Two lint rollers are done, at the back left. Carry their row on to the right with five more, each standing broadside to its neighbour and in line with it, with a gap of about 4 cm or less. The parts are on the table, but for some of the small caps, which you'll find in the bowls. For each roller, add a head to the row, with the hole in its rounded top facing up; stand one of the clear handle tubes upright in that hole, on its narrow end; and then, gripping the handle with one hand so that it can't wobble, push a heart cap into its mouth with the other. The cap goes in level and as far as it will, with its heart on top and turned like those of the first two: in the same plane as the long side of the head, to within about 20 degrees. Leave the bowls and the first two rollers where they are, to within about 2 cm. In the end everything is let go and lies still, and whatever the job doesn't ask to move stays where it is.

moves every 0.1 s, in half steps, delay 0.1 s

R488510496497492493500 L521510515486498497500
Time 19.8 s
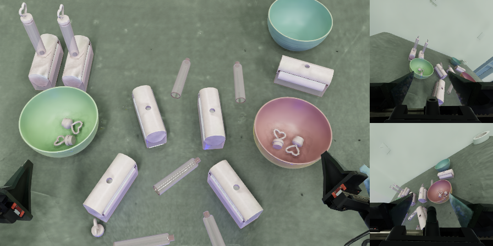C560 R561631312476530592583555504088 L439631309527523594589457485088

R477518492494486485500 L542520528472496496500
R472526490493482477479 L547518537468490496480
R474524489492482475479 L544512540471486497480
R474522489492482475488 L547512541471486499488
R474520489493482477500 L549512541471488499500
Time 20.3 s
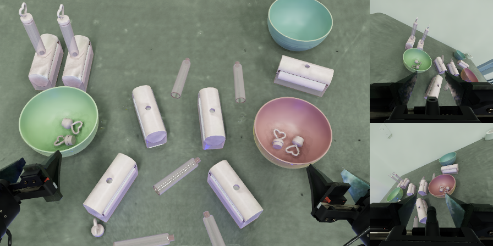C560 R555635310468538587588545513069 L450637315526544586589454497069

R476520488495482476500 L550512538471488503500
R476520488495482476500 L552514537472488505500
R474520489495482476500 L551520535473488509500
R475520491493482477500 L549522536474490511500
R475518491493482477500 L549522536476490514500
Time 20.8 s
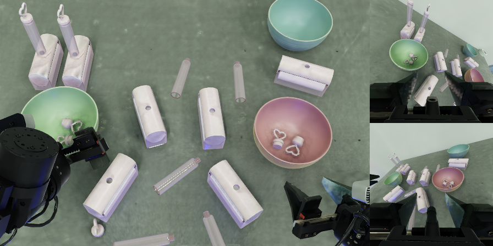C560 R548641307462549578592530526068 L463641324517564575590460514068

R475518491495482478500 L549524536477490518500
R475520491495482478500 L547526535480490521500
R475522493495482476500 L544526534480490521500
R472522494495482476500 L543526536483492522500
R470524495495482478500 L543528536486494523500
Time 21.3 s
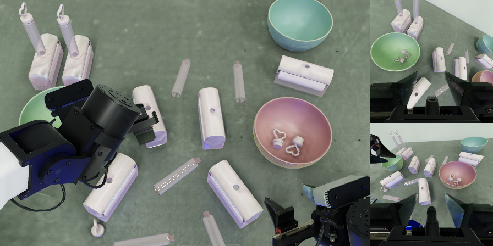C560 R541647304460561568591516539068 L476646333504578563594475525068

R482512499497490486500 L524520521492496518500
R484508502498492490500 L518518518494496517500
R482510503499490487500 L521518524496496517500
R479516502499490487500 L523522525496496517500
R486504503501494493500 L512516513497498514500
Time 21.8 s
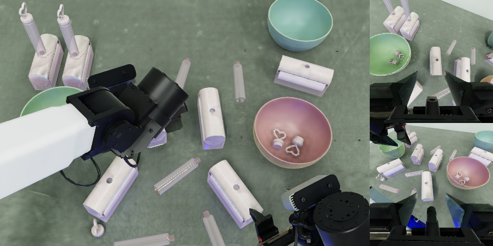C560 R536652303461569561587507548068 L483650339493581558595488528068

R489502505500496496500 L509512511498498512500
R489502505500494494500 L509512511498498512500
R489506505500494494500 L509514511498498512500
R489504505500496496500 L506512510498498512500
R488502503500496496500 L506512510500498511500
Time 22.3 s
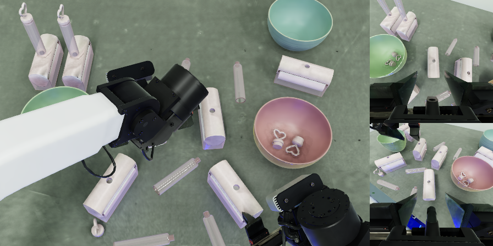C560 R534655303462572558585503553068 L487653342487582556596495529068

R491502504500496496500 L506512510500498511500
R491500504500496496500 L506512509499500509500
R493500503 L503510507499500509500
R495498504 L500508504499500507500
R498496505 L499506503500500506500
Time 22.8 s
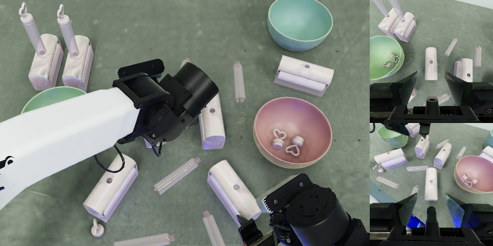C560 R532656302462574556583501555068 L488654344484582556596498529068

R498496505 L498504501
R500496504 L498504501
R500496504 L498504501
R500496504 L498506501
L498504501
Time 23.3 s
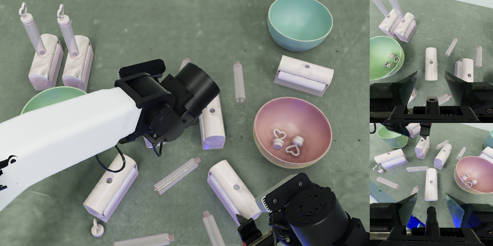C560 R532656303462573556583500555068 L488655344483581556596499530068

hold
hold
hold
R489520515 L497524514
R478540531 L495546526
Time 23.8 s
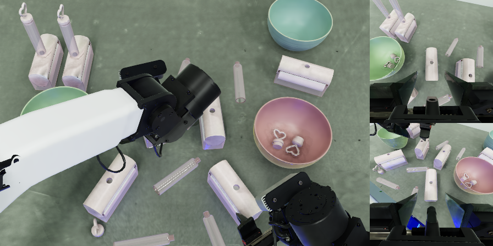C560 R531656304463573557584500555068 L488656345483581556596500529068

R472552537 L491558536
R469550541 L490558539
R472538533 L494548533
R478530526 L495540526
R484520515 L500526515
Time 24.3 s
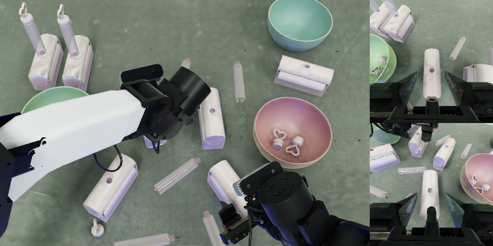C560 R526667313464574557584499554068 L485667353481580556595501530068

R490516508 L500520511
R494510502 L500514504
R497508499 L499512503
R498506496500496500460 L500508500497500499460
R498506494498496501460 L502508499497500497460
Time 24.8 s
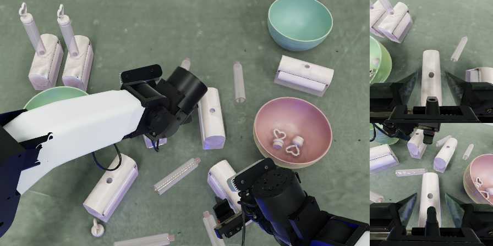C560 R525669315463573558584499554062 L485669354482580557595501530062

R500506494498498501460 L499506498497500497460
R500508494497498499460 L502504499497500497460
R500508494497498499460 L502504499497500497460
R500506494497498499460 L501504497497500499460
R500506494 L501504497
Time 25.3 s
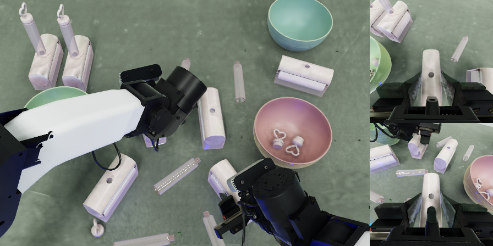C560 R525669315463572558584499555046 L485670354482581556595501530045

R500506494
R500496496 L501494497
R502488495 L501484497
R502464495 L501462497
R500442500 L498438501
R496426528503506503490 L488430522506504500490
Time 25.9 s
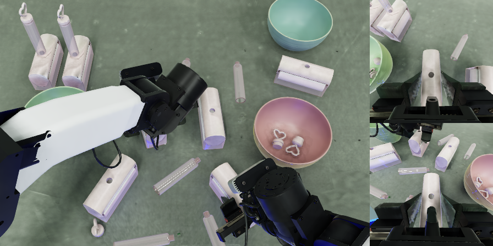C560 R525664313462575555583500556046 L486666353483583553596501529045

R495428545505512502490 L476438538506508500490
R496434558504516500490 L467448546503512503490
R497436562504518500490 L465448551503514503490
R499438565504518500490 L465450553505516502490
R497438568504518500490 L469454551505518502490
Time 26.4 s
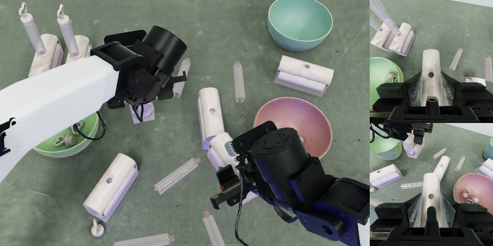C560 R523652322466575557586500551046 L480656362487583555597500522045

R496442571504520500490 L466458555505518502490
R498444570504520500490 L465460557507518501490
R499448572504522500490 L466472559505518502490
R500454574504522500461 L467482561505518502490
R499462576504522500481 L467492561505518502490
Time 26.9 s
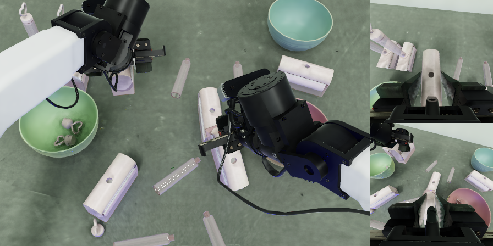C560 R520641339474574562592501538000 L471650375496583556600500508045

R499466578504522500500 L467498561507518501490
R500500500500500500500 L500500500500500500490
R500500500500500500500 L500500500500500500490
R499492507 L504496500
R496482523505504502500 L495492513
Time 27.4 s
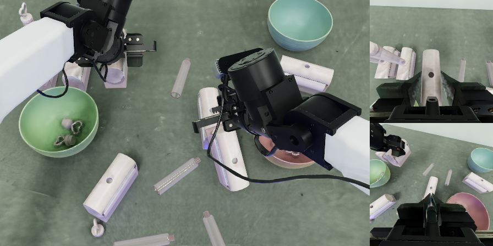C560 R519640344476576561594501535000 L469653378500584554600499501045

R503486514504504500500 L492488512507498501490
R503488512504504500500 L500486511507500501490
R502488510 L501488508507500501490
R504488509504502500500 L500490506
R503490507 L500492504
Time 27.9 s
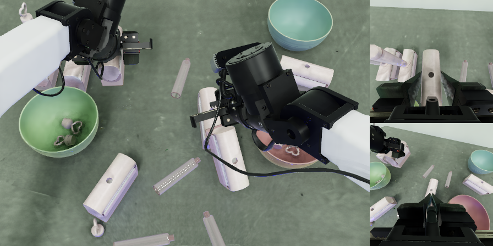C560 R519640344477575561594501534000 L467652379500583555600499503045

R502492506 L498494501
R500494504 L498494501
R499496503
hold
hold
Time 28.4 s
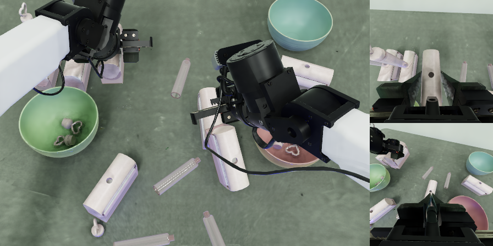C560 R520639345477575562594501533000 L467651380499583556600499503045

hold
R507490475514500503500 L490496517503504501490
R514484449526500507500 L480492536505508502490
R519486434533498508540 L477498548509510501490
R517494437534498510540 L477508548509512501490
R518508439533500508540 L487540531504508500490
R516514439533500508538 L500562515502506499490
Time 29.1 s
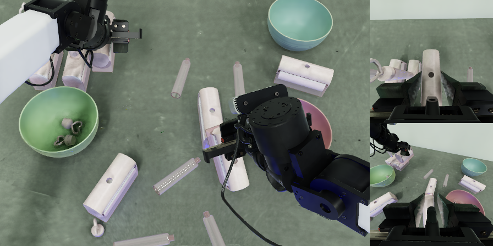C560 R523637332473559576594499535036 L462651388500579561600502498045

R512510465522500506525 L508552503
R509514475519500505512 L507544501
R508522471519498505500 L506536504
R511528468519498505500 L503542503
R504510483513500505500 L503532501
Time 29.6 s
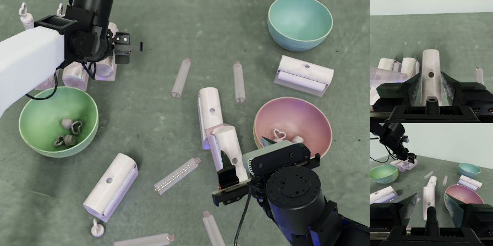C560 R526643322469542585593496535067 L462663389501579561600502497045

R503510490510500504500 L503514501
R503516490510500503500 L503506501
R504522488509500501500 L502506499
R503514490507500501500 L502508499
R501512493507500501500 L502508499
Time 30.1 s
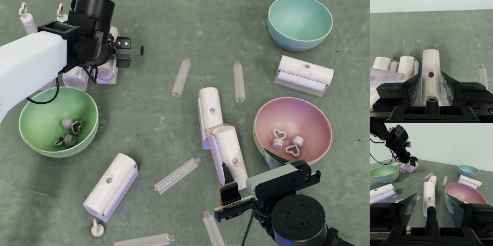C560 R527646320469536588594496535067 L462664389501579561600502496045

R501514493505498502500 L502506499
R503516490505498502500 L500504500
R503514490505498502500 L500502500
R501508493
hold
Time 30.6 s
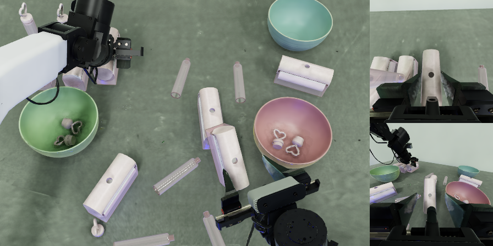C560 R527649318468531589594496535067 L462665389502579561600501496045

hold
R501506497
R501506497
R502504499
hold
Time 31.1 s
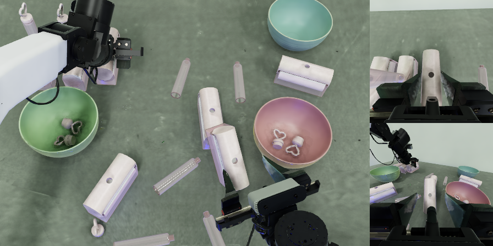C560 R527649318468531589593496535067 L462665389502579561600501496045

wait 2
R499504492 L501500493494500500490
R498506486 L505500487489500500490
R492520512 L504508490491500499490
R488532535 L504518494
R488522533 L503516497
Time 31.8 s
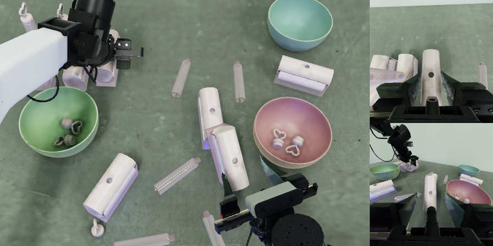C560 R527653319469532589594494535067 L462665388502582557600501495045

R484506530503500507500 L502510499
R486508529 L502508499
R487514527 L502510499
R488510524 L502510499
R492506516 L502506499
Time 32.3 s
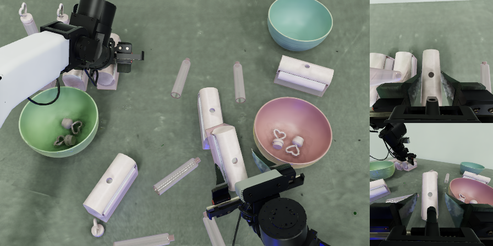C560 R525658325469532590594496534067 L462667388502582557600501495045

R493504514 L502506499
R493506514 L502506499
R493506514 L502508499
R495504509 L502506499
R497504508 L502504499
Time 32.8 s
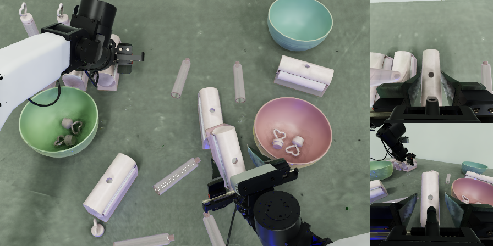C560 R523660328469531590594496534067 L462668388502582557600501495045

R496506510
R497504508 L502504499500498500514
R496502506 L502502499500498500510
L502502499500500500509
hold
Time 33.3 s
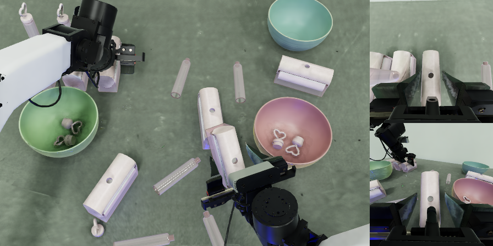C560 R523661330469531590594496534067 L463669388502582557600501496055

hold
hold
R500500500500498500460 L499482492
R500500500500500500460 L498464484
R500500500500500500460 L498442475
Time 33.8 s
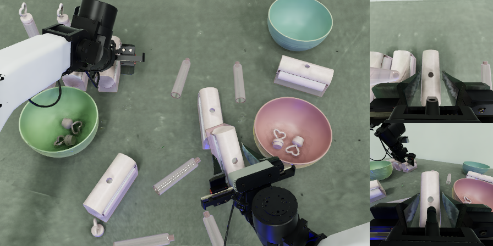C560 R523661330468531589594497535050 L463668387502582557600501496055

R500500500499500498460 L499430472
R500492500499500498460 L498450475497512510500
R501482497500500500460 L500472483497526519500
R499460498 L501484487499536524475
R500442500 L504484488500540526475
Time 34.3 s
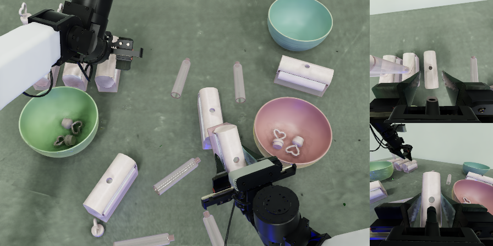C560 R523658330467531589593496535046 L463657382502583556599507486050

R498444520493504499490 L506482489500540526485
R498456538483508496490 L505486487500540526500
R498466548476510495490 L504482490500542526500
R497470551474510495490 L505480491502542525500
R498474553474512495490 L504486490500542526500
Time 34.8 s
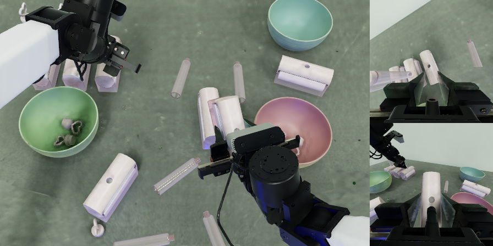C560 R521645338472538588595498531046 L463655380503584555587525458031

R497474555475512497490 L507484491501542523500
R497478557473512498490 L507486491499542524500
R496480558473512498490 L507486491499542524500
R496488560473512498490 L509486490501542523500
R496494560472514496490 L509484490501542523500
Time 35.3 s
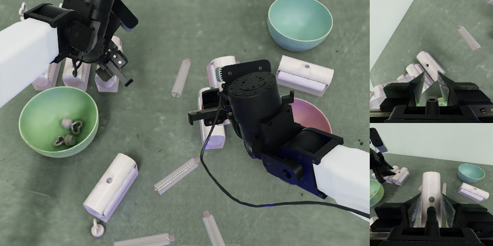C560 R520638352481555581598501522046 L464653378503585553564539434031

R497500562471514497490 L509486490500544522500
R495506562471514497490 L506490489498544522500
R497516562471514499490 L507488491500544522500
R498522559473514498490 L507486491500542522500
R497528557473514498490 L510486492500542522500
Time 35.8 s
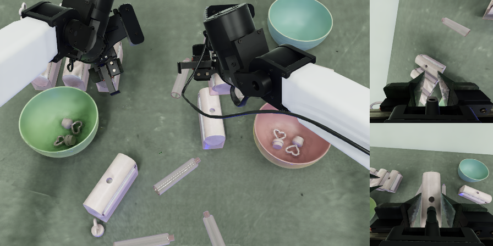C560 R518639368491571570599502512046 L464652377504585552532548418031

R497532555473514498490 L511488489500544522500
R497540551475512497490 L511490489500544522500
R500546548475512497490 L509490490500544522500
R499550546477512496490 L509492490500544522500
R500554543477512496490 L509490490499544520500
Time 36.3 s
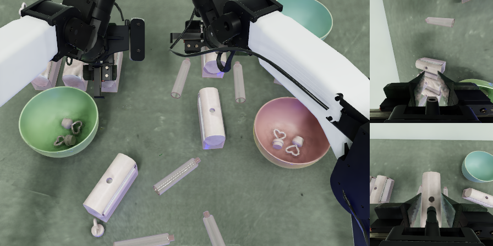C560 R516646382498583556600501502046 L465651375505586550497551414031

R503566523484508498490 L511490489499544520500
R505576502490504497490 L510492487499542520500
R502550499 L510492492501530513500
R498536505 L508492493500528511500
R499536507 L507494491500530511500
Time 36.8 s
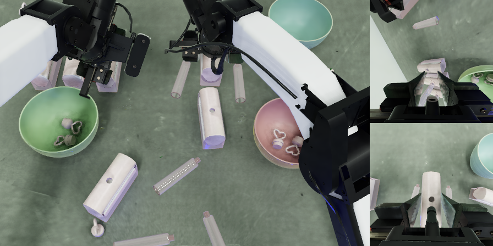C560 R516660386501587549600499498046 L466650374506587549464548420031

R499538503 L507494491500528511500
R498518505 L507494491499532513500
R500504504 L508496488499538518500
R500500504 L510494487499542520500
L510492487499544520500
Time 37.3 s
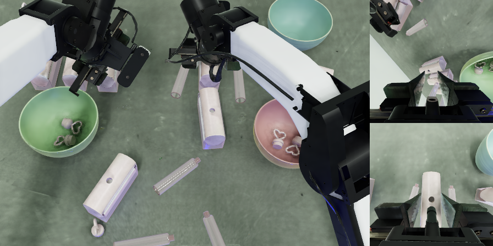C560 R516665386501587549600500498046 L467649373506587548443543430031

L510492487499544520500
L508492488501544519500
L511492489501546519500
L508492488501546519500
L507494486499546520500
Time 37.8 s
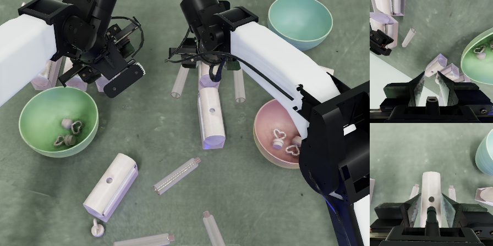C560 R516665386501587549600500498046 L468648372508588547416531456031

L507494486499544520500
L507494486499544520500
L510492487501544519500
L509490485501546519500
L507490486502546521500
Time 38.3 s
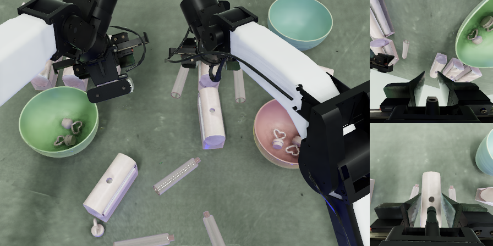C560 R516665386501587549600500498046 L469648370509589546403519483031

L507492486500546522500
L507492486499544520500
L505492487501544519500
L505494485499544520500
L504494488499530513500
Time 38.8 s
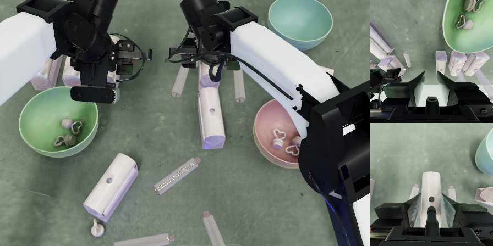C560 R516665387501587549600500498046 L470647369510589544401503516031

L503496490498516505500
L501498493498506501500
L501498493
L500496494
L500496494
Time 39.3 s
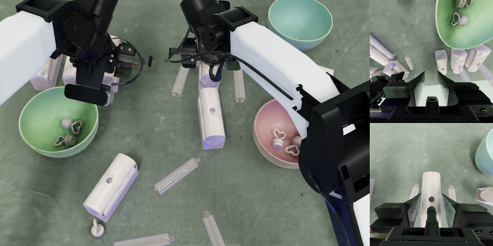C560 R516665387501587549600500498046 L471646368511590543403500525031

L500498496
hold
hold
hold
hold
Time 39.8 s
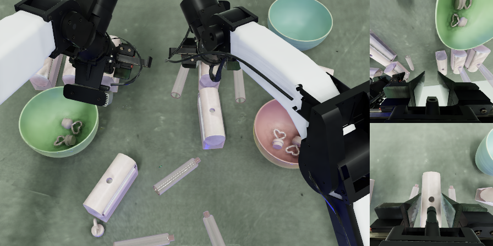C560 R516665387501587549600500498046 L471646367511590542403500525031

R498510501
R497518503502498499490 L499500503
R497522503
R498520501
R498514501
R498510501
R498506501
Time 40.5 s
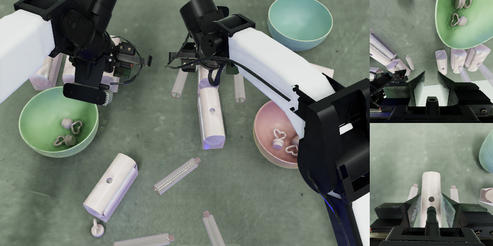C560 R516669387501587550600500497046 L471646367511590543403500525031

R497506499
R499504498500498500514
R499504498500498500509
R499502498500498500508
hold
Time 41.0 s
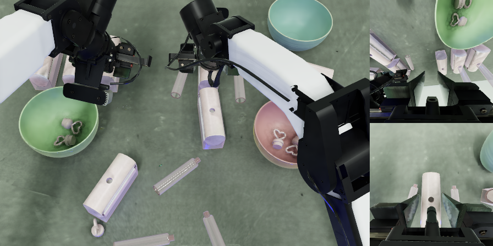C560 R516670387501587550600500498055 L471646368511590542403500525031

hold
hold
R498480494
R497460488
R498440479
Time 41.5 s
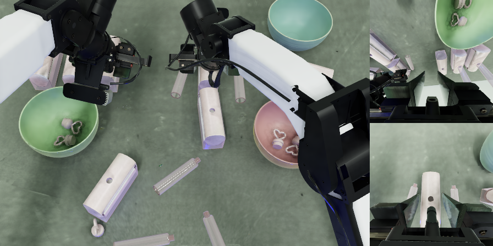C560 R517668387501587550600500498055 L471646368511590542403500525031

R498428475
R510436466494502500500
R521446457488504503500
R532458450484506504474
R537462448483508505474
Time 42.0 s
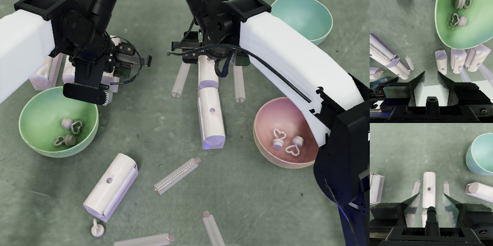C560 R519652379500589547600501497045 L471646368511590542403500525031

R541470447481508506484
R541474442478508505500
R545482441478510505500 L521508504
R547486440479510506500 L541516511
R548496442477510507500 L557524513
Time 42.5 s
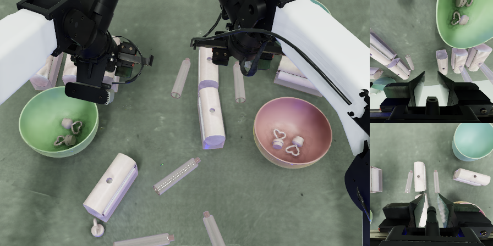C560 R528646368500594535600503491029 L473647368511590542403500526031

R548502444477510507500 L558522515
R548512442477510507500 L554520517
R548518442477508507500 L554520515
R545524445477508507500 L553522513
R543530448479508506500 L551524514
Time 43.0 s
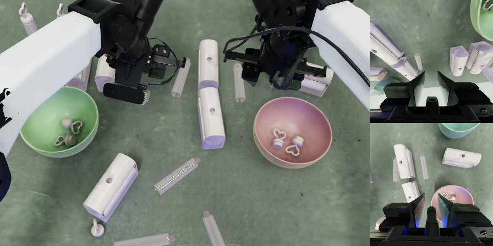C560 R540648356497598519598506483029 L487652372512590542404500527031

R537532453481508506500 L547526513
R530528462485506506500 L538526513
R523522471488504507500 L529522512
R512510482493502505500 L516512507
R509510485494500502500 L512510504
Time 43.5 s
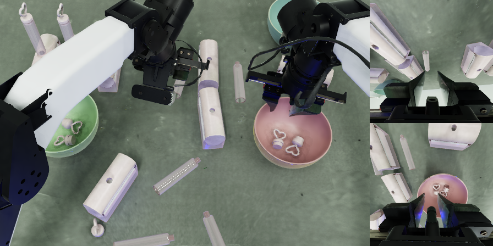C560 R549655347494600506597507476029 L497658375512590542404500527031

R507510484494500502500 L513510505501500502500
R510512483494502502500 L515514505
R509510485494502502500 L512514504
R506508489 L510510504
R506508489495502504500 L510510504
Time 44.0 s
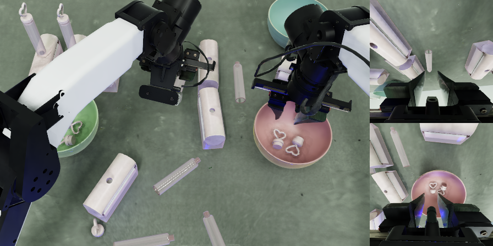C560 R551657344494600504597507475029 L499659377512590542404500527031

R507508486494502502500 L510512503
R506506489 L508510503
R501504491 L504506500
R500500494
R500498496
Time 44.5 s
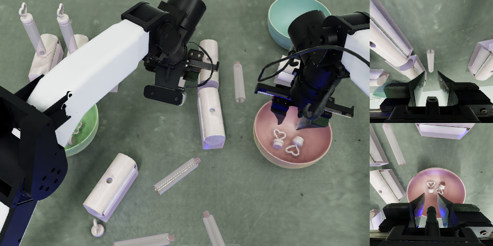C560 R552659343493600502596507474029 L501661377512590542404500528031

R498498496
R498498496
R498498496
R500498496
hold
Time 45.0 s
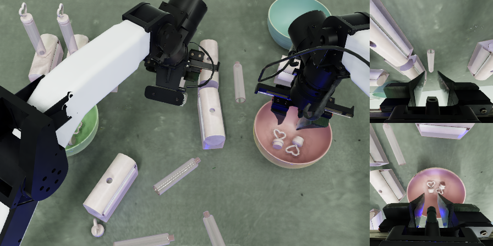C560 R552659343493600502596507474029 L501661377511590542404499527031

hold
hold
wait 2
R497522499503500501500 L502522510
R496544500504502500500 L506540519
R493556505 L506552526
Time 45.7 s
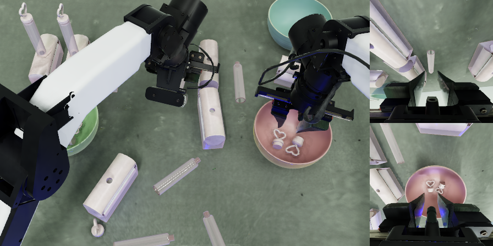C560 R552663341493600501596507474029 L502665378510590542404499527031

R491556510 L506548530
R491546510 L507532527
R495536509 L505522522
R494524507 L504510516
R495520504 L502506514
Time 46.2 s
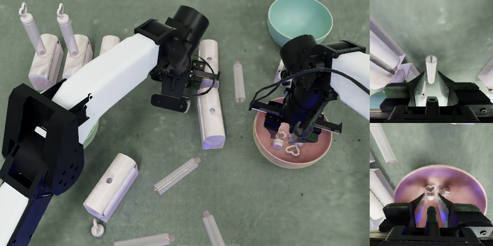C560 R551672342492600503596508474029 L503674382510590542403499526031

R497512503 L502502510
R497510503 L501500508
R499506503 L500498506
R499506503 L500498504
R499504503500500500470 L500498504501500497470
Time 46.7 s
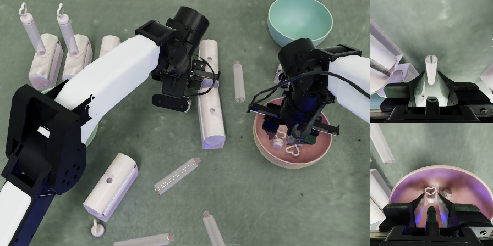C560 R551673342492600503596508474029 L503675383510590542403499526031

R498504501500500500470 L500498504501500497470
R499502503500500500479 L499498503501500497481
R499502503500500500479 L498500501500500500481
R498502501500500500479 L500500500500500500481
R498490501 L500490500
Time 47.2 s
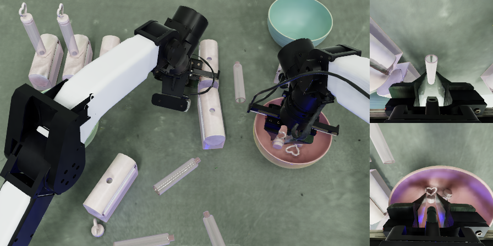C560 R551674342492600503596508474021 L503675384511590543403500526019

R498478501 L500482500502500499490
R500444500 L500460500504500498490
R501414497 L500440500507500497490
R502402495 L494438500504492490490
R503412490 L489450500498482484490
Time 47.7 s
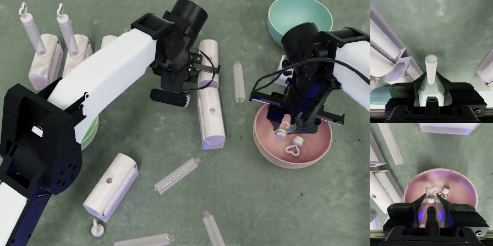C560 R550663343492600504596509474021 L503668384512589544403501526019

R504428488 L486474497492478481490
R503458490 L483476496491472478490
R503482490 L485466495491468473490
R501494493 L484462498490466470490
R501494497 L481464497490464470490
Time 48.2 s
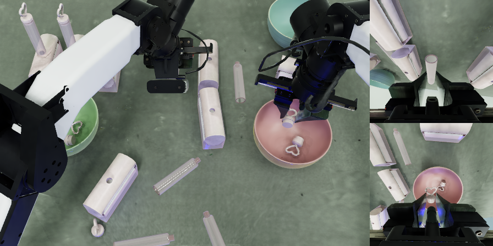C560 R551653343492600503596508474021 L499661384517588543402516506019

R501494497 L480470493488464470490
R501494497 L483468494488464470490
R499494498 L485468495490464470490
R500494500 L483470494490464470490
R500496500 L483470496489464468490
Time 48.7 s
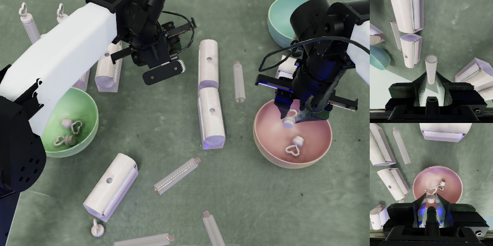C560 R551652342492600503596508474021 L493654383523588542409535478020

L484468498491464467490
L484470498491464467490
L486470497491464467490
R481486512510494509490 L486472497491464467490
R460472523519486516490 L486474497491464467490
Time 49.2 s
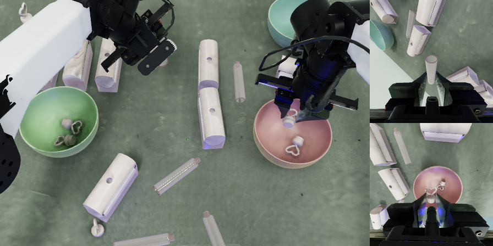C560 R550651343492600504596509474021 L487649382531585543431551449020

R445464533529480523490 L486474497491464467490
R441468535529478523490 L486474497491464467490
R443470534528478525490 L486474497491464467490
R445472535528480525490 L487474499491464467490
R443472536529480525490 L485476500491464467490
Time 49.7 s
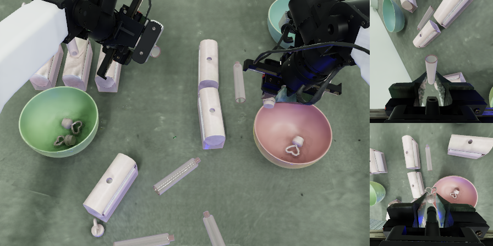C560 R539644349474594521595528491021 L482646381536582546456558431020

R442474537529478525490 L485478500491464467490
R443476536529478525490 L485478500491466467490
R443476534529478525490 L487478501493466466490
R443474536531478524490 L487480501493464466490
R442474537532478526490 L487480501493464468490
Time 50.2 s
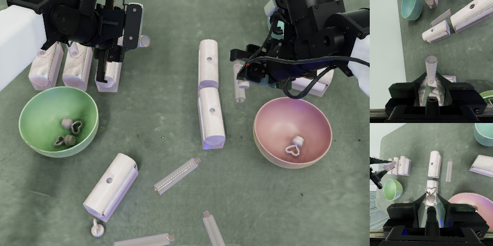C560 R527639356454582534589545512021 L477643380539577550490558419020

R441476535532478526490 L486482503493464468490
R441476535532478526490 L484482504493464466490
R441478535529478525490 L484484504493464466490
R441480535529478525490 L486484503493466466490
R441482535531478524490 L487484505493466466490
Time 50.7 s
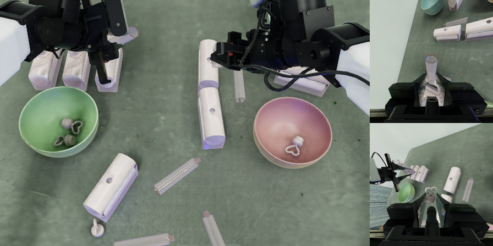C560 R513634364432561542574556538021 L471643380540572556528549417020

R440482533532476526490 L487486505493464466490
R439482531532476526490 L485488506493464466490
R439480531532478526490 L486488508493464468490
R439480531531478524490 L485490510493464468490
R439478531529478525490 L485490510493464468490
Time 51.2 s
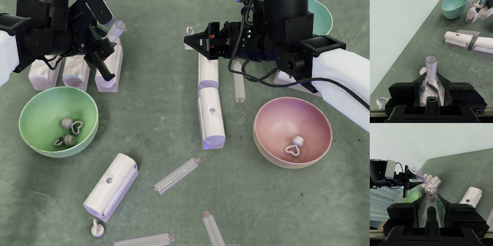C560 R501631372417538541556556561021 L467643380539569561558533426020

R437474530530478527490 L481492512494462470490
R436474528532478526490 L481492512494462470490
R440476527529480523490 L484494513497466471490
R448478521525482520490 L486494512498470475490
R459484517520486518490 L489492511498474479490
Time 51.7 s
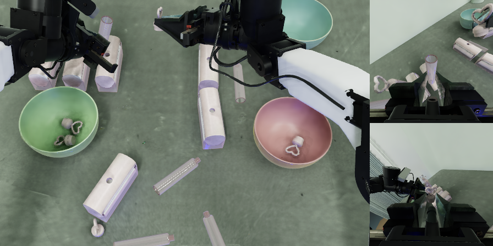C560 R488627379407516534537550578021 L464645381536566566579516441020

R475492508513490510490 L495488509501484487490
R481494508509492507490 L495488509502486488490
R481494508509492507490 L495490509502486488490
R479498506507492508490 L493492509502486488490
R483502505507492508490 L495492509503488490490
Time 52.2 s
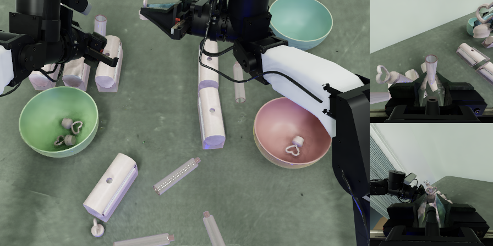C560 R483624382405506529529545585021 L462646382534565568586507450020

R482500503507494506490 L495492509503490490490
R484500502507494506490 L497492508501490491490
R483500505507494506490 L497494508501490491490
R486502503506494504490 L499494507501492493490
R492506501 L499492507503494497490
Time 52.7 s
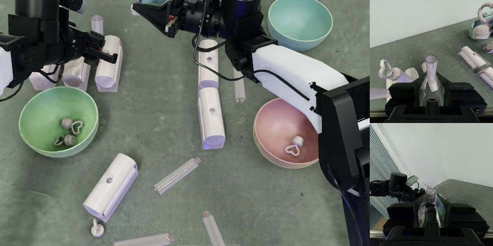C560 R479623383403500526524542588021 L461647383533564569590500456020

R497506499 L498492505504496498490
R497506499 L498492505
R497508497 L500492504
R497508497 L500490504
R499508498 L500492504
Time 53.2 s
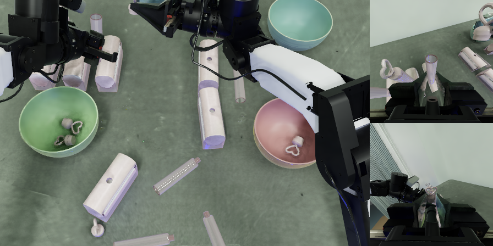C560 R478622383403500525523541588021 L461647383533564570590500457020

R500506500 L501494502
L500494500
L500496500
hold
hold
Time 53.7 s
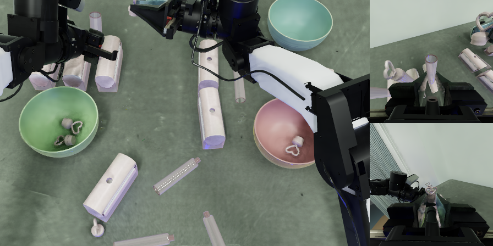C560 R478623383403499524522541588021 L461646384532563571591501458020

hold
L509506518501500497490
R500500500 L519510536
L520514533
L513512521
L505512511
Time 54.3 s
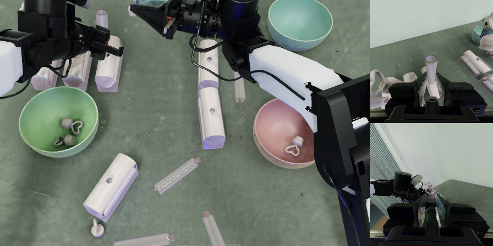C560 R478623383403499524522541588021 L463648388533563571591500458020

L503512507
L501512502
L500516500
L500516500
L500516500
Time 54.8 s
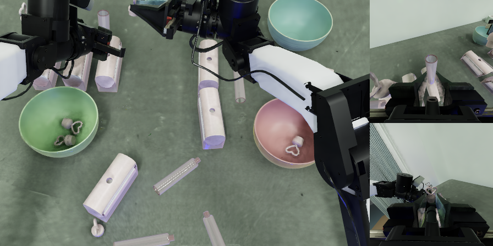C560 R478623383403499524522541588021 L464649389533561572591500458020

R490502502 L501516502
R478504505 L501516502
R465504510 L501514502498498501490
R453504511 L503506503504498498490
R449506512497502499490 L502506499509500494490
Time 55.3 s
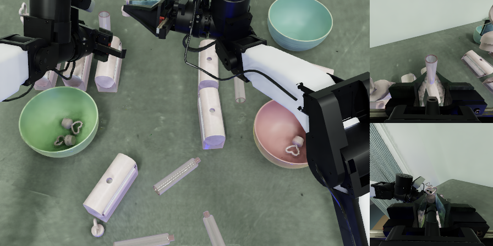C560 R474624384403499523521541589021 L464651390533561572591500458020

R454508514 L500506496512500493490
R470504510 L500504494509502494490
R476506510 L499506492507502495490
R479504511 L499506492507502495490
R479506511 L499506492507502495490
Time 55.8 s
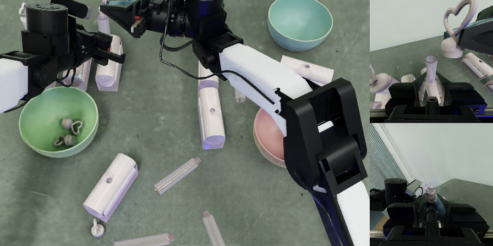C560 R464626385403500523521542588021 L464651389535553578591500459020

R482506509 L497506493
R483504507 L497506493503502497490
R487502505 L500506494
R493506505 L499506492507500495490
R500508504 L497508486512500493490
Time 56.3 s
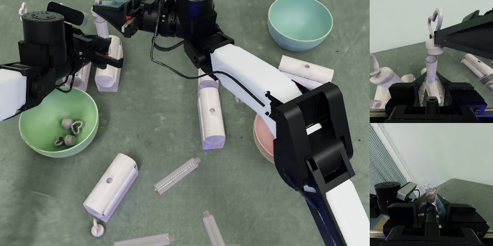C560 R460627386403501523521543588021 L463651388536548580591500459020

R500508504 L497506493509502494490
R502506504 L500504500
R502504504 L503506501
R502502504 L503506501
R502500504 L502506499
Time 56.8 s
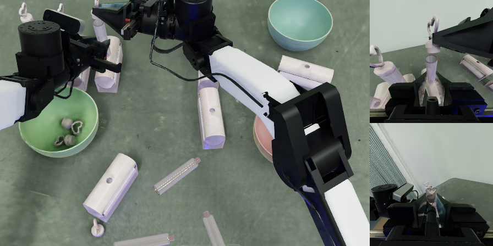C560 R460629386403501523521543588021 L463651387538542582591500459020

R502500504 L502506499
R502500504 L502506499
L502506499
L502506499
L499504498
L499506498
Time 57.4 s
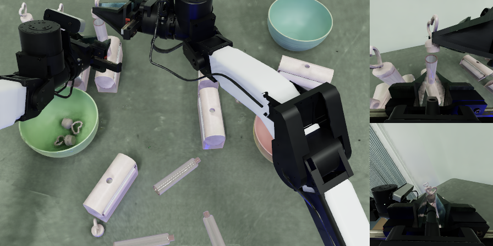C560 R460628387403500524522542588021 L463651388538542582591500458020

L499504498
L499504498
L499504498
L499504498
L499504498
L499504498
L499504498
L499504498
hold
R500510500501500502490
R501520502502500504490
R501524502
R501518502
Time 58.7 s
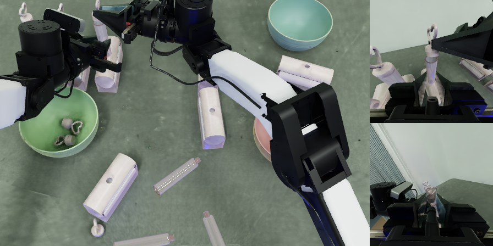C560 R460631387403499524522541588021 L463651388538542582591500458020

R502508504
R504510505
R506510509
R507510512497502499490
R508508514
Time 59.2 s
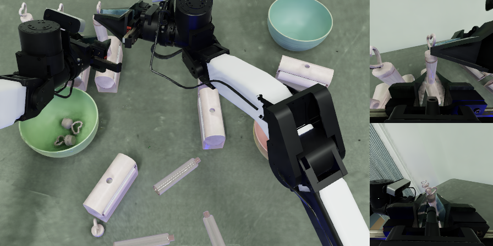C560 R460633387403498524521540589021 L463651388538542582591500458020

R508506514
R509508518
R510508520496504500490
R510508520501506497490
R513508521505508496490
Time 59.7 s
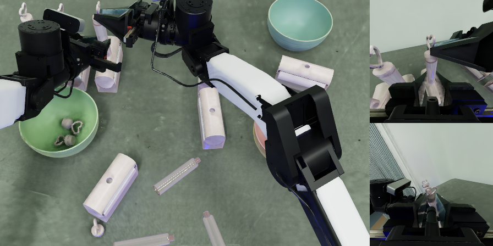C560 R460633387402497521518540590021 L463651388538542582591499458020

R511508517519508492490
R509510516529508491490
R507512512537510489490
R505512507539510489490
R504514505536510488490
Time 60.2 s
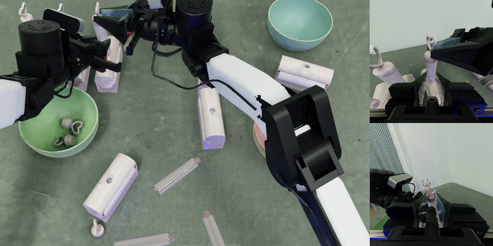C560 R460633387402497521520519596021 L463651388538542582591499458020

R501514502536508488490
R501512502522506491490
R502510504507504495490
R502510506
R502510506495504498490
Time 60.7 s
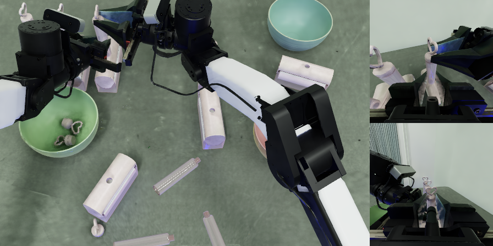C560 R460634386403497523523498597021 L463651388538542582591500458020

R502510506495504498490
R502510506495502498490
R502510506495502498490
R502508506
R502508506
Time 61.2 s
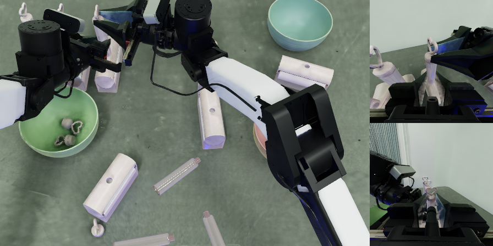C560 R460634386403497523523498597021 L463651388538542582591500458020

R502506504
R504500498499502498523
R503494492500500500523
R516490487501498502520
R528464480509494507500
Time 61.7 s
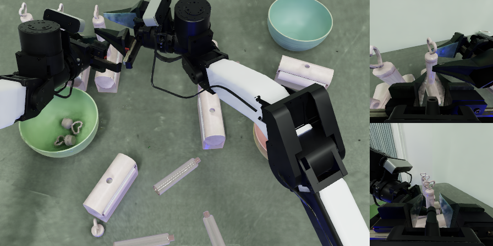C560 R461640387404502526526503596042 L463651388538542582591500458020

R548446476514494507500
R561442471514492507500
R565442469512492508500
R563442468511492506500
R551456462504500500500 L499500498500500500521
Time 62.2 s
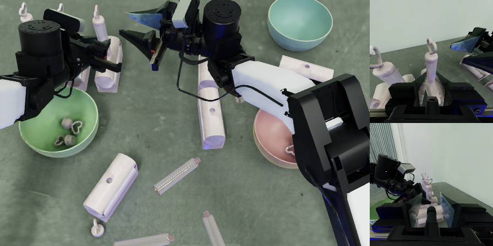C560 R474635384404501528528503596043 L463651388538542582591500458020

R544468454500506496500 L499500498500500500521
R538478454497514493514 L496492491502500499518
R536482455496516491515 L493456492514500497500
R535484458494518491509 L490446485514500497500
R535482458494518491500 L486448482512500497500
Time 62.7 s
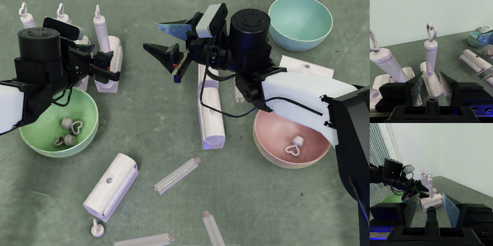C560 R487636376409512539541510591056 L462654383538547580591498458040

R530484457494520490500 L487452479510500498500
R526482457494520490500 L486456477510500498500
R522482459494520490500 L490462461504502500500
R523484460493518492500 L494466444500502504500
R522484463493520492500 L500470435498504505528
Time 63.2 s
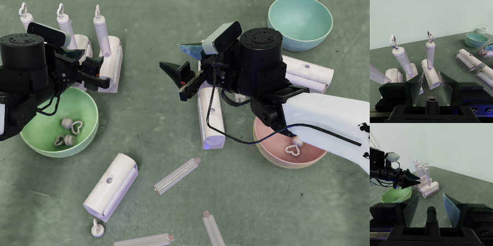C560 R496639367421530554559514579057 L459649374537548580591498459040

R519484462491520493500 L501474435496502506528
R516484465491520493500 L500478435494502507517
R514484464491520493500 L500478435494502507500
R512486465491522493500 L501480435494502507500
R512486467491522493500 L503482434492500507500
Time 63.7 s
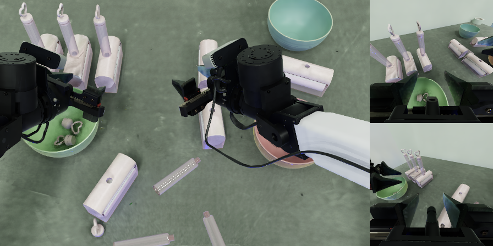C560 R503643359438547563576515563057 L459648356536558573590498456067

R511488469489522494500 L506484435492500507500
R511490469490522496500 L508486434490500508500
R511490469490522496500 L508488434490500508500
R509490470490522496500 L510490433488500507500
R508492473490522496500 L510494435488500507500
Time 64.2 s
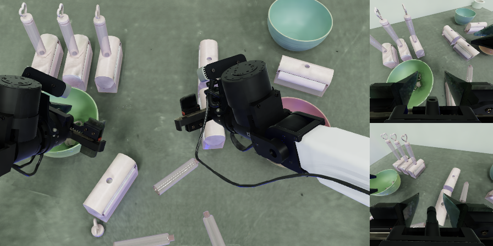C560 R509648349460564566589511543057 L461648336532571562589500454067

R507492475490524496500 L513496436488500507500
R507490475490524497500 L514498438488500507500
R508492477490524497500 L514500438488498507500
R507492480491522499500 L514500445490498506500
R503492486494520500500 L512500456493498505500
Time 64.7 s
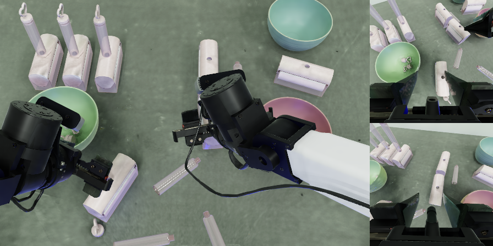C560 R514652343480575563597504525057 L464651320528582551588500452067

R500492489494516502500 L511498468496498502500
R492486497498508505500 L507492486
R488484498500506506500 L508488493501496497500
R487486499501506508500 L510488492504498498500
R489486500500508506500 L511488491504498498500
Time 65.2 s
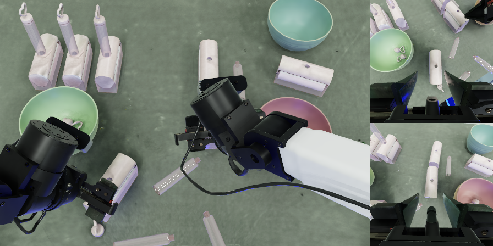C560 R518655340492580559599499514057 L465654311524587544587501451067

R487486501501506508500 L509486496505498496500
R486484503503504507500 L508488499503498497500
R486484502503504507500 L510488498
R486484503503504507500 L510488498505498496500
R486484503504504509500 L511486500505498496500
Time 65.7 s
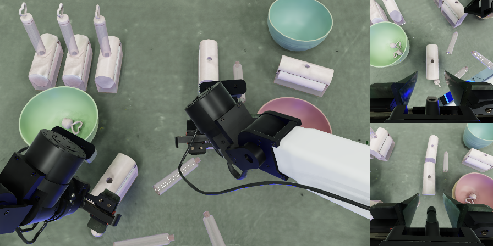C560 R519656338498582557600496509057 L465656307522589541587501451067

R483484505505502511500 L509486505505498496500
R481482506505500511500 L508484510507498495500
R480480508505498511500 L508482514509498494500
R480480508506498510500 L509480516510498494500
R478480509507498512500 L509480516510498494500
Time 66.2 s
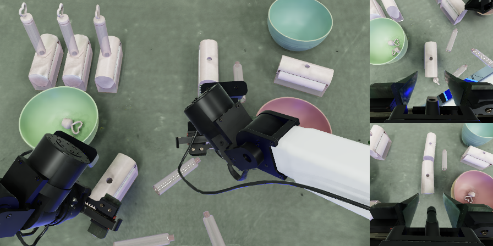C560 R520657337500583556600496507057 L466656305521590539587501451067

R480480508507498512500 L509480516509498494500
R483482505504498509500 L507484512507498495500
R488488503502498506500 L506488509505498496500
R494494500 L504494505
L502496504
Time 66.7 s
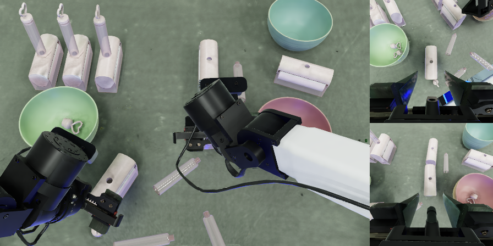C560 R518655339496581558600500507057 L466654307523588542588500452067

hold
hold
hold
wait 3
R498522516 L507524512
R498544531 L514548524
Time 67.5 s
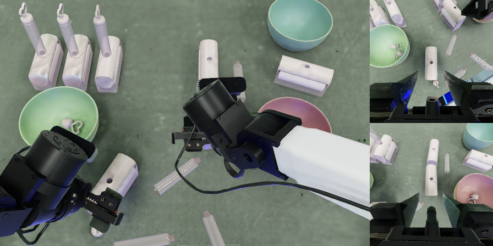C560 R517655339495581559600500508057 L467654308523587543588500453067

R498558544500502500500 L518564529
R498558544 L518562529
R496546538 L519550525
R497536529 L514540518
R498524520 L511526511
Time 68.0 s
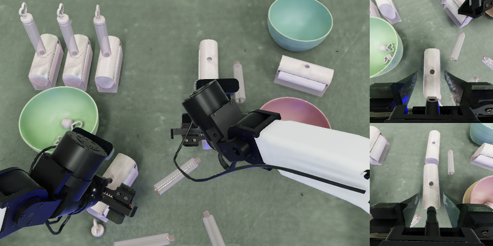C560 R517667347496581558600501507057 L470667315522587543588501453067

R498516516 L506520504
R498508512 L504514500
R499504509 L501512497
R500502506 L500508496498502501460
R500502504 L500508496498502501460
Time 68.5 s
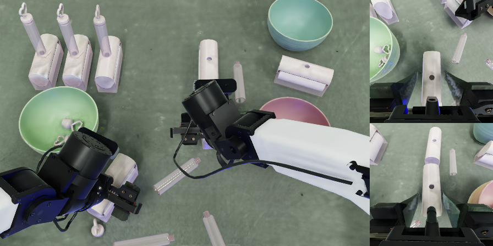C560 R517669349495581559600501507057 L471669316523587544588501453061

R500502504 L498508494498502501460
R500502504 L498508494498502501460
L498506494498502501460
L498506496498502501460
R500500500500500500460 L498506496
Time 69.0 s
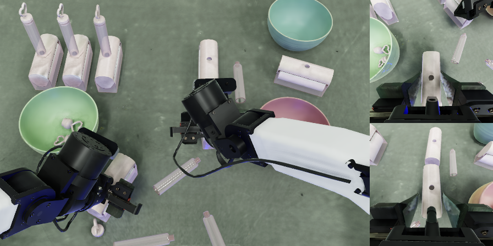C560 R516669349495581559600501507057 L471669316523587544588501453045

R500500500500500500460 L498504496
R500500500500500500460 L498504496
R500500500500500500460 L498504496
R500500500500500500460 L498504496
R500492500 L498496496
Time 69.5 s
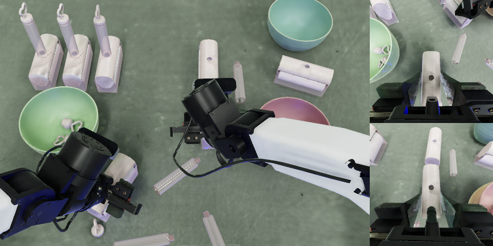C560 R516669349495581559600501507046 L471669316523587544588501452045

R500482500 L498486496
R502460499 L498464494
R502438499 L499440498
R500452500 L507438527502494499490
R502480499 L510452552502490499490
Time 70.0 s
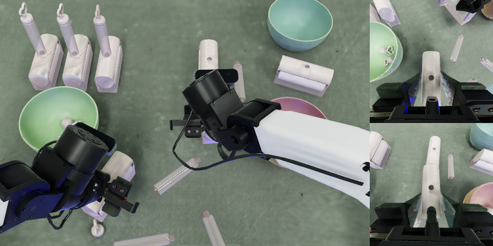C560 R516662350495581559600501507046 L471663316523588542588501452045

R503500497 L509462565502486499490
L508462568503486497490
L509462570503486497490
L510464572504486498490
L512464571504484498490
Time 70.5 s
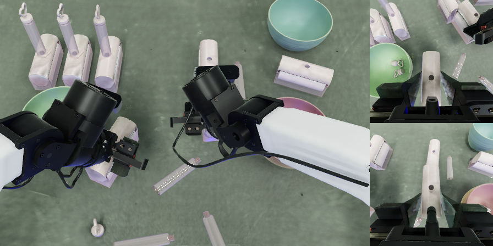C560 R516661349495581558600501507046 L473657330519588544592500460045

L512466571504484498490
L508468572502484499490
L506470573503484501490
L506474573504484500490
L506478573504482500490
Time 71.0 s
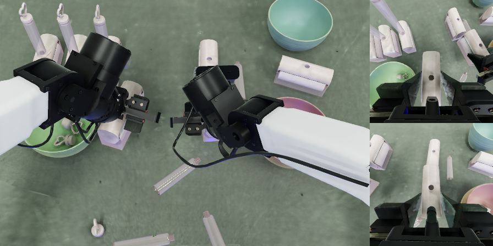C560 R517661349495581558600501507046 L476652346515588545595500469045

L507480575503482501490
L507482575503482501490
L506486573503482501490
L503490572503482501490
L504494574504482500490
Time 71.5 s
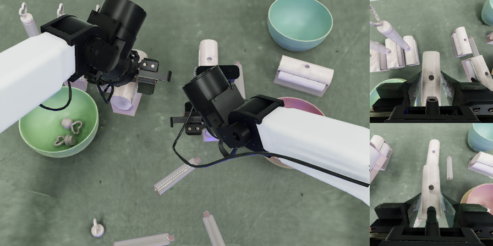C560 R517661350495581559600501507046 L478650363510588546598500480045

L504496574504484500490
L506500573503484501490
L505504571503482501490
L504510568503482501490
L503514566501482502490
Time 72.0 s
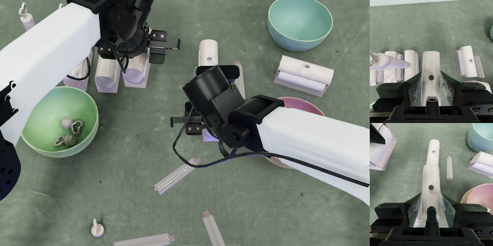C560 R517661350495581559600501507046 L481652381504588548600500492045

L498508542501488502490
L493522516501494502490
L496530506
L499532509504496500490
L500516511506496500490
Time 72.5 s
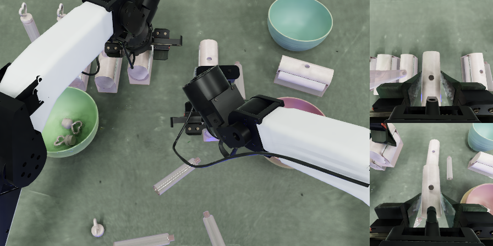C560 R517661349495581559600501507046 L481659385502589546600500495045

L500508511508496499490
L499508509506496500490
L500506511506496500490
L498504512506498500490
L499506509
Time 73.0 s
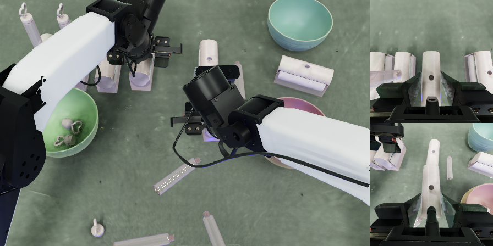C560 R517661349495581559600501507046 L481665386502588547600500496045

L499506509
L499504509504496500490
L499500509
L499498507
L499498507
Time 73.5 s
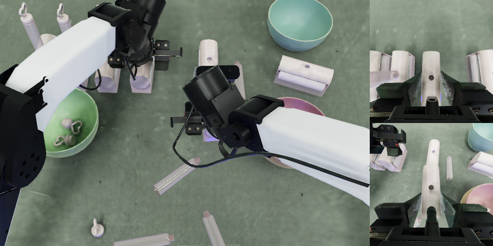C560 R517661349495581559600501507046 L481667386502588547600500496045

L499496507
L499494507
L499494507
L500496504
L500496504
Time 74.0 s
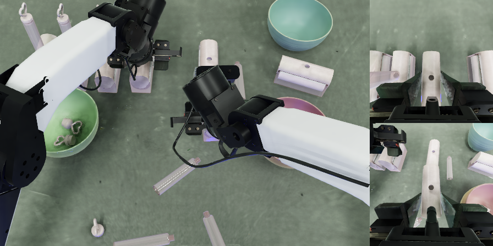C560 R517661349495581559600501507046 L481667386501588547600500497045

L502496504
hold
hold
hold
hold
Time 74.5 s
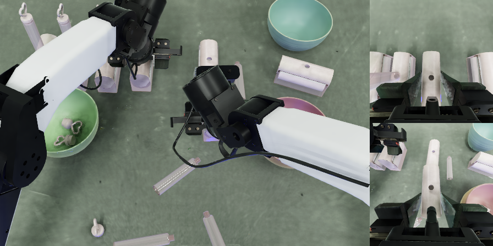C560 R517661349495581559600501507046 L481666387501588548600500497045

L501504502
L501508502501498497490
L501512502
L500514500
L500510500
L500510500
L500506500
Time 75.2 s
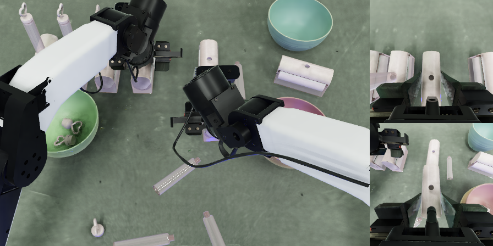C560 R517661349495581559600501507046 L481669387502587549600499498045

L499506498
L499506498500502500514
L497504499500502500510
L499502498500500500509
hold
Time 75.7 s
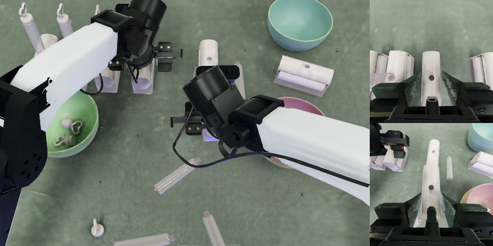C560 R517661349495581559600501507046 L481669387502587550600499498055

hold
hold
L497482493
L499464487
L499442481
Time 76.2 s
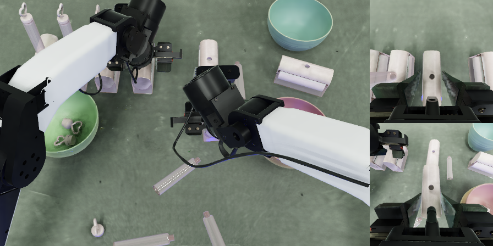C560 R517661349495581559600501507046 L481668387502587549600499498055

L501432476
L486436465494486496500
L473446455491472493500
L463458450487462490474
L460464449485458489474
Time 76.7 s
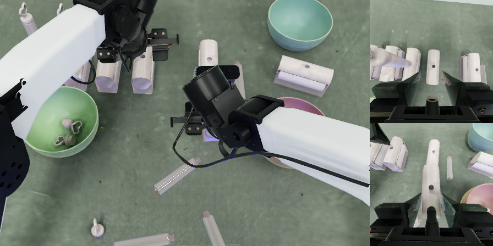C560 R517661349495581559600501507046 L479653379500588547600496507050

R506474493500502500490 L458474450485456489484
R511450485500504500490 L457478453485454489500
R500436506500506500490 L458482455485456489500
R486442529500508500490 L458488455485456489500
R475466549498506501490 L461494453485456489500
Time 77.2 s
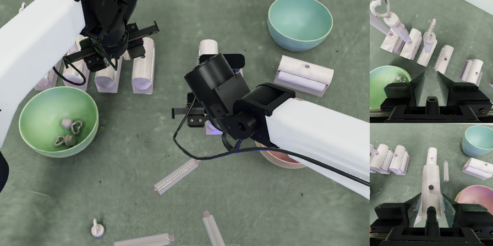C560 R516650351496580560600501505046 L469646368493593536590490543029

R472486554497506499490 L463498452485456489500
R468498560497506499490 L462504455485456489500
R467502561 L460506456485456489500
R467508563 L463512457484456487500
R469512562497504499490 L463516457486458486500
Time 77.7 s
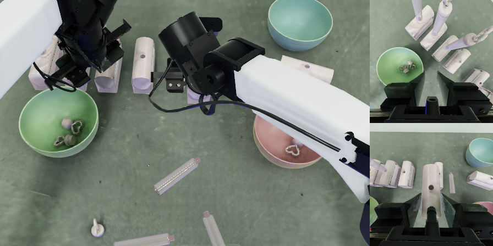C560 R508648364498580560600501502046 L461646360491597524572489569029

R467516561 L464520459487458488500
R468520560497504499490 L466520460487456488500
R468522560 L466524460487456488500
R470522558 L466528460487456488500
R484518535 L479518476491472493500
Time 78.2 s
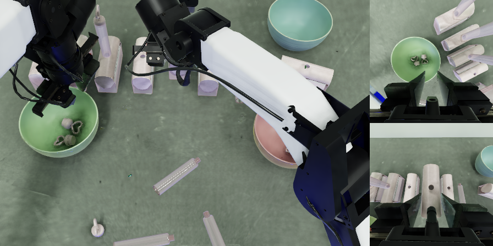C560 R499650379499580560600501500046 L453651350494599512545492589029

R496538510 L483516479493476492500
R501550502 L481518475491476493500
R499552503 L479520474491474493500
R498532505 L486514482494482496500
R498524505 L491512484494484496500
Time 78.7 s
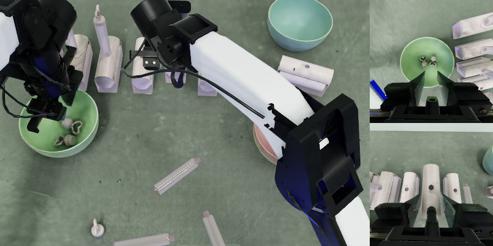C560 R498659382501581558600500499046 L448656345498600505525496597029

R498522505 L490512485494486496500
R500522504 L487514484494486496500
R500518504 L490512485494488496500
R499520503 L492510486497488497500
R499520503 L491510484495488498500
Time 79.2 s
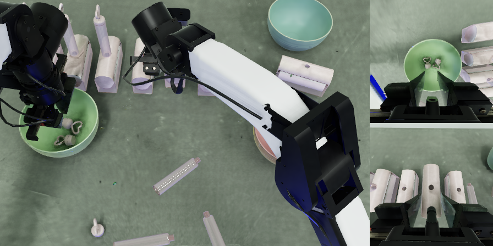C560 R498662382500581559600500499046 L446658343500600502517498599029

R499520503 L490508487495488498500
R499518503 L493506488495492498500
R499512503 L496504491497494499500
R499510503 L497502493
R501510502 L498500494
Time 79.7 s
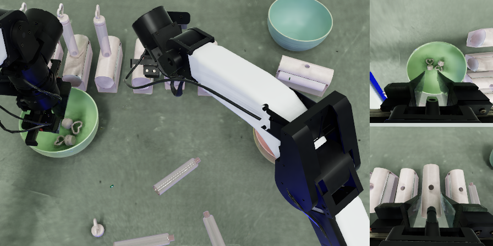C560 R498664382500581559600500499046 L445660341501600501511499599029

R501510502 L498500494
R501510502 L500500494
R500506500 L498500494
L498500496
L498500496
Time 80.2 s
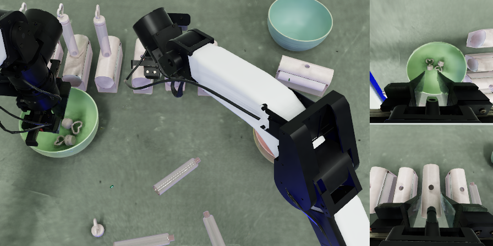C560 R498665382500581559600500499046 L445660341501600501510499599029

hold
hold
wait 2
R501506497497502499490 L503520501493502499500
R500514496496504500490 L503542501487504499500
R500518496 L503556501487504499500
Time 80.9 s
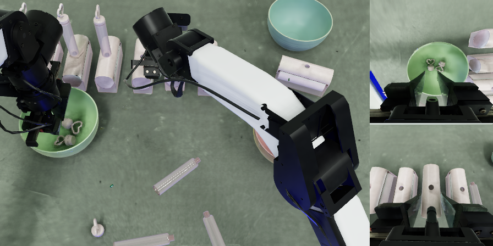C560 R498666382501581558600501498046 L445664341502600496510504599029

R501518497 L503554501494504500500
R499512498 L503542501
R499510498 L503534501
R499508498 L503524501
R500506500 L503520501
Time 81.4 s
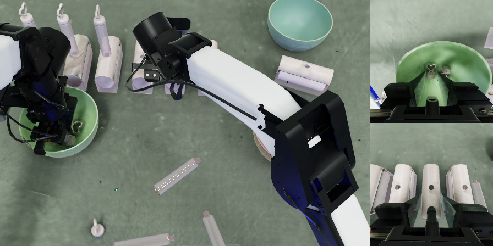C560 R498669382501582557600501497046 L445672340502600493511507599029

R500504500499500498514 L503514501
R499504498499500498509 L502510499
R501484491499500498508 L502506499
R500466485 L502504499
R504440477 L502504499500502500471
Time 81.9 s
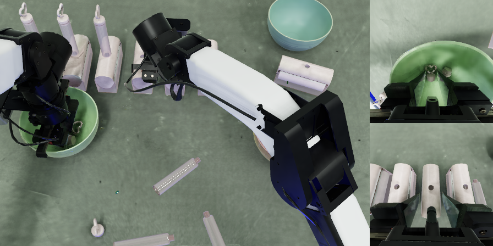C560 R498668381502582557600500497055 L445674340502600493511507599029

R499424472 L502504499500502500471
R516428476496500500500 L500490500500502500480
R535438479491500499500 L500478500500502500480
R547454483487498499479 L500450500500502500480
R551460488487498499479 L500426500
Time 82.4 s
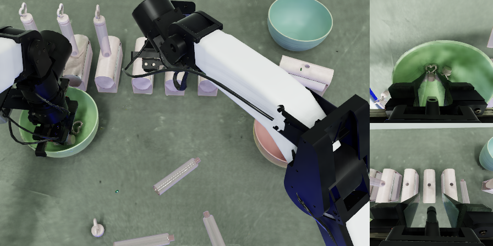C560 R501654377501584555600501497051 L445672340502600493512507599020

R537472489488496498487 L499434498
R537480489488496498500 L500436494
R541482490487496499500 L499430492
R543482493487498499500 L500428494
R552492496485496500500 L528452495501508502490
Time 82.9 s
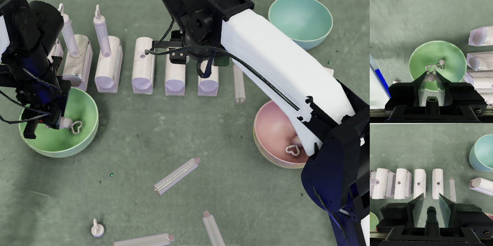C560 R512648376501589546600501497034 L445654341502600494512506599020

R558504494482496499500 L556476494502516506490
R566520497480496499500 L575486498503522507490
R564528498480496499500 L572490501506522509490
R555536497481494501500 L568492503506522510490
R551542499483494500500 L570494502506522510490
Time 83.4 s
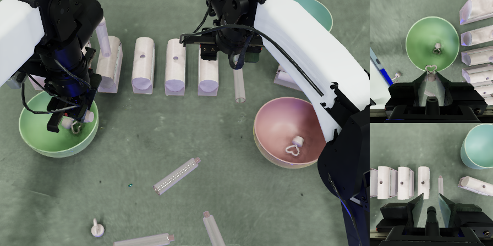C560 R524651377500593536600501498034 L460651340498600497528504596020

R547550498482494499500 L570500502506520509490
R543554500485496500500 L568504503507520508490
R524536497489496500500 L567508505507520508490
R507514497 L569510504508522510490
L569516504508522510490
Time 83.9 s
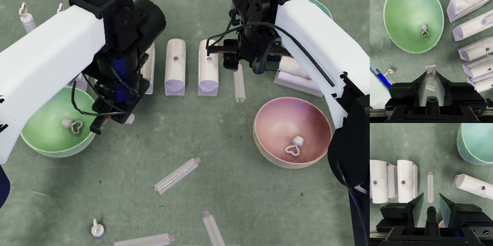C560 R534660377500597526600501499034 L478652341493600503545501589020

R497500497 L566520503506522510490
L565524506506520509490
R497502497 L562528505506520509490
L562532503507522508490
L558534504507520508490
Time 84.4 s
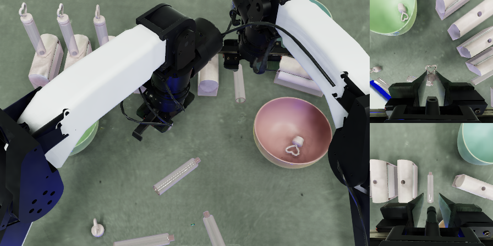C560 R534661377499597526600501500034 L495658341488599509560500580020

L537522506506512504490
L527520508504510505490
L525518509506510504490
L528522504504510505490
L527518502504510505490
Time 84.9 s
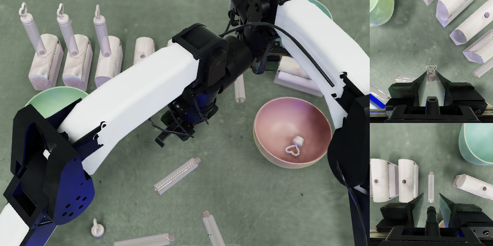C560 R533661377499597526600501501034 L505664341486598513568500573020

L513510505503504503490
L500512504
L496514506
L496516506
L497514508
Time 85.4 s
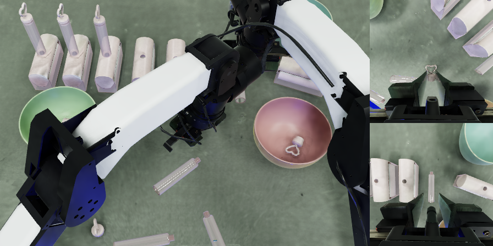C560 R533661376499597526600501501034 L507668341486598513571501571020

L497514508
L497512508
L497508508
L497502508
L496498506
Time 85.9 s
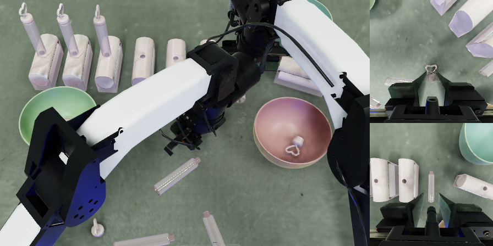C560 R533661376499597526600501501034 L508672341486598513571501571020

L496496506
L496496506
L496496506
L496496506
L496496506
L497498503
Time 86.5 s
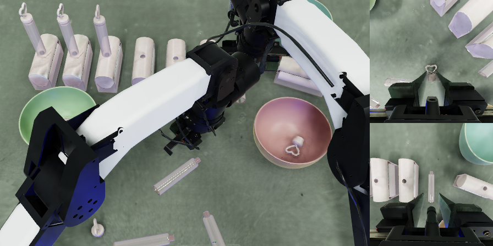C560 R533661376499597526600501501034 L507671342485598514570500571020

hold
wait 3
L500506500
L501512502499502498490
L501516502
L503516501
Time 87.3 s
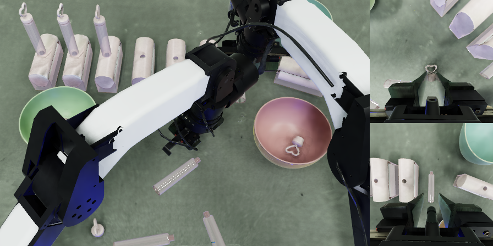C560 R533661376499597526600501501034 L507673342485598514571500571020

L504510498
L504508498
L504504498
L504502498
L504502498497500499522
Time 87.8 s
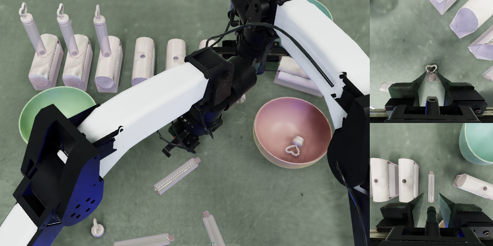C560 R533661376499597526600501501034 L507675342486598515571500571020

L504502498497500499522
L503502497497500499519
L500504496
L501504497
hold
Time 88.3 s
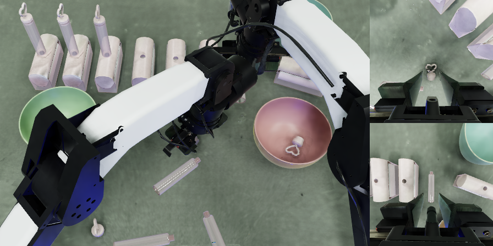C560 R533661376499597526600501501034 L507675342486598514571500571042

hold
L502478499
L503460497
L503440492503500497500
L504432490505500496500
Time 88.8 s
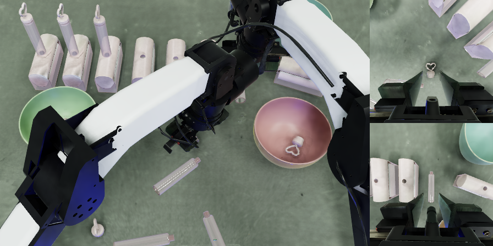C560 R533661376499597526600501501034 L507669342487598514571499570042

L493436492504516498500
L478448498503532503500
L466462501500542506490
L464468506500546506490
L464470508502546506494
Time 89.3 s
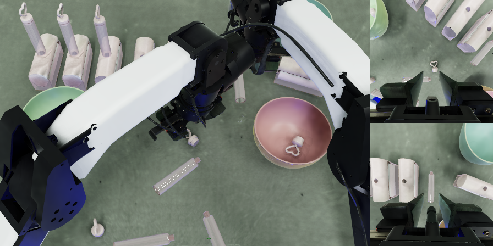C560 R533661376499597526600501501034 L503659341489598517583500556036

L466472507502548506500
R499520507 L469474508502548506500
R499542513 L469474508502548506500
R499556520 L468478507502548506500
R502556521 L468478507502548506500
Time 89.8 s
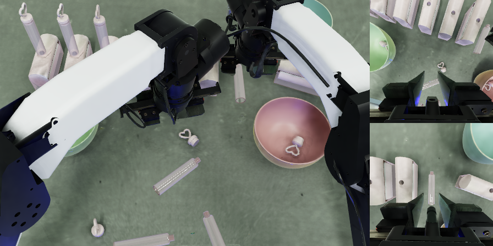C560 R533667378499597524600501501034 L494653341491598520598505520033

R501540519 L471482508502548504500
R500528515 L471482508502548504500
R498516512 L471484508502548504500
R501514508 L471486508502548504500
R502510506 L471488508502548504500
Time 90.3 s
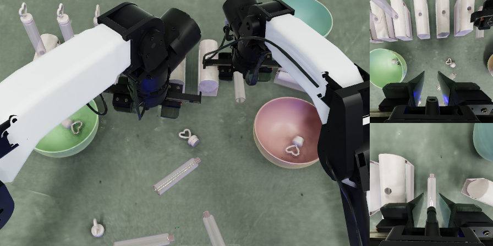C560 R533674380499597525600501501034 L486650342494598521599509488033

R502506506 L471490508502548504500
R500502506 L473490507502548504500
R500500504 L473492507502548504500
R500500504503500501466 L473494507502548504500
R500498504503500501466 L471496508501548502500
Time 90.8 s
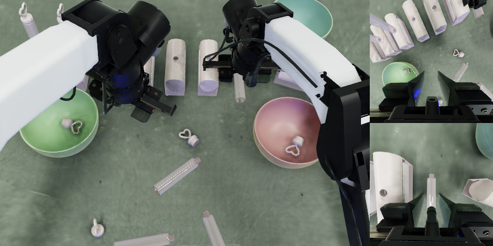C560 R533675380499597525600501501027 L477649343497598521588513454033

R500488504503500501479 L473496507501548502500
R502478504502500499480 L473498507501548502500
R501456502502500499480 L475500508501548502500
R502438499 L473502509501548502500
R504454498 L473502507503548501500
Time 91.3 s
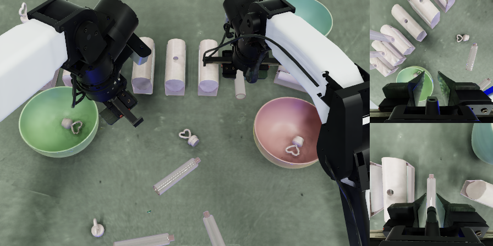C560 R533670381499597525600501501020 L468649345500598519563515424033

R503476497 L474502506503550501500
R503494497 L475504508503550501500
R502496499 L475506508501550502500
R502496499 L474508506501548502500
R502496499 L474508506501548502500
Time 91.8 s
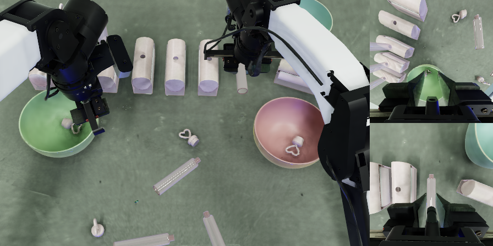C560 R533667380499597525600501501020 L459652346503598517531516406033

R501496502 L474508506501548502500
R501496502 L474510506501550502500
L476512505500550500500
L476512505500550500500
L479512506500546500500
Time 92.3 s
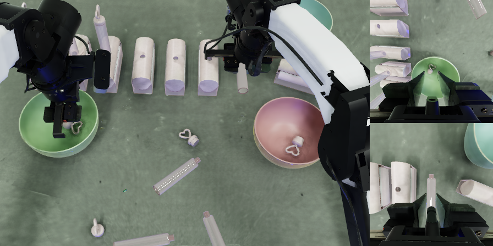C560 R533667381499597526600501501020 L451655347504599514495515401033

L483514505500540500500
L488512503502534499500
L492510501501528497500
L494506502501522497500
L497506503501520497500
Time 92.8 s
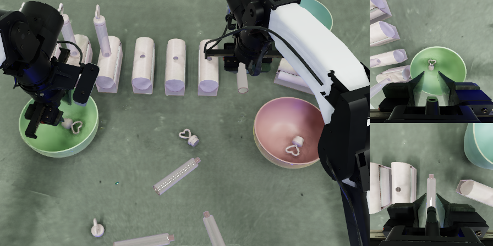C560 R533667381499597526600501501020 L446658348505599513473514405033

L496508502499518498500
L496510502498518496500
L498506501498514496500
L504502500500508496500
L508500499500504496500
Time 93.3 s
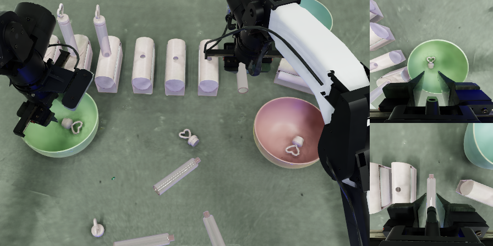C560 R533667381499597526600501501020 L443659348505599512461513409033

L508500499
L510498498
L510498498
L508498499
L504498500
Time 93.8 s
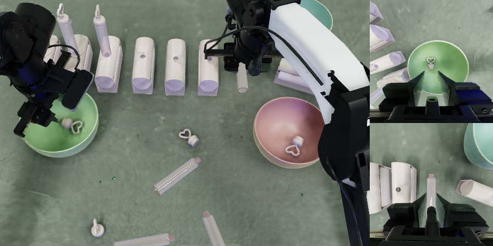C560 R533667381499597526600501501020 L444659348506599511461513409033

hold
hold
hold
R495486478500492500490 L503522503
R491472456500484500490 L504544505499502498500
R481462447503478501490 L506558509
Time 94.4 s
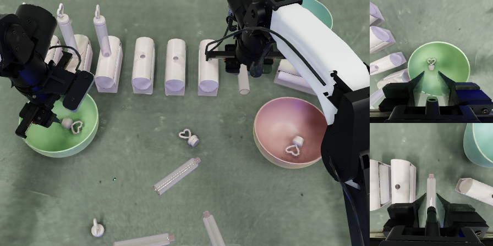C560 R534665378499597525600500503020 L445661348507599512461514409033

R469464446501474502490 L505558511
R467470446501470502490 L504544509
R467474445499470503490 L503532507
R461474447499468503490 L502522506
R457476448500468500490 L502520504
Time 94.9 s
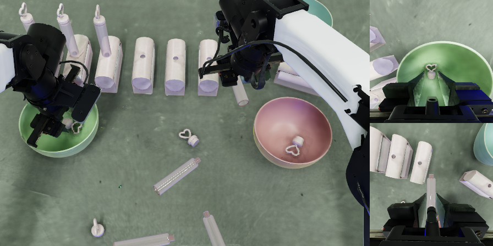C560 R526656364493596526596500527020 L446672350508599511460514409033

R454482450498466501490 L501514502
R449486449498464501490 L500510500
R443494454498462501490 L500506500
R438498460498460501490 L499504498
R433506469498462501490 L499504498500500500467
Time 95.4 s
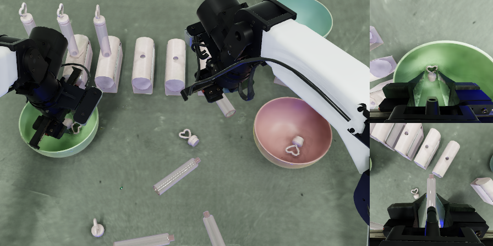C560 R515652354487596523585499553020 L446673350508599512460514409033

R432512476498462501490 L500504500500500500467
R430522483496464502490 L500490500500500500480
R430528487496466502490 L500478500500500500480
R437530493496470502490 L500448500500500500480
R443532497498474501490 L500426500
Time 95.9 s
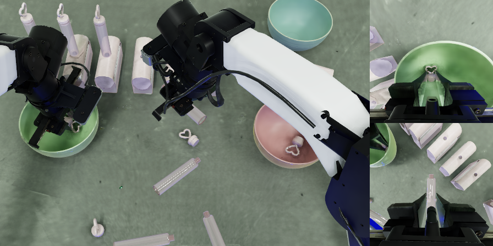C560 R500655351481596519569499572020 L446672350508599511460514409020

R458526498498480501490 L499434498
R461526501498482501490 L500438494
R458528502496482502490 L499434492
R460532501496482502490 L498428494
R460534501496484502490 L498456494
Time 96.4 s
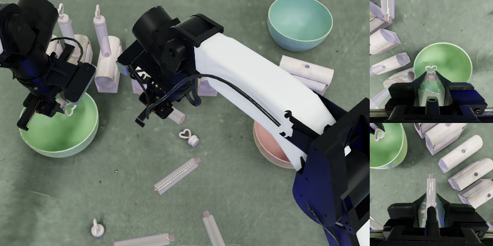C560 R490660352479596517557498582020 L446656351508599512460515410020

R461530505496486502490 L498486494
R467528505496488502490 L498498496
R476524499496490502490
R486524497496494502490
R491524495
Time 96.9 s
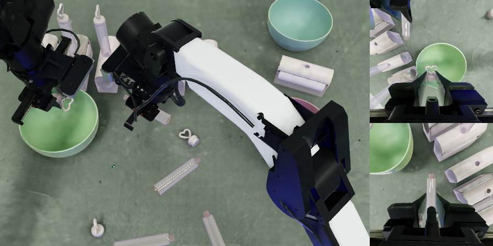C560 R484665354478596515550498587020 L446652350508599512460514409020

R495526498
R495526498
R495526498
R496528495
R496524495
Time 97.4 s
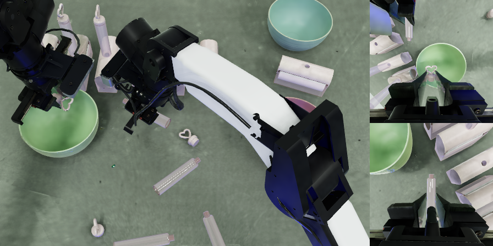C560 R483669354478596515549498587020 L446652350508599512460514409020

R495516498
R495510498
R496510495
R496508495
R497510497
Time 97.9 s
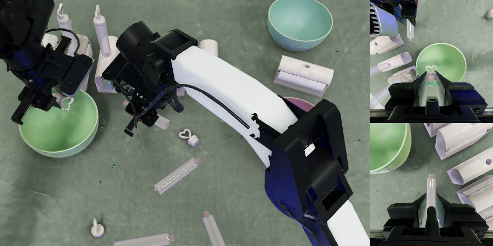C560 R483670354477596514549498587020 L446652350508599512460514409020

R497508497
R498506496
hold
hold
hold
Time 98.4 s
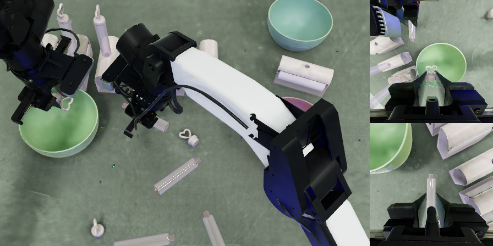C560 R483671353477596513549500587020 L446652350508599512460514409020

hold
R499508498502498504490
R500516496504498509490
R497512499506498509490
R493502505505500507490
R496500506
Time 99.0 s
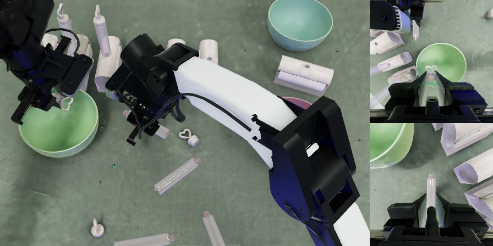C560 R483675352474596513548501588020 L446652350508599512460514409020

R499502503
hold
hold
R501502502500500500522
R501502502500500500522
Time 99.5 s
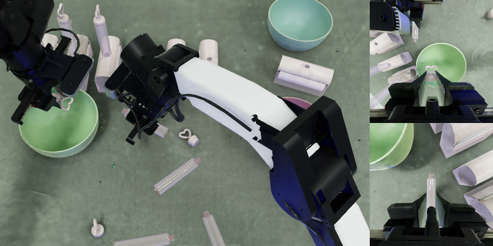C560 R482675352473595514548500588023 L446652350508599512460514409020

R501502502500500500519
hold
hold
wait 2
R504482498
R507462495
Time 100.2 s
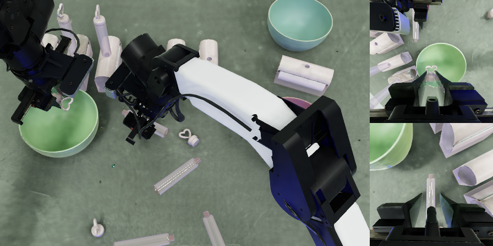C560 R482675352473595514548500588041 L446652350508599512460514409020

R510436494
R512416493
R532430500503498503500
R552452507
R564468515501496502526
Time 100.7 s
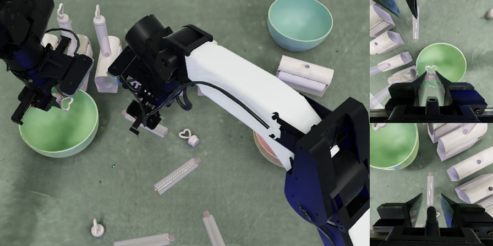C560 R486663352472595515548500588041 L446652350508599512460514409020

R564472515501496502526
R561472512502494504516 L527496491499484498490
R559472513504494505500 L552492483497468499490
R560472514504494505500 L568492477495456498490
R561472516504494505500 L564494476496450500490
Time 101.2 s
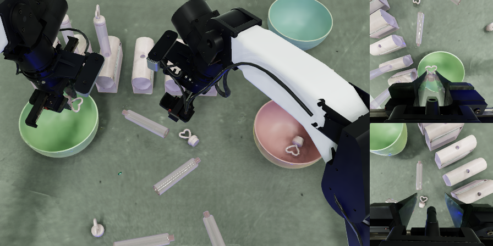C560 R503658356470594515546501589067 L454651347508599511473513405020

R561476516504494505500 L560496478496450500490
R562480514502494504500 L563498479496450500490
R562480514502494504500 L561500480496450500490
R562480514502494504500 L561502480494448502490
R563482511502494506500 L561504480494448502490
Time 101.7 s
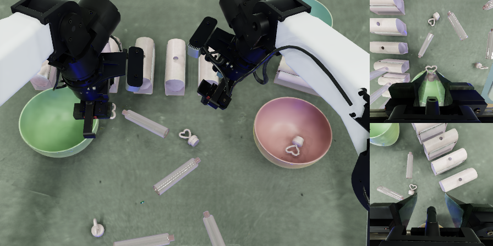C560 R519654361467593515544501590067 L470650342505599510509509401020

R561486512502492506500 L563506479496450500490
R562486514503492503500 L561508480496450500490
R562488514503492503500 L563508481496450502490
R560486514502494506500 L563512481496450502490
R560486514502494506500 L563514479496450502490
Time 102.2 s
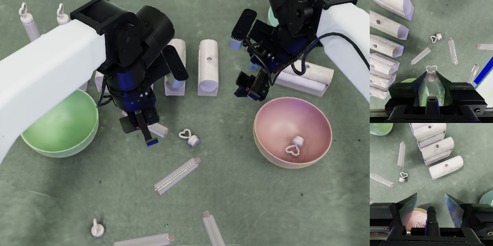C560 R533653365464592515541501591067 L484651337503600507540505409020

R560488514502494506500 L562516481498450501490
R560494514502492506500 L562518481498450501490
R560498514502492506500 L562522481498450501490
R558498515502492504500 L562526481496450502490
R558498515502492504500 L563530481496450502490
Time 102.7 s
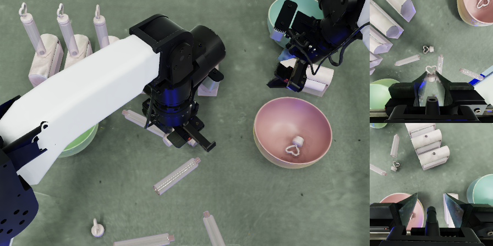C560 R548652369461590517539500592067 L500654331502600504570502429020

R558498515500494506500 L565532480496450502490
R560498514500494506500 L565534480496450502490
R557500513500494506500 L563536479498452501490
R532498504500494504500 L536524488498468501490
R525498503500494504500 L531522492500472500490
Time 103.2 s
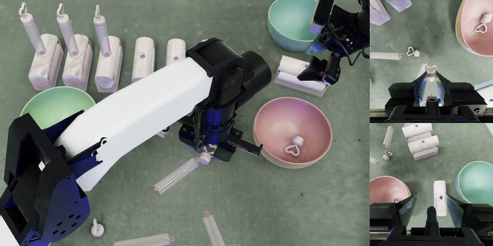C560 R563653374458589517537500593067 L515661326501600501590500457020

R526496507500494504500 L531524496501474502490
R529500508500494504500 L536530492499474503490
R524500501 L525522492499482503490
R515498500 L508520499501490502490
R512496502 L500520504503496503490
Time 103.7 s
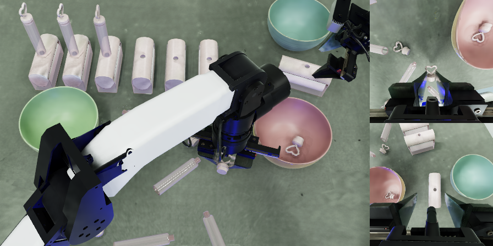C560 R570653377456588516534499594067 L522666324501600498596498473020

R513498501 L498522505
R513498499500498504500 L500518506
R508498499 L500516506
R509498501 L501514508
R509498501 L499514507
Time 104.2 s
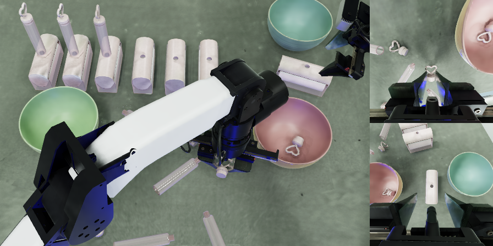C560 R574654378455588517533499594067 L522669323501600498596499474020

R506496498 L499512507
R500496496 L498508505
R496496495 L499504507
R496498495 L499504507
R496498495 L499504507
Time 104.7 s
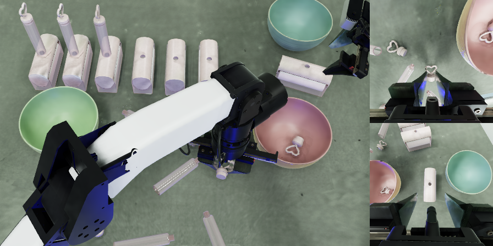C560 R576654379455588517533499594067 L522671323501600498596498474020

R497498497 L499504507
L498504505
L497504503
hold
hold
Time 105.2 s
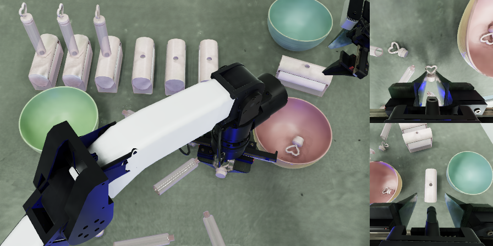C560 R575653378454587516533500594067 L522671324500600500597500474020

hold
R489524505 L500508500
R476546510 L502518499
R469558515 L503518501
R466554518 L503516501
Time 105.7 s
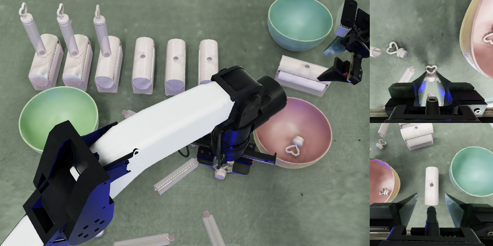C560 R572661379454587515532501595067 L522673324500600500597500474020

R474544515 L501514502
R482536514 L500512500
R489526511 L500508500
R492520507 L500506500
R497512503 L500504500498498501523
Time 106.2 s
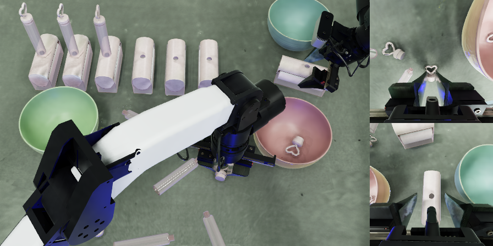C560 R567668381453587516532500595067 L522675324500600500597500474020

R501510502 L500504500498498501523
R501506502499502498460 L498484501498498501519
R501506502499502498460 L497462499
R500504500499502498460 L497440499
R501504502499500498460 L497430497
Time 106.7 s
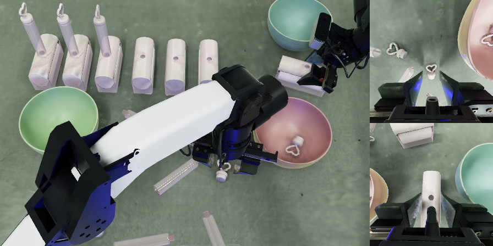C560 R567669381453587516532500595046 L522671325501600500597499475042

R501494502501500497460 L483444485496484500500
R502486499501500497460 L469468472494468500500
R502462499504500498490 L468476470492458497500
R500438500508500499490 L477474475494454491500
R484432504506516500490 L477478475494452491500
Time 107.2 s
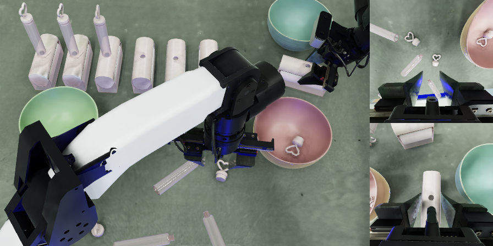C560 R567667381453587516532500595046 L517660320501600498600499493042

R471444508504532500490 L475482476495452493500
R463460509500542500490 L475484476495452493500
R460462512500546500490 L473486476495454493500
R462462513502548499490 L473488476495454493500
R467464514502548499490 L473490476495452493500
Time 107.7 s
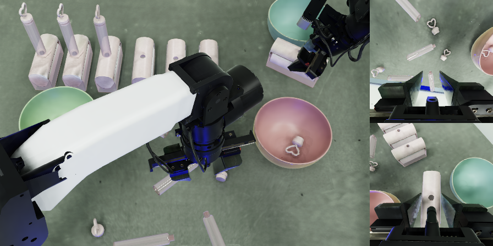C560 R558656381460587528557500582046 L510656313506600496595496531042

R467468515503548501490 L475492476495452493500
R467470514503548501490 L473492476495452493500
R467470514504548500490 L473496476495452493500
R467472515504548500490 L473498476495452493500
R467478515504548500490 L475498476494454491500
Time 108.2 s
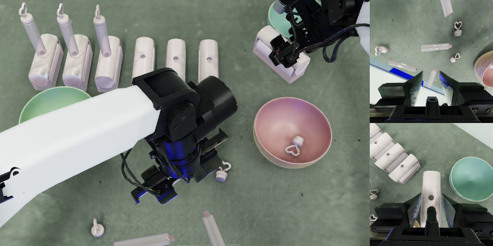C560 R549651383472588539581500558046 L503656307510599496577494563042

R469482515504550498490 L475498476494454491500
R467484514504550500490 L473500476493454494500
R467484515504550500490 L473504476493452494500
R468490517504550500490 L473506476493452494500
R470500517504550500490 L475504476495452493500
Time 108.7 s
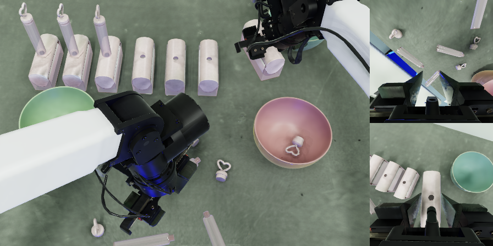C560 R540650384485588545595501531046 L497656302515599497554494584042

R472510511502550499490 L475504476495452493500
R470512512504550498490 L475506476493454494500
R485530510504534498490 L475508476493456494500
R502544510506518498490 L478506477494460496500
R512538513506508500490 L484504483496470495500
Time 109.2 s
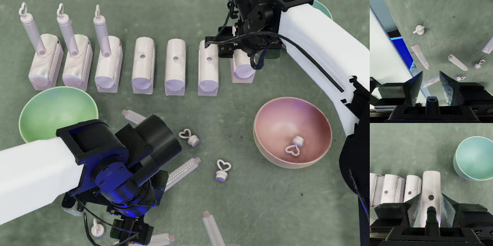C560 R533657384498589545600501502046 L490658296519598500521496598042

R510528515508506499490 L488504486497472497500
R506522515508504499490 L486504486497474497500
R503522512507504497490 L486504486497476497500
R505518511506504498490 L487502490499480498500
R505508511507504497490 L493500492499486498500
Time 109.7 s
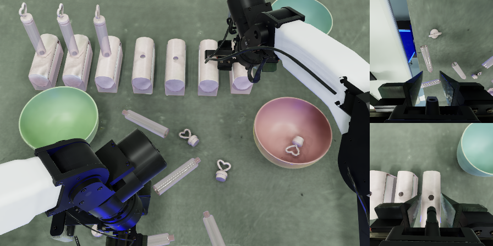C560 R533665385499589545600501501046 L487660293521598502501498600042

R505498511507502497490 L493502492499486498500
R505492511507502497490 L490504491497484499500
R505490511506502498490 L489504489497482499500
R506492509506502498490 L488502487497482499500
R506492509506502498490 L488502487497482499500
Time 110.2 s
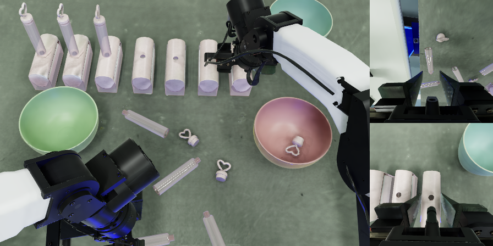C560 R533667385499589546600501500046 L485660291522598504489499599042

R504492509506502498490 L491502493497488499500
R504492505 L495500498
R502494504
R501496502
hold
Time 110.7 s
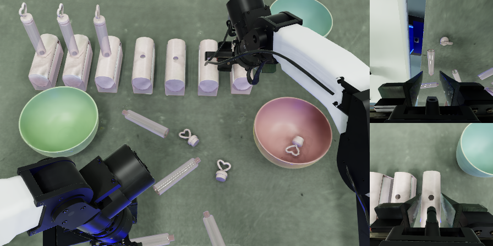C560 R534666386500588548600500500046 L484661290522597504483500599042

hold
hold
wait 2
R500504500497500499490 L504522498
R500510500496498500490 L511542500
R500516500 L516554502
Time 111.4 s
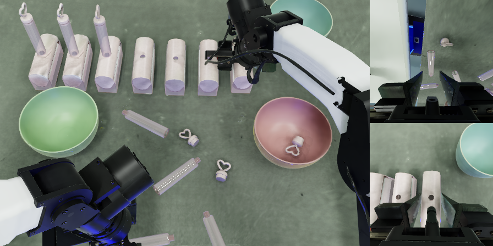C560 R534666386500588548600500500046 L484663290521598504482500598042

R501524497 L519552503
R498522496 L517542504
R497518497 L515530505
R497514499 L510518504
R497512499 L507514501
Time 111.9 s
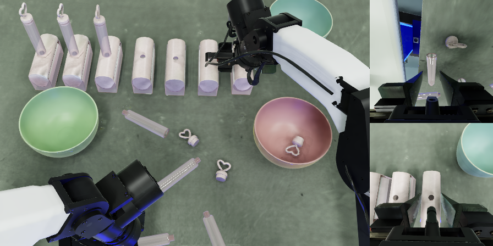C560 R534668386501588547600500500046 L486673290521598504482500598042

R497512499497500499514 L506510500
R497512499498500501509 L504506500
R497492493498500501508 L504502498500500500460
R497470486 L502502499500500500460
R497446477 L502502499500500500472
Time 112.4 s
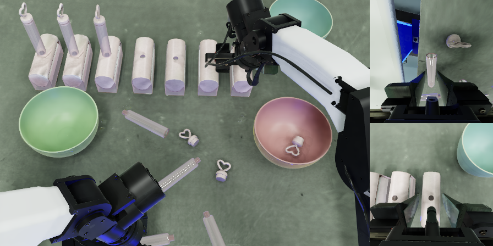C560 R535667385501588547600499500055 L487675290522598504482500598019

R497426477 L502502499500502500481
R484438461492488497500 L502492499500500500481
R472456442484478493500 L502484499500500500481
R462474429477470492479 L500460500
R458478429477466492479 L500440500
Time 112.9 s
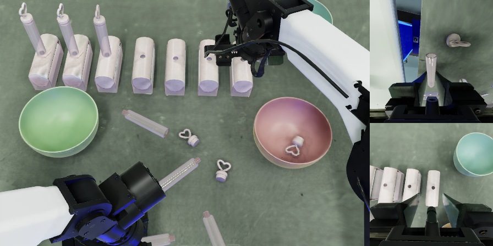C560 R531655378499590543600497508051 L487673290522598504482500598019

R459484430477464492487 L500456500
R456490429477462490500 L497484497
R456498429477460490500 L497500497
R457508431475460491500
R455520432472460490500
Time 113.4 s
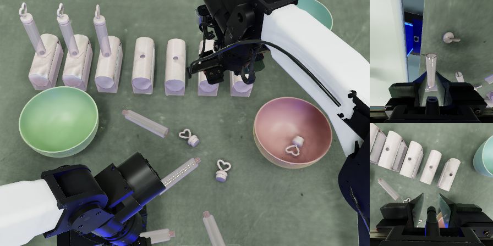C560 R521651364495596528593494536034 L487667290522597504482500598019

R455524432474462489500
R461526436477464490500
R467524445477468492500
R473520455480474493500
R488514470488486496500
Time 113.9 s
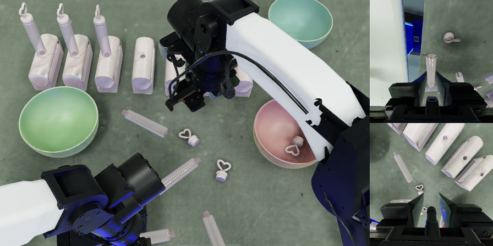C560 R511656351497600509578496562034 L487667290522598504482500598019

R489510474490488497500
R488510475490488497500
R488510475490488497500
R488512475490490497500
R491510478490492497500
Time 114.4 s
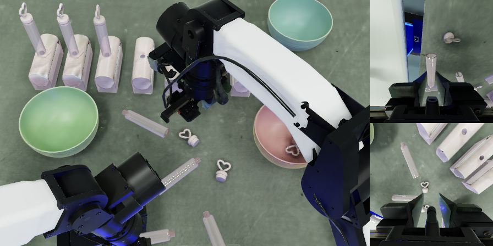C560 R509658347499600505573497568034 L487667290522598504482500598019

R491510478490492497500
R491508478490492497500
R492508480490492497500
R495506483493494499500
R497504486494496500500
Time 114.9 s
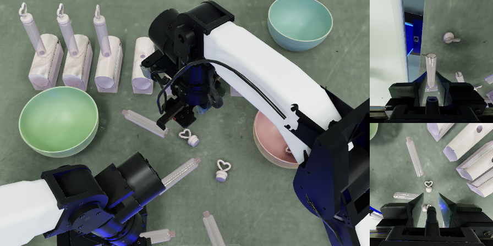C560 R507659345500600502569499572034 L487667290522598504482500598019

R500502489
R499502492
R501502491
R499502492
R500500494
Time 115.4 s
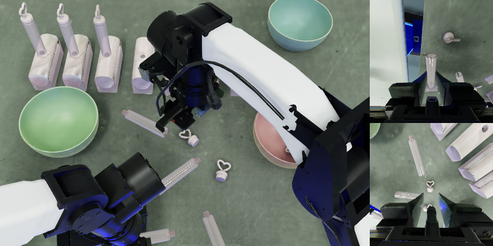C560 R506660344500600500568500573034 L487667290522598504482500598019

R500500496
hold
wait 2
R499524498500502500500
R499546498
R498556501
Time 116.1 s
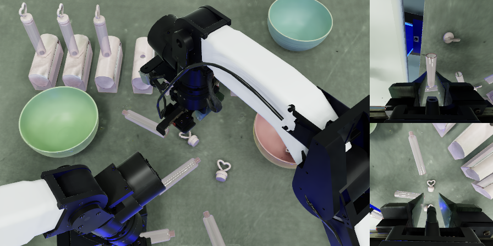C560 R507663342501600498568501573034 L487667290522597504482500598019

R496552506505502502500
R495538509505502502500
R495526509505502502500
R497518508
R500516504
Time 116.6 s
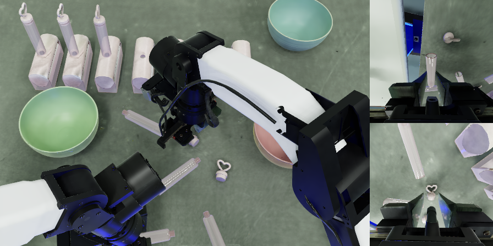C560 R506673343500600499568501573034 L487667290522597504482500598019

R500510504
R501508502
R501504502
hold
R502502504502502499465
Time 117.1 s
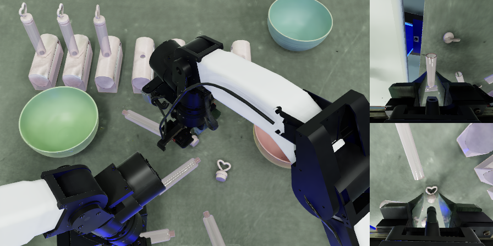C560 R506675343500600499568501573034 L487667290522597504482500598019

R502502504502502499465
R501502502500502500479
R500500500500502500479
R500500500500500500479
R501492502
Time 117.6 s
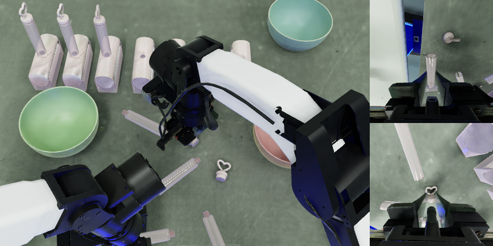C560 R506675343500600499569501572021 L487667290522597504482500598019

R500482500
R500460500 L498488522509512507490
R501440497 L495476545517526515490
R498432512506500515490 L492472559523534519490
R496430523510500530490 L487476559522538521490
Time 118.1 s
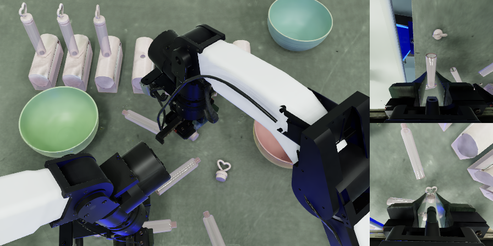C560 R506667343498600500569501572021 L488663297517598510493491599019

R493434535513498542490 L487478557522538521490
R492438540514498546490 L487478559522538521490
R489444537514496546490 L487478559522538523490
R485444536516496545490 L487478559522538523490
R485446538516496545490 L487478557524538522490
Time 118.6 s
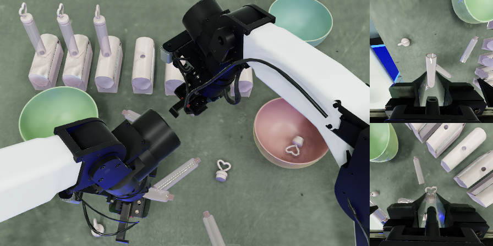C560 R505656351470595509568514572021 L486658309508597522520477595019

R487446538517494547490 L487480559524538521490
R489446537517494547490 L488480561524538521490
R489446537517496547490 L491480564524538522490
R487448538519496546490 L491480564524538522490
R487448538519496546490 L491482564524536522490
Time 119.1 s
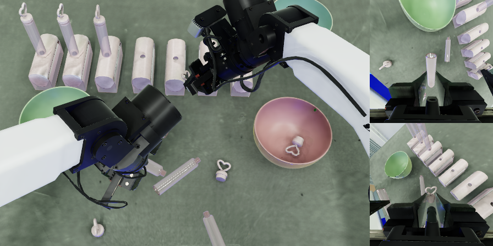C560 R504646360438576519559529575021 L484653323501592538552467578019

R485446538519496546490 L492482566525536520490
R487446538519496546490 L494482565525538520490
R487446538519496546490 L495482567526538522490
R487444538519496546490 L497484566524538522490
R484444539519496546490 L495486567524536522490
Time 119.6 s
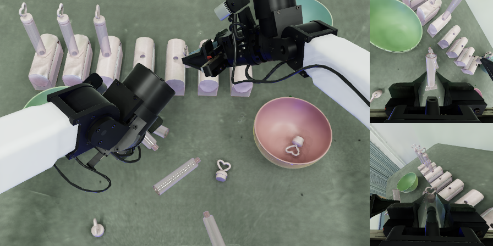C560 R502639368418551526548537579021 L482649336501585552574464557019

R483452537517496547490 L495486567526536522490
R483452537517496547490 L497486568526538522490
R484448539516498545490 L497490568526538522490
R484444539518498544490 L498490570526538522490
R481442538518498544490 L502492568525538520490
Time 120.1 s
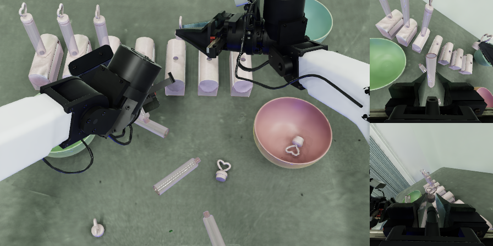C560 R498629378406514530533543584021 L480646352505574567592470525019

R488456522514498529490 L505492569523540519490
R496468506508498514490 L505494569523540519490
R499480498504498505490 L505492571525540520490
R499490498 L509490574527540519490
R499492498 L510490572526536517490
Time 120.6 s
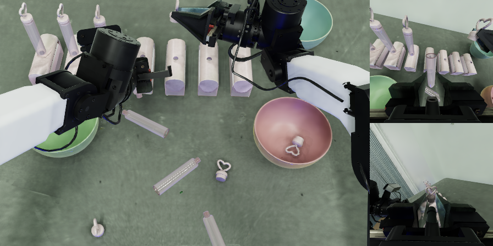C560 R496625381405501530527543586021 L480646367515564575598483494019

R499492498 L509490563523532514490
R499494498 L509490553520528511490
R500496500 L508490531513518505490
L509492527510514504490
L507492527510514504490
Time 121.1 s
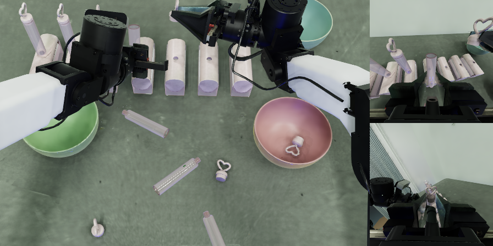C560 R496624381404500529527542587021 L480646377523558578597493477019

L505494528510514504490
L506494526510512504490
L507494523510512503490
L505496524510512503490
L505496522510510503490
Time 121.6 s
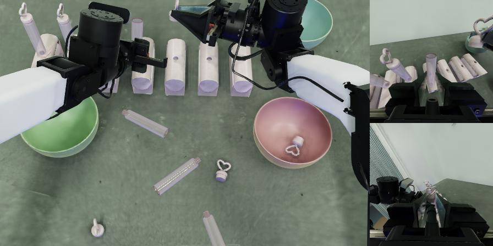C560 R496624381404500529526542587021 L480646381526556579595498470019

L506494521509510501490
L506494515506508500490
L506494509504506500490
L507496506
L506496504
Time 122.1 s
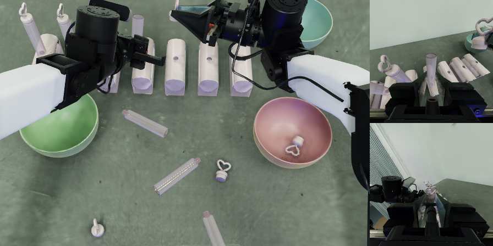C560 R496624381404500529526542587021 L480646383528554579594501466019

L506498504
L506498504
L504498505
L502496504
hold
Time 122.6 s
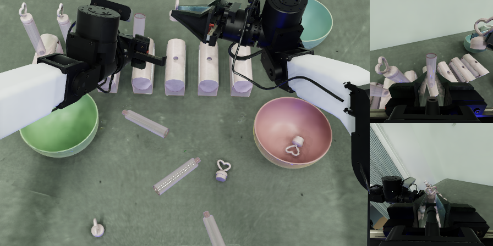C560 R496624381404500529527542587021 L481646384529554579594501465019

hold
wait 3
L507504517501498497490
L514510533503498497490
L510516530
L506516519
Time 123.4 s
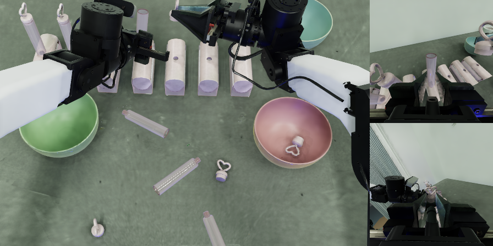C560 R496624381404500529527542587021 L483647388530552580594501465019

L502512510
L502512504
L500514500
L499516498
L498518496
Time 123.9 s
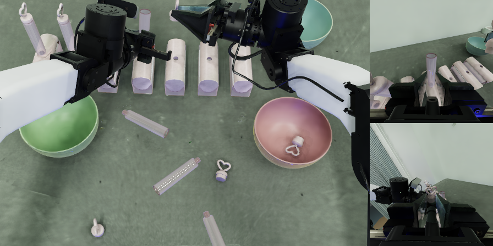C560 R496624381404500529527542587021 L483649390530551581594501465019

L499514498
R490502502 L500514500
R478502505 L501514502
R463504509 L501510502502500499490
R451508511499500498490 L500508500504500498490
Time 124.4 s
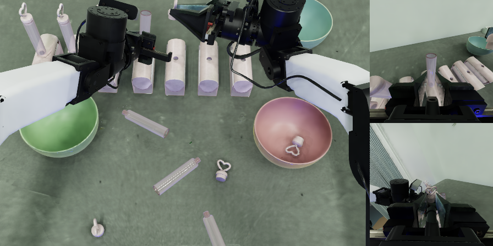C560 R495624382404499529526542587021 L483650390530550581594501465019

R447510513 L497506493513500495490
R451510513498500496490 L495506489519498492490
R467508509 L495506489515498494490
R473510509 L495506489511500495490
R476512510 L497506488511500495490
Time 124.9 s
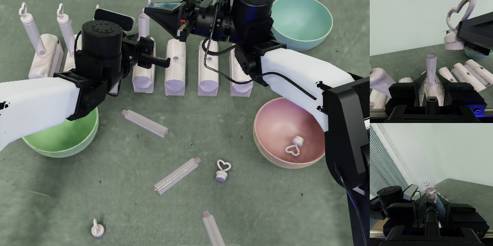C560 R484625384404501527525542587021 L483650390532539586594500465019

R475512508 L497506486509500496490
R478510505 L497506488508500499490
R480508504 L498506490506500500490
R486506503 L499506492504500498490
R493510503 L497508488511498495490
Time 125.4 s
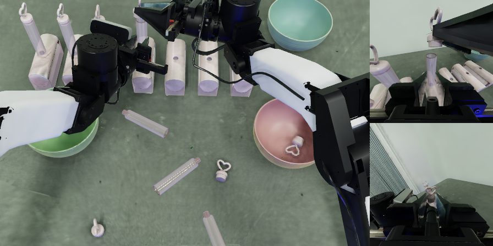C560 R479627385404501527525542587021 L482650388533531589594500465019

R497512503 L496508484519498492490
R499512503 L497508486517500493490
R498508501 L500506494507500497490
R498506501 L501506497
R498506501 L501506497
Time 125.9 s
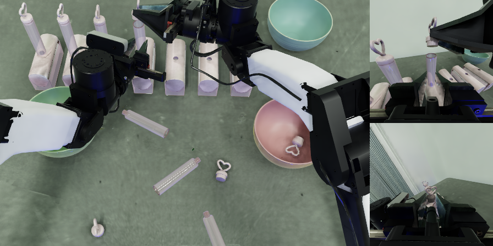C560 R479628385404501527525542587021 L482650387534520592594500465019

R498508501 L501506497
R498506501 L501506497
R498506501 L501506497
R500504500 L501506497
L499506498
L499506498
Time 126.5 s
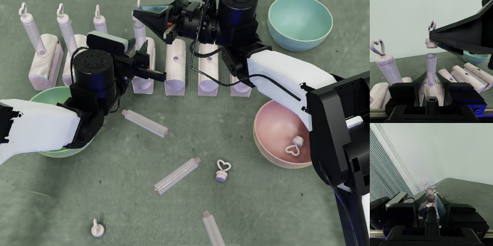C560 R479629386404501528526542587021 L482650387534520592594500465019

L499506498
L499506498
L499506498
L499504498
L499504498
L499504498
L499504498
L500504500
L500504500
L500504500
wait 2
R499510498501500502490
R501518497502502504490
R500522500
R501520502
R503514503
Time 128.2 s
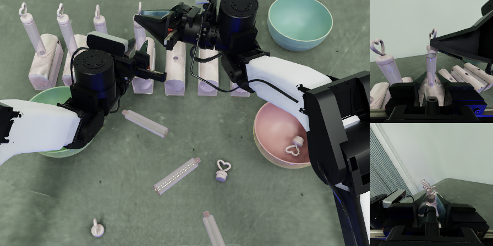C560 R479632385404500529526541587021 L482650387534520592594500465019

R504512505
R506512509
R506512510
R508512514
R508508514
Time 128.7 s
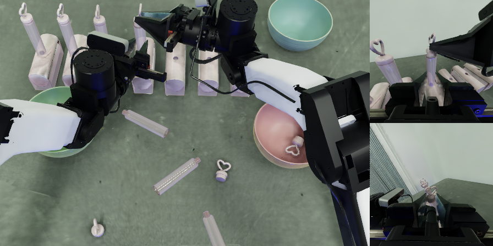C560 R479633386404499529526540588021 L482650387534520592594500465019

R508508514
R509508516
R509508516499504498490
R510508515505506496490
R510510513519506492490
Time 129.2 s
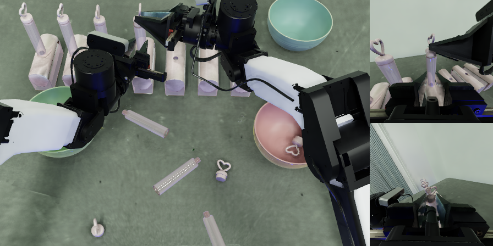C560 R479633387404499526524539589021 L482650387534520592594500465019

R506510510530506490490
R505512507536508488490
R503512503538508487490
R504512505522508491490
R501512502522506491490
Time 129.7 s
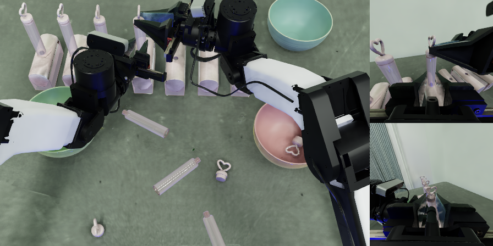C560 R479634386404498527527515595021 L482650387534520592594500465019

R498512496528504489490
R499512498520502490490
R500510500507500495490
R500510500
R500510500
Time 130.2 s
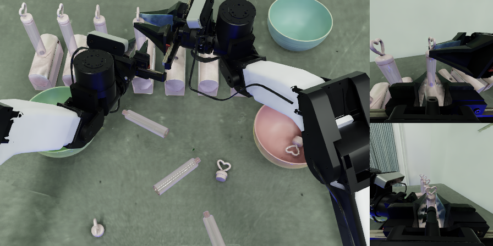C560 R479634385404498529529498596021 L482650387534520592594500465019

R500508500
R500510500
R500510500
R500508500
R500508500
R500508500
R500506500
R500506500
R500506500
R500506500
R500504500
R500504500
R500506500
R500504500
R500504500
R500504500
R502500499500500500523
R501496497500500500523
R517490493503500501519
R530462490510500504500
R553444487516500507500
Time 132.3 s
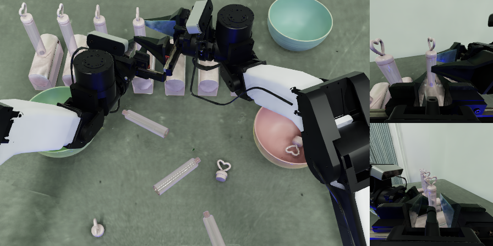C560 R480641384404504529529505596042 L482650387534520592594500465019

R564434483518500508500
R569432478517498506500
R566432477516498507500
R541442464515498505500 L502500499500500500521
R519454451513498501500 L502500499500500500521
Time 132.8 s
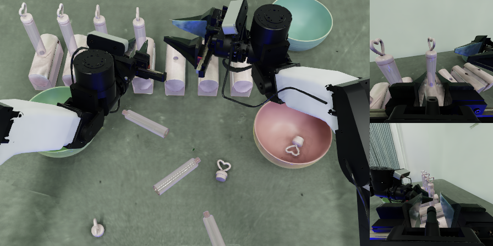C560 R495636380405504530530505595042 L482650387534520592594500465021

R505462444513496499500 L497494488502500499518
R501464444514496498500 L493462483511500495500
R502468445514498498500 L486452460511500495500
R500470446514498498500 L480450446511500495500
R499470449514500498500 L490456454507508506500
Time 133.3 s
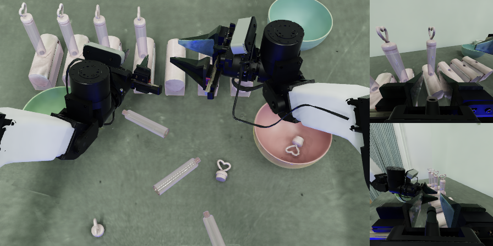C560 R497636367404508527528506596042 L480653379534526590594500465040

R497472450514500498500 L499466470501518519500
R497472450514500498500 L505478476496526528506
R495474450514498498500 L505488476495528530506
R494474453514498498500 L506490478496528532500
R492476454514500498500 L507484480498528531500
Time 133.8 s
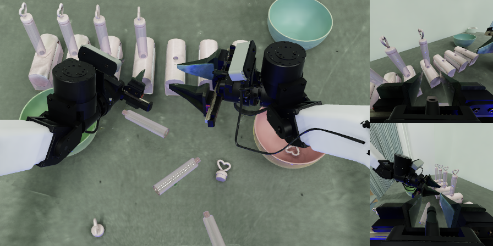C560 R497639354404514526527506596042 L479652371541538583586513451045

R490478454514500498500 L508480484497528529500
R490478454514500498500 L509480485497528529500
R487478453513500501500 L509482485497528529500
R486480456513500501500 L509484485497528529500
R485480458515500500500 L510484487497528529500
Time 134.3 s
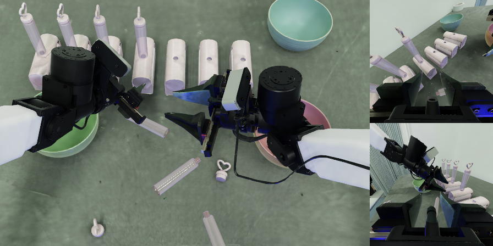C560 R495643342405520525527506596042 L480653365546556569569527432045

R485478458515500500500 L513482488495528530500
R485480458513500501500 L515482490495530530500
R483482459513500501500 L515486490495530530500
R482482462513500501500 L513492488494530528500
R480480463514500503500 L513490488494528528500
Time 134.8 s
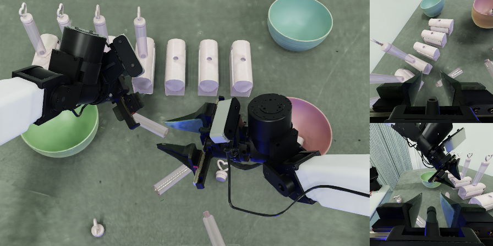C560 R491648328406527523526505597042 L481654360542575551542534416045

R480482463514500503500 L511490491495528530500
R479482463514500503500 L510490494495528530500
R477482466515500505500 L509492494495528530500
R478482468513502505500 L509494494495528530500
R476482469513502505500 L510494494495528530500
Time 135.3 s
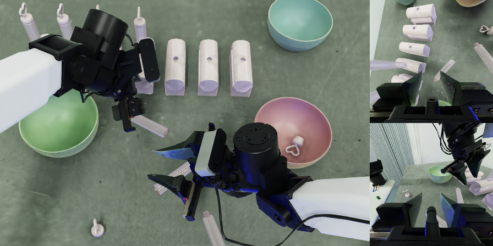C560 R488654318408532522525504597042 L482656357532587537517533407045

R476482467513500505500 L510494494494528528500
R474482467512500508500 L509494494494526528500
R475484469512502508500 L509496494494526528500
R475486469509502507500 L509498494495528530500
R473486470509502507500 L509498494493528531500
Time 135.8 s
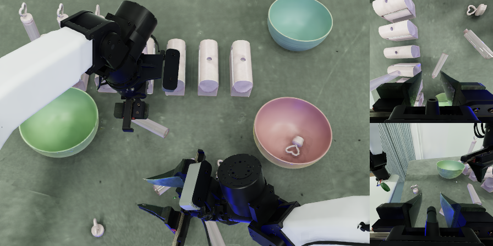C560 R484660307409537521524502597042 L484658355515596524489525404045

R473488470510502509500 L509498494492528529500
R473488470510502509500 L508500493492526529500
R472484475508502510500 L505500491493524526500
R474480483509502511500 L506500493495522524500
R477478486507502512500 L506498498496518517500
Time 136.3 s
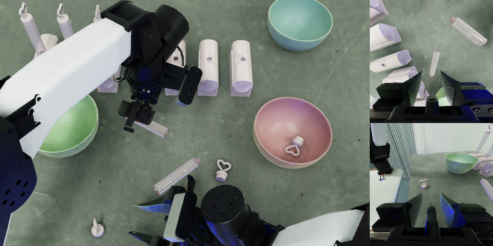C560 R481667298411541521524501597043 L485660352494599514465511407045

R481468497508502514500 L504494500499512509500
R482466499508502514500 L505494502500510506500
R482468499508502514500 L508492503500508506500
R481470497507500512500 L510496503500508506500
R481468497508500514500 L507496501500508506500
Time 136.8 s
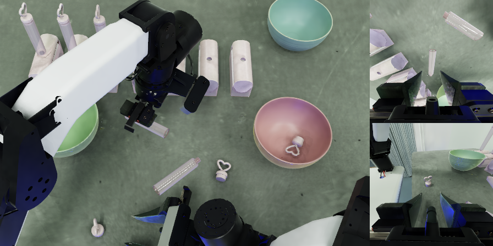C560 R479670295412543521524501597043 L485661351485598511456504410045

R481468497508500514500 L505494502500508506500
R480468499508502514500 L505494502500510504500
R481464501506502515500 L507494501500508504500
R484462504506502515500 L508494503
R483458507507502517500 L507494506
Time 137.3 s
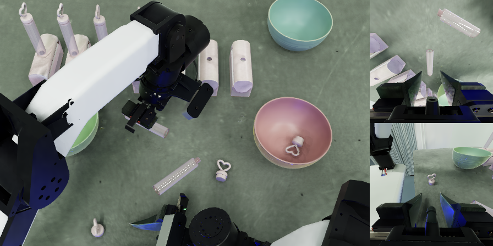C560 R478672292413544521524501597043 L485662350479597510451498413045

R484458509509502516500 L507492508
R486458508508500514500 L507492508505500496500
R486458508506500515500 L507492506
R486460508506500515500 L505492507
R487468505505500513500 L503494503
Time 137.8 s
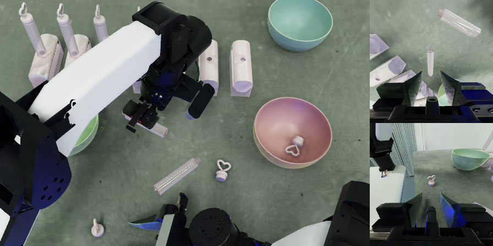C560 R478670292412542522524500597043 L485661350479597510451499413045

R493478503504500509500 L503496501
R496486502
R498494501
hold
hold
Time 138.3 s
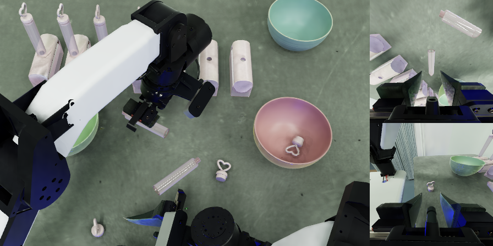C560 R476667293410537523525499597043 L485661351480597511451500413045

hold
R480508504 L496520502
R460518508 L491542506
R451524511 L489554511
R450524516 L488554513
R463518515 L492542512
R474514511 L496530510
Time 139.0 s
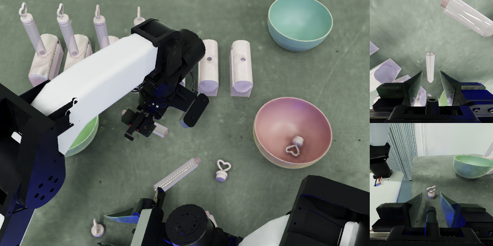C560 R467670295410537522524500597043 L483671351480597511451499413045

R483514507 L497520508
R489512505 L496516506
R495512504 L497512503
R498510505 L497510503
R500508504498500496460 L496508502498500501460
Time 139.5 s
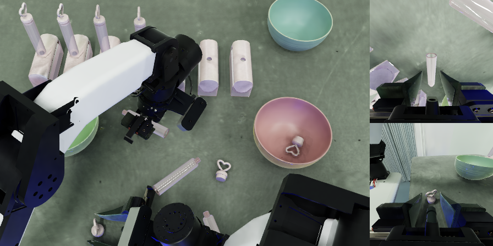C560 R463672296410536522524500597043 L483674352480597512451501413045

R502506504498500496460 L496506502498500501460
R502506499498500496470 L496506502498500501468
R502504499501500497480 L498504501498500501481
R501502502502500499480 L498506501498500501481
R501502502502502499480 L498504501500500500481
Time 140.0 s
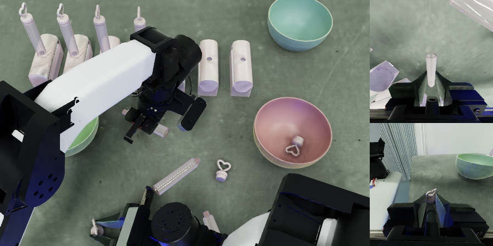C560 R463672296410537522523500597020 L483674352480597512450500413019

L498504501
L497504499
R501492502 L497496499
R503484501 L497486499
R502462499 L497462499
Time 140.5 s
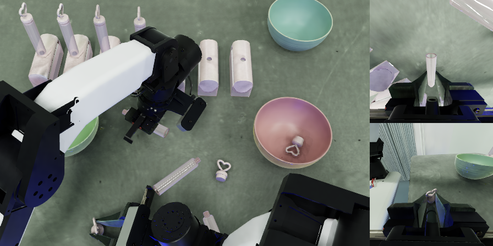C560 R463671297410537523524500597020 L483674352480597512450500413019

R501446497 L500440500
R522450511497500499490 L506442504503490490490
R544462523495502498490 L510454509505480481490
R559470532493502499490 L512462513508472473490
R556470531494502500490 L514460518512468471490
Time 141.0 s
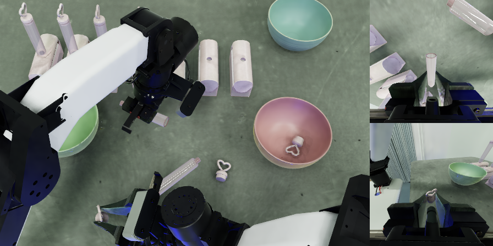C560 R468660300410537524526501597020 L483666354485598511457504410019

R553468530494500500490 L516462519512468471490
R553468530494500500490 L516466517510468472490
R554468532494500500490 L516468517510470472490
R554472532492500501490 L518466517512470471490
R552472533492500501490 L518466517512468471490
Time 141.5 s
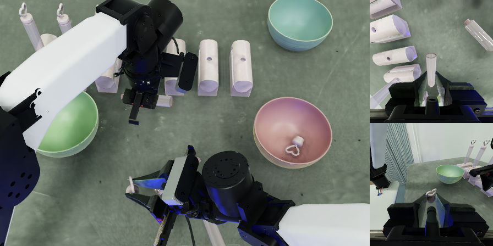C560 R482651310410536525529506595020 L485659358503598518483518403019

R552472533492500501490 L518466518511468469490
R551470535494500500490 L516466519511468469490
R550466538494500502490 L516468519511468469490
R550468538493500503490 L517468521514470471490
R548468539493500503490 L517468521514470471490
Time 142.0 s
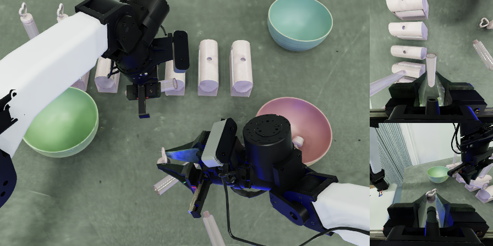C560 R493645319411537526532511594020 L487655361516595526508525403019

R546470539493500503490 L518466523514468471490
R547470541493500503490 L518466523513468469490
R545470542491502504490 L516468524513468469490
R544470545491502504490 L517470526513468469490
R541474548491502504490 L518468527513468469490
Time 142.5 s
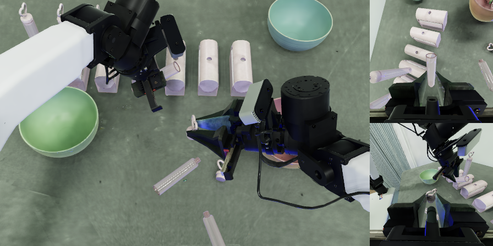C560 R505638330411536527535518592020 L489652364526589538535528411019

R539476549491502504490 L517468526513468469490
R536476550491502504490 L517468526515468468490
R533476554491502504490 L518470527515468468490
R528478558489502505490 L517470530516468470490
R524478559489502505490 L517470530516468470490
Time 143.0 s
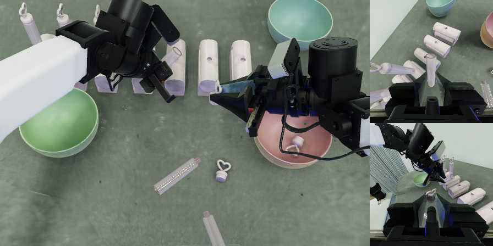C560 R514632344411535529538525589020 L492650369534579551560524423019

R519480562489502505490 L517470532516468470490
R515480563487504505490 L517470532516468470490
R507482564487504505490 L516470534516466470490
R500484565487504505490 L516472534516466470490
R496490538491502504490 L512476523511478480490
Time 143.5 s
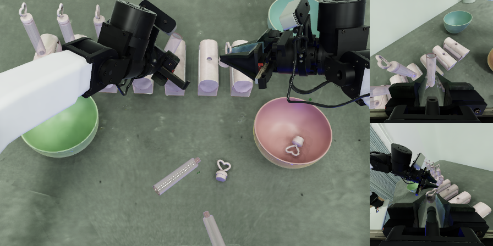C560 R518627362411535530541533585020 L495648376535566566581514443019

R494492533491502504490 L509482522510480483490
R490490539491502506490 L509482522510478481490
R489492541491502506490 L512484523511478480490
R492496523493500503490 L509482516509486485490
R489496515 L506482515508488488490
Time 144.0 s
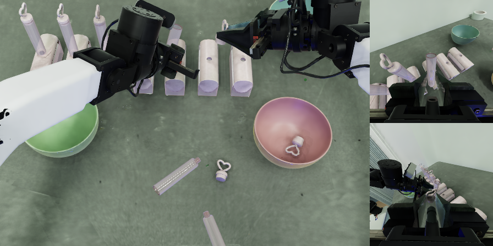C560 R517625370411534531543538582020 L497648379533561572588507454019

R486496514494500502490 L506482515508488488490
R485498517 L506484515509486490490
R489498515 L507482512509488490490
R491500515496502502490 L506482510507490491490
R491500515 L505484511507490491490
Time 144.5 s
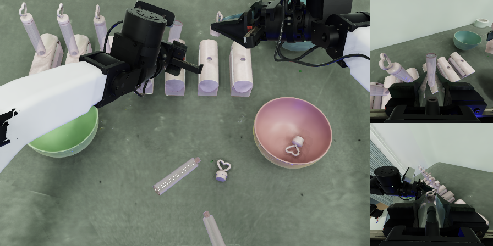C560 R514624374411534530542540581020 L498647381531557576591503460019

R489500515 L505484511507490491490
R491498515 L506482510508490493490
R495500509 L506482509507492495490
R497502503 L505482507507494495490
L502478506507496495490
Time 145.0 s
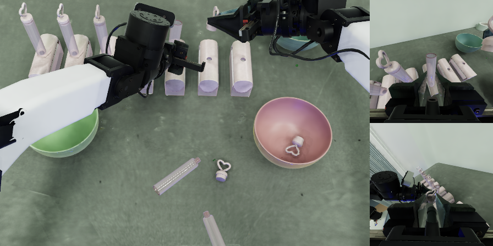C560 R513624376411534530543541581020 L498648382530556577593501464019

L502478506507496495490
L502480506506496498490
L502480506506496498490
L502482504
L503486501
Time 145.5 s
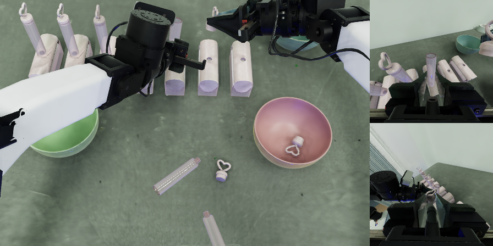C560 R513624377411534530543541580020 L498647383529554579594501465019

L501490502
L501494502
hold
hold
hold
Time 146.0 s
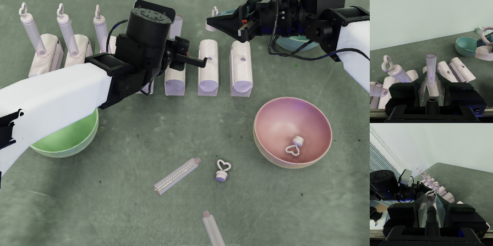C560 R512624377411534530543541580020 L499646383529553580594501465019

hold
L507504517501500497490
L512506534
L511516532501500497490
L506524519
L503524507
L502520504
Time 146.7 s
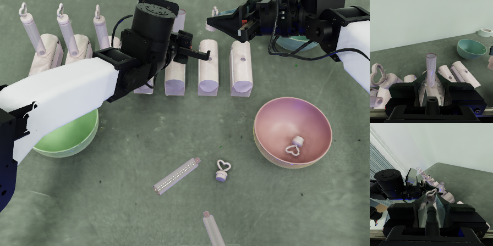C560 R512624377411534530543541580020 L500647388529552581594500466019

L500520500
L501526497
L501526497
L502520499
R489500505 L501516502
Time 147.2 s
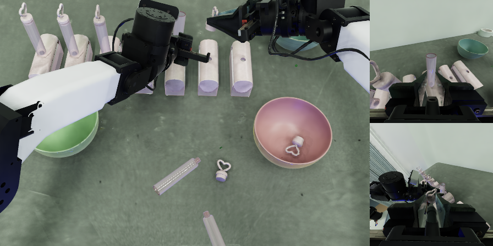C560 R512624377411534530543541580020 L500649389529551581594500466019

R479502511500502500490 L502516504
R466504518500506500490 L503512503502502499490
R456502524500508500490 L503510503506502498490
R453502528500508500490 L500510496513502495490
R457502526500508500490 L498510490519502492490
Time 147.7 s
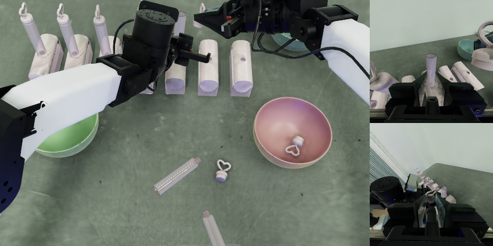C560 R504625381412534533546542578020 L501650390530546583594499466019

R473502518500506500490 L498508490516502496490
R479502517 L498508490514502497490
R481502516 L497508488512502497490
R479506513 L497508488510502498490
R480506510 L498508490509502501490
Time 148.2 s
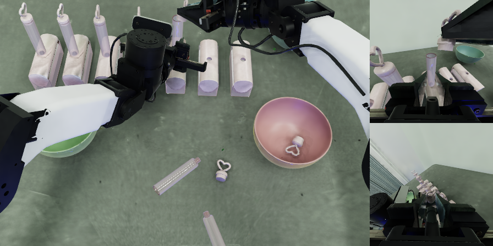C560 R499627384413535535548542577020 L500649388533535588594498466019

R485504510 L499508492507502501490
R489502509 L499508492504500500490
R496504506 L500508489512500497490
R499506503 L498510486517500495490
R501508502 L498508486517502495490
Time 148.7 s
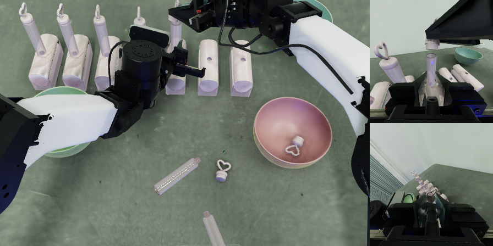C560 R496628385413535535548542577020 L500649386533527590594498466019

R500510500 L500506494510502498490
R500510500 L502506499
R501506502 L502508499
R501504502 L501510497
L501510497
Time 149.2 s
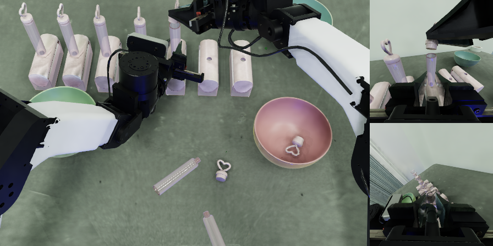C560 R496629385413535535548542577020 L499649386534520592594498466019

L502510499
L502510499
L501508497
L499506498
L499506498
L499506498
L499506498
L500504500
L500504500
L500506500
L500506500
L500504500
L500504500
L500504500
L500504500
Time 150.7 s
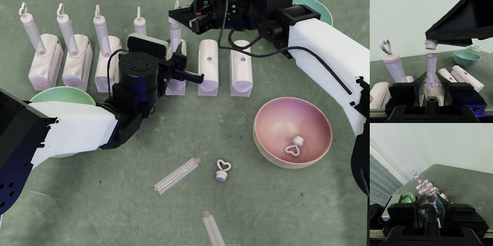C560 R496629385413535535548542577020 L499649386534520592594499465019

L500504500
L500504500
L501504497
L499504498
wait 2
R500508500502500504490
R503516501502502506490
R503516501
R503510501
R503506501
R505510502
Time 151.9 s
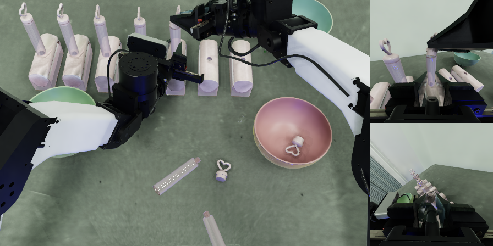C560 R496633386413532537548541577020 L499649386534520592594499465019

R506510504
R509510505
R507510506
R509510507
R511508511
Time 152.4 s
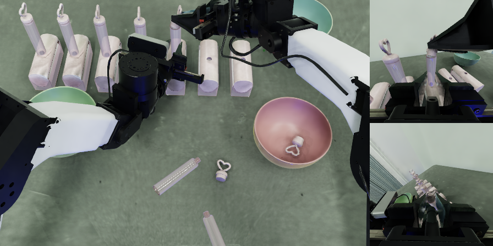C560 R497633387412531536546542578020 L500649386535520592594499465019

R511510511
R512510513502504495490
R512508513507506491490
R510510509519506484490
R507510508530508477490
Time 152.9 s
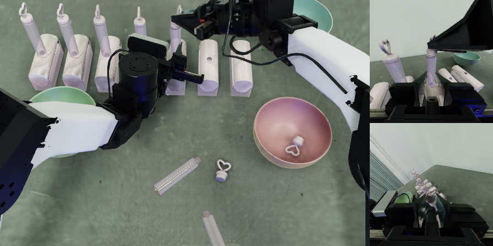C560 R497633386411531534545539580020 L500649386534520592594499465019

R504512505534510473490
R503514501533508474490
R505512502523506482490
R502514499523504482490
R498516496526506479490
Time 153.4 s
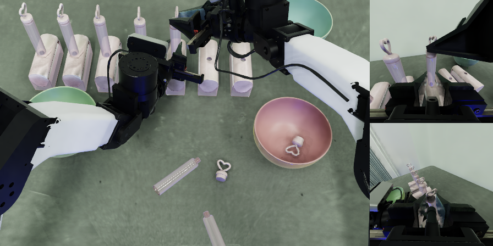C560 R496634386417533544550511586020 L499649386534520592594499465019

R499514498518506482490
R502512499506504489490
R504512498
R504512498
R504512498
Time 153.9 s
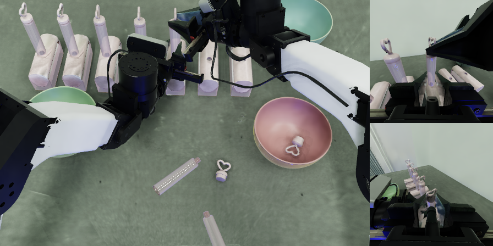C560 R496634386419534549551500586020 L499649386534520592594498466019

R504512498
R502510499
R502510499
R502510499
R502508499
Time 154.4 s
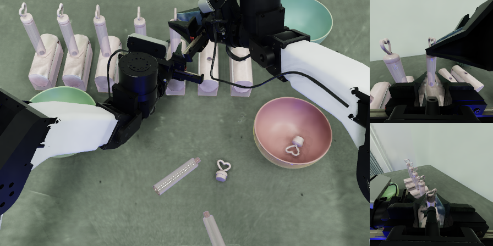C560 R496634386420535549552499585020 L499649386534520592594499465019

R502508499
R502506499
R502506499
R502506499
R502506499
R499500498500500500524
R498496494500500500524 L499500498
R510490487500500500520
R515458483509494507500
R533440476515494509500
R545436469515492509500
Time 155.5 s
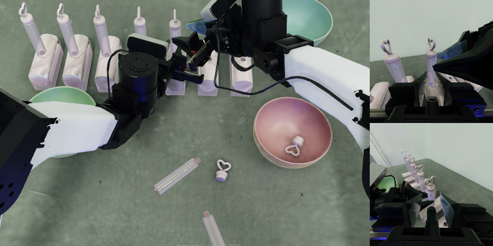C560 R502640382424542549556503583043 L499649385534520592594499465019

R548432463515492509500
R545430462516492508500
R529444465509496505500 L500502500500500500521
R513458469502502504500 L500502500500500500521
R505470470496506502491 L495494489502500499518
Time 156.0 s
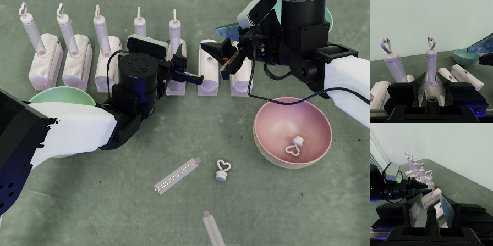C560 R513635375425543550557504582043 L499652385534523591594500465029

R506472472496510502491 L496456484510500494500
R502470473496510502494 L488444464511500491500
R500470474496510502500 L481444447512500493500
R501472476496510502500 L473452444512510504500
R502472478496510502500 L465460447512518514500
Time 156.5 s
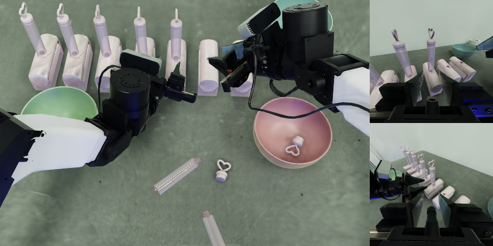C560 R517638367434554552566510574035 L495653375535527590593501463040

R498472479494512502500 L468468448512526523506
R496470480494512502500 L474470448511530526506
R496472480494512502500 L483474448509532529500
R494472481494510502500 L484474450509532529500
R495474483494512502500 L486478450510532530500
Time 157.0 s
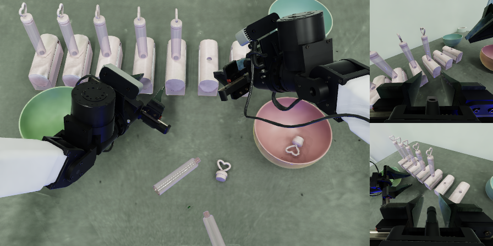C560 R519641360444565552576515564035 L488652360547535581581519445045

R493474483495512504500 L489478451512532530500
R491472484497512503500 L493480451511532528500
R490472485495512504500 L494480453509532529500
R488474487495512504500 L497480456509532529500
R487472488495512504500 L497480456509532529500
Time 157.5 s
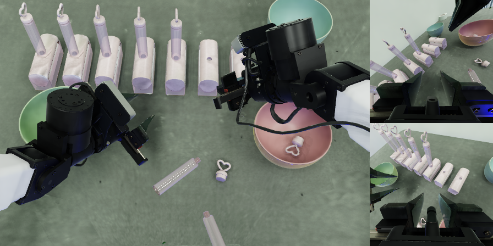C560 R521644354455575549584517552035 L485652347556547568558536427045

R485470491495512504500 L500484457509532529500
R485470491495514504500 L502484458509532529500
R485472491495514504500 L509484459509532529500
R485474491496514506500 L512478461509532529500
R484476493496514506500 L515476464511534528500
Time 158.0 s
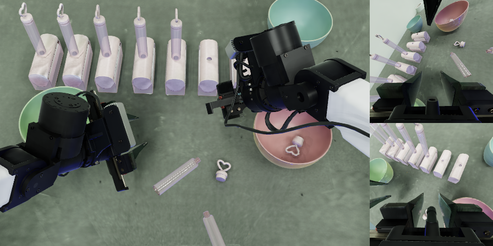C560 R522646348465583544590517539035 L484654335557562554528547416045

R483478494495514504500 L516478465511532528500
R481480495495514504500 L517482467509532529500
R482482492493514505500 L519482468509530529500
R482484492493514505500 L521482468509530527500
R483484494494514507500 L524482469511530526500
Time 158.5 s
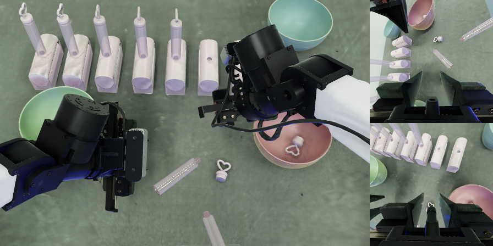C560 R522648342476590537595515526035 L487655323551576539493549413045

R481486495494516507500 L525484472511530526500
R481486495493516505500 L527486472509530527500
R481488495493516505500 L532486472509530527500
R480488493493516505500 L534486471509530527500
R478490494491516506500 L538488472508530525500
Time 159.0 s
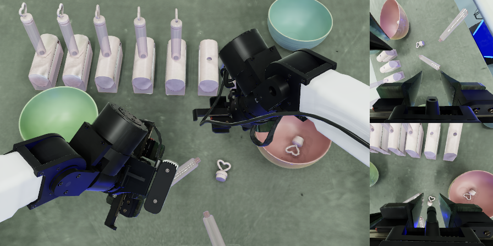C560 R523652338485595528599512511035 L492656313539588528460544419045

R480492493491516506500 L538488472508530525500
R480494493491516506500 L542490470508530525500
R480494493493516505500 L544490469508530525500
R480496493493516505500 L546492470505530524500
R482496492493516505500 L548494470505530524500
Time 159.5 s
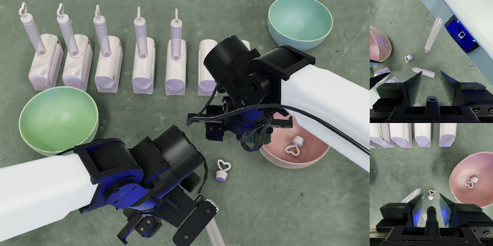C560 R523655332494598517600507498035 L499658304521595522432530433045

R480498493491516506500 L550496469505530524500
R479500491491516506500 L551496466505530524500
R479500491491516506500 L550496469505528524500
R480498493494514507500 L547496472504524520500
R478496498497512508500 L539494480503518514500
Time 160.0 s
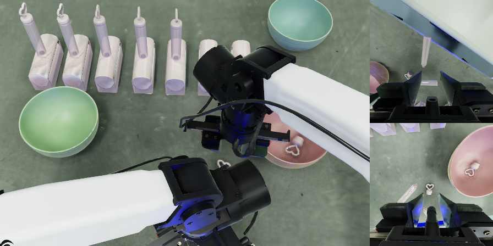C560 R524659327502600505599499485035 L510660294501598519412510454045

R477494501499510509500 L535492486504514509500
R476492503500508511500 L533492491502512506500
R476490505502506510500 L529492492502510504500
R477490507503504512500 L526492496503508501500
R477490507503504512500 L524492497502508499500
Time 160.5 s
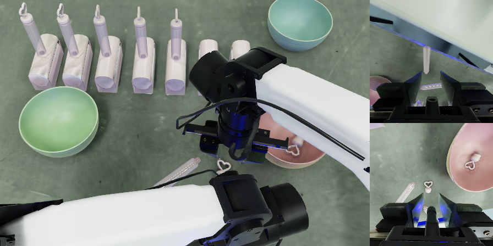C560 R524661325504600500598497479035 L514661291493598520408501461045

R477492507503504512500 L524492497502506499500
R476492505502506510500 L526490496502506499500
R477492507502504510500 L526490494502506499500
R478490509505504511500 L519490499503504497500
R477486512505502513500 L514490503502502495500
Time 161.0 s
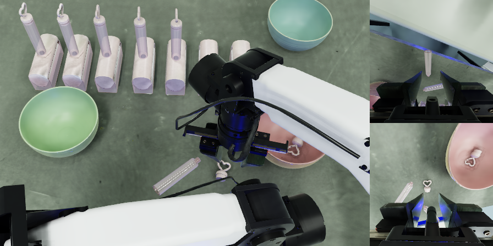C560 R524662324505600498597495477035 L517662289489597520406497465045

R475486512507502512500 L515490505501502493500
R475486512507500512500 L515490505501502493500
R477486514507500512500 L515490505501502493500
R481486512506500510500 L515490505501500493500
R488490507503500507500 L512492504501500493500
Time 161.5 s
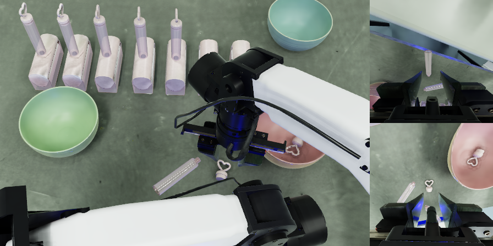C560 R522661325501600499597499476035 L517661289490597520406498466045

R493496503 L508494503
R496498502 L505496502
hold
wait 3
R502522499502500499500 L500520506
R503542497 L498540512
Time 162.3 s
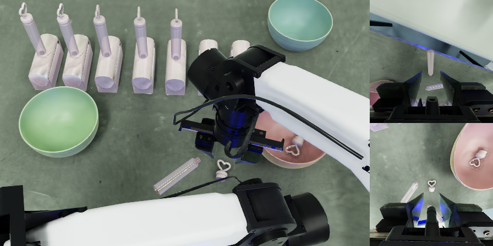C560 R521661325499600500597501476035 L519661290492597521406500466045

R504536498 L497536510
R503532501 L500534506
R503534501 L500534504
R504536498 L498536505
R503530501 L497528503
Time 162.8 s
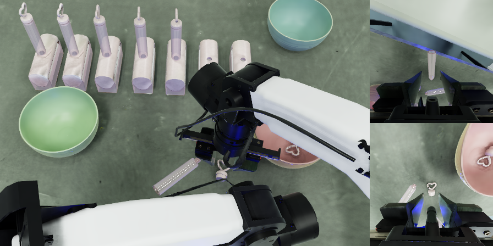C560 R521669325499600500597501476035 L518669292493597521406500466045

R503524501 L499524503
R504522500 L497522503
R506522500 L496524502
R504518498 L496518502
R504516498 L498516501
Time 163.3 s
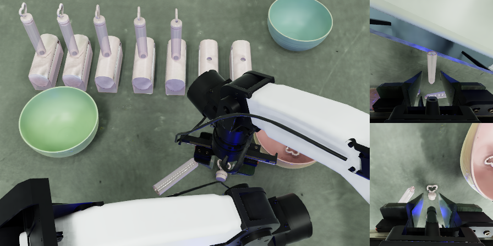C560 R521672325499600501597502476035 L518673293493597521406501466045

R504518498 L496516502
R506516498 L496516500
R506514498 L496514500
R504510498 L497510499499500503460
R504508498 L497508497499500503460
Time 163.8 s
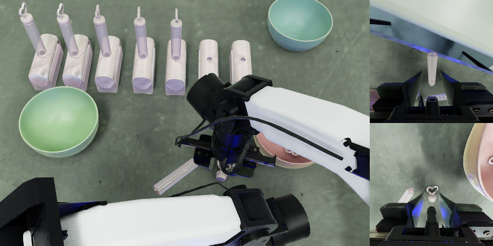C560 R521674325498600501597502476035 L518674293493597521406501466032

R506506498 L497506497498500501468
R506506498 L497504499500500500481
R504506498 L497506499500500500481
R504504498 L497504499499500503481
R504502498 L497504499
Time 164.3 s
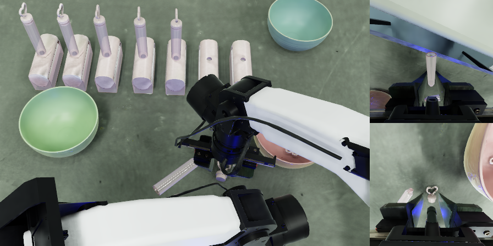C560 R521675325499600500597501476035 L518674293493597521406501466019

L497504499
L497504499
L497504499
L497504499
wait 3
R500500500502500499465
R500500500502500499465
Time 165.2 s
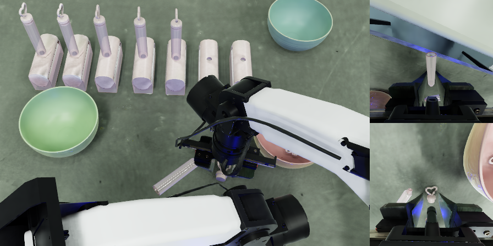C560 R522675325500600500597500476028 L518674293493597521406501466019

R499500503502500499478
R499498503500500500479
R499498503500502500479
R498500501500500500479
R498492501 L499494498
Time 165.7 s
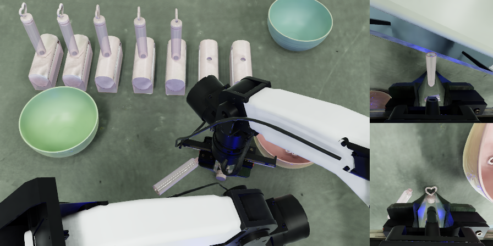C560 R522675325500600501597500476021 L518674293493597521406501466019

R500482500 L499484498
R500460500 L497462499
R501442497 L500438500
R503446503511492511490 L503448501
R505460507520486518490 L502470499
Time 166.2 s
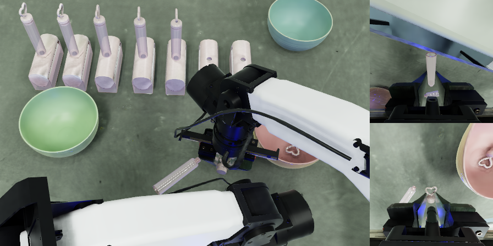C560 R521667325499600502597502477021 L518669293491597520406499466019

R501468519527480524490 L502488499
R496470532528478527490 L504490498
R496468538529476529490 L504490500
R497466540531476528490 L504490500
R498462544531476528490 L504492498
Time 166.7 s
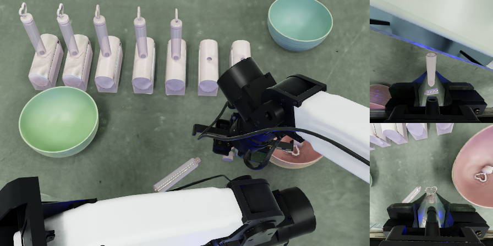C560 R523660330480596520597522492021 L517667293491597520406499466019

R497460546531476528490 L502496499
R500458548532476530490 L501488519500488489490
R501458549534474529490 L499478539500474478490
R503456550534474529490 L500474552499466472490
R503454550533474528490 L501478556499464472490
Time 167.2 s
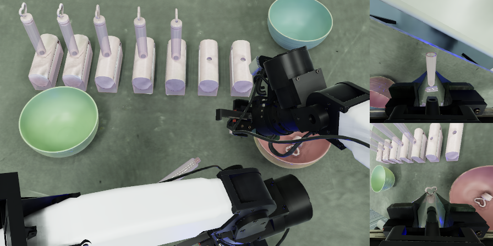C560 R525652341455581537589542516021 L517663298500598520411509455019

R503452550533474528490 L501480551500464474490
R504450552535472529490 L503480549499464472490
R506452552535472529490 L501480549499462472490
R508454551534472529490 L501480551499462470490
R508452551534474529490 L503480550499462470490
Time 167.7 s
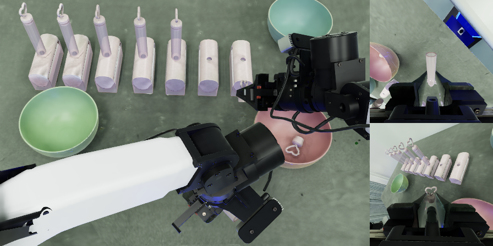C560 R528644352435562544576552538021 L517659309512597522428524434019

R506448552535474529490 L503480550499462470490
R506446552537474528490 L503480550501464470490
R506448552537472528490 L503480550501464470490
R505450550537472528490 L504480552501462470490
R504450548537474528490 L502482553499462470490
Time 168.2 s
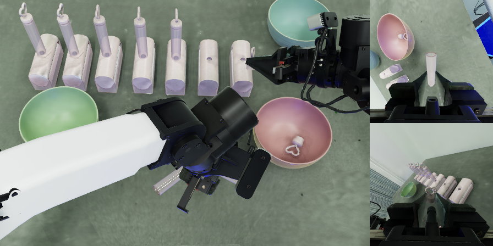C560 R531635365418536544557555562021 L517654320526593527456536418019

R504450548535474529490 L502482553499462470490
R504450548535474529490 L503482555501462470490
R501456549535474527490 L505482554501462470490
R497458551535476527490 L503482555501462470490
R496470528522484517490 L503484555501462470490
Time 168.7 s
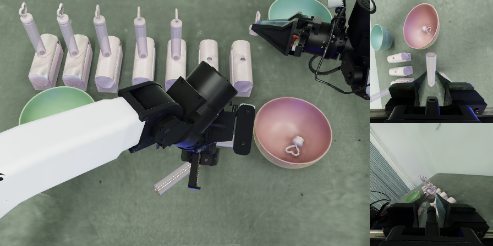C560 R532626380406504533531545584021 L516650333536586536493542409019

R499482503511490506490 L501484556501462470490
R500490494504494500490 L502484558502462469490
R502498495 L503484559502462469490
R503500497 L503486559502462469490
R503500497 L502488562501462470490
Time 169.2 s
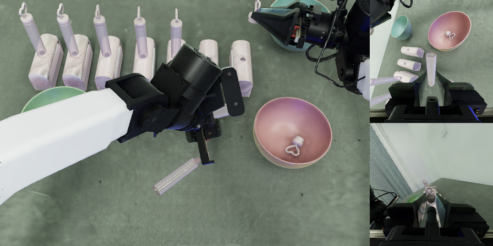C560 R532624381405500530528542586021 L516647343542578546523540411019

L498490564501460470490
L499490565502460469490
L499486567504460468490
L500486569503460471490
L500486569503458471490
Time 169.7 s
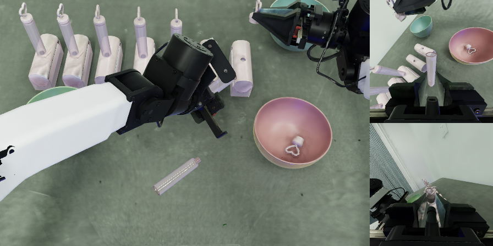C560 R532624380404500529527542587021 L516647356543569558557529423019

L498486570503458471490
L497490572504458468490
L497490572504460468490
L497490568503462471490
L497490562503466475490
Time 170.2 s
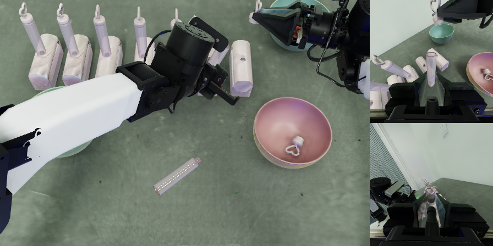C560 R532624380404500529527542587021 L517646370539560570581514443019

L495492552504470479490
L495494535504480488490
L495494530504484490490
L495492530504484490490
L493498531504484490490
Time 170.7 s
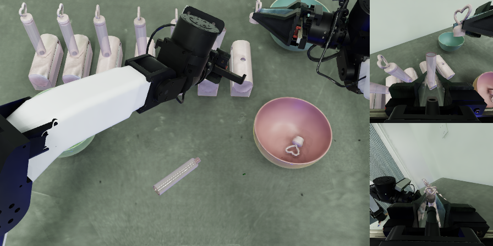C560 R532624380404500529527542587021 L517646377535557575589506454019

L495496530505484491490
L497494529505486491490
L496494528503486492490
L493496526503486492490
L491498521504488494490
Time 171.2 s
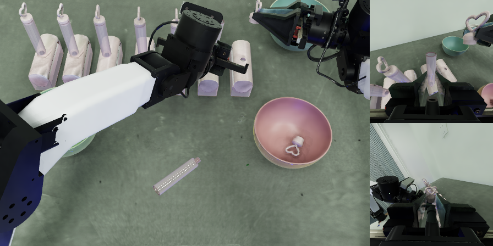C560 R532624380404500529527542587021 L518646381533555577592501460019

L493500514503492497490
L495498513504494498490
L494496511504494498490
L494498511504494498490
L493498509504494498490
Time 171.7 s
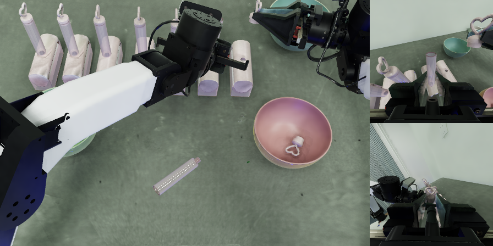C560 R532624380404500529527542587021 L517646382531554578593500463019

L495498509
L498498505
hold
hold
hold
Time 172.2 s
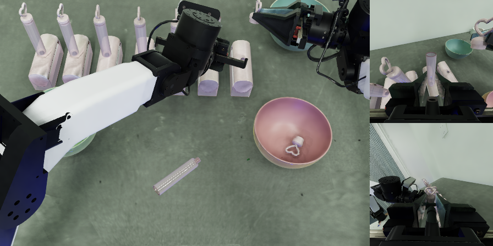C560 R532624380404500529527542587021 L517646383530553579594500465019

hold
L504504516
L508508531504500498490
L507516527
L507518517
L507512506
L505512502
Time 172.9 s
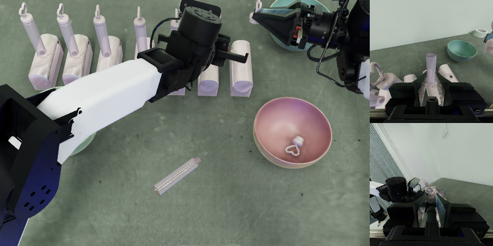C560 R532624380404500529527542587021 L518648388529552581594499466019

L504514498
L503518497
L501518497
L502516499
R488500503 L502516499
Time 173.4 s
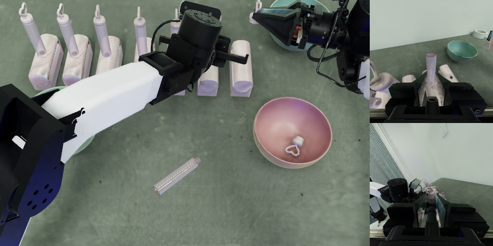C560 R532624380404500529527542587021 L518650389530550581594499466019

R476502505 L503512501
R461506510 L503508501501502502490
R451508513 L503508501504502500490
R448510515 L500506494514502497490
R450508516 L498506490521502494490
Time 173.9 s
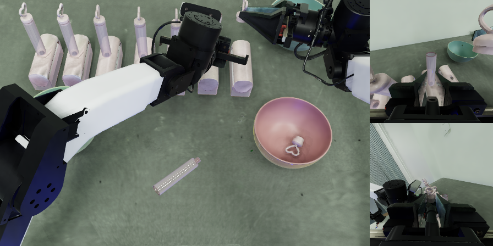C560 R523625382404500528525541588021 L518650389531546583594498466019

R468506511 L500506489516502498490
R474508511 L499506487513502499490
R476508510 L498506486511502500490
R476510510 L498506486511502500490
R479508506 L499506487509502501490
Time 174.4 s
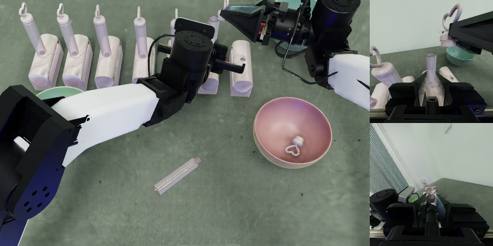C560 R518626384404500529526541587021 L518650388533535588594499466019

R481508506 L500506489506502500490
R487506505 L503506490
R493508505 L501506487510502498490
R497510503 L499508481518502497490
R499510503 L500506483518502497490
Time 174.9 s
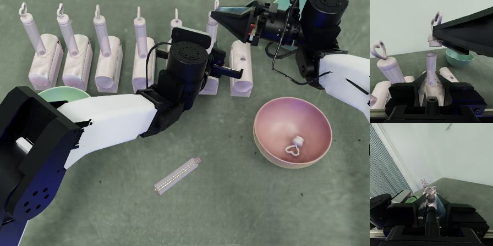C560 R514627385404500528526542587021 L517650386533527590594498466019

R498508501 L503504490509502501490
R498506501 L505504496
R498506501 L503506497
R498506501 L503504497
R498504501 L505504496
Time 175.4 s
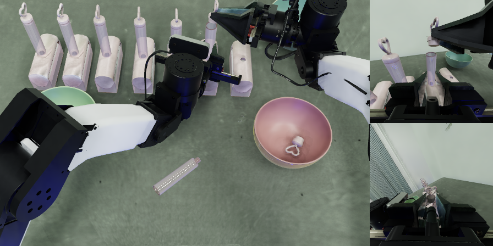C560 R514628385404500528526541587021 L517650385534521592594499465019

R498504501 L503506497
R498504501 L503504497
L501504497
L501504497
L501504497
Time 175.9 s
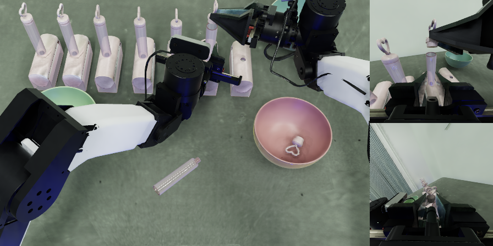C560 R514629385404500529526542587021 L517650385534521592594500465019

L501504497
L502504499
L502504499
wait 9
R502508499
R502518499
R503520501
R503518501
R503510503
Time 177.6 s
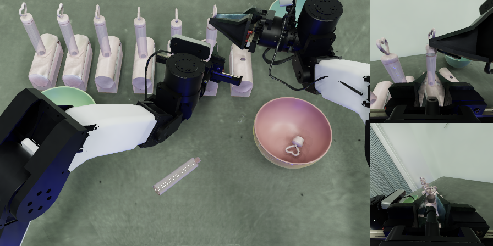C560 R514632385404500529526542587021 L517650385534521592594500465019

R506508504
R507508508
R508508510
R508508510
R508506510
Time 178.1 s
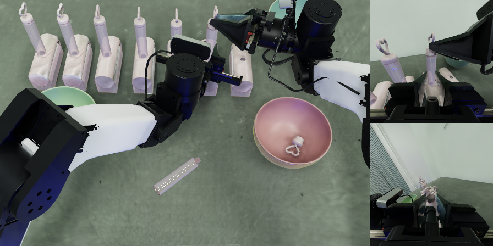C560 R514633386404500529526541587021 L517650385534521592594500465019

R509504511
R510506513
R510506515500504500490
R510506515506506498490
R510506513517508495490
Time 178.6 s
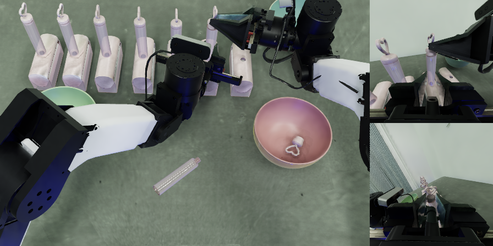C560 R514633386403499526523539589021 L517650385534521592594500465019

R508508510529508491490
R505508507537508489490
R503510503536508488490
R500512500536508488490
R498512496536506488490
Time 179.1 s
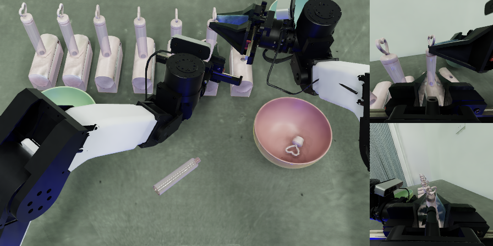C560 R514634385404499527527510596021 L517650385534521592594500465019

R499510498522504491490
R499508498507502495490
R500508500
R500508500
R500508500494500500490
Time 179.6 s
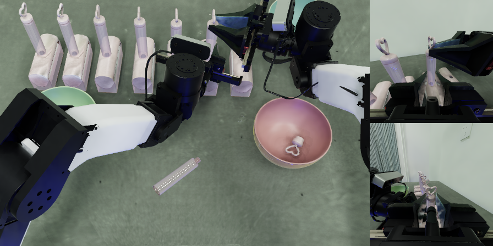C560 R514634385404499529529497596021 L517650385534521592594500465019

R500508500494500500490
R500508500
R500508500
R500506500
R500506500
R500504500
R500504500
R500506500
R500504500
hold
R500504500
R502500499500500500523
R502496499500500500523
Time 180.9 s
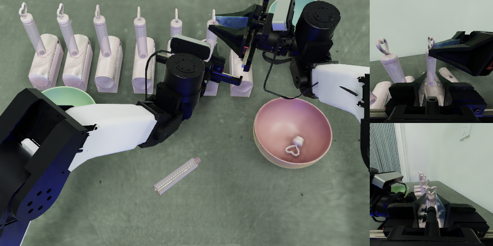C560 R514634385404499529529498596022 L517650385534521592594500465019

R517492493500500500519
R533472491509500501500
R554458484513498501500
R567450479516498502500
R570446476516498502500
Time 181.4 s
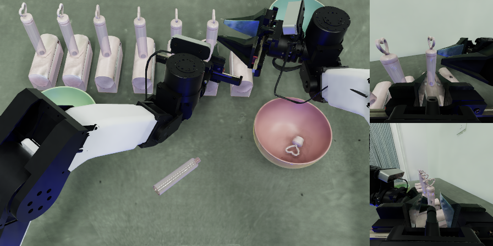C560 R521637383405502530530505595042 L517650385534521592594500465019

R568444477513498501500
R555458471519506492500 L500500500500500500521
R546478464524514486500 L500500500500500500521
R538490465526518479489 L495496489500500500518
R536490472526520474489 L485468484507496495500
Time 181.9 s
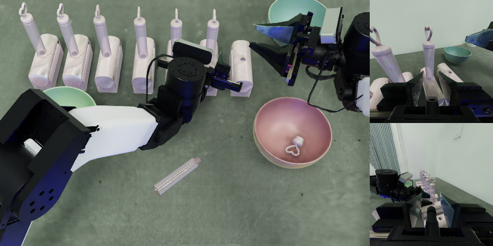C560 R535635375407506536536500593039 L518655383535526590593502463039

R535488475527520472493 L477452466509496494500
R531490476527516470500 L473446450510496492500
R528492478526514468500 L473454450502482484500
R526490479523512467500 L475464460494470474500
R522488480522508465500 L475474465488464470506
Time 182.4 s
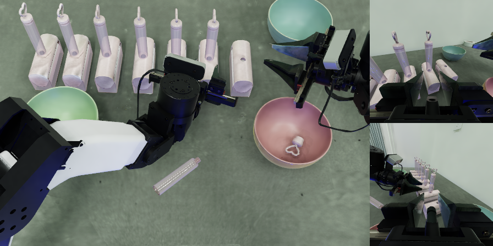C560 R541639368416523549546482587032 L514651371532527591595496468039

R521488483520506464500 L472480468485464469506
R519490484519504462500 L473480470485462469500
R517490484517502463500 L475482469485462469500
R516488485517498463500 L475482469485462469500
R512488487515496464500 L473482472485462469500
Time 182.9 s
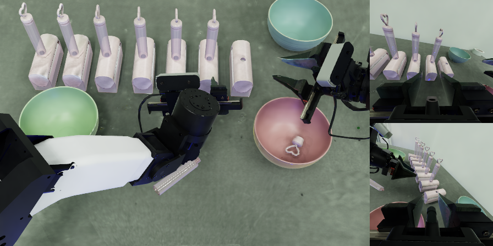C560 R545642363426542552541467585032 L511651362517535592597477491045

R511484489516494465500 L476482473485462469500
R510482492516492465500 L477480475485462467500
R510482492516490465500 L479480476485462469500
R510482492516490465500 L478480477485462469500
R509482494514488466500 L480482478486462471500
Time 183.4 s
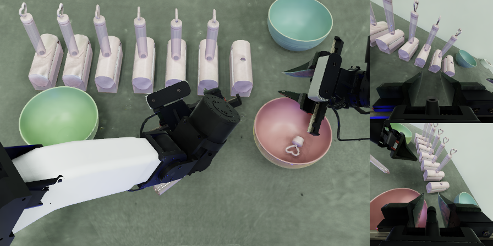C560 R548646357437560549527457586032 L508652354503549587589460520045

R507482497514488466500 L480482478488462470500
R507482497512486467500 L481482480488462470500
R507482495511484468500 L481482480486462471500
R507482497511482469500 L484482481486464471500
R506484498511482469500 L485490478486464471500
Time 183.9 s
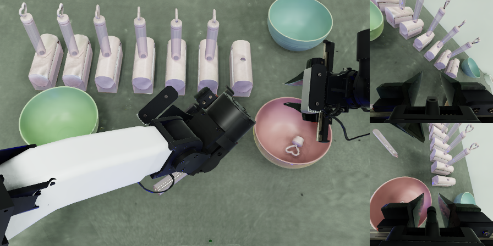C560 R550649353451577542503454589032 L505652347491564577569448551045

R506484498509482470500 L487494479485466474500
R504484500508482471500 L488492481485466474500
R504486500508480473500 L488490481484466472500
R504488500507478474500 L489490483486466471500
R504488500507478474500 L490492485487464473500
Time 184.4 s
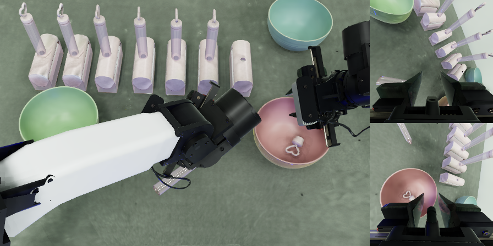C560 R552651349464587534482458589032 L503654340488576564546447571045

R504488500505478474500 L490492485485464474500
R505490502505476476500 L490494485485466474500
R505490502504476477500 L488494487485466474500
R503490503504476477500 L490494487487466473500
R503490501504476477500 L493492488487466473500
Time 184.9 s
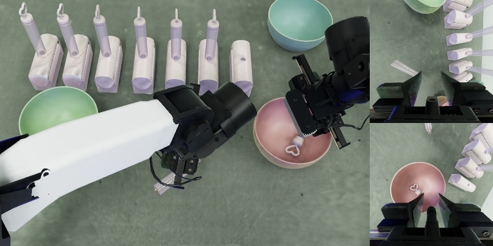C560 R554654345479595524458469585032 L502656334489587548516454587045

R503492503502476480500 L492492486486466471500
R503492503501474480500 L492494486484466472500
R503494503501474480500 L492494486485466474500
R505494502501474480500 L491498484485466474500
R505494502499474481500 L491500484485466474500
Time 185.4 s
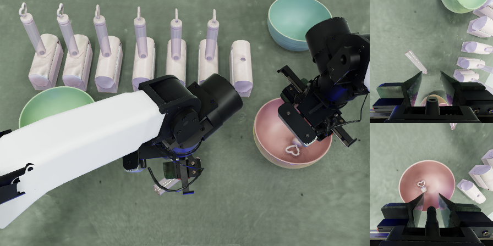C560 R555657342493599514438485577032 L501658329498595532486468594045

R503494503498474484500 L494498485485466474500
R503496503498474486500 L495498489488468475500
R502494506499478487500 L496496491491472478500
R501492508503480490500 L498494496492476481500
R499492509503484492500 L499494498495480483500
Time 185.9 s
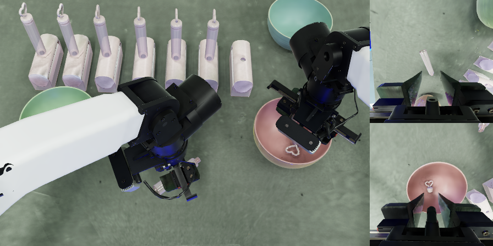C560 R558659339506600505424501565032 L500661323508598518461486591045

R499492509501486493500 L497496499496482484500
R499494509501486493500 L497494499496482484500
R499492509502486495500 L498494501496482484500
R496488512504490498500 L498490505500486489500
R495486515507494501500 L500488511504492494500
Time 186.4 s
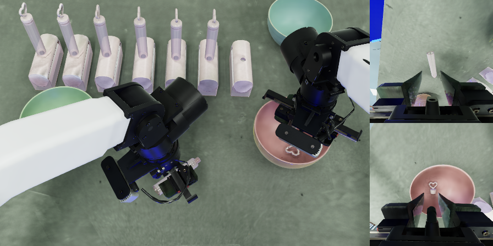C560 R559661337513599501418510557032 L499662319516598512450498586045

R493486516508496503500 L501486513505496496500
R493486516509498505500 L500488511506496498500
R493486516509498505500 L498488512506496498500
R493486516509498505500 L499488513506498498500
R493488514509500505500 L498490512
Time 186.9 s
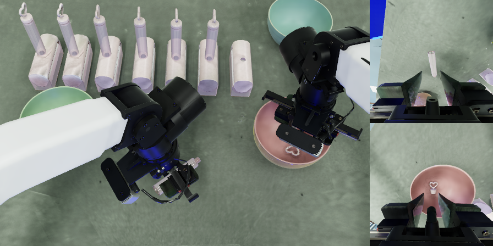C560 R559661338514599502417511555032 L499662320517598512448499585045

R496492510506500504500 L499494507
R498496505 L500494504
L500496504
hold
hold
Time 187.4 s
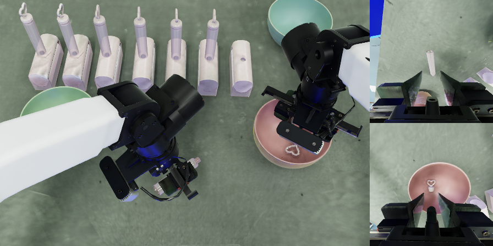C560 R558659339512599505417507555032 L499661321517598514447498585045

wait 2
R501522502 L504520505
R503544503 L508540510
R505558502 L508558510
R505562502 L507560508500498500500
R503548503 L507546506
R503536503 L506536504
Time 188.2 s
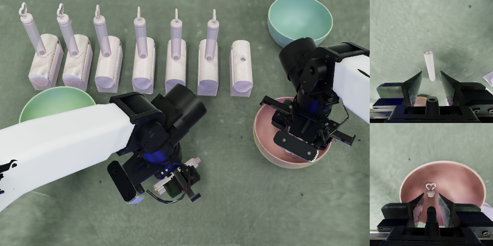C560 R559670340512599505417507556032 L501671323518597515447497585045

R503526501 L505526502
R504522498 L502522499
R501516497 L499516498
R501512497 L498514496
R500510496 L498510496497500503460
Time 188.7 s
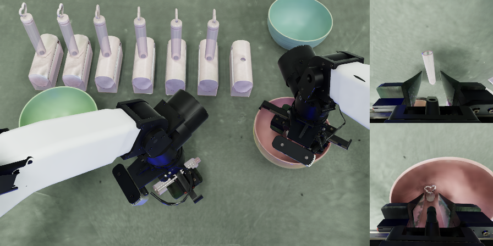C560 R560673340511599506417506556032 L502674324519597515447497585045

R500508496 L496510495497500503460
R500508496 L496506495499500503468
R500508496 L498506494498498501480
R500506496 L498506494498500501480
R501504497 L498504496498500501480
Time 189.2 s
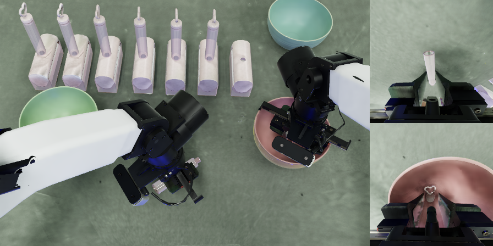C560 R560673340512599505417507556032 L502674324518597515447497585020

R501504497497500499467 L498504496
R501502497497500499467 L498504496
R501500497500500500479 L498504496
R501500497500500500479 L498504496
R500500500500500500479 L497504497
R500488500 L497494497
R501476497 L497486497
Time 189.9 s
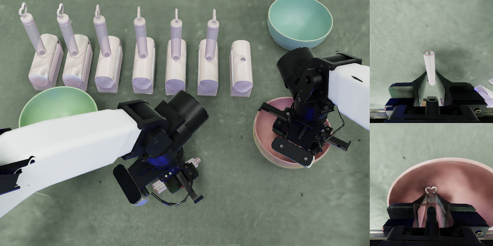C560 R560674340512599505417507555021 L502674324519597515447497585020

R500442500 L497462497
R499414503 L502438499
R498406501 L510438515507508501490
R500414496 L516456524512516508490
R501430493 L512474523513520510490
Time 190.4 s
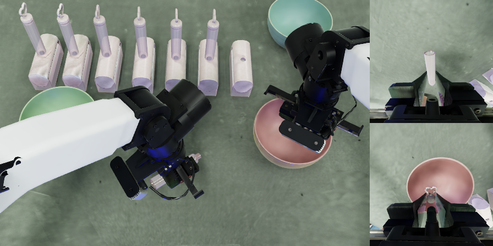C560 R560659340512599505417507556021 L502667324516598514449496586020

R499452503505512507490 L512476525514524514490
R497470510511526517490 L515470533517528515490
R496478517516534524490 L519468536519532516490
R495478519517536526490 L517468536518532517490
R493480520515536526490 L516468534518532518490
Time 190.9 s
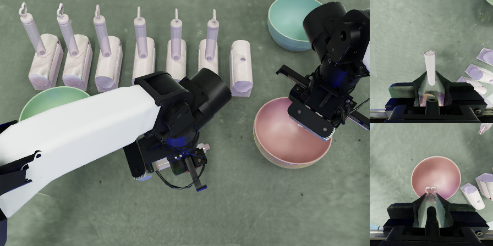C560 R560650341503600509426496567021 L505663329508598521469483593020

R494480522515536526490 L516468534518532518490
R494478522516534528490 L516468534518534518490
R492478523516534528490 L516470534520532518490
R493478525515534531490 L514470535520532518490
R493478525513534531490 L516470534518532518490
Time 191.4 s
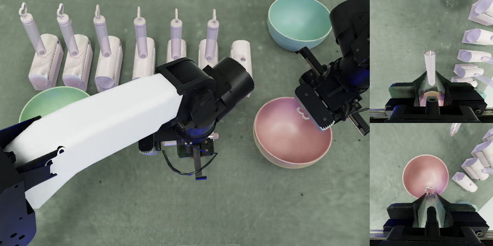C560 R559646345486597520451475583021 L509658336499595532498468595020

R493478525514534533490 L515470537518532518490
R493478525514532533490 L516472534518532518490
R493476526512532534490 L516472534520534518490
R493476526512532534490 L516472534520534518490
R493476526511530537490 L518470538520532518490
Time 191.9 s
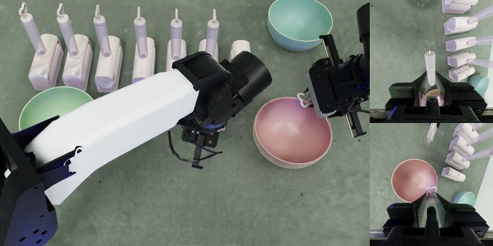C560 R558644348472591531477463590021 L511655341495591541524461589020

R493476526511530537490 L520470539522532517490
R494474528510528539490 L520472537520532518490
R492474529510526539490 L520470539522532517490
R494474528508526540490 L520470539522532517490
R494474528508524540490 L520470539522532517490
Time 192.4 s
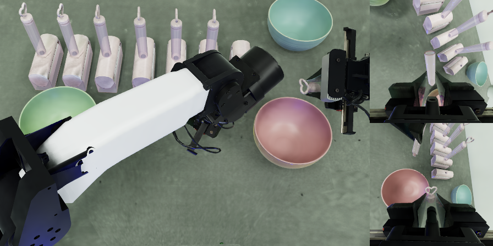C560 R558641353456579542508457590021 L515652348494585552551458575020

R494472528508522540490 L522472538522532517490
R494472528507520543490 L523472540522532517490
R494470528505520543490 L523470540522532517490
R495470530505518543490 L523470540522532517490
R495472530503516544490 L522470543522532517490
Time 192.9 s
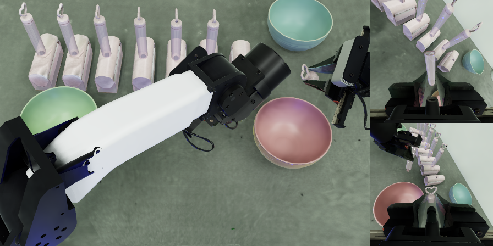C560 R557638357442563551536464586021 L519650354497578562573460555020

R497476529503514544490 L522472543522532517490
R496474528501510545490 L521476546522530517490
R495474530501508545490 L520478544522530517490
R495472530498506544490 L520478544522530517490
R494474528497504545490 L521476546522530517490
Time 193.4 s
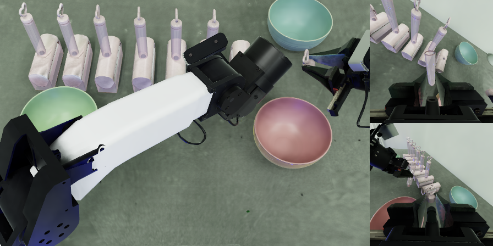C560 R556635363429543556554481582021 L523648361504571570589466529020

R494472528497500545490 L521476547521530515490
R495474530494498543490 L521478546521532515490
R495472530493494542490 L524478544521532515490
R495470530492490540490 L527478545521532515490
R491466532490486539490 L527480545521532515490
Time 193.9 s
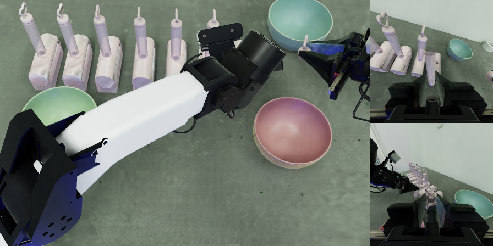C560 R555632369418521553555507583021 L527647369511564576598479503020

R491466532489484537490 L528476547521532513490
R489468531487482531490 L528472547520532511490
R489470526487482527490 L526472543519528510490
R489474522489486520490 L523474536518522508490
R490478517492488512490 L520474528515518505490
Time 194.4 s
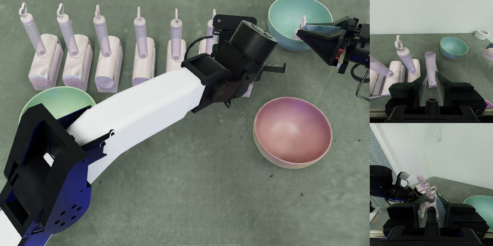C560 R552628376408503539538532587021 L531648377522558578597494478019

R491480515492490507490 L517474526513514501490
R492484512494490507490 L514474524513512499490
R492488512494490507490 L512474525513510499490
R493486514496490506490 L514474524513512499490
R492486512496492506490 L514474524513510499490
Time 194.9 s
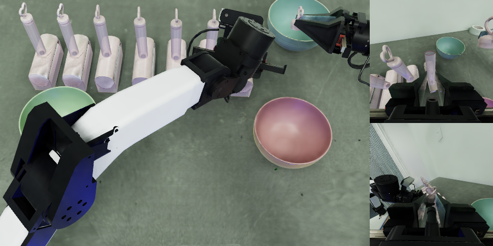C560 R551625379405501531529540587021 L533648380526557578595499469019

R494488507 L510474520510506498490
R497492503 L508474514507504495490
R499492503 L506474510506502493490
R499494503 L506476510506500493490
R499496503 L506476509507500495490
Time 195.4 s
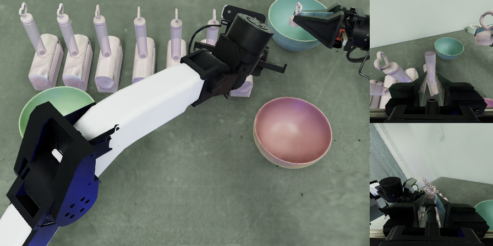C560 R550624380404500528525543587021 L534648382528556578594501465019

R499496503 L506476509507500495490
R499496503 L503480507507500495490
R500496504 L502484506505500496490
R499498503 L500490504
L499496503
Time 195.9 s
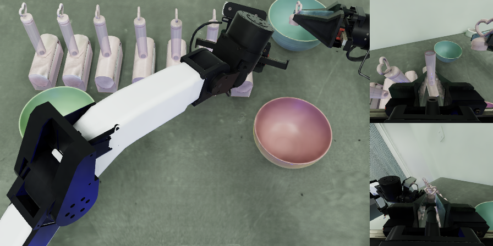C560 R550624380404499528525542587021 L535646383529553579594500465019

L498496501
L500496500
hold
hold
hold
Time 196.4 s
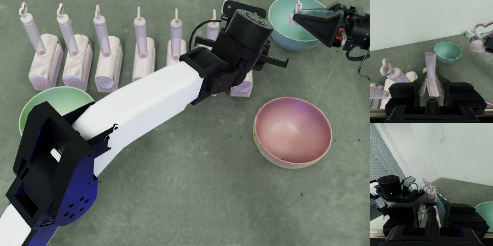C560 R550624380404499529526542587021 L535645383529553580594500465019

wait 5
L505508513502502504490
L511516526502502506490
L509524527500502506490
L503526518
L501520508
L502516504
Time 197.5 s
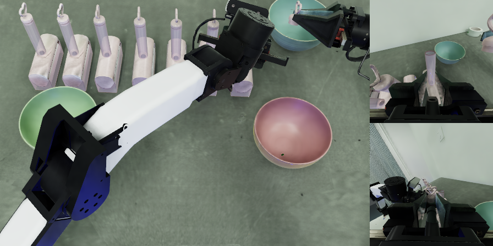C560 R550624380404499529526542587021 L536649388529553580593503464019

L503516501
L502520499
L500518500
L501514502
R491500504 L502512504
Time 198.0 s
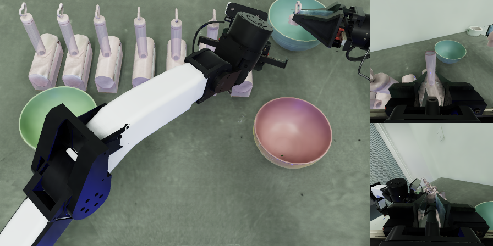C560 R550624380404499529526542587021 L536650388529552580593503464019

R479502506 L502512506
R463504511 L502512504502500499490
R453504513 L501506502506500498490
R450502514 L497506497516500496490
R452502515 L496506491521500494490
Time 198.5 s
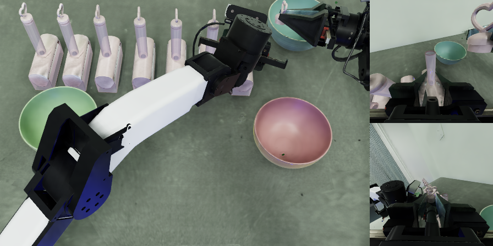C560 R543625382404499528525543587021 L537651389530549582593502464019

R470502512 L497504493516498496490
R476506510 L499504492512498497490
R479512511 L496506491512500497490
R478512509 L498506490512500497490
R480510508 L499506492510500498490
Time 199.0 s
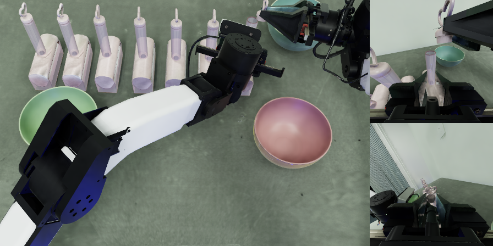C560 R535626384404499529526543587021 L536651387533535588593502464019

R483508507 L499506492506498500490
R490506506 L500506494504498500490
R495508504 L497506488510500498490
R499512503 L496506484517500495490
R501512502 L497506488517500495490
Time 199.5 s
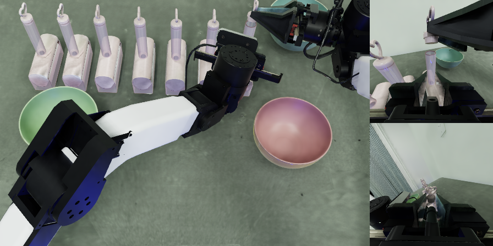C560 R532627385404500529526543587021 L535651385534526591594502465019

R501510502 L501504493508498499490
R501508502 L504502498
R500508500 L503504501
R500506500 L503504501
R500504500 L502504499
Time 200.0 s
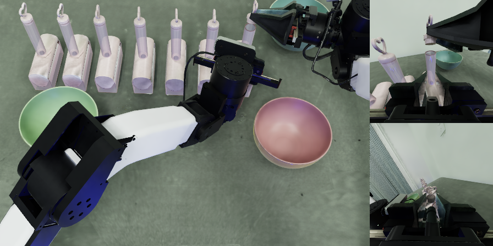C560 R532628385404499529526543587021 L535651385533522592594503465019

R500504500 L502504499
R500504500 L502504499
R500504500 L500504500
hold
hold
hold
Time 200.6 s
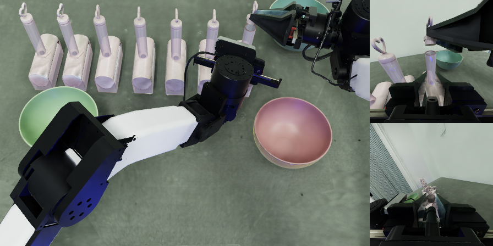C560 R532629385404499529526542587021 L535651385533522592594503466019

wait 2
R502510499
R503518497502502504490
R504520498
R503514501
R506508504
R507508506
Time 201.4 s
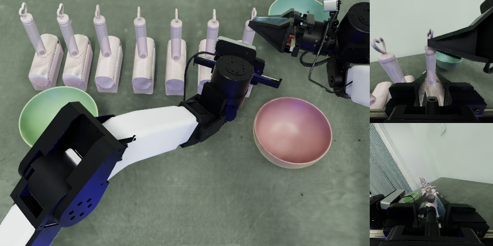C560 R532632384404498529526541588021 L535651385533522592594503466019

R507508508
R511510511
R509510511
R506508510
R507506512
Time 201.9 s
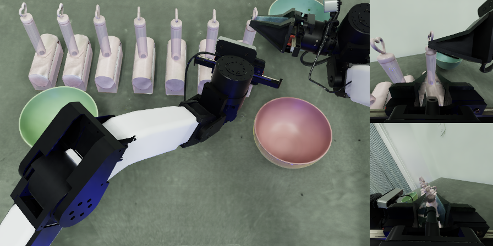C560 R533633386404497529525539588021 L535651385533522592594503465019

R508506514494504500490
R509506516497506499490
R509506516504506498490
R507508512517508495490
R506508509529508492490
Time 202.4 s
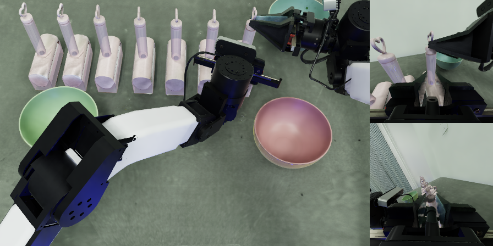C560 R533633386403498526524536590021 L535651385533522592594503466019

R504508505535508490490
R503512501535508490490
R499512498534506488490
R498512494536504488490
R498510496520502492490
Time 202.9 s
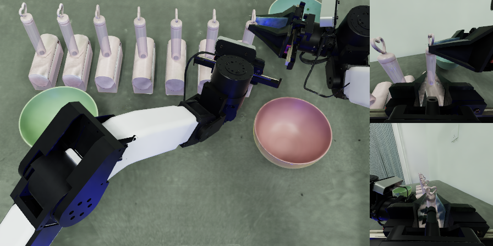C560 R533634385404497529528502596021 L535651385533522592594503466019

R499508498506500498490
R499508498
R499508498
R499508498
R499508498
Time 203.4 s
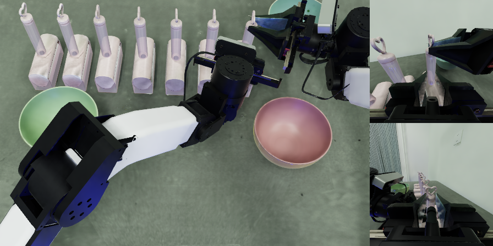C560 R532634385404497529529497596021 L535651385533522592594503466019

R500508500
R500508500
R500506500
R500506500
R500506500
R500506500
R500504500
R502500499500500500523
R502496499500500500523 L500502500
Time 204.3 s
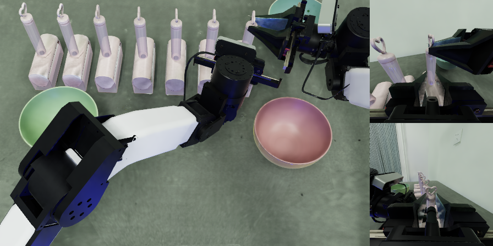C560 R533634385404497529529498596022 L535651385533522592594503466019

R517494493500500500520
R533474491508500499500
R555462486511502500500
R566454482513502499500
R571450478513508499500
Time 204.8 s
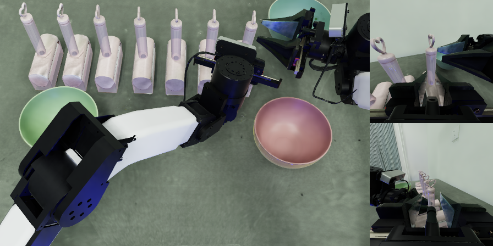C560 R541636382404499529529504596043 L535651385533522592594503466019

R569450478513516499500
R565448480513516499500 L500502500500500500521
R565448484512516497500 L500502500500500500521
R565444484510518498526 L495496489500500500518
R562442483510518498526 L494474479
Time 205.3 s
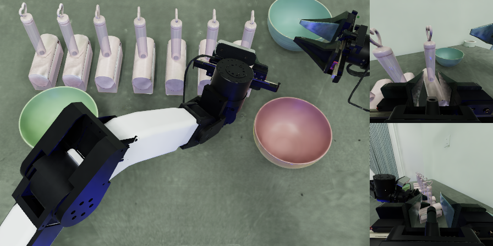C560 R555631378408499539538504592048 L535655384532525591594505465038

R539454489510512498516 L489456457506500493500
R516468496510506498500 L483448442507500491500
R500476500510504498500 L489454461507498491500
R500476500510502498500 L490454470505498491500
R501474502510502498500 L485458469504498494500
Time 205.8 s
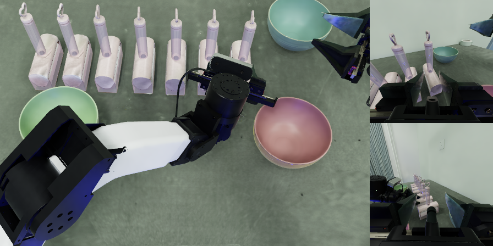C560 R562627376410499544544504590069 L532652374533525591593505464039

R501474502512502497500 L486454467506498493500
R501478502510502498500 L494460481506498493500
R501486502506502500500 L494464485506498493531
R500494500 L492464486504498494531
L494462485504498494519
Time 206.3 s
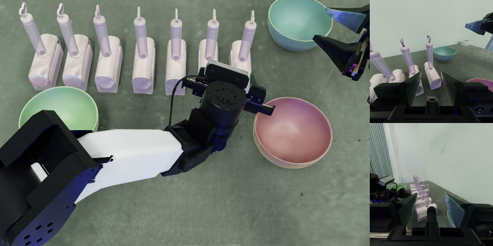C560 R562624376411498545545499589069 L529649368533525591593506465059

L495462489506498493500
L494470490504498494500
L494470490504498494500
L495466489503498492500
L496466491504498494500
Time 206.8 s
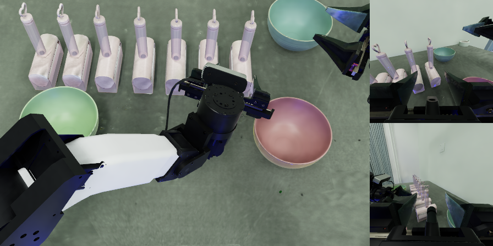C560 R562624376411497545545499589069 L528646364533525591593505465069

L498472496504498494500
L498476501504498494500
L498478501504500494500
L499478503504500494500
L501474502504500494500
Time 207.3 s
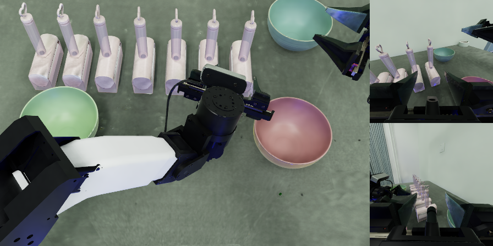C560 R562624376411497545545499589069 L528645363533525591593505465069

L502472504506498493500
L502478504504498494500
L501488502
L500492500
L500496500
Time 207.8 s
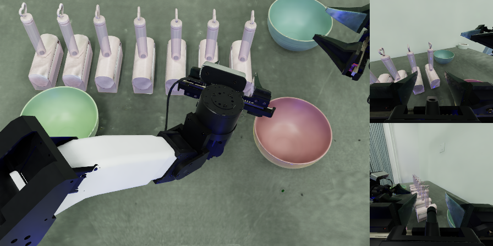C560 R562624376411497545545499589069 L528643364533523592594504465069

hold
hold
hold
hold
hold
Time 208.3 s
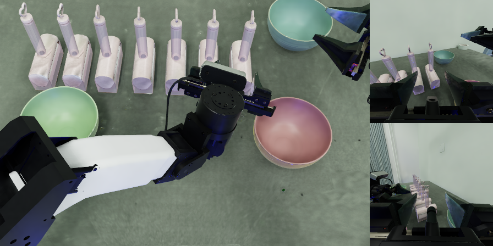C560 R562624376411497545545499589069 L528642364533523592594503466069

hold
hold
hold
hold
hold
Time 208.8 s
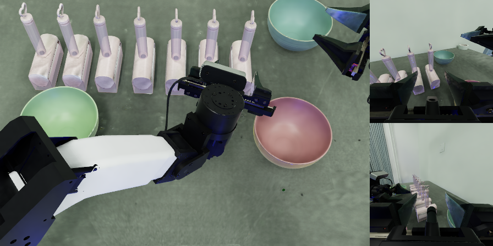C560 R562624376411497545545499589069 L528642364533523592594503466069

hold
hold
hold
hold
hold
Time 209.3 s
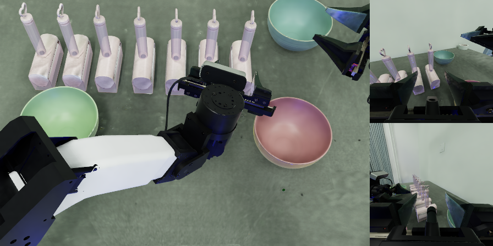C560 R562624376411497545545499589069 L528642364533523592594503466069

done
